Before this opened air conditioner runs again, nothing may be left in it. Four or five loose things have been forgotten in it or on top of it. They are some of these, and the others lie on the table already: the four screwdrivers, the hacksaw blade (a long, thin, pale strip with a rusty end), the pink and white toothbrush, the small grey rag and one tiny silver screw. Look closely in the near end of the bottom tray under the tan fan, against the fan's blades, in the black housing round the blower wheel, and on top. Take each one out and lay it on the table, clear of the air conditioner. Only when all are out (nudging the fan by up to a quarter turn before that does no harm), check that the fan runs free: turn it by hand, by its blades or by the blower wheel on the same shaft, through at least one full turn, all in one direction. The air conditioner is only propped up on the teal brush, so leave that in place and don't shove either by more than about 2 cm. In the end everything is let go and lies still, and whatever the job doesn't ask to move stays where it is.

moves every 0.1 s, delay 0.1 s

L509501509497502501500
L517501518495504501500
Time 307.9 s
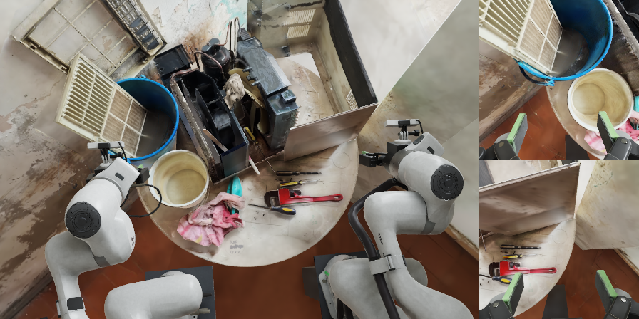C574 R601766330496590544600500509090e601718181 L421759314494586550599501512090e453717167

L533502535490508502500
L544501549486511501500
L553502560483512501500
L557504567481513500500
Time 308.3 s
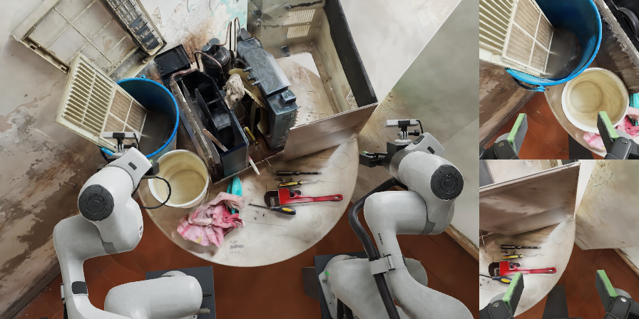C574 R601766330496590544600500509090e601718181 L432761325495591542600505500090e449707180

L558506569480513500500
L559507570480513499500
L559508570480513498500
L559508569481513498500
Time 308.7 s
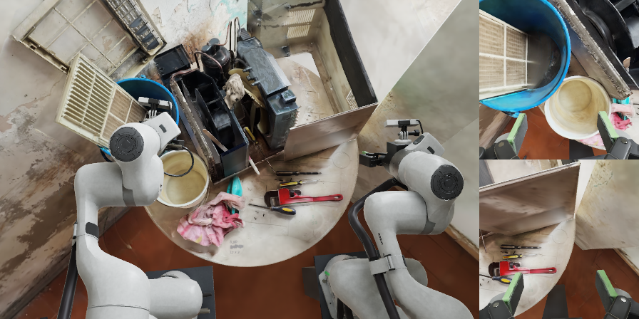C574 R601766330496590544600500509090e601718181 L447763340499596528599505487090e446696201

L559509569482514498500
L559509568483515497500
L560511568484516497500
L560512567485517496500
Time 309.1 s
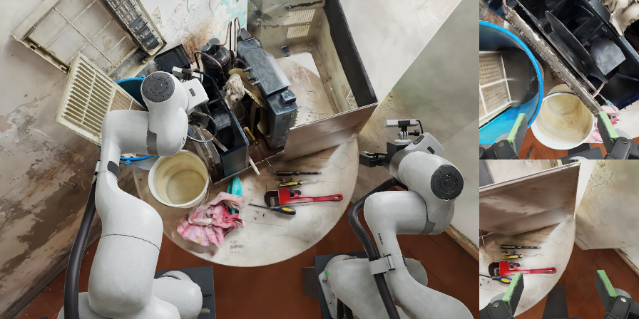C574 R601766330496590544600500509090e601718181 L466767360503599511596501471090e447692233

L561513567486517495500
L562515566487518494500
L559515562489517494500
L555514558490516494500
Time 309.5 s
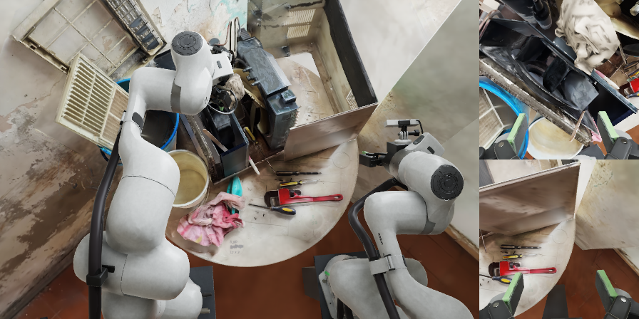C574 R601766330496590544600500509090e601718181 L483773376507600500590493456090e450698258

L546511549492513495500
L539507541494511495500
L525501528496507496500
L515497517497505497500
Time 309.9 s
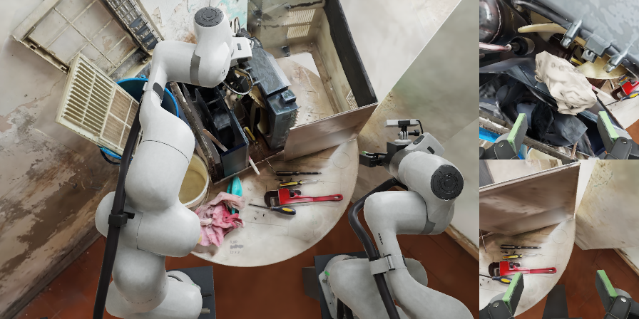C574 R601766330496590544600500509090e601718181 L492778386510599494585488449090e453706273

L507493508498503498500
L504491503499502498500
L503492501
L503493499
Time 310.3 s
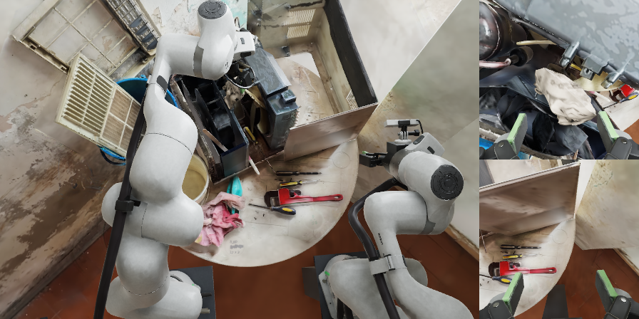C574 R601766330496590544600500509090e601718181 L493777388511599493584487448090e453709277

L503496499
L502498500
hold
hold
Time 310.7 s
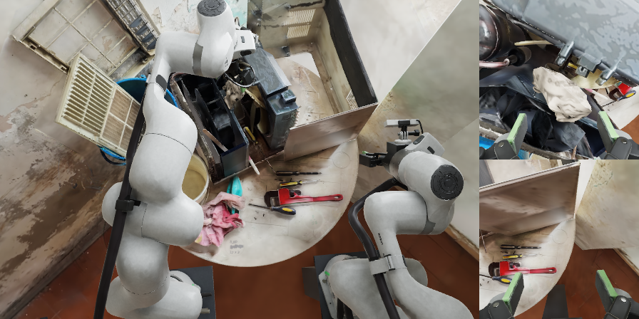C574 R601766330496590544600500509090e601718181 L494776388512599493584486447090e453709277

hold
hold
hold
hold
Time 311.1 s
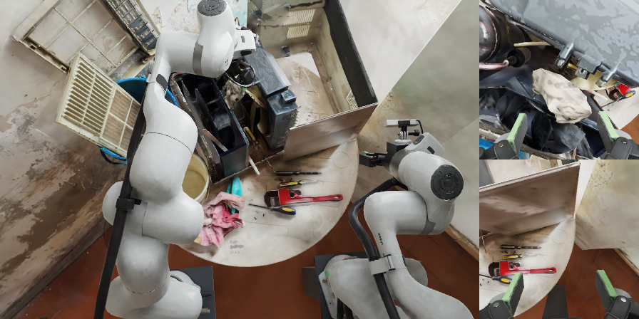C574 R601766330496590544600500509090e601718181 L494776388512599492583486447090e454709278

hold
L507506498
L515512496501501501500
L521516497502501501500
L524517500503501501500
L512517500503499502500
L500517498503497502500
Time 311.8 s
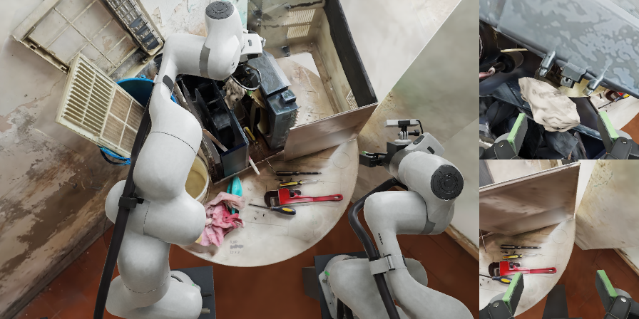C574 R601766330496590544600500509090e601718181 L501779387512599491581485444090e455710278

L488517495502495503500
L482516493502494503500
L482512492502495503500
L485512492502495503500
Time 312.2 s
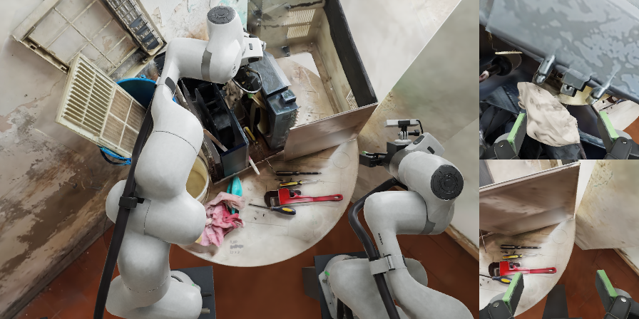C574 R601766330496590544600500509090e601718181 L499784386512599491582485446090e455710278

L489512493502496503500
L492512494503497502500
L494509495503497502500
L495508495503497502500
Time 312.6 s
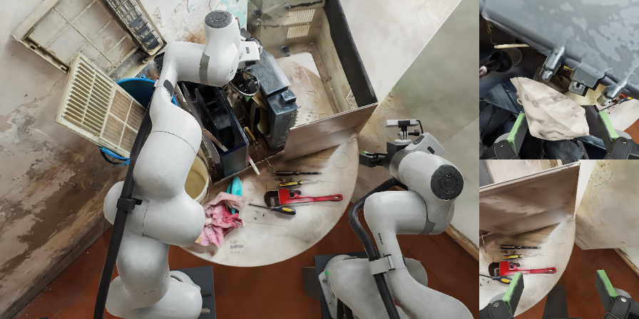C574 R601766330496590544600500509090e601718181 L497787385512599490583485446090e454709278

L495508496503497502500
L495508496503497502500
L495510496503497502500
L495507496503497502500
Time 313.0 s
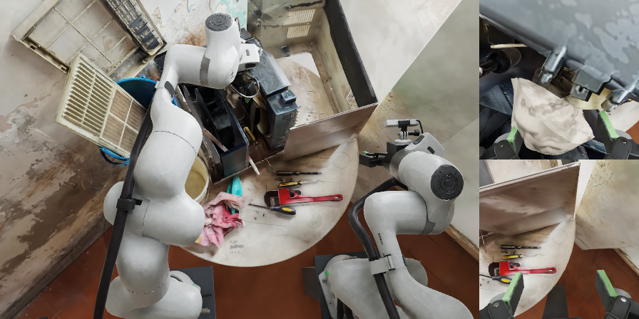C574 R601766330496590544600500509090e601718181 L497790385512599490583485446090e454709278

L495504497503497502500
L495501498503497502500
L495500498503497502460
L495500498504497502460
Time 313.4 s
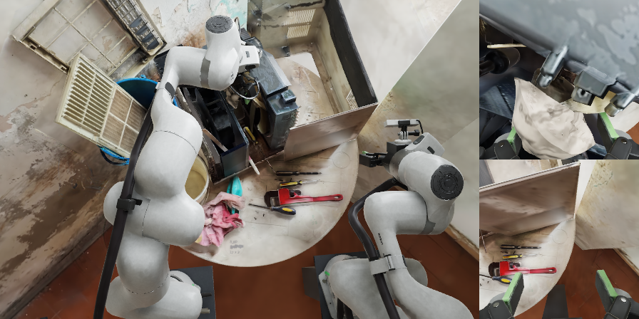C574 R601766330496590544600500509090e601718181 L497791385512599490583485446087e454709277

L496500498504497502460
L496500497503498502460
L496501495501499502460
L496502496500499502460
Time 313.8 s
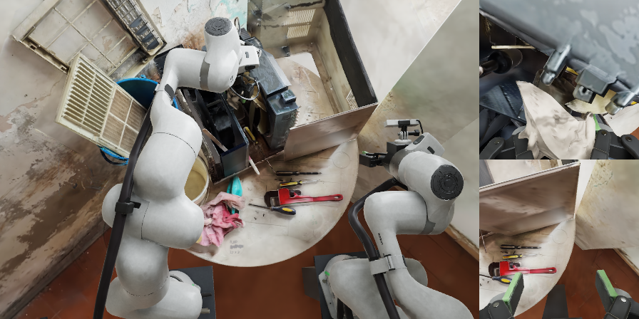C574 R601766330496590544600500509090e601718181 L497790385512599493584487448064e454708276

L497502498500500502460
L498503499500500501460
L499503500
L499503500
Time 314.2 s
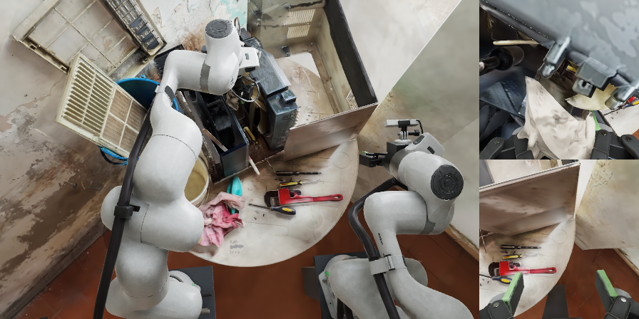C574 R601766330496590544600500509090e601718181 L497790384510599494585488448064e454707274

L499503500
L499503500
L499503500
L499503500
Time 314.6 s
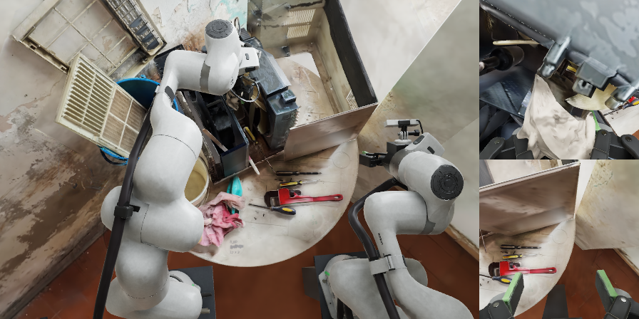C574 R601766330496590544600500509090e601718181 L497790384510599494585488448064e454707274

L499503500
L499503500
L499503500
L499503500
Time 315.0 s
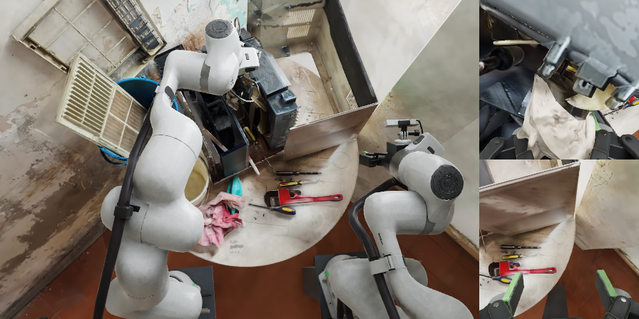C574 R601766330496590544600500509090e601718181 L496790384510599494585488448064e454707274

L499503500
L499502500
L500502500
L500502500
L500502500
L500502500
L500502500
L500502500
L500502500
L500502500
L500502500
L500502500
L500502500
L500502500
L500502500
L500502500
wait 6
L500494500
L500486500
L500479500
L500471500
L501465500
L503460501
L501455497
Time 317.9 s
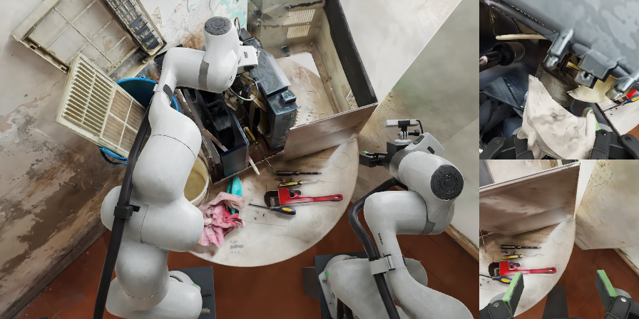C574 R601766330496590544600500509090e601718181 L495786383509599492585488448063e454706274

L500451491
L493446476503502500490
L487443461504502500490
L482442442505505501490
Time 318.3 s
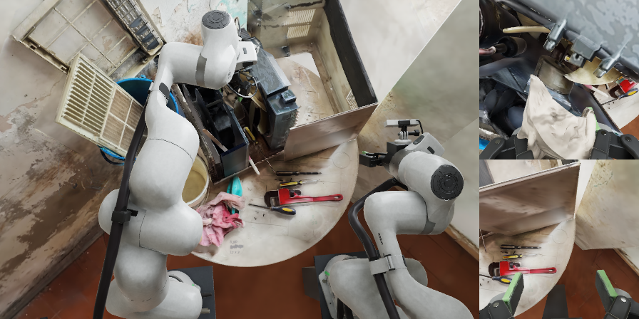C574 R601766330496590544600500509090e601718181 L493777380509599492585489448063e453703268

L479444425505507501490
L488454417505509501490
L499464415505511500490
L519482418505514499490
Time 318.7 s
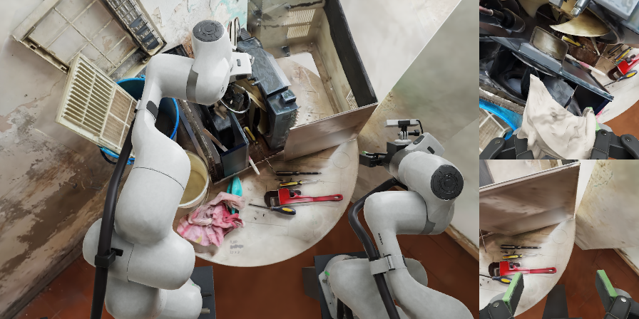C574 R601766330496590544600500509090e601718181 L487765362505600494582493443063e450695251

L537496421505516498490
L553511431506518498490
L562520440507518498490
L565527448506518497490
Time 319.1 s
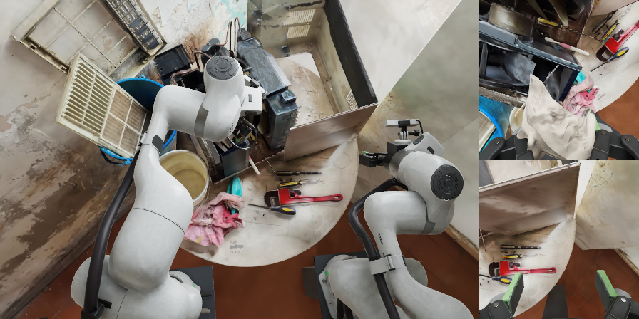C574 R601766330496590544600500509090e601718181 L498769340502600495573495431063e450691234

L565531454506518497490
L562532461505517496490
L559531466505516496490
L559533469504515496490
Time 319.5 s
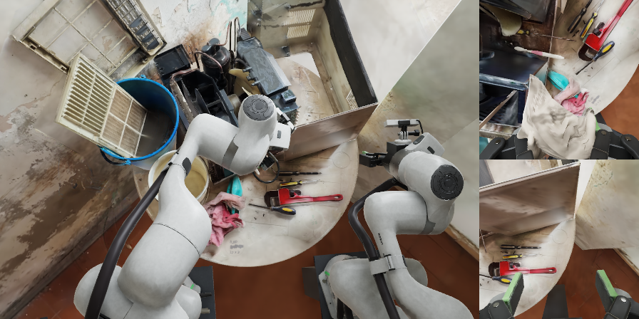C574 R601766330496590544600500509090e601718181 L515782326501600496561497421063e451691229

L560536471503515496490
L564542472503516496490
L566547473502516496490
L566551474502515496490
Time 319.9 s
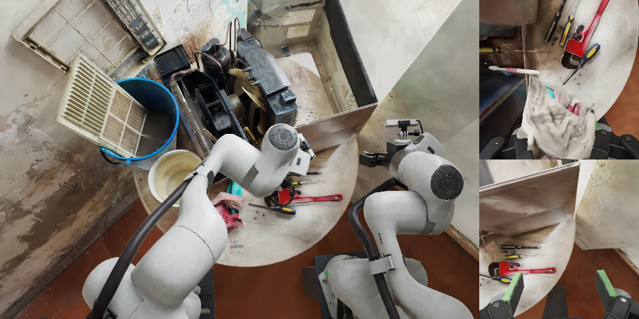C574 R601766330496590544600500509090e601718181 L529796315500600497548497413063e455692232

L565553475502515497490
L564555477502514497490
L565556477501513497490
L565557476501512497490
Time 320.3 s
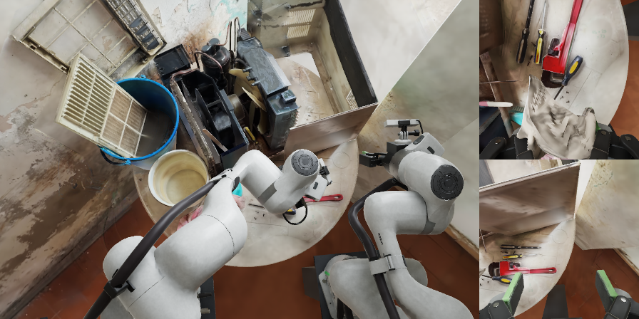C574 R601766330496590544600500509090e601718181 L543815306499600498534498406063e461694242

L566558475501512497490
L567558475501511497490
L569557475501511497490
L565553478501509497490
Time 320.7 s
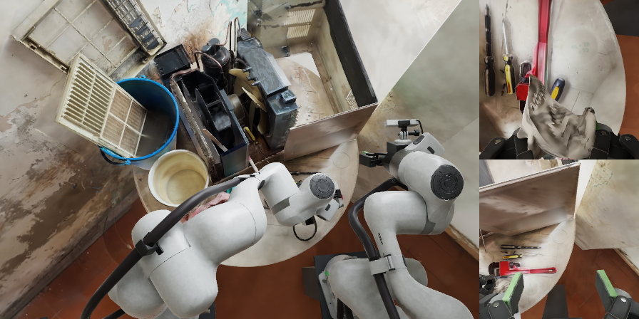C574 R601766330496590544600500509090e601718181 L557838294497600498519499402063e472702256

L561550482501507497490
L551543491501505496490
L543536498501503496490
L534527504502501496490
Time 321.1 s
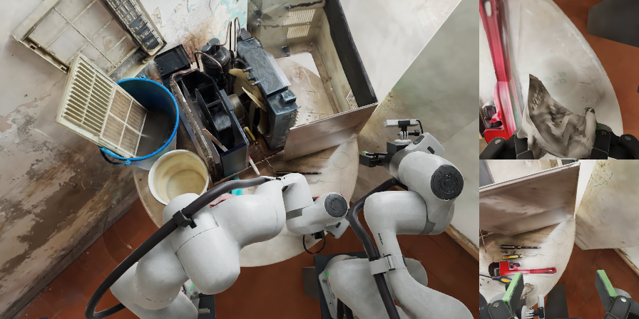C574 R601766330496590544600500509090e601718181 L565852288496600498512499401063e481709263

L528519508502499495490
L522517509502498496490
L518519509500498496490
L517518509500498496490
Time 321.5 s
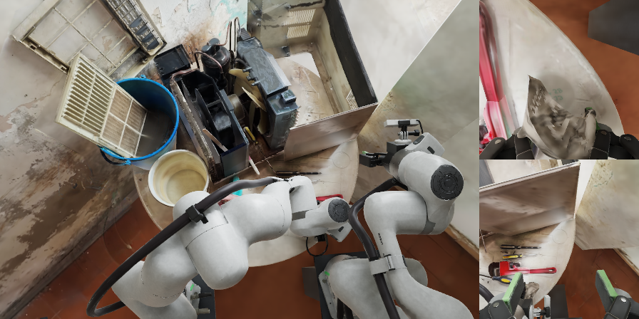C574 R601766330496590544600500509090e601718181 L568855288496600500511501401063e484712265

L516517509499498496490
L516516509499498496527
L516515508499498497527
L516512506499498497530
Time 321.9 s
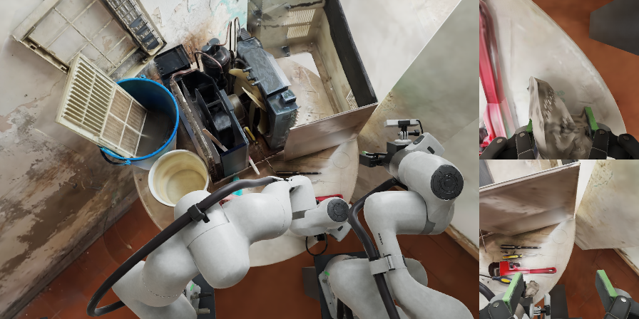C574 R601766330496590544600500509090e601718181 L567856289497600500512501401069e485714266

L518510504499499496521
L518503504500499497511
L514497503
L509493502
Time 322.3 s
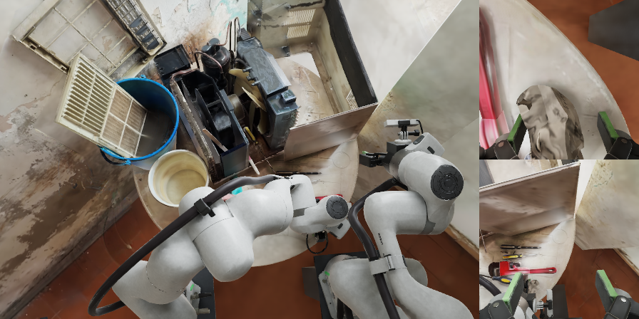C574 R601766330496590544600500509090e601718181 L571861290499600499513499401090e487717268

L504492500
L500493500
L497494500
L495495500
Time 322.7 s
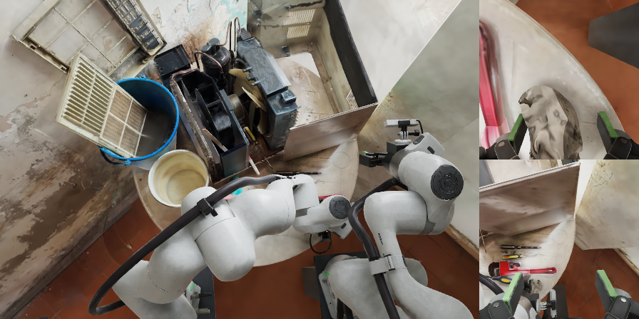C574 R601766330496590544600500509090e601718181 L573860290500600499513499401090e488717268

L495495500
L495495500
L495496500
L494497500
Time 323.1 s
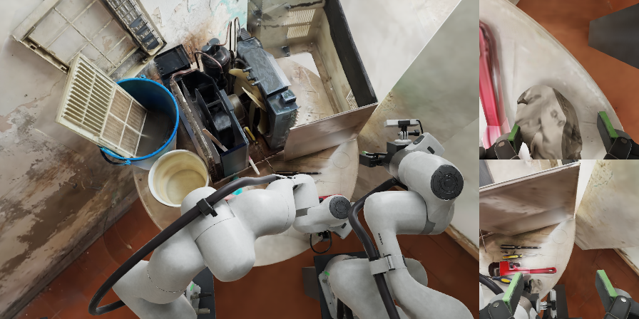C574 R601766330496590544600500509090e601718181 L573859290500600500513500401090e488717268

L494498499
L495499499
L497499499
hold
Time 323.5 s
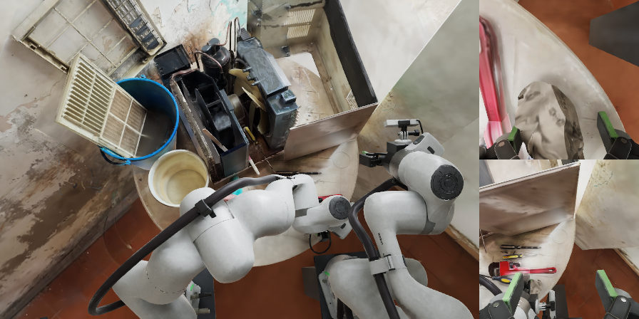C574 R601766330496590544600500509090e601718181 L572859290499600500513500401090e487716267

hold
hold
hold
hold
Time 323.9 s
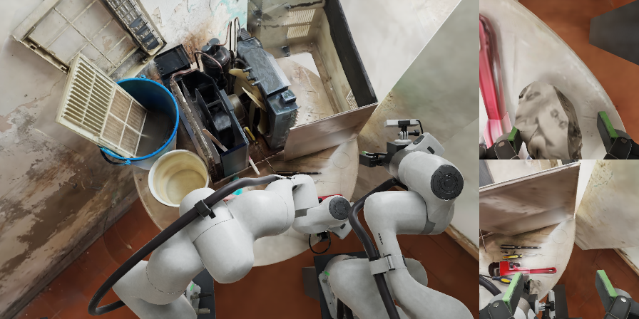C574 R601766330496590544600500509090e601718181 L572859290499600500513500401090e487716267

hold
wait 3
L500489501
L500477502
L500464502500500499491
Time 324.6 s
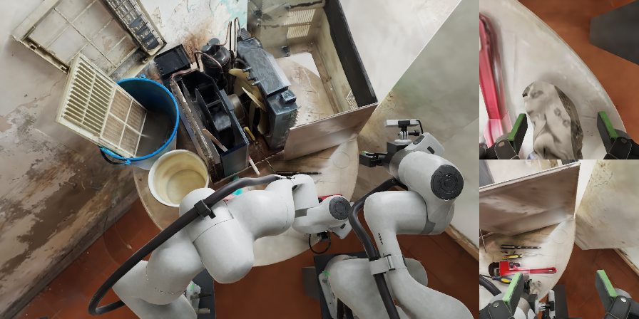C574 R601766330496590544600500509090e601718181 L572858290499600500514500401090e486715266

L499454502500500499491
L493448502500499499484
L485446502500497499491
L474440504500493499485
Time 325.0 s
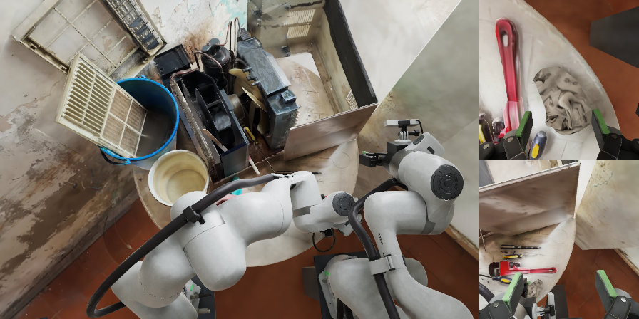C574 R601766330496590544600500509090e601718181 L571842292500600501519501402071e480708261

L464436505501489499493
L456433507502486499488
L451432507503484499494
L449434508505482499488
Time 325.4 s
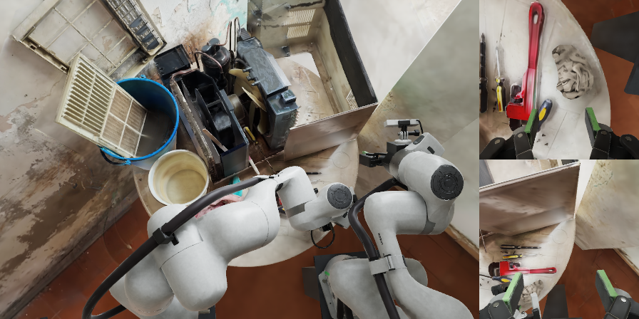C574 R601766330496590544600500509090e601718181 L562826295500600501533501406058e470700251

L448437509506480498493
L449443511508478498488
L449449514509476498494
L449455517511474498489
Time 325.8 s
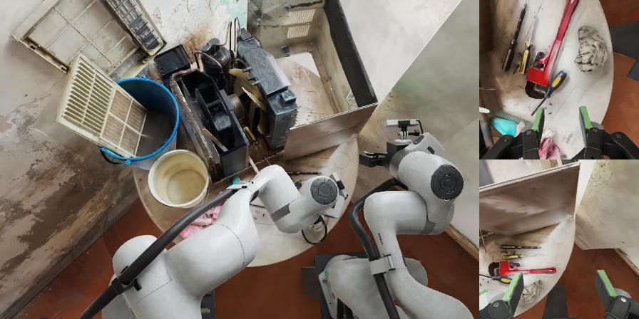C574 R601766330496590544600500509090e601718181 L548809299500600507552506415045e459693234

L450459519511473497493
L452463520512472496494
L453465521513471495500
L453468522514471494500
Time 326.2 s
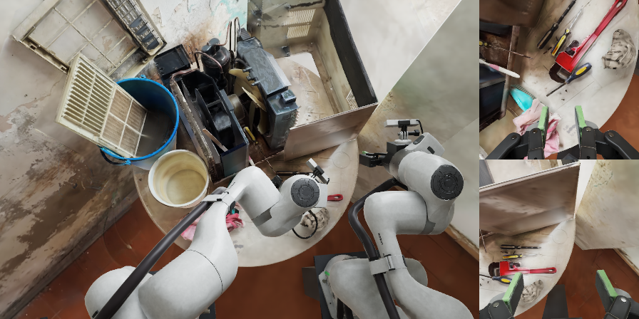C574 R601766330496590544600500509090e601718181 L532797307499598520577514438038e451692218

L454470524515471494500
L454472526516472494500
L455473529517472493500
L457475531518473492500
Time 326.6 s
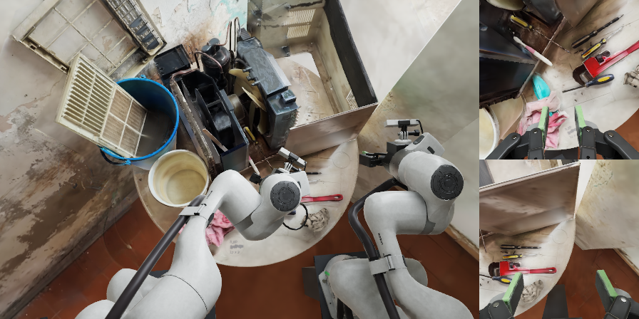C574 R601766330496590544600500509090e601718181 L518789313496595531593516466038e447694205

L458476532519473491500
L459478533519474490500
L459479533520474490500
L460482533520475489500
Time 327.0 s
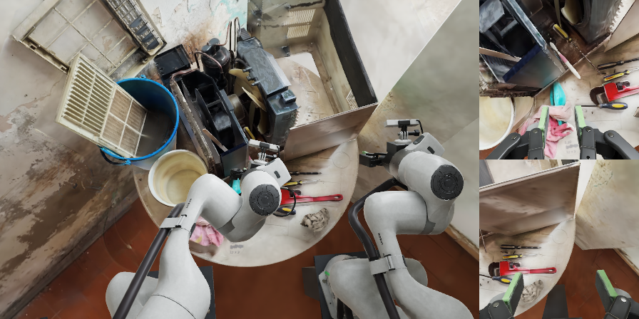C574 R601766330496590544600500509090e601718181 L506784321493590542599511492038e447697197

L461483533520475489500
L463486532519476489500
L464487532519477489500
L465488533519478488500
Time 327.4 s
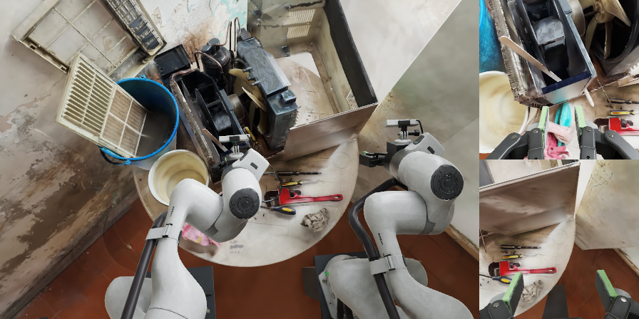C574 R601766330496590544600500509090e601718181 L491780331490583555597497523038e453700190

L465489534519479488500
L468491533519480488500
L470492531518482488500
L477493526515485490500
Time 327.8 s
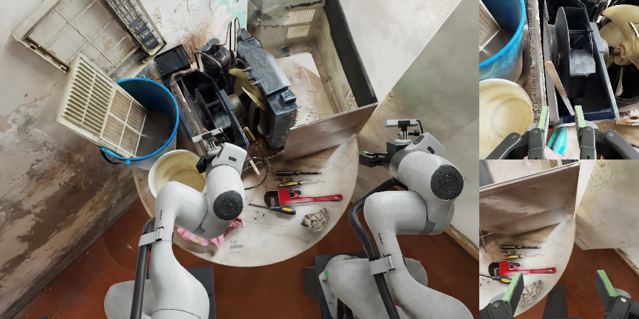C574 R601766330496590544600500509090e601718181 L479779339486575565588480542038e460702189

L483494523513488491500
L493494516510494494500
L501494511507498497500
L506494507505500498500
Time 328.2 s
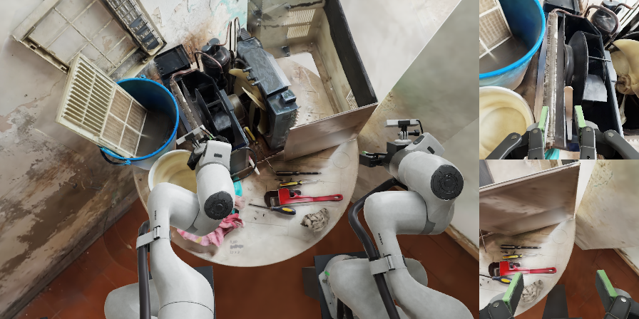C574 R601766330496590544600500509090e601718181 L474779343483571568583473549038e465703190

L509494506504501499500
L509494506504502499500
L508494506503502500500
L506495505503502500500
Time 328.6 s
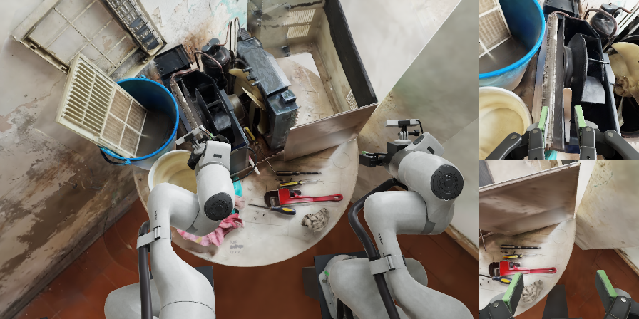C574 R601766330496590544600500509090e601718181 L475778343484570570583471548038e466703190

L504497504
L502498503
hold
hold
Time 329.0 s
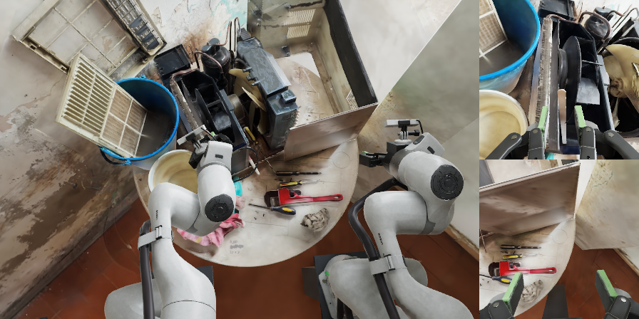C574 R601766330496590544600500509090e601718181 L476777344485569571583470546038e467703190

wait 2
L500507507
L499511512
L498515515
L498517516
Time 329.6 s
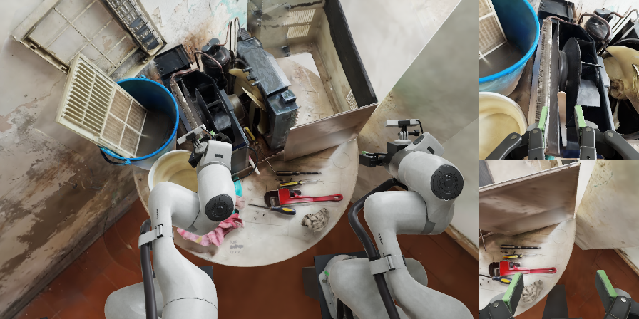C574 R601766330496590544600500509090e601718181 L475779346484568572584471546038e468702193

L500513513
L502510512
L503508511
L503507510
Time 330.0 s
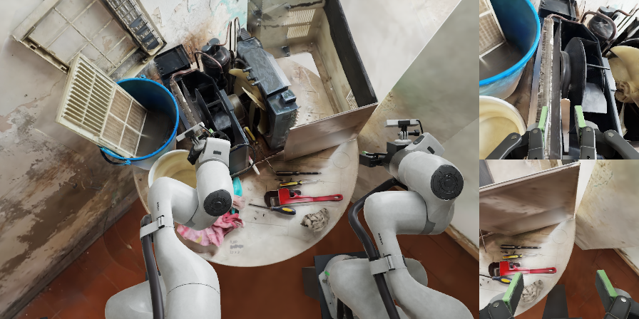C574 R601766330496590544600500509090e601718181 L474782349484568571584471546038e471701198

L502507510
L502507511
L502506510
L503505508
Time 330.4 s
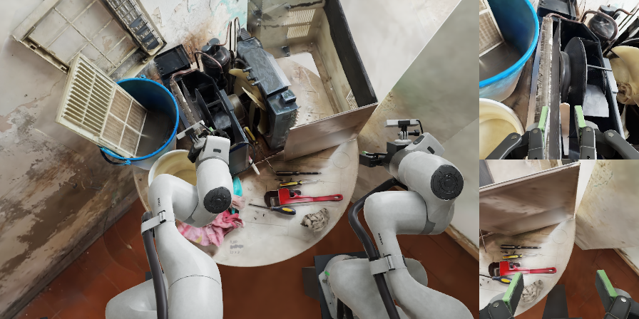C574 R601766330496590544600500509090e601718181 L474784351484568571584471546038e472700201

L503503506
L503501504499500499462
L503500503499500499462
L503500503499500499466
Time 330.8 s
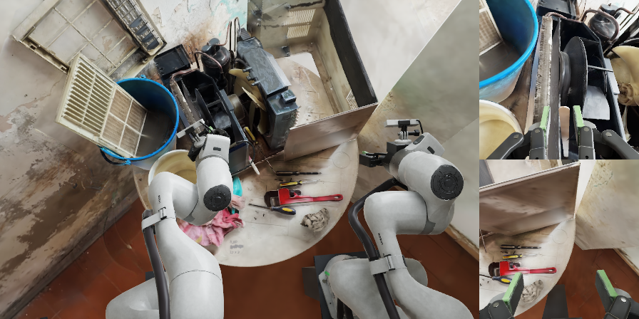C574 R601766330496590544600500509090e601718181 L474785352485568571584470546018e472700203

L502500503499500499476
L500501502499500499486
L499501501499499500488
L500501501499499500488
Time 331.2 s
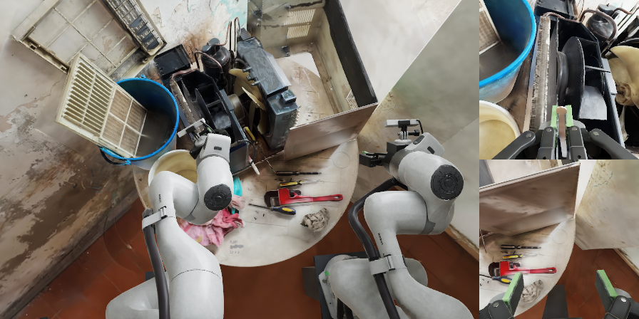C574 R601766330496590544600500509090e601718181 L475785352485568571583470546012e472700203

L500501501499499500488
hold
hold
hold
hold
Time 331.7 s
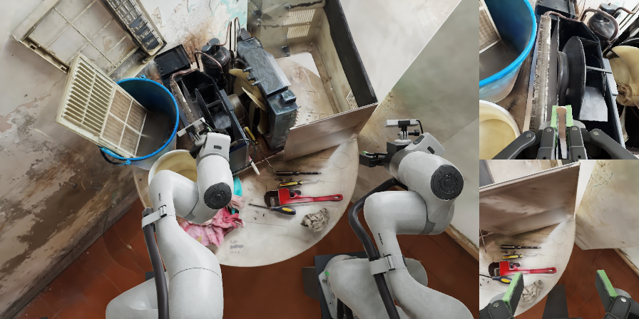C574 R601766330496590544600500509090e601718181 L474785352485569571583470547012e472699204

hold
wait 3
L498491500
L496482501
L494473502
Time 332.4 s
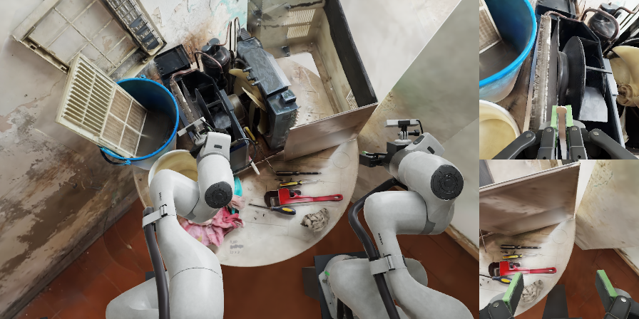C574 R601766330496590544600500509090e601718181 L474785353484569570583471548012e472699204

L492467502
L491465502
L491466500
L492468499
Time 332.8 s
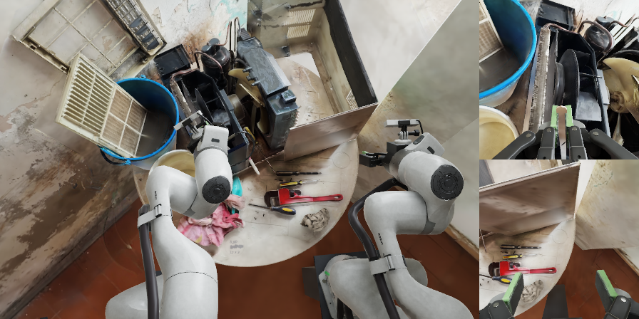C574 R601766330496590544600500509090e601718181 L473775355484569571582469548007e469699202

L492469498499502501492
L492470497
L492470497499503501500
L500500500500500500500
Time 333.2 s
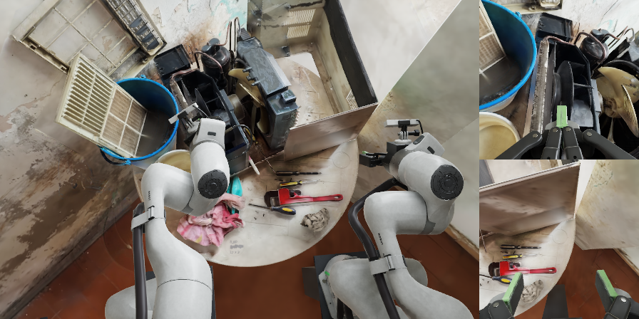C574 R601766330496590544600500509090e601718181 L471766356484568571582469548000e467699200

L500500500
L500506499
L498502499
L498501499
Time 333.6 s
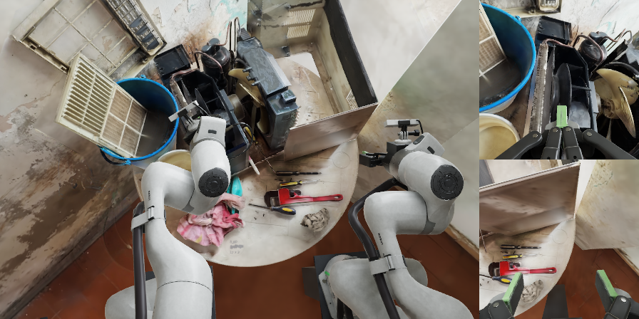C574 R601766330496590544600500509090e601718181 L471766356483568571582470549000e467699199

L498501499
L498501499
L498501499500500499538
L498501499500500500538
L498501499500501500534
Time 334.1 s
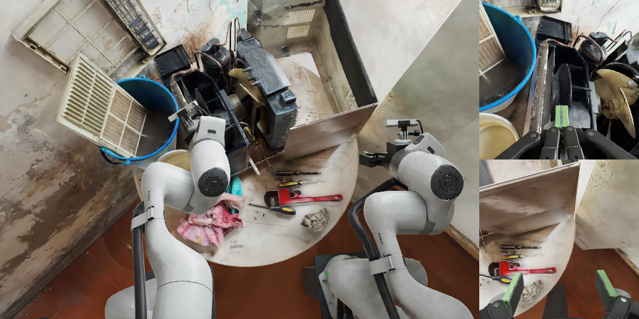C574 R601766330496590544600500509090e601718181 L471766356483569571581469549013e467699200

L498501499500501500524
L499501499500501500514
L499501499500501501505
hold
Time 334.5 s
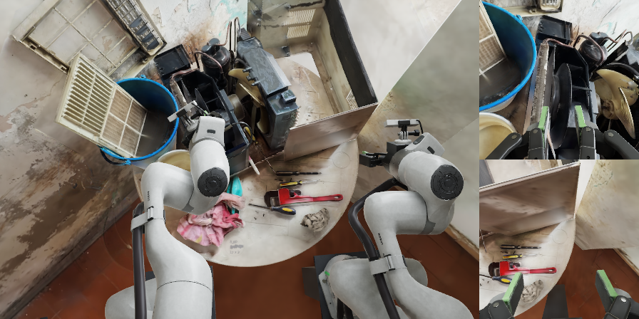C574 R601766330496590544600500509090e601718181 L471766356483569571581469549038e467699200

hold
hold
hold
hold
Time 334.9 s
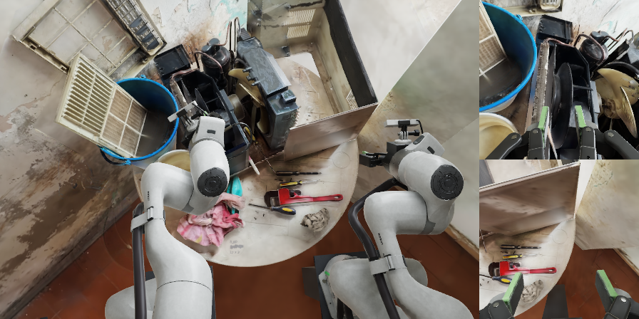C574 R601766330496590544600500509090e601718181 L471767356483569571582470549038e467699200

hold
hold
hold
hold
hold
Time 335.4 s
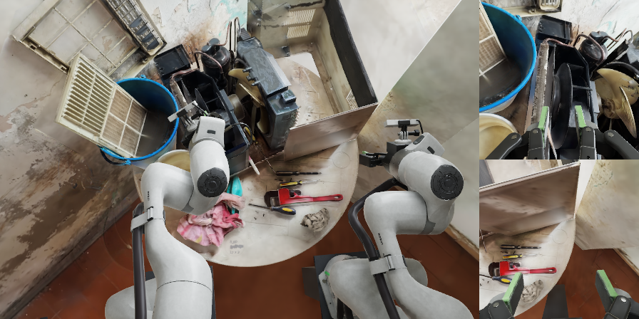C574 R601766330496590544600500509090e601718181 L471767356483569571582470549038e466699199

hold
L497501495495500498500
L494503491490499495500
L492508487487499494500
L494512485486499493500
L500519489489499495500
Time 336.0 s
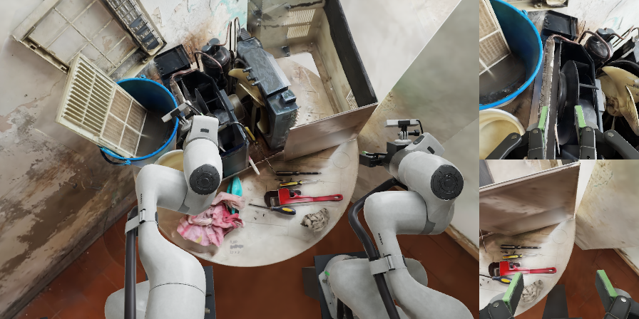C574 R601766330496590544600500509090e601718181 L467767353486574566580470552038e463698199

L505523494491500497500
L507525497494500498500
L507523498495500499500
L508520499496500499500
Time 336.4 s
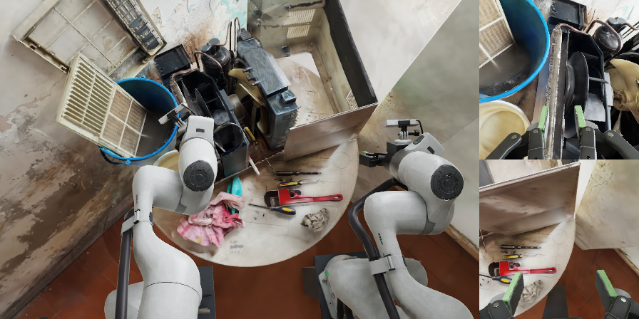C574 R601766330496590544600500509090e601718181 L466772352487578562579471554038e461697199

L509516501
L509514502
L509514503
L508514504
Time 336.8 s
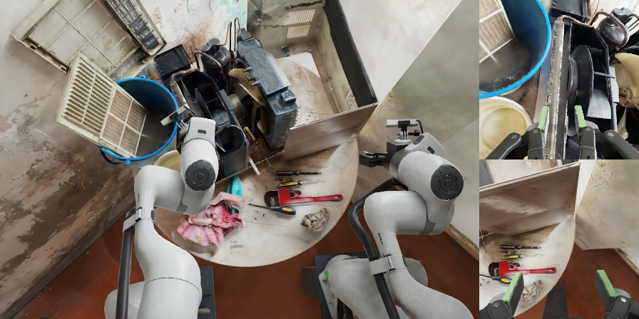C574 R601766330496590544600500509090e601718181 L468776351487579560580472553038e461697201

L507514504
L506511504
L505508504
L505506503
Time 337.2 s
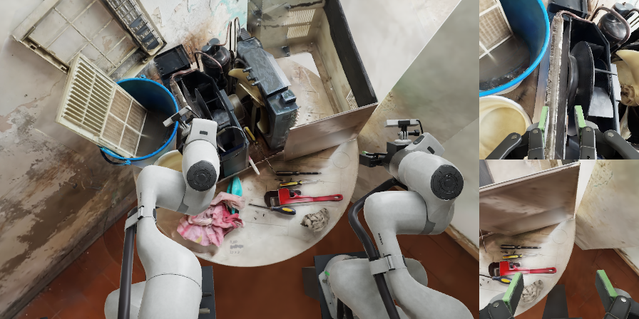C574 R601766330496590544600500509090e601718181 L468778351488579560580472553038e461696202

L504504503
L504503503
L502502503
L501500503
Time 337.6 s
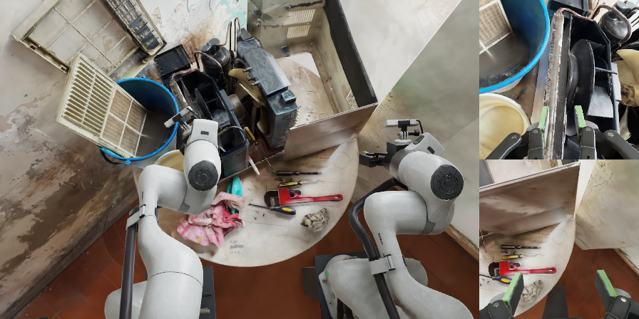C574 R601766330496590544600500509090e601718181 L469780351487579560579471554038e461696203

L501499503
L501498502
L501498501
hold
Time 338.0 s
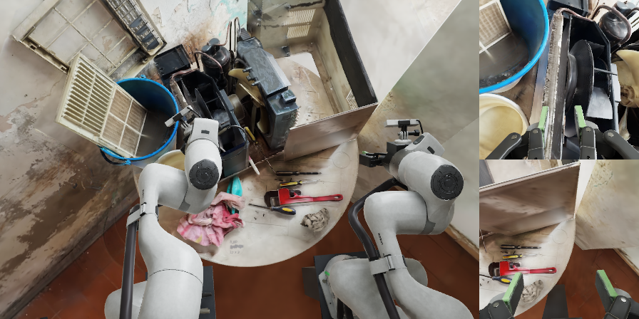C574 R601766330496590544600500509090e601718181 L470779352488579560579471554038e462696204

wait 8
L503506496500500501500
L506510495501500502500
L507511494
L506512495502499502500
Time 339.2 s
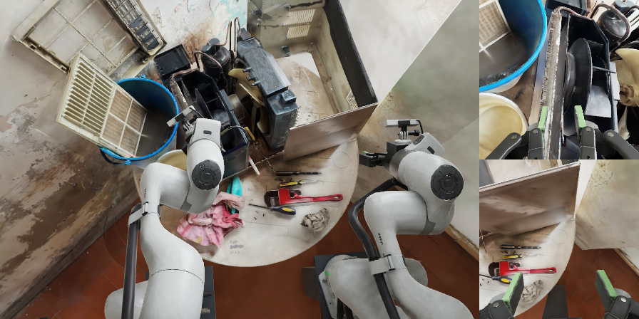C574 R601766330496590544600500509090e601718181 L472781351486579559579473554038e463696204

L504511496503499502500
L503510497503499502500
L501507498503499502500
L499506501503500501500
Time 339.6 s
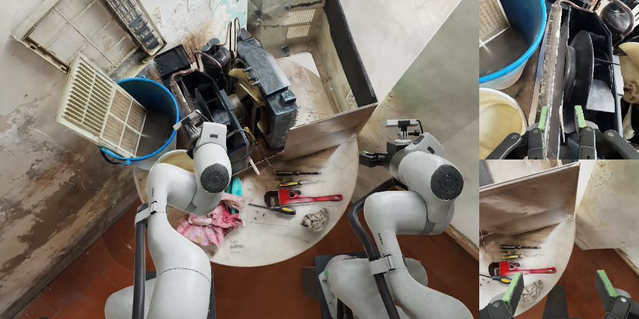C574 R601766330496590544600500509090e601718181 L473784351484579559580474555038e465697205

L497505503503500500500
L496506505
L497506504
L499505503
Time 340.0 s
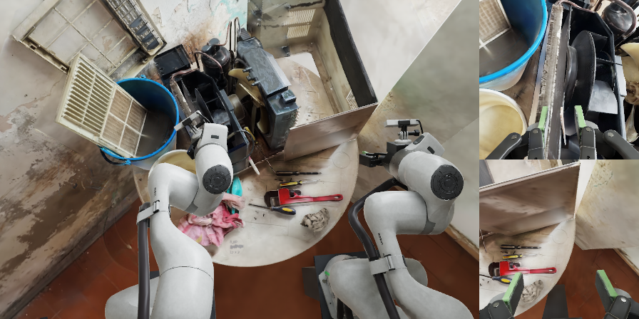C574 R601766330496590544600500509090e601718181 L473785351483578560579475555038e466697205

L500503502
L501502501502500499462
L501501501502500499462
L500501500502500499466
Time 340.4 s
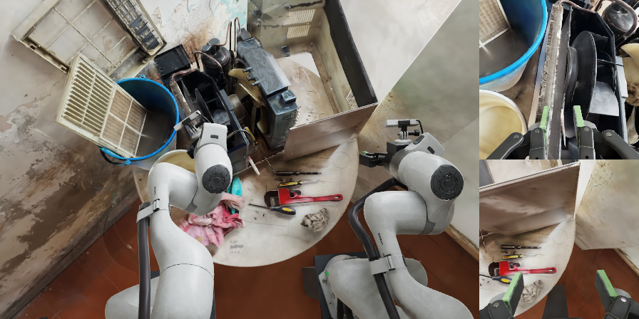C574 R601766330496590544600500509090e601718181 L473786352484578561579473555019e466697206

L500501500501500500476
L499501500500500500486
hold
hold
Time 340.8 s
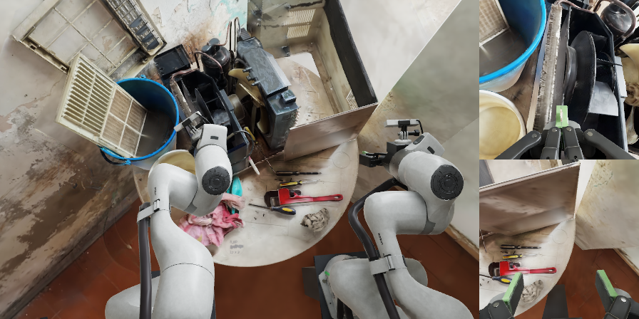C574 R601766330496590544600500509090e601718181 L473786352484577561579473555002e467697206

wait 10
L499492497501500501498
L500484495503499502498
L500476493504499503498
L500468490504499504498
L501464489504499504498
L502463488504499504498
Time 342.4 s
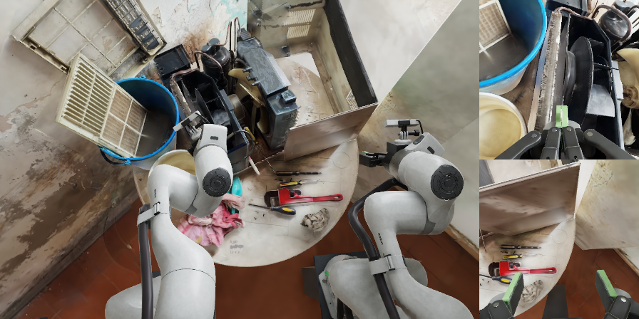C574 R601766330496590544600500509090e601718181 L472781351482575564579473555002e468698202

L503462488504499504498
L503463489503499504498
L504461489503500503498
L504459490503500503498
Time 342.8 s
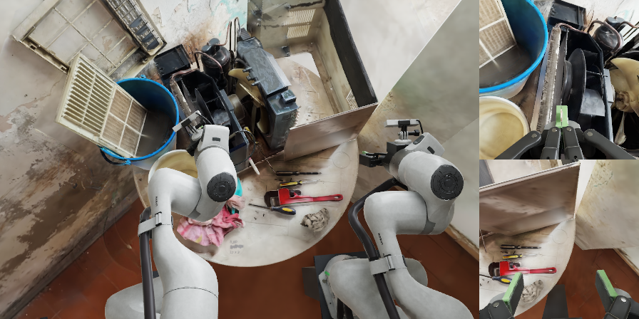C574 R601766330496590544600500509090e601718181 L472772350478572566579474555002e468701195

L504455490502500503498
L504452490502501504498
L505449491502501504498
L505447492502501504498
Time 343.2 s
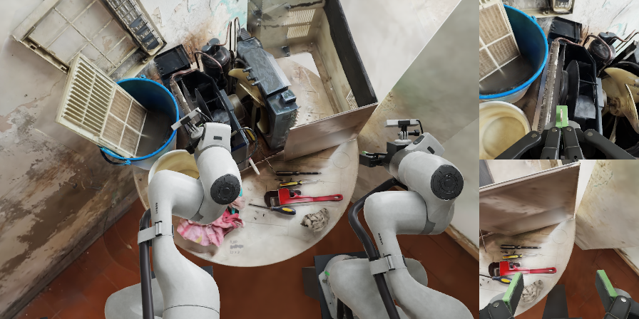C574 R601766330496590544600500509090e601718181 L471758349474568568579475555002e469704189

L505445492501501505498
L505443492501502505498
L505441493501502506498
L505440494501502507498
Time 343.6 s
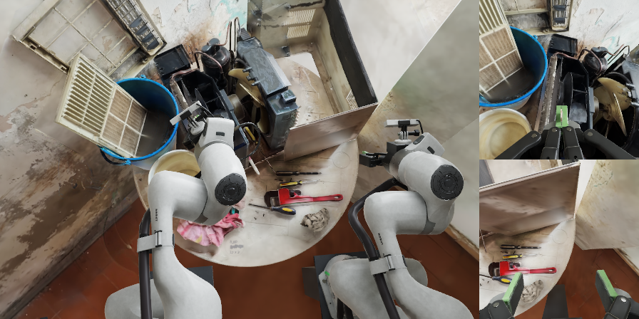C574 R601766330496590544600500509090e601718181 L472742348471565570580477555002e469706186

L505439495500502508498
L504438495500502509498
L503443496500501508498
L503449497500501507498
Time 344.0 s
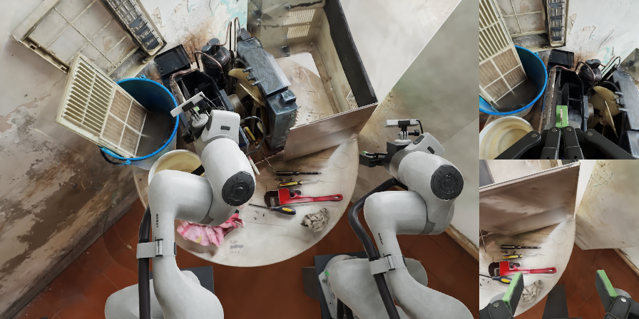C574 R601766330496590544600500509090e601718181 L472725347466561572582482554002e470707186

L505459495497502506498
L507466492495503505498
L517480482488507506498
L525493474481511507498
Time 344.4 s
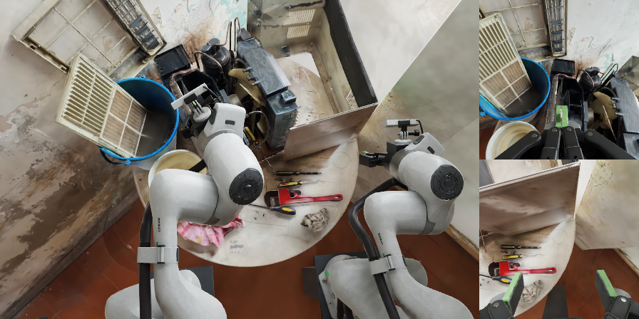C574 R601766330496590544600500509090e601718181 L472717345463561570583488554002e469706186

L536513466475515509498
L543529462472519510498
L547546462471521511498
L548557462471522511498
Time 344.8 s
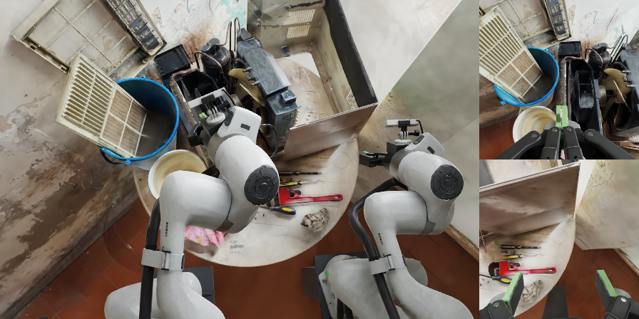C574 R601766330496590544600500509090e601718181 L480722335463572559589510544002e466705186

L548566464471522511498
L546571464472522511498
L544575465473522511498
L542577464474522511498
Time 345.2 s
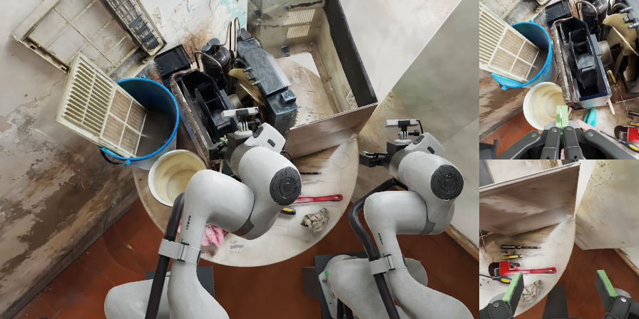C574 R601766330496590544600500509090e601718181 L492742326463581546593530522002e462703189

L541578464474523510498
L540578463474523510498
L540579463474523509498
L540579462473522508498
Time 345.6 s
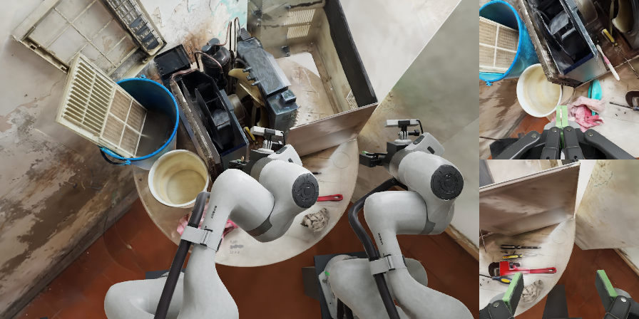C574 R601766330496590544600500509090e601718181 L502764317461585535590543495002e460699195

L540579462473522507498
L540579463473523507498
L541579463473523506498
L542579464473523505498
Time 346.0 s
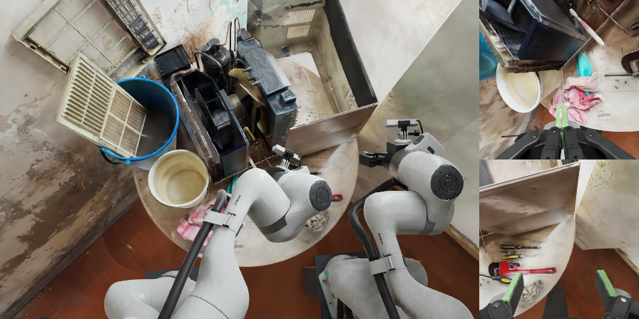C574 R601766330496590544600500509090e601718181 L511787307458588522582547468002e461695207

L543580467474524504498
L544580468473524503498
L546580470472523501498
L550580470470522500498
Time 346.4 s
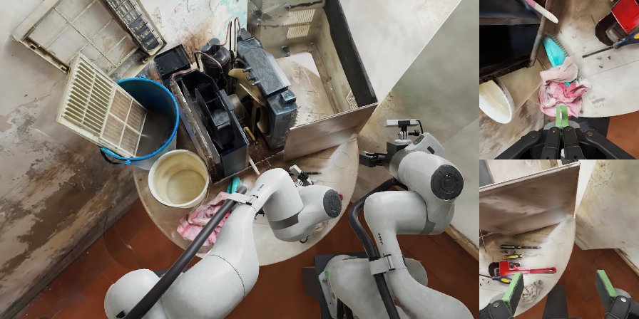C574 R601766330496590544600500509090e601718181 L519809298454588513567544440002e462694231

L554581472468520499498
L557582470466518499498
L554580472466517500498
L551576474466516502498
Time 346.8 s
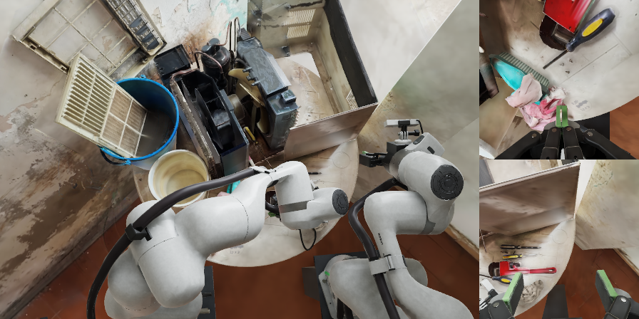C574 R601766330496590544600500509090e601718181 L531831291456590498554524419002e465704263

L542567480471515502498
L536558485476513502498
L525546491484509502498
L516536494490507502498
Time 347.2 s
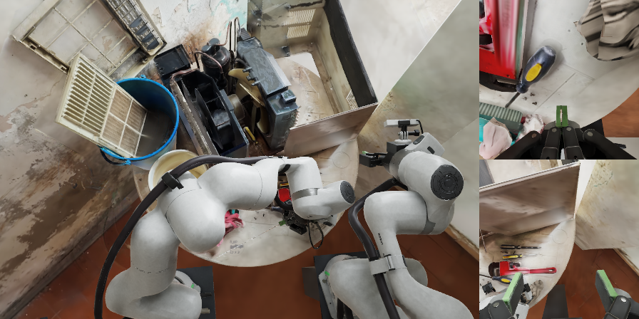C574 R601766330496590544600500509090e601718181 L541852287455587480545503411002e473722284

L510525496494505501498
L507517497496505501498
L506509498498505501498
L505503498498505500498
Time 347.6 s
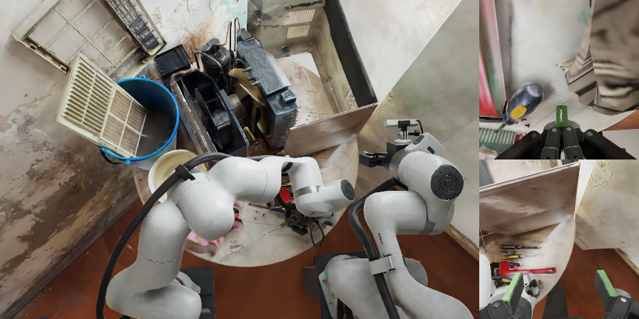C574 R601766330496590544600500509090e601718181 L542858287454586478545501411002e476729288

L505500497499505500524
L505499497499505500524
L504499497499505500521
L504499496499504500511
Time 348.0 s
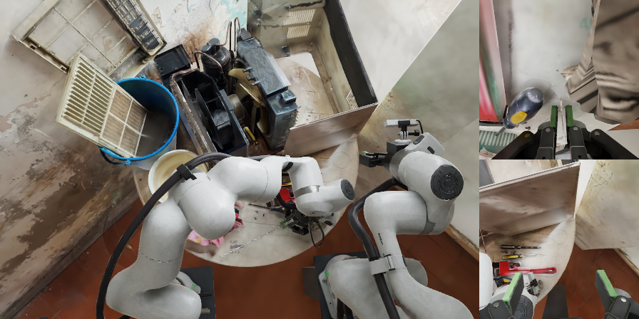C574 R601766330496590544600500509090e601718181 L542858287454586478544501410024e477729288

L503499497499504501500
L502499498
L500498499
L498497499
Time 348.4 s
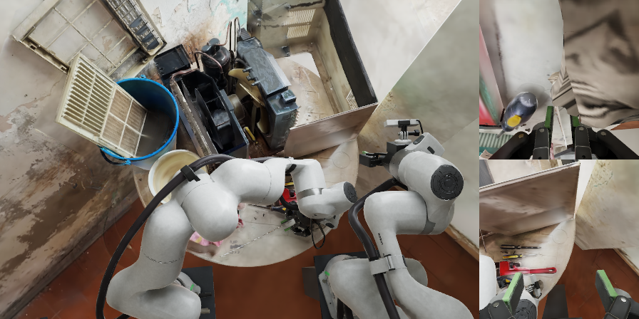C574 R601766330496590544600500509090e601718181 L544859286453586480540501408025e479730287

L497497499
L498498499
L498498499
L499498499
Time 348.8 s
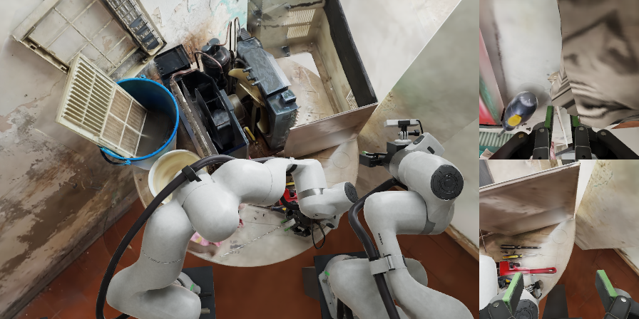C574 R601766330496590544600500509090e601718181 L543858286453586480540501408025e479730287

hold
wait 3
L501499497
L502499494
L502496494
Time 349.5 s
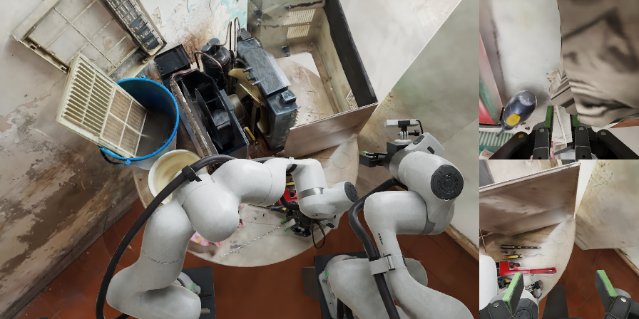C574 R601766330496590544600500509090e601718181 L543858286453585479541500409025e479730287

L502492494
L502480495
L501469496
L499464499501503498500
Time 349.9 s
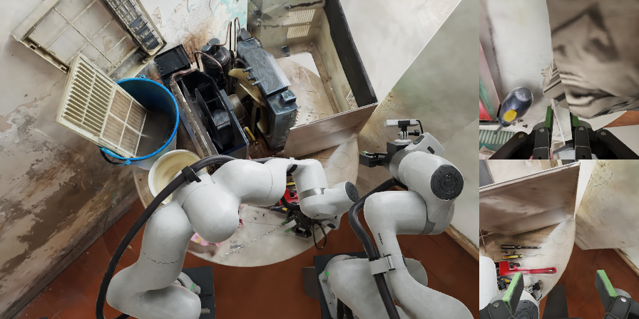C574 R601766330496590544600500509090e601718181 L544855284453585478541499409025e478728286

L497464503502505497500
L491469510502512494500
L485475515502518493500
L482478522502524491500
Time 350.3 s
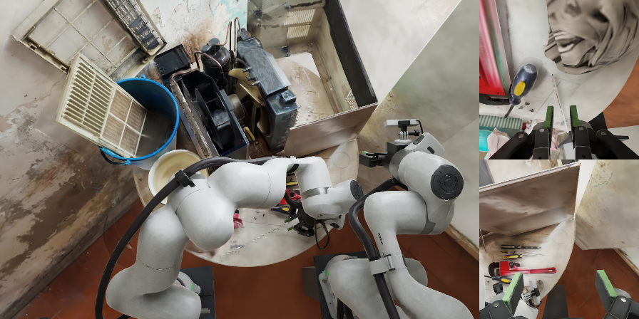C574 R601766330496590544600500509090e601718181 L544844287454587483530498405025e474720282

L482480529503527489500
L484480535504529489504
L485479538504530489500
L486478540504531491500
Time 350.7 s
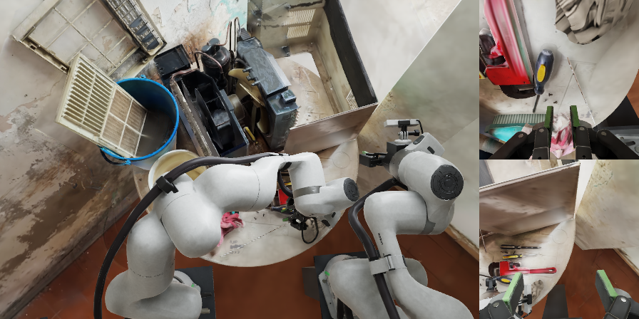C574 R601766330496590544600500509090e601718181 L540838296459591493507496400030e468714278

L488477541504532491500
L488477543503533492500
L489477544503533493500
L488479546504533495500
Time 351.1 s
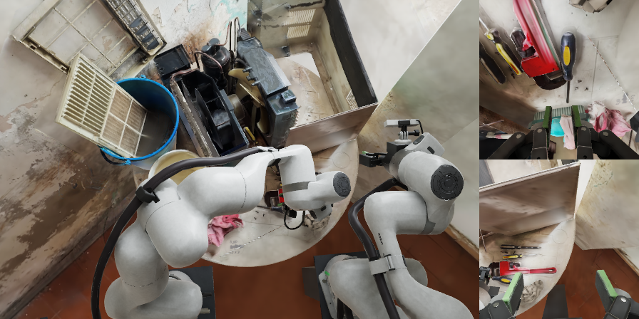C574 R601766330496590544600500509090e601718181 L537831309465594505476497403030e461708273

L488481546504534496500
L489486545504534497500
L489491543504535497500
L490499540503534498500
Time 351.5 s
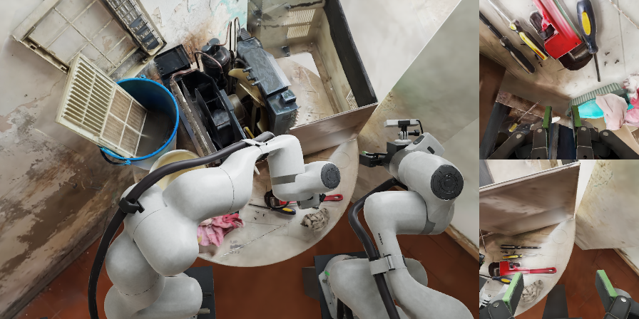C574 R601766330496590544600500509090e601718181 L532825325472594518443499418030e456704270

L490505537503533499500
L492511532502531499500
L494515529502529499500
L497517523502525499500
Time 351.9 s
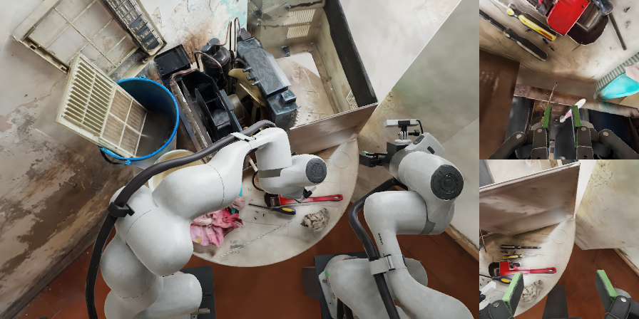C574 R601766330496590544600500509090e601718181 L528826334477594526423499436030e453703270

L500518519501521499500
L504515510500515498500
L507512504500509497500
L509509501500505497500
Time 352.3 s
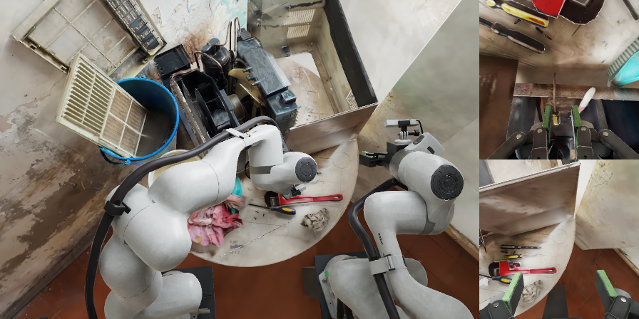C574 R601766330496590544600500509090e601718181 L526829339479593530414497448030e452704271

L509507500500504497500
L509506500500503497500
L509506500500503496500
L507506499500502497500
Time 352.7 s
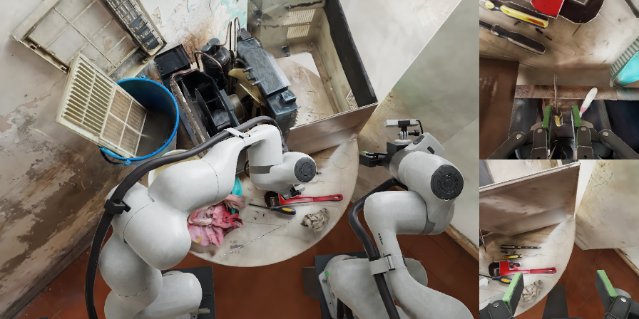C574 R601766330496590544600500509090e601718181 L527830339481593531413499451030e451705272

L505505499
L502503500
hold
hold
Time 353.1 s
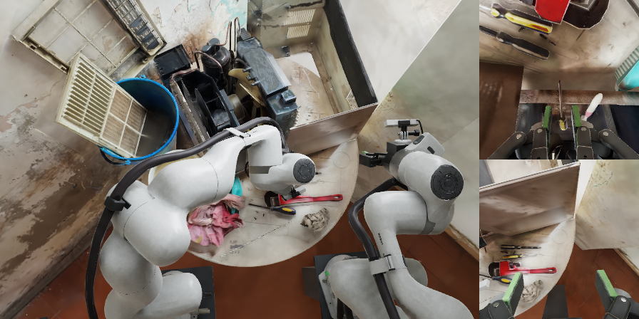C574 R601766330496590544600500509090e601718181 L528831339483594530412499452030e451705273

hold
hold
hold
hold
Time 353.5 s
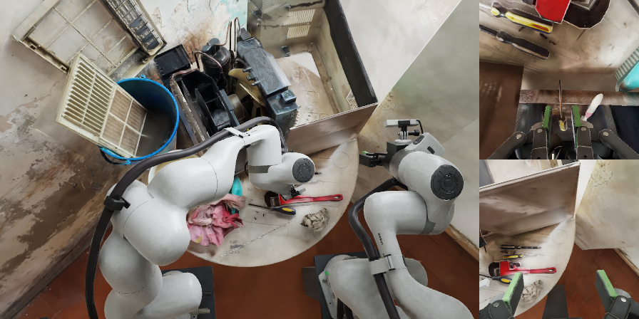C574 R601766330496590544600500509090e601718181 L528831339483594530413500451030e451705273

hold
hold
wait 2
L498507503
L497513505
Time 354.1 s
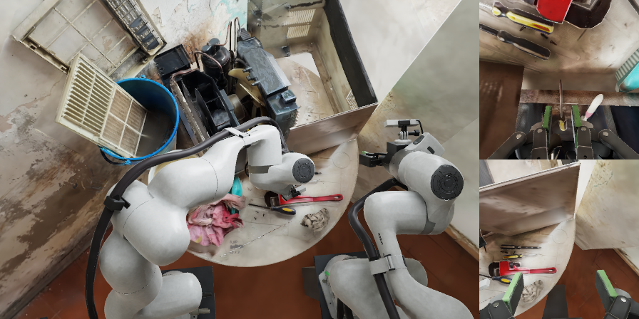C574 R601766330496590544600500509090e601718181 L528831339483594531413500451029e451706273

L497515505
L497520504
L499521503
L500520504
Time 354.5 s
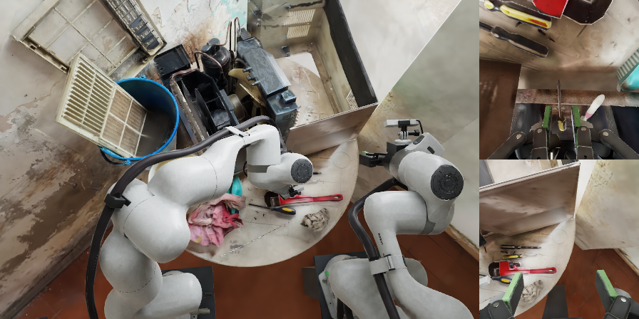C574 R601766330496590544600500509090e601718181 L526834341482593532413500451029e451707275

L501518504
L502514504
L503513504
L503513504
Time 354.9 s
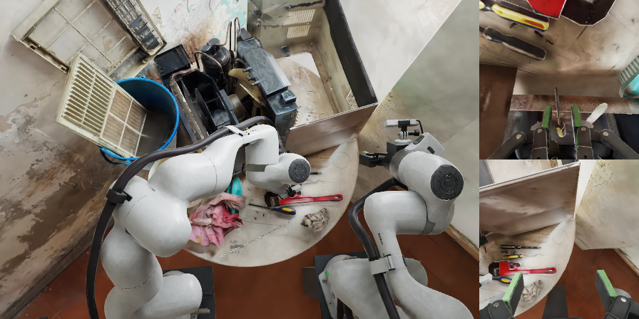C574 R601766330496590544600500509090e601718181 L526837341482593531413500451029e451708277

L502514504
L502513504
L502511503
L503508502
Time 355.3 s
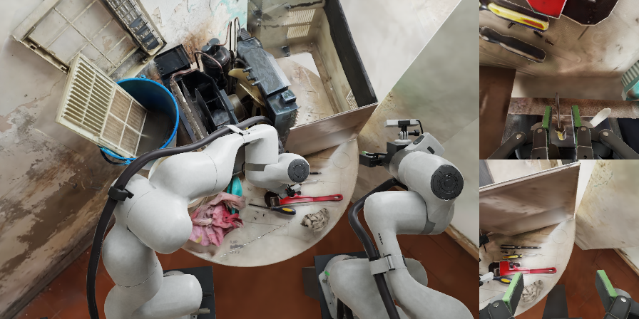C574 R601766330496590544600500509090e601718181 L525839342482593531413500451029e451710279

L503506502
L503505502
L503505501499501499470
L502504501499501499470
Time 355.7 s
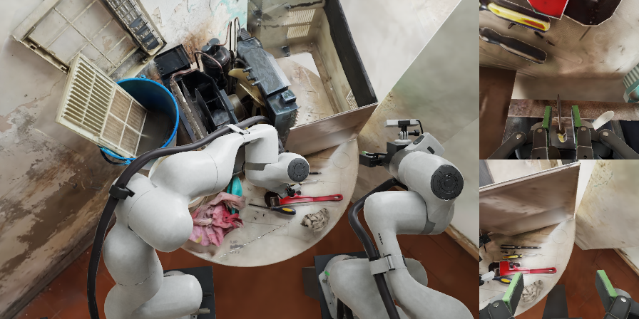C574 R601766330496590544600500509090e601718181 L526840342483593531413500451021e451710279

L500503501500501499474
L499501501500500500484
L499500500500500500495
hold
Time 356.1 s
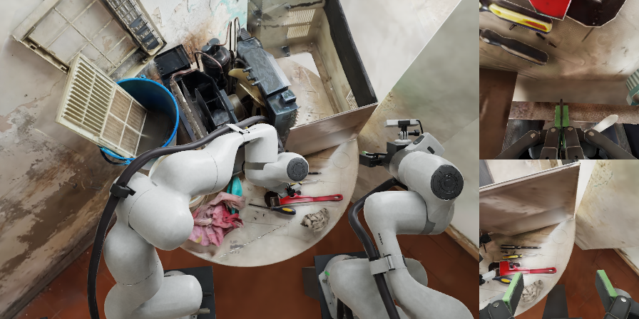C574 R601766330496590544600500509090e601718181 L526841343483594531413501451004e451711280

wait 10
L502495495
L503490491
L505485486
L506480482
L503476482
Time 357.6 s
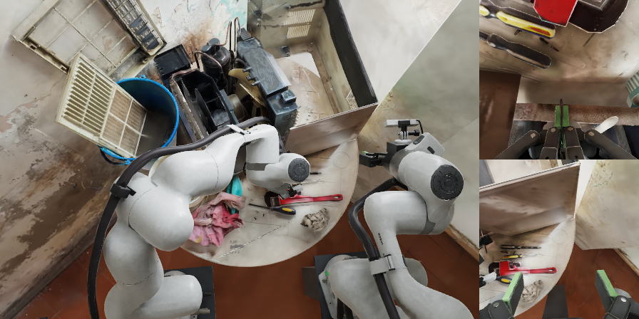C574 R601766330496590544600500509090e601718181 L529840340485594530413501451004e452710279

L500475483
L496475485501500503496
L494477486501500503496
L491482491501501503496
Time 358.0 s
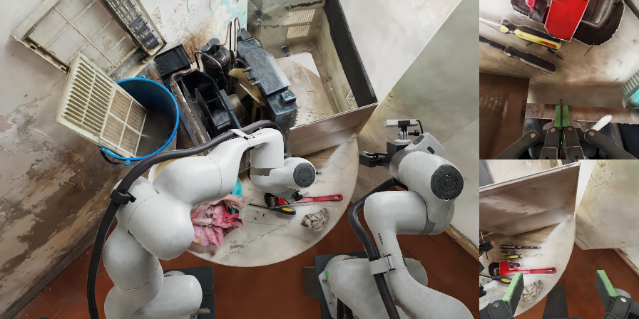C574 R601766330496590544600500509090e601718181 L533834335486594530413503451004e453707275

L489487495501501504496
L489491497501501504496
L490493498500501503496
L490494498
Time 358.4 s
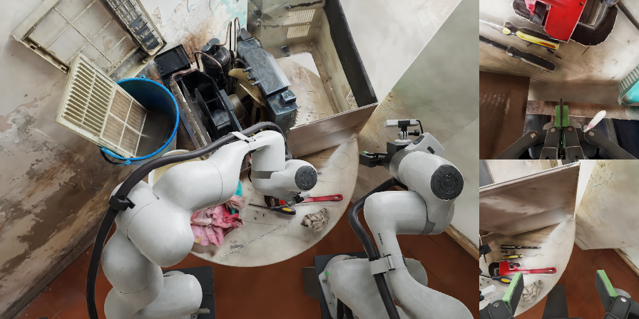C574 R601766330496590544600500509090e601718181 L532833334485594531413502451004e453705272

L491494499
L492494499
L494495499
L496496499
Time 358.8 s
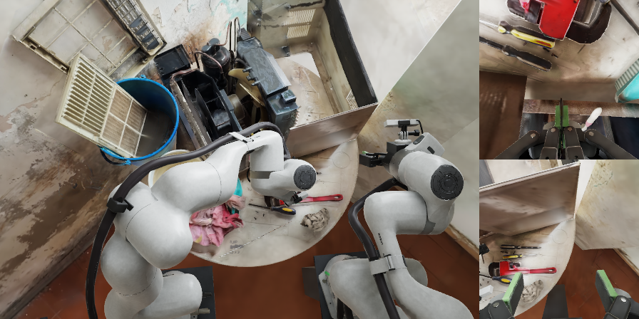C574 R601766330496590544600500509090e601718181 L530832334484594531412501452004e452704271

L498498499
hold
hold
hold
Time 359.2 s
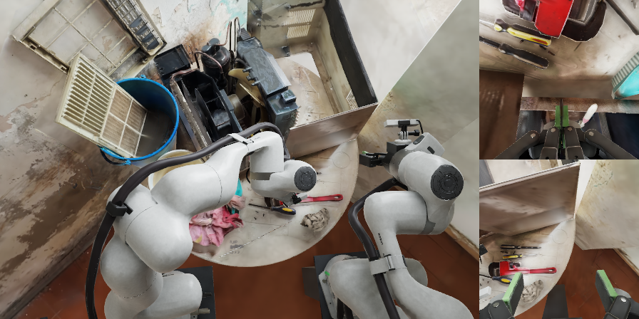C574 R601766330496590544600500509090e601718181 L529831334483593531412500452004e452704270

L501501501
L502501501
L502501501
L502501501
L502501501
L502501501
L505497495
L507492489
L509488485
L509484483
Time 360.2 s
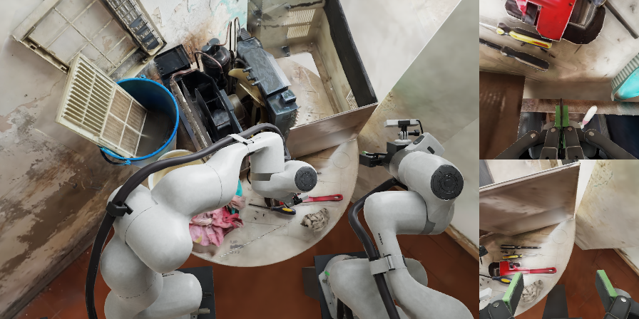C574 R601766330496590544600500509090e601718181 L532830331484594529413500452004e453703269

L507481483
L506480482502499501496
L509480478501498500496
L512481475500496499496
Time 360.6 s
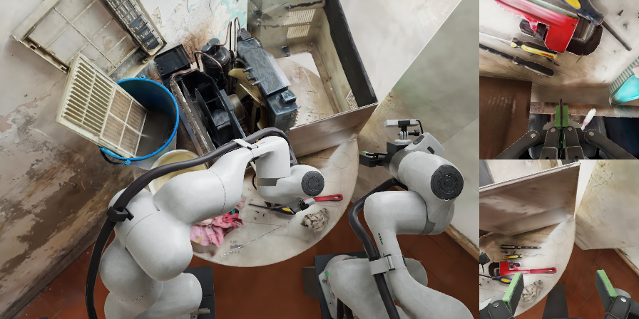C574 R601766330496590544600500509090e601718181 L537825325485595528413501450004e454701265

L520480468498494497496
L527480464496492496496
L531479461494489494496
L535479461494486494496
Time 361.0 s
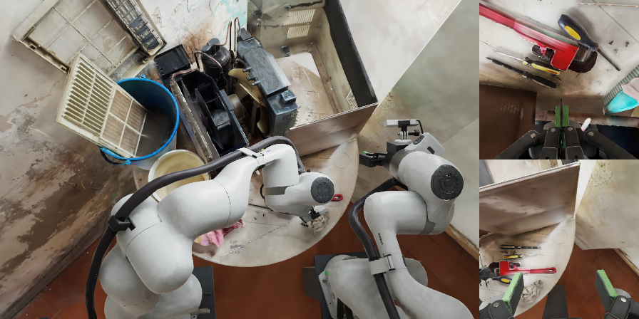C574 R601766330496590544600500509090e601718181 L544821314488597521416501446004e456699261

L534479462493482494496
L533480463492479494496
L525481465491474496496
L518483468490470497496
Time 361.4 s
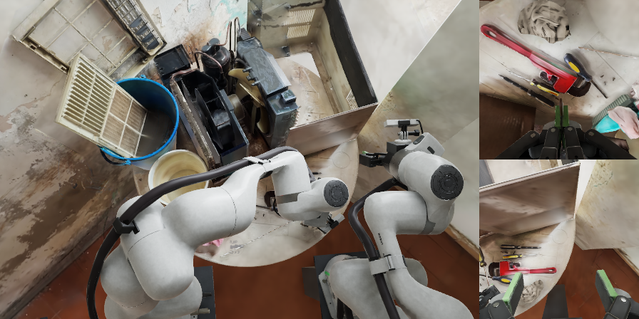C574 R601766330496590544600500509090e601718181 L554815300491599508429499430004e458699260

L507487472490467501496
L499492476491465504496
L492499479494464508496
L489505481496464510496
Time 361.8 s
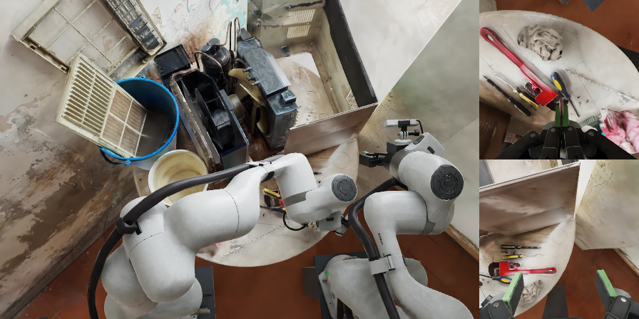C574 R601766330496590544600500509090e601718181 L554814292488599495451490413004e459699259

L487513482498465513496
L485519482499466514496
L485527482500466516496
L484534482501466516496
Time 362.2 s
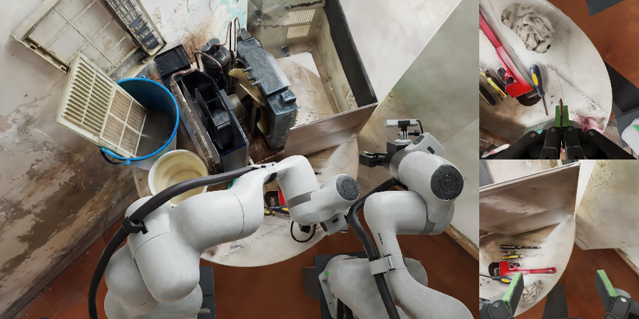C574 R601766330496590544600500509090e601718181 L548819286476596488487484402004e462701261

L484542482502467517496
L484548483503467517496
L483554485505469518496
L483558486507470519496
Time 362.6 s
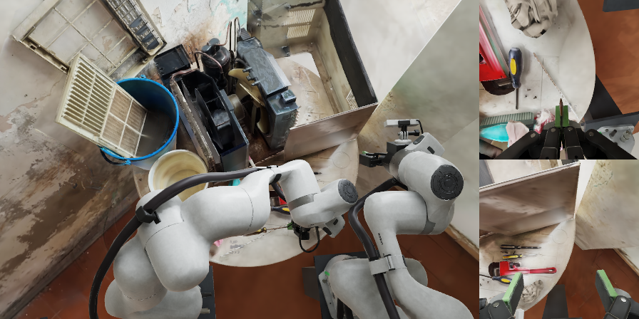C574 R601766330496590544600500509090e601718181 L543829280467592481517485402004e467704266

L484558488507474518496
L486556489507477516496
L491550494507483512496
L497546499506488508496
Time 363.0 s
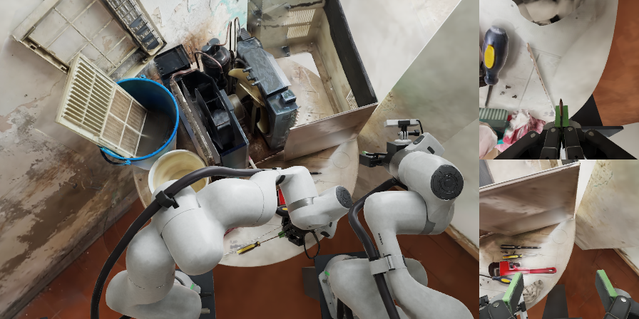C574 R601766330496590544600500509090e601718181 L537844275457587476540494409004e473711272

L502540503505492504496
L506536505504495502496
L507531506504497500496
L507527506504498500496
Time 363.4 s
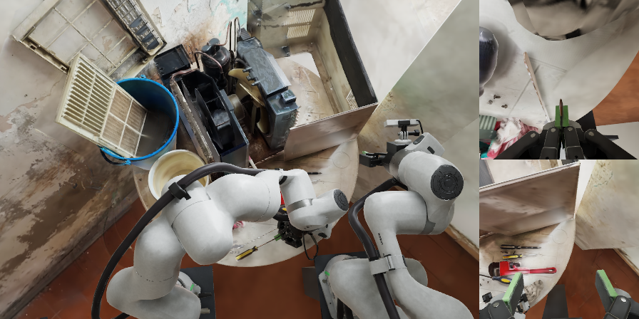C574 R601766330496590544600500509090e601718181 L535853275454585474545497411004e477717277

L507521505504498500496
L506515505504499500496
L506512505504499499540
L506510506504499499540
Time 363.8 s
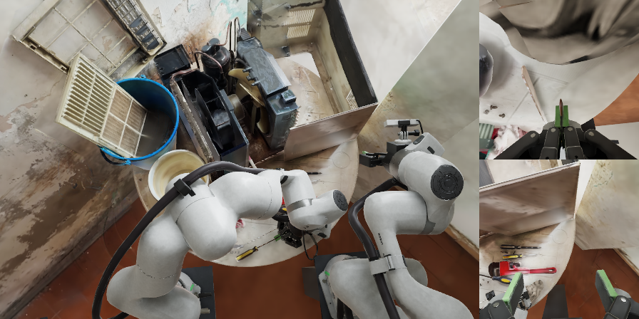C574 R601766330496590544600500509090e601718181 L536855274454585474545497411006e478718278

L505510506504499499540
L505510506504499499540
L504509504503499499534
L503507501502499500524
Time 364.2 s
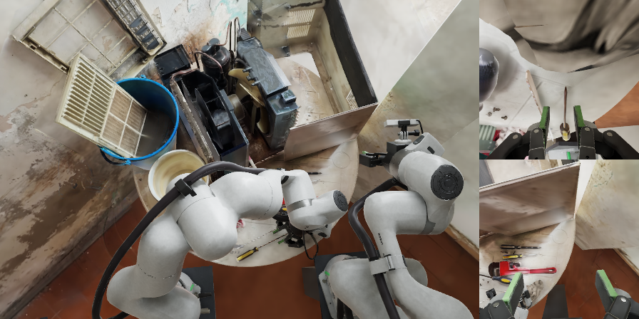C574 R601766330496590544600500509090e601718181 L537857276455586476546499411046e478719278

L502504500501499500514
L501502500
hold
hold
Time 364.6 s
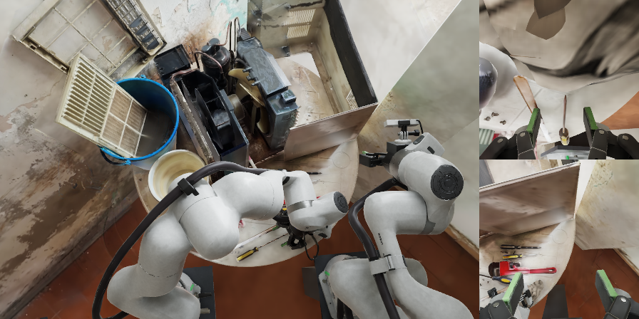C574 R601766330496590544600500509090e601718181 L537858276455586477547500412060e479719278

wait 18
L499487500
L499475500
L498466502499503499489
L496461504498505499489
L492462512496512496485
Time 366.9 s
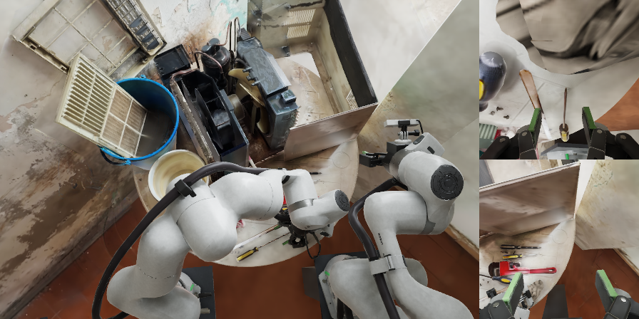C574 R601766330496590544600500509090e601718181 L539853277457587477546500411048e477717277

L490466519494518493493
L487468526493524490489
L485470531493528489494
L485470534494531488494
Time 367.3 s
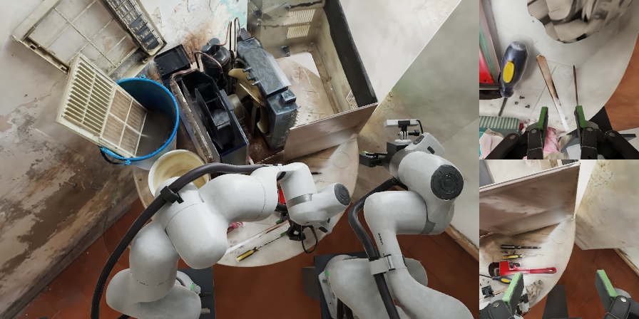C574 R601766330496590544600500509090e601718181 L537844285460590481527492404036e471711273

L487471537495533487500
L487472539497534487500
L486473540498535488500
L485474541500535489500
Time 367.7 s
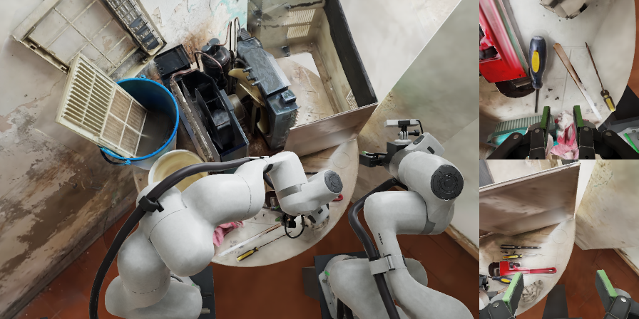C574 R601766330496590544600500509090e601718181 L534836297467594487494485401034e464705268

L484475541501535489500
L482478542501536490500
L480481542502536491500
L478485542503536492500
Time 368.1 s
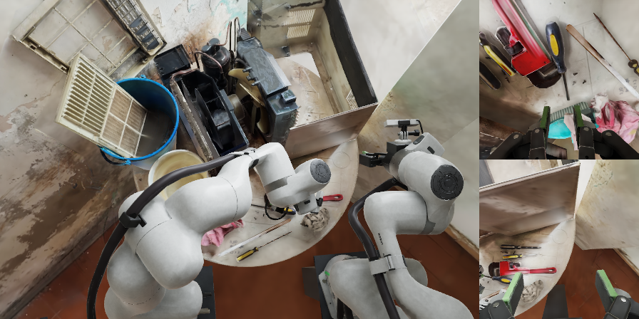C574 R601766330496590544600500509090e601718181 L529829311477597498456488411034e458700262

L477489542504536493500
L475493541504535494500
L475496540504534495500
L476498536504532496500
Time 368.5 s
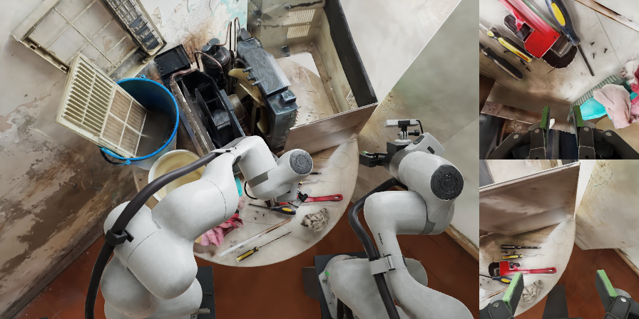C574 R601766330496590544600500509090e601718181 L523827322484599506431494428034e455698258

L478500533505530496500
L482501527505526497500
L485501522504522498500
L491500514503514499500
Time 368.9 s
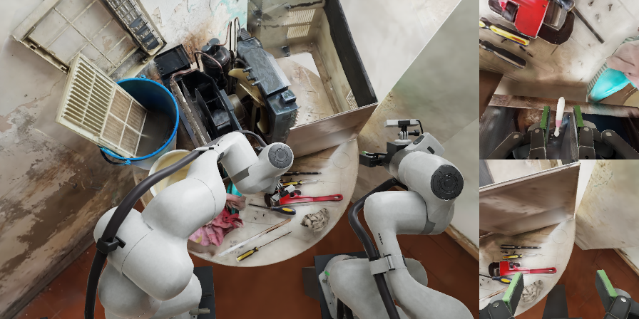C574 R601766330496590544600500509090e601718181 L517828331491599513415499448034e452697257

L496498508502509500500
L499497504502505500500
L501497503502503500500
L501497502502502500500
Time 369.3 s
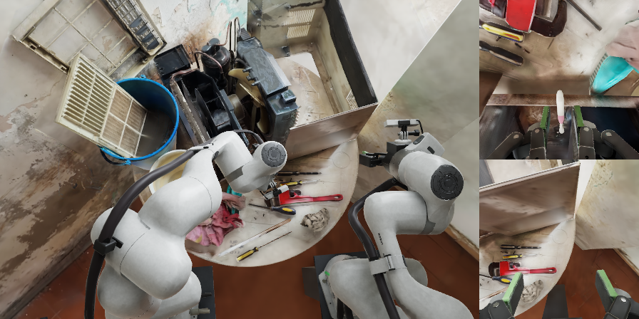C574 R601766330496590544600500509090e601718181 L516829333492599514412500453034e451697257

L500497502
L500497502
L500498501
hold
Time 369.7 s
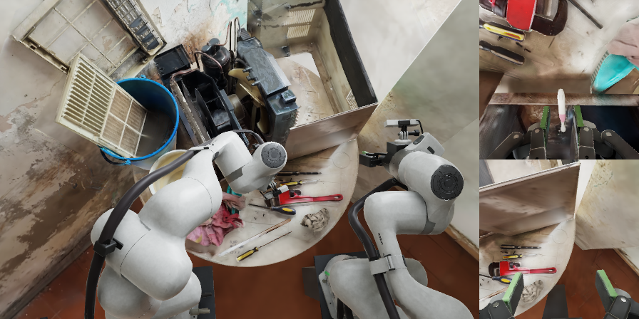C574 R601766330496590544600500509090e601718181 L516828333492598515411500454034e452697256

hold
hold
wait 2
L500509501
L499516502
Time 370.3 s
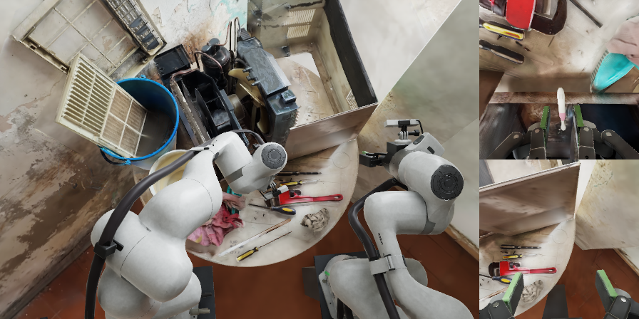C574 R601766330496590544600500509090e601718181 L516828333492598516411500455034e452697256

L500518502
L502522502
L504522502498498498500
L505521502498497498500
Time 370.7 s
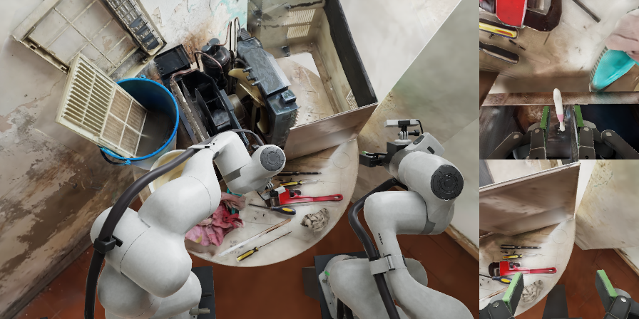C574 R601766330496590544600500509090e601718181 L514831334491598518410500456034e451697259

L505520502498497498500
L506516502498497499500
L506515503498497499500
L506514504498497499500
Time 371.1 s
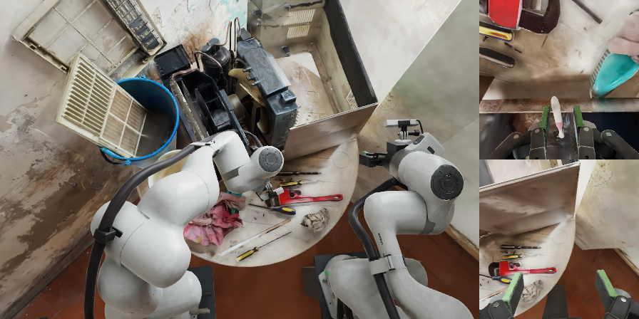C574 R601766330496590544600500509090e601718181 L513835334491598517410499456034e450699262

L506515504498497498500
L506513504498497498500
L506511504499497498500
L506509504499497499500
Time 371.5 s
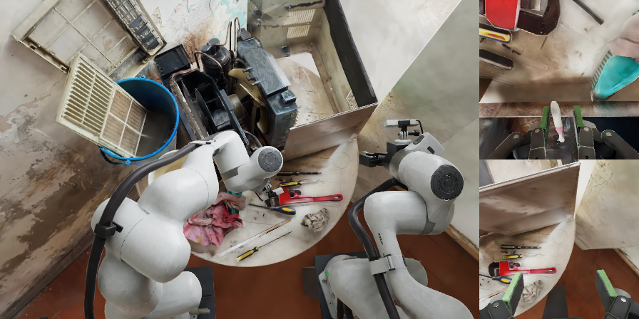C574 R601766330496590544600500509090e601718181 L513837334492598516410500456034e450700264

L507507503499497499466
L507506503499497499466
L506506503499497499469
L505506503499498499480
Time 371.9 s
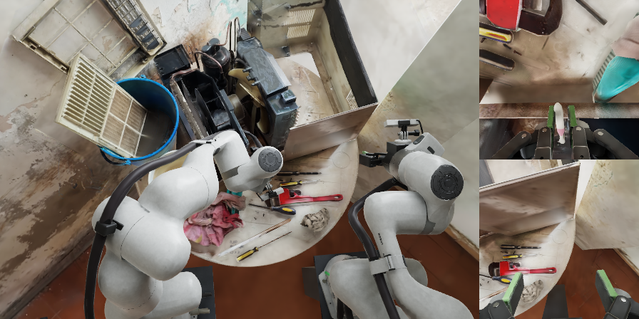C574 R601766330496590544600500509090e601718181 L514838335492598517410500455011e450700265

L503505502498498500488
L501505500498499500489
L500504498498499501489
L499503496
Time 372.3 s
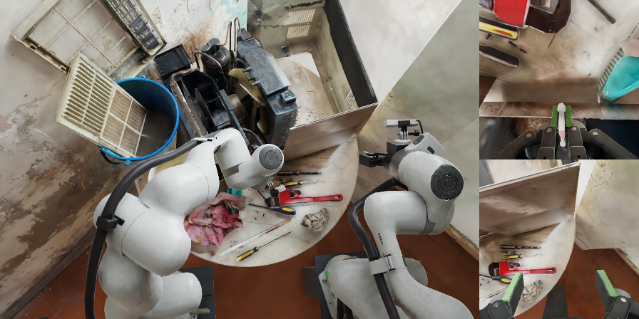C574 R601766330496590544600500509090e601718181 L515838336493598516411501454011e450701267

L498503495
L498503495
L498503495
L498503495
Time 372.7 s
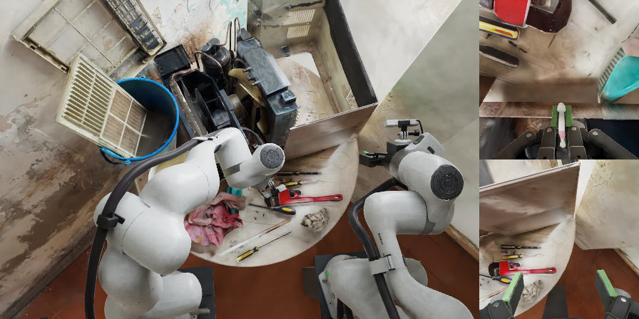C574 R601766330496590544600500509090e601718181 L515838336492598516411500454011e450702267

L498503495
L498503495
L498503495
L498503495
L498503496
L498503496
L498503496
L498503496
L498503496
L498503496
L498503496
L498503496
L502497492
L505492488
L509486483
L513481479
L517474479
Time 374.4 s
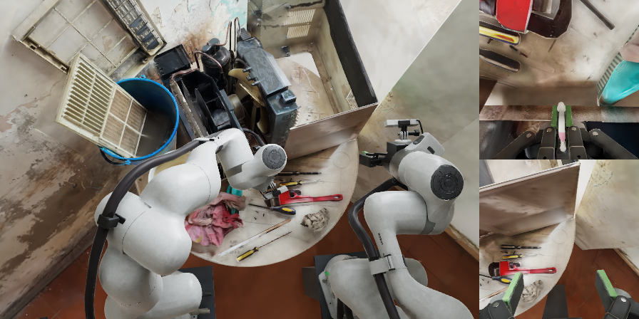C574 R601766330496590544600500509090e601718181 L518838333492599513412499453011e451701266

L518467482503499500490
L524459487505497501490
L530454491506494502490
L538451490507489503490
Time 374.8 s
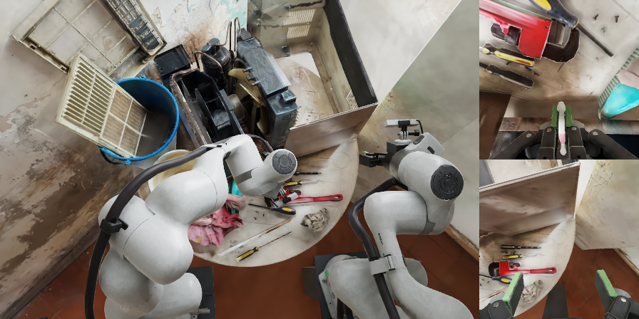C574 R601766330496590544600500509090e601718181 L526833325492599511413499451011e453700263

L547450489507485503490
L546456483505480503490
L543463478504476503490
L532474473501473502490
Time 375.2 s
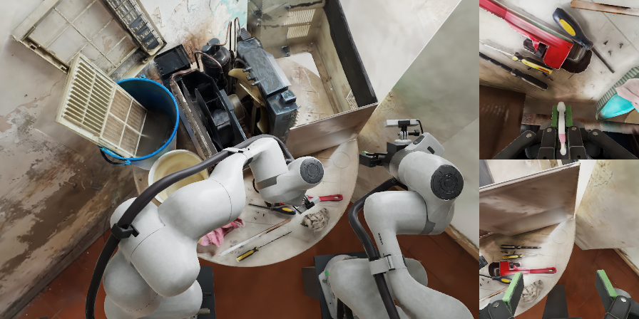C574 R601766330496590544600500509090e601718181 L539823318485598513423497437011e458699260

L525484471500471502490
L515493470498468502490
L509499469498466503490
L504502469498465504490
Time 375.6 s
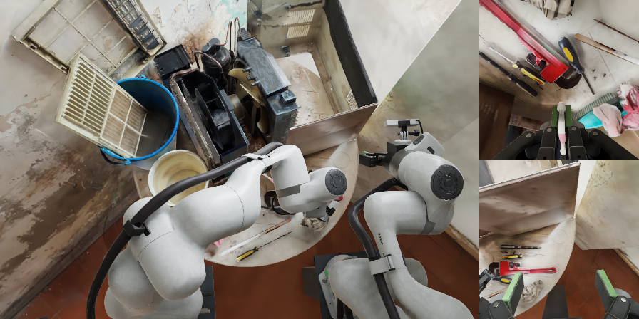C574 R601766330496590544600500509090e601718181 L544822307477597507446493416011e463700260

L501503469499465504490
L499504470500466505490
L497505472501467506490
L495508474502467507490
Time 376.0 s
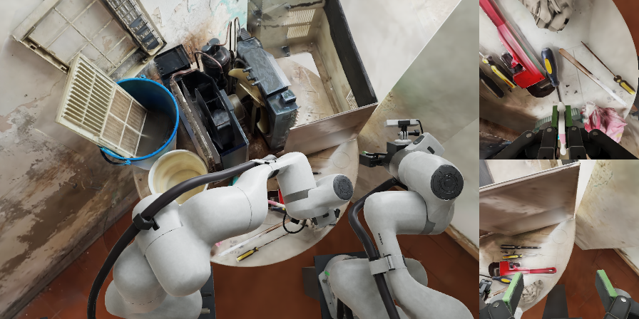C574 R601766330496590544600500509090e601718181 L541828294468595495482489402011e466702262

L493510475503467507490
L490516480503467507490
L486522484504467507490
L482530493505469506490
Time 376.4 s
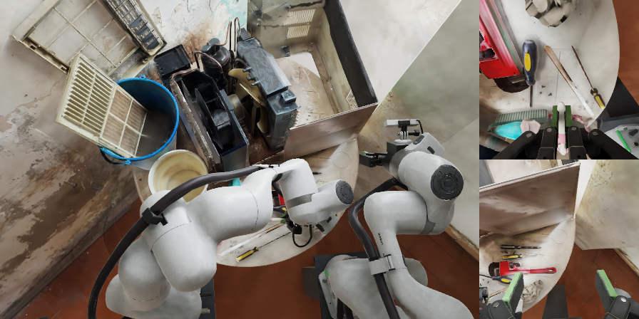C574 R601766330496590544600500509090e601718181 L537834287462592487511491401011e469704265

L479536501506471506490
L483537507506476503490
L488537513506481500490
L496532514506488498490
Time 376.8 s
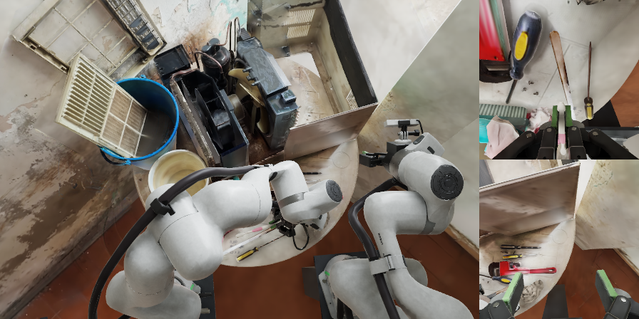C574 R601766330496590544600500509090e601718181 L529846285457588480537497407011e471708270

L502528514505493497490
L507522512505496496490
L511518511504498495490
L512512511504499495490
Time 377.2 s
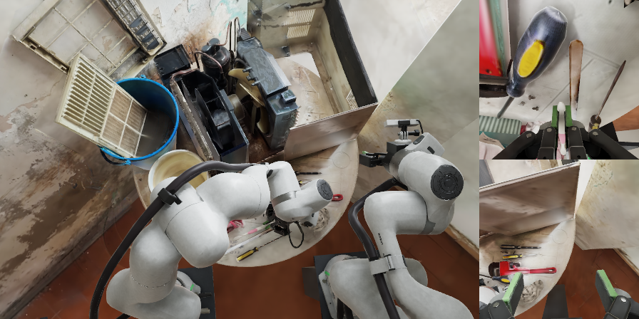C574 R601766330496590544600500509090e601718181 L526856285457588479543499410011e473713275

L513509512504500495490
L513502514504500494490
L514498514504500494490
L514498514504500494516
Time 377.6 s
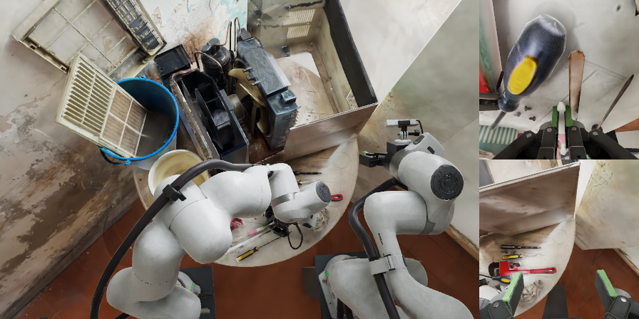C574 R601766330496590544600500509090e601718181 L526859285457588479543499410011e474714276

L514498514504500494516
L514498514504500494516
L513498512503499494507
L513498511503499494500
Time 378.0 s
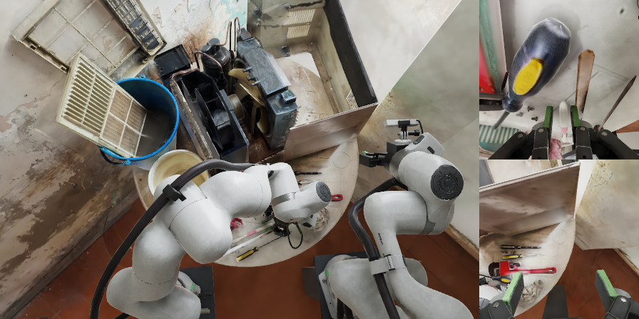C574 R601766330496590544600500509090e601718181 L527859286457588480543500409027e474714276

L512498510503499495500
L509498509502500496500
L504498506
L500498504
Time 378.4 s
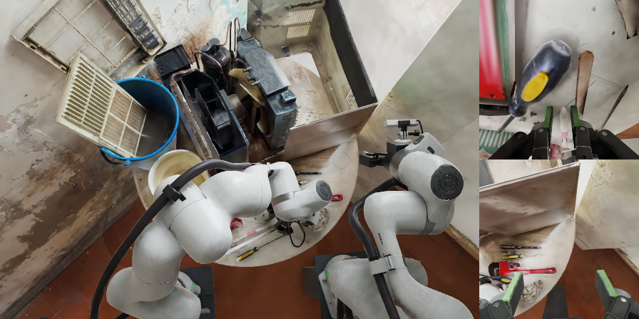C574 R601766330496590544600500509090e601718181 L530859288461590481543500410027e474714276

L498498502
L497498501
L497498500
L497498500
L497498500
L497498500
L497498500
L497498499
L497498499
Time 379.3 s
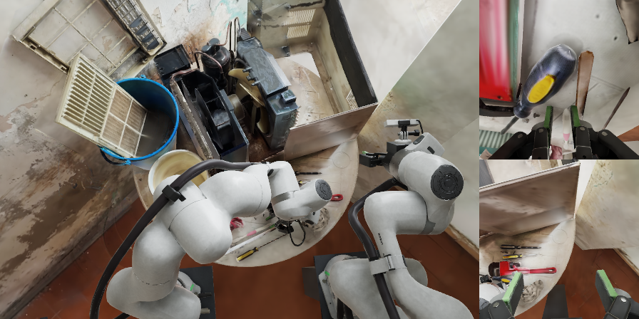C574 R601766330496590544600500509090e601718181 L530859289462591482543500410027e474714276

L497498498
L498498498
L499498499
L500498499
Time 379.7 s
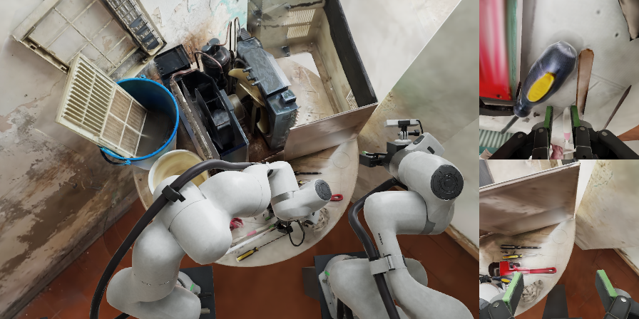C574 R601766330496590544600500509090e601718181 L529859289461590482543500410027e474714275

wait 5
L500491498
L501482498
L499466499500499499492
L498454500500499499492
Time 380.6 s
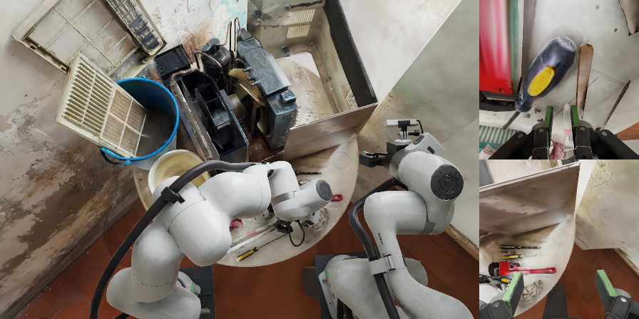C574 R601766330496590544600500509090e601718181 L529855289461590482542500409025e472711273

L489439506501499498489
L480430512502499497495
L470422519504498495492
L463418524505498494500
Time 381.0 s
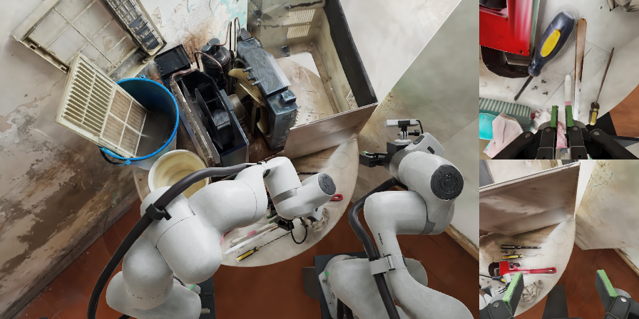C574 R601766330496590544600500509090e601718181 L527837292463591482543500410013e467703261

L459417529506498494494
L457418531506499494500
L458422535506499494495
L459425538505499493500
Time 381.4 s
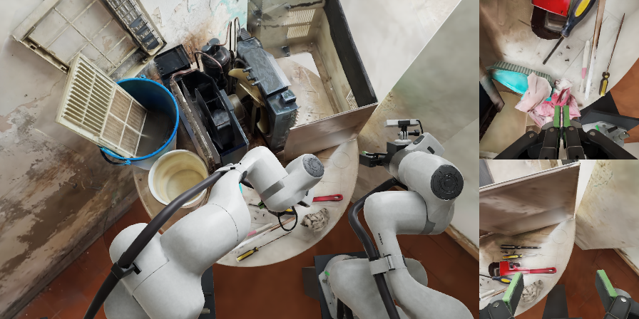C574 R601766330496590544600500509090e601718181 L517813301469594486544501410006e459694241

L461432543505499493495
L463436546504499493500
L465442551503499493500
L467446556502499492500
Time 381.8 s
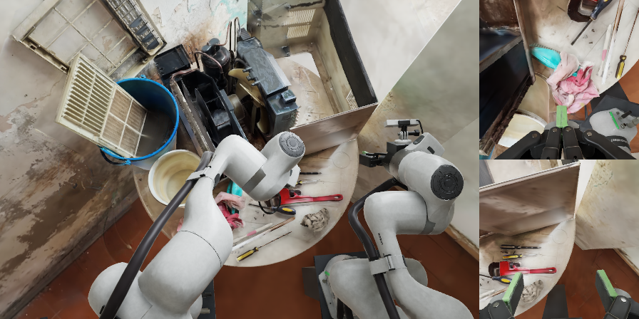C574 R601766330496590544600500509090e601718181 L504792314474596492544505411001e456692227

L469453560501500492500
L470459563500500493500
L470465570500500493499
L469469577500500494499
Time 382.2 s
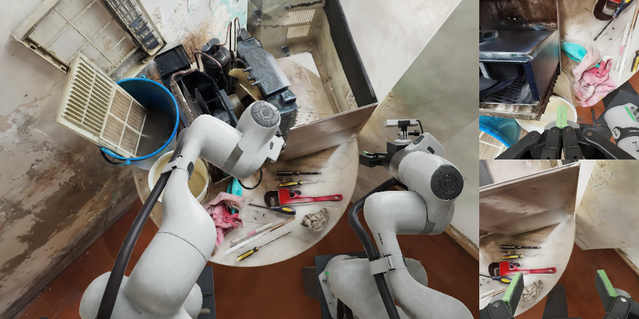C574 R601766330496590544600500509090e601718181 L494777331482598497544505411001e454691228

L467476585499500494499
L466482591499500495499
L466490596499500495499
L466496599499500495499
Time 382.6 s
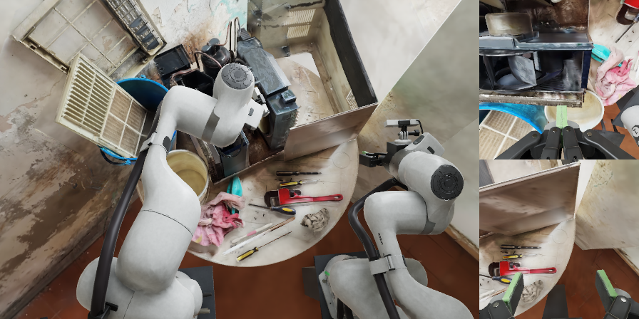C574 R601766330496590544600500509090e601718181 L482767355488599501544506410001e451693242

L467507600499501494499
L467515600499501494499
L469531594498500494499
L472543589498500494499
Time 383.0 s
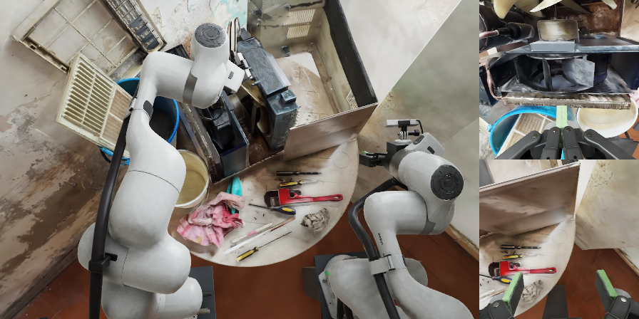C574 R601766330496590544600500509090e601718181 L473769379493600502543505410001e448699261

L478553576498500494499
L483558567499499495499
L487555555500499496499
L490549545501499497499
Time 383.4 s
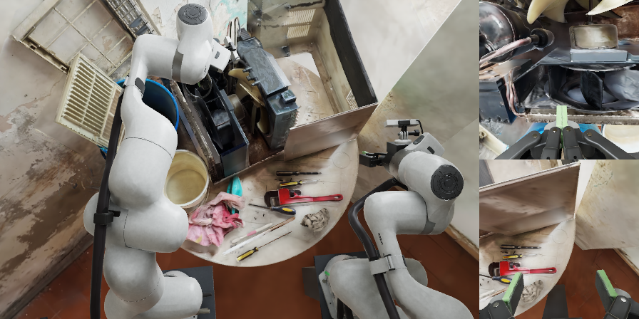C574 R601766330496590544600500509090e601718181 L469781393497600500542501409001e445706274

L492534533
L493522524
L493513518
L493509515
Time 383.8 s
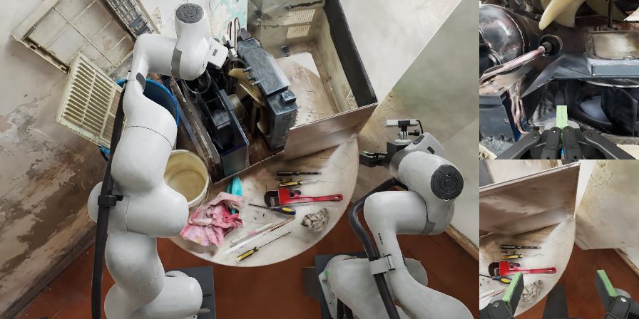C574 R601766330496590544600500509090e601718181 L469787398499600500542500409001e445711280

L493510514
L493511513
L494512512
L496510509
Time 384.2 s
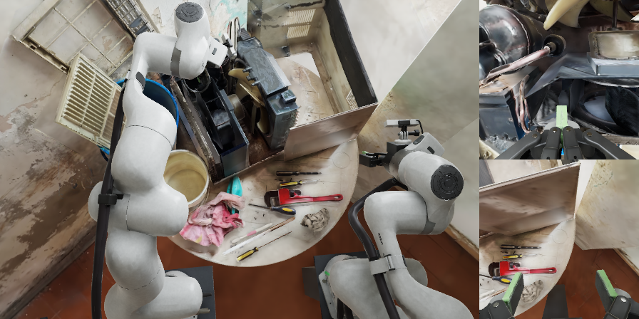C574 R601766330496590544600500509090e601718181 L467789400499600501542501409001e444712282

L498506506
L500501502
L501498500
L501496498
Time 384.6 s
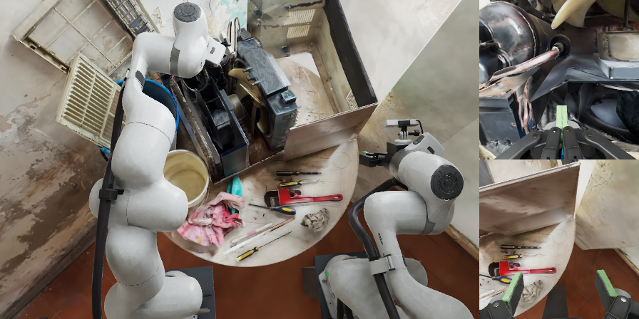C574 R601766330496590544600500509090e601718181 L467790402499600501543501410001e444713283

L501497497
L501498497
L501499496
L501499496
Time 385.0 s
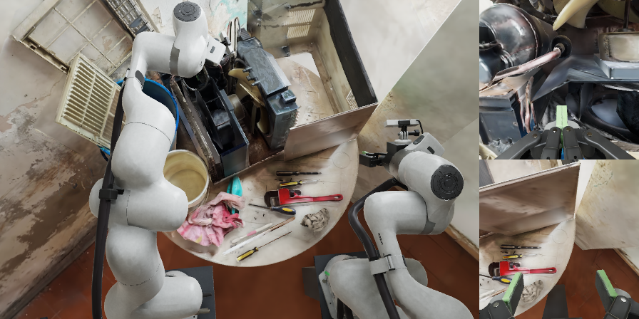C574 R601766330496590544600500509090e601718181 L467790402499600501543501410001e444713283

L500499496
L499499496
L499500497
L499500497
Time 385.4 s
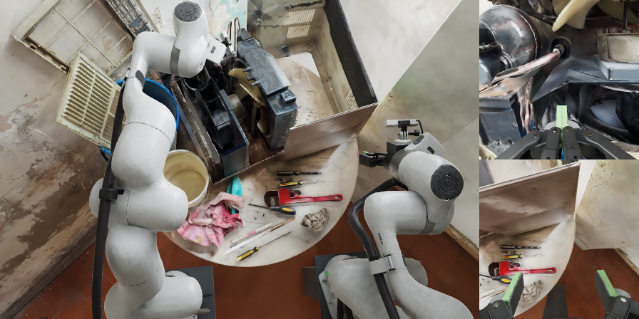C574 R601766330496590544600500509090e601718181 L467790402499600501543502410001e444713283

L501512491
L503524486
L506524482
L508519479
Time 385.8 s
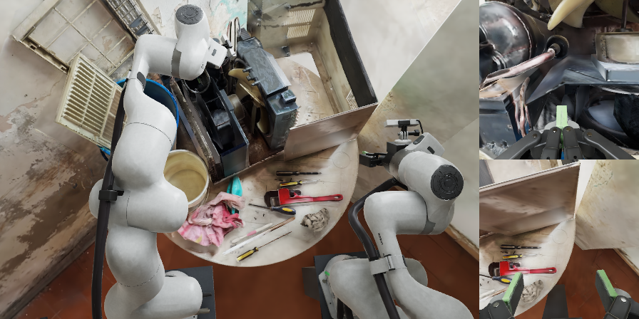C574 R601766330496590544600500509090e601718181 L468794399499600500543500410001e444712282

L508508479
L508500478
L512494470
L515491464
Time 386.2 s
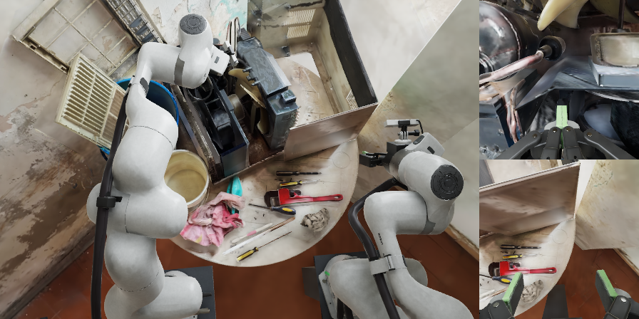C574 R601766330496590544600500509090e601718181 L470792396498600504543505410001e445708277

L519486455499500500499
L522484448501500500499
L526486440502499501499
L528488434504499501499
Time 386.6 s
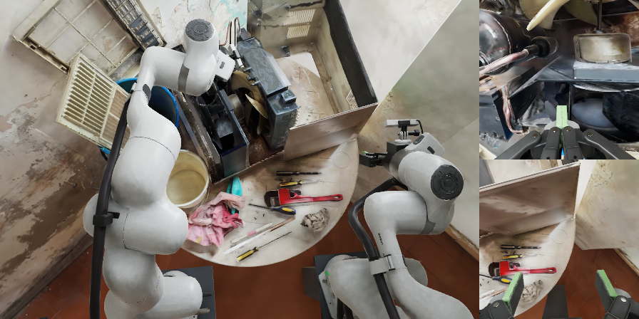C574 R601766330496590544600500509090e601718181 L474785388496600507542508410001e447702267

L530500429505499501499
L530510428506499502499
L527526432507499502499
L524538436508499502499
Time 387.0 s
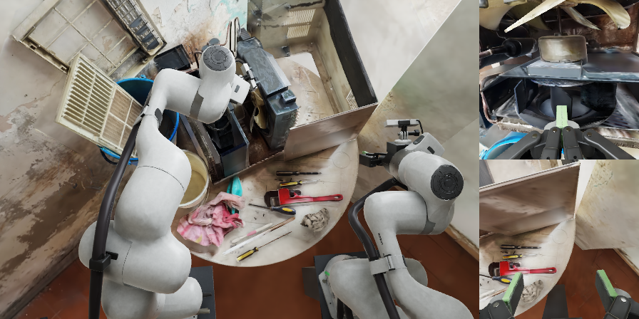C574 R601766330496590544600500509090e601718181 L484783369492599512542515410001e450695251

L521544444508499501499
L518546450508500501499
L514531460506500500499
L511511468504500500499
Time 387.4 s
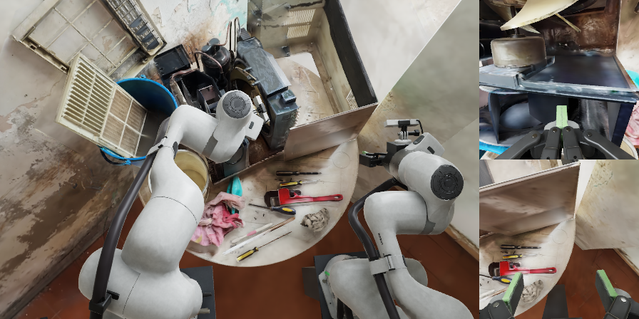C574 R601766330496590544600500509090e601718181 L490796352489598518541521411001e452692237

L505477488502500499499
L501452504500500497499
L489437532496499495499
L478432555493501494499
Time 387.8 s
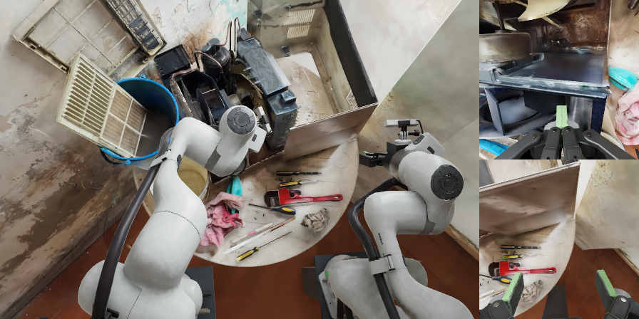C574 R601766330496590544600500509090e601718181 L490789350488597519543522412001e452692234

L468445580490502493499
L464464597488502491499
L465497607486502490499
L466522613485503490499
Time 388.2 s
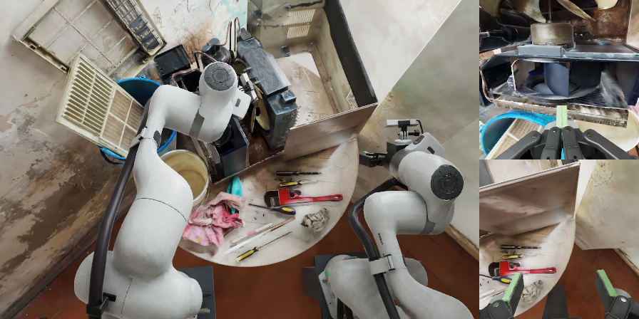C574 R601766330496590544600500509090e601718181 L476772370491599514545516412001e449695247

L471548605486503491499
L475563596488503493499
L489563564492503495499
L501555535495503497499
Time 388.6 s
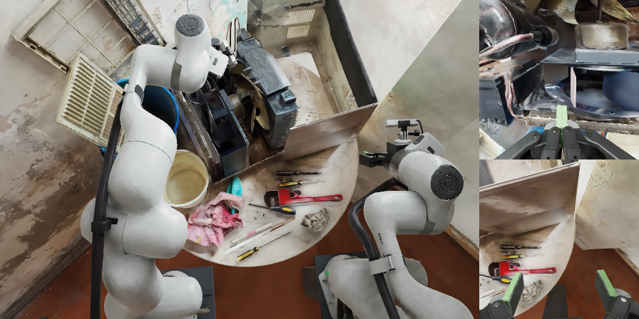C574 R601766330496590544600500509090e601718181 L466790395498600501546502411001e445706273

L510534509498503498499
L513515496500504499499
L515502487501503499499
L515499482
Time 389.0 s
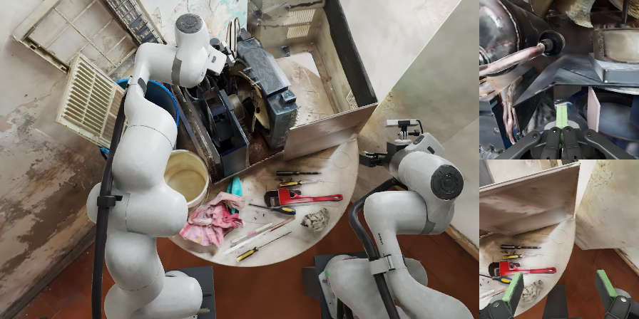C574 R601766330496590544600500509090e601718181 L468795396499600501545502411001e444709279

L517494474
L519491467
L523486458500501500499
L526483451502501501499
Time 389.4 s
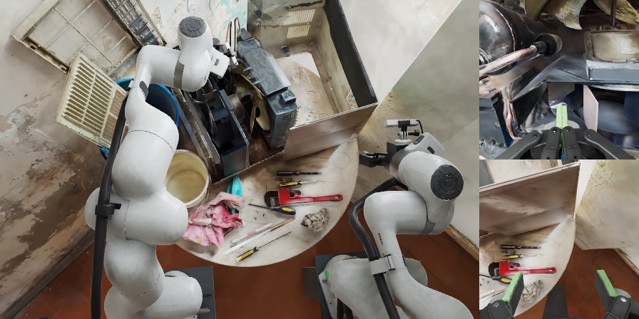C574 R601766330496590544600500509090e601718181 L470790393497600504543505410001e446705273

L530484443503500501499
L532486437505500502499
L533498432506500502499
L532508430507500502499
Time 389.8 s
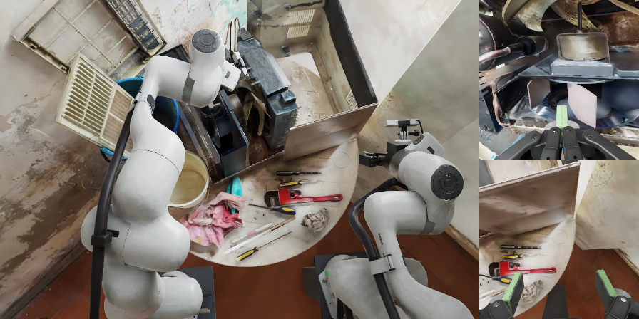C574 R601766330496590544600500509090e601718181 L479783379494599509542511410001e448698259

L528523434508499502499
L524534438508499501499
L520540445508499501499
L517542451508499501499
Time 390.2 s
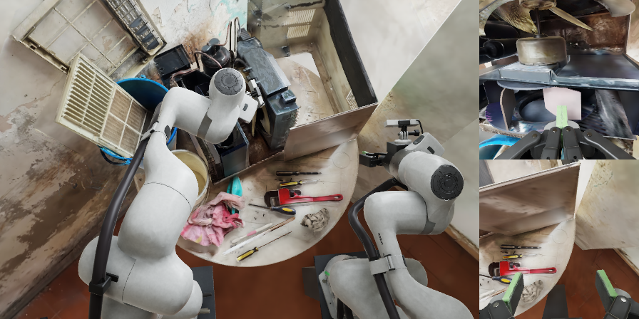C574 R601766330496590544600500509090e601718181 L488789360490598516542518411001e451693243

L513527460506500501499
L513508466505500500499
L506475486502500499499
L501451503500500497499
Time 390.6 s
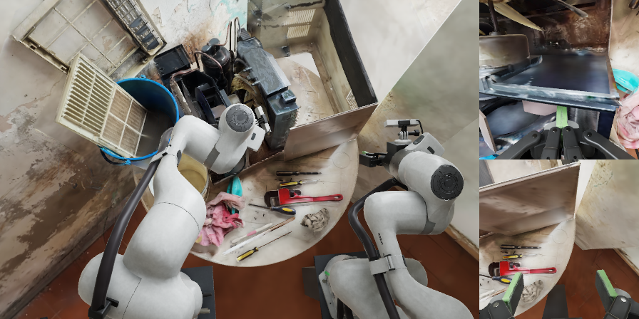C574 R601766330496590544600500509090e601718181 L491795349488597519542522412001e452692235

L488437532497500495499
L478432555493501494499
L468446580490501493499
L464465597488502492499
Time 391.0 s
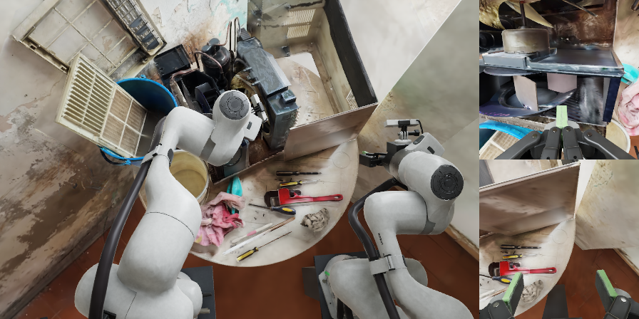C574 R601766330496590544600500509090e601718181 L484777357489598518544521413001e451692237

L465497607486502491499
L467523612485503490499
L472548605486503491499
L476563596488503493499
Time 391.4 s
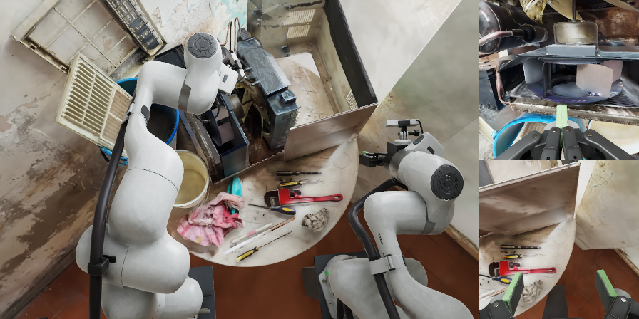C574 R601766330496590544600500509090e601718181 L470777383495600507545509411001e447699260

L487550568492503495499
L496530544495503497499
L502509524497504498499
L503495513499504499499
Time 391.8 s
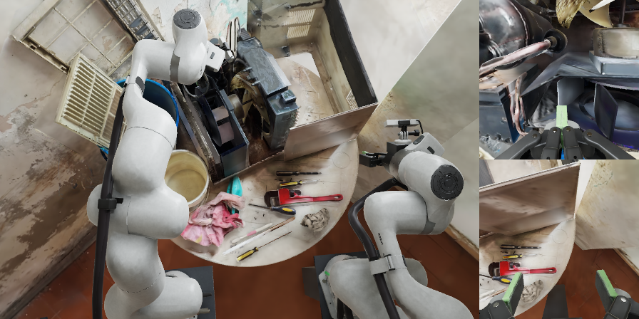C574 R601766330496590544600500509090e601718181 L466791399499600501546501411001e445710280

L503492508499504500499
L503495506499503500499
L502500505
L501503505
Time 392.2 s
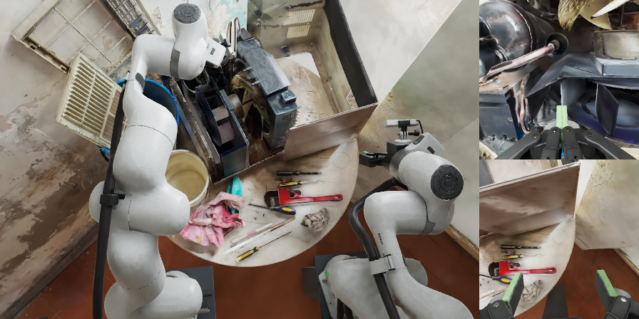C574 R601766330496590544600500509090e601718181 L467788399499600501544501410001e445712281

L499505504
L498504503
L498501501
hold
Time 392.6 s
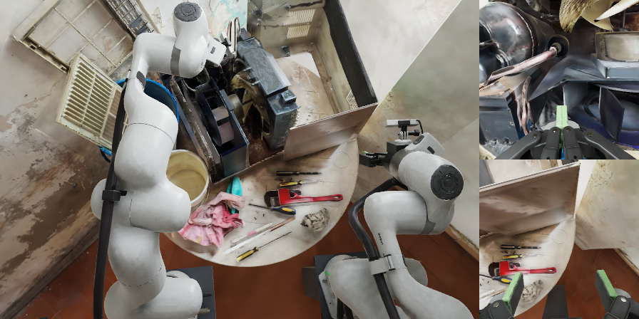C574 R601766330496590544600500509090e601718181 L467790401499600500543500410001e445713283

L500497499
L500498498
L500499498
L500499498
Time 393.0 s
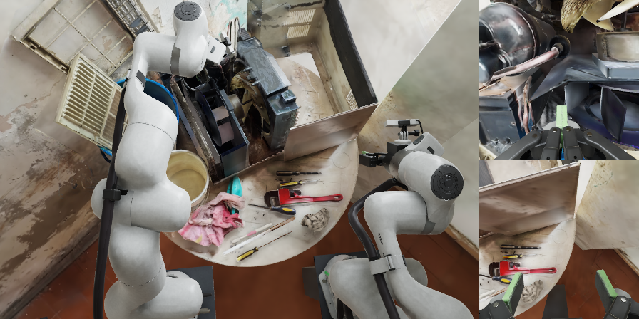C574 R601766330496590544600500509090e601718181 L467790401499600500543500410001e446713283

L500499498
L500499498
L500499498
L500499498
L501510496
L502520494
L505522487
L508519484
L509509482
L510500480503499499499
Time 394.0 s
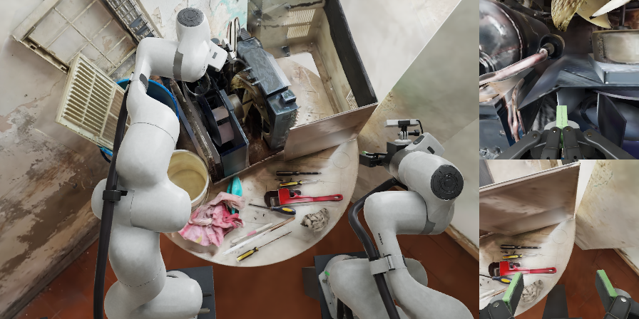C574 R601766330496590544600500509090e601718181 L468795399499600499542500409001e446712282

L514492471
L517487465501498499499
L521482456502498500499
L524480449504498501499
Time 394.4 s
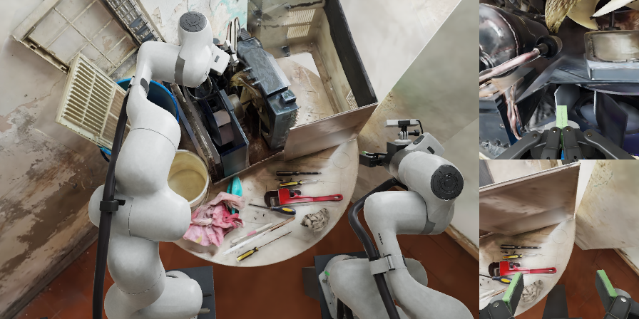C574 R601766330496590544600500509090e601718181 L470789394498600502541503409001e447707275

L528482440506498502499
L531485433507498502499
L532497428508498502499
L532508426509498502499
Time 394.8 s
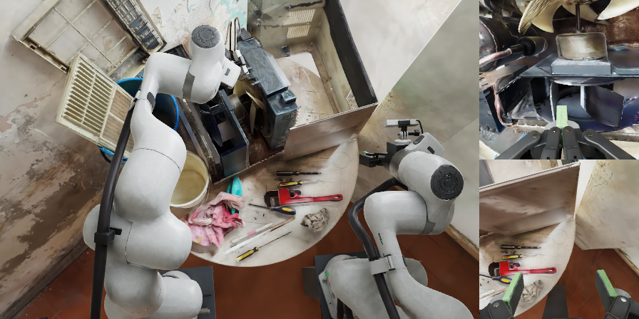C574 R601766330496590544600500509090e601718181 L479781379494600507540509409001e449698260

L529524429510497502499
L526536433511497502499
L522542440511497502499
L519545446510498502499
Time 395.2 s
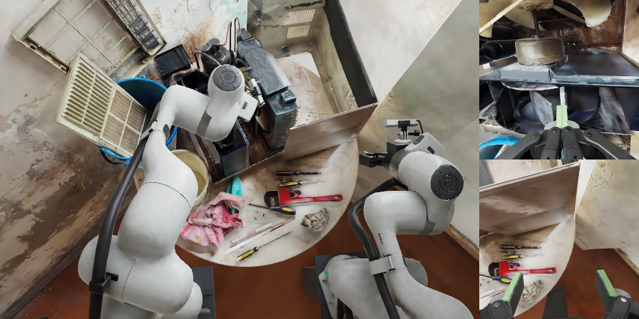C574 R601766330496590544600500509090e601718181 L489790358491598515541517410001e451693242

L513531458508498502499
L510514469507498501499
L507485482506499500499
L504464491505499500499
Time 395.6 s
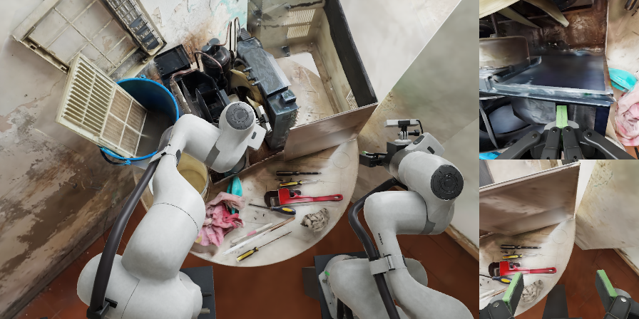C574 R601766330496590544600500509090e601718181 L492794349489598518540521411001e452691233

L504449494504499499499
L505443492502498499499
L507444492501499499540
L508448492501500499540
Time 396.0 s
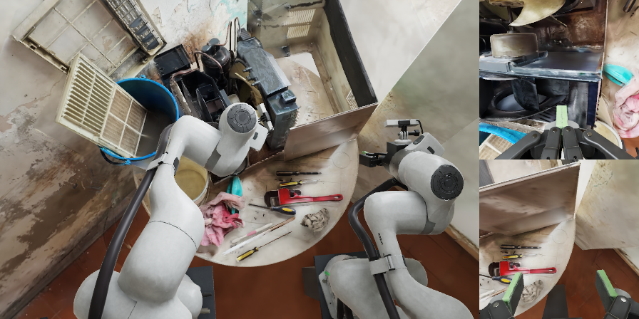C574 R601766330496590544600500509090e601718181 L491778347488597521542525413009e452691226

L508460493500501498540
L508470495499501498540
L506484497499501498540
L506493499499501498540
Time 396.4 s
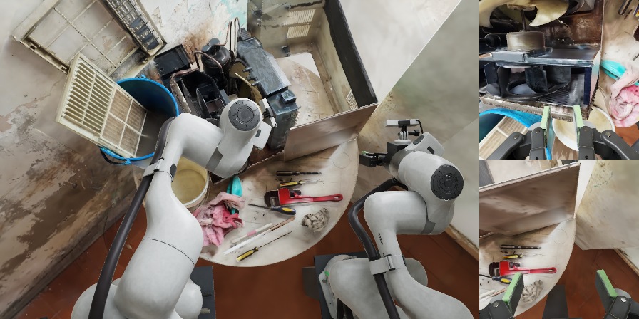C574 R601766330496590544600500509090e601718181 L492769345488597522542525413044e451691222

L506498500499501498540
L506500500498501498537
L506500500498501498527
L505500501499501498517
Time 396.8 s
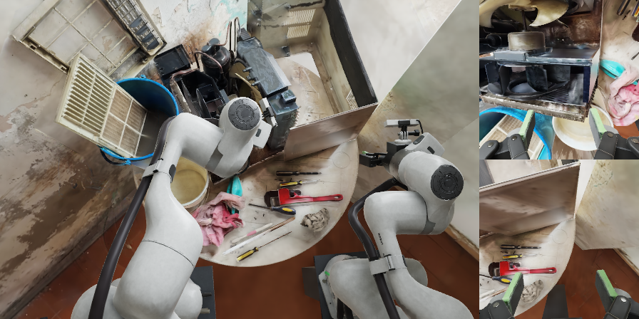C574 R601766330496590544600500509090e601718181 L492769345489597522542524413083e451691221

L504500502499501499507
L503501502
L502501502
L501501502
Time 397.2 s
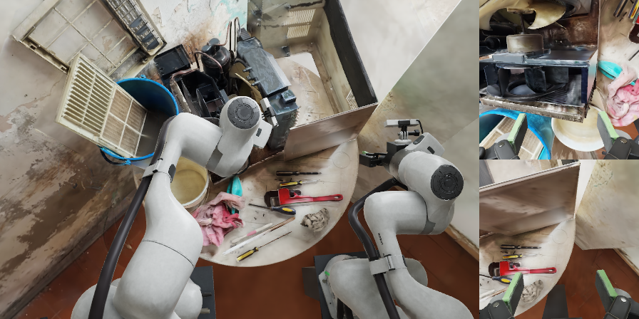C574 R601766330496590544600500509090e601718181 L493769345490597521542524412090e451691222

L501501502
hold
hold
hold
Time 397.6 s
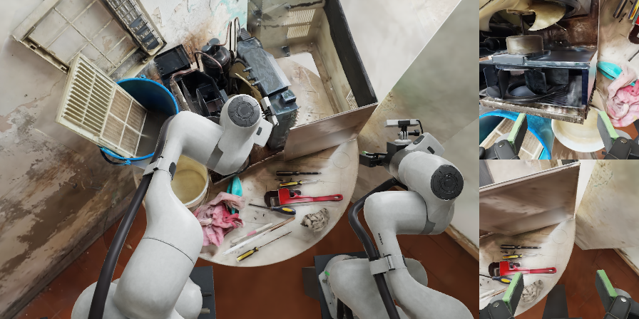C574 R601766330496590544600500509090e601718181 L494769345490597521542523412090e451691223

hold
hold
hold
hold
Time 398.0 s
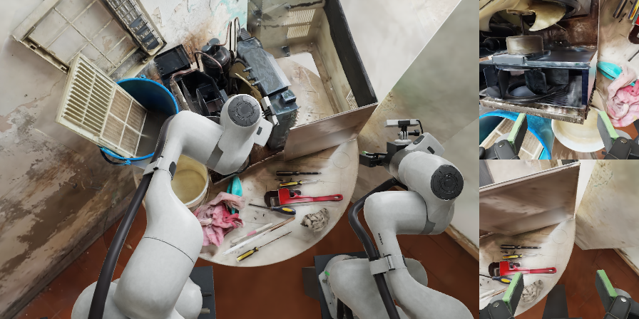C574 R601766330496590544600500509090e601718181 L494769346490597521542523412090e451691223

hold
hold
hold
hold
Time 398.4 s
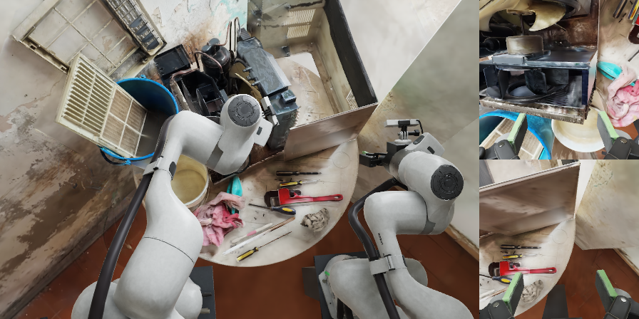C574 R601766330496590544600500509090e601718181 L494769346490597521542523412090e451691223

hold
hold
hold
hold
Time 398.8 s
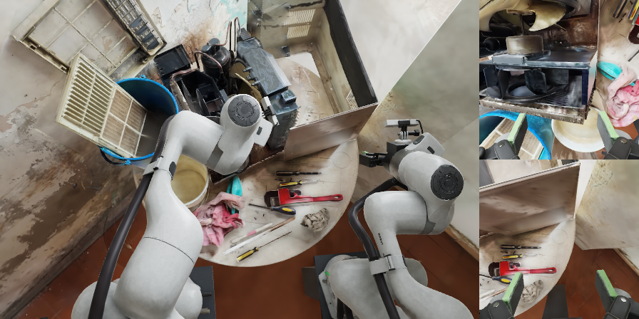C574 R601766330496590544600500509090e601718181 L494769346490597521542523412090e451691223

done
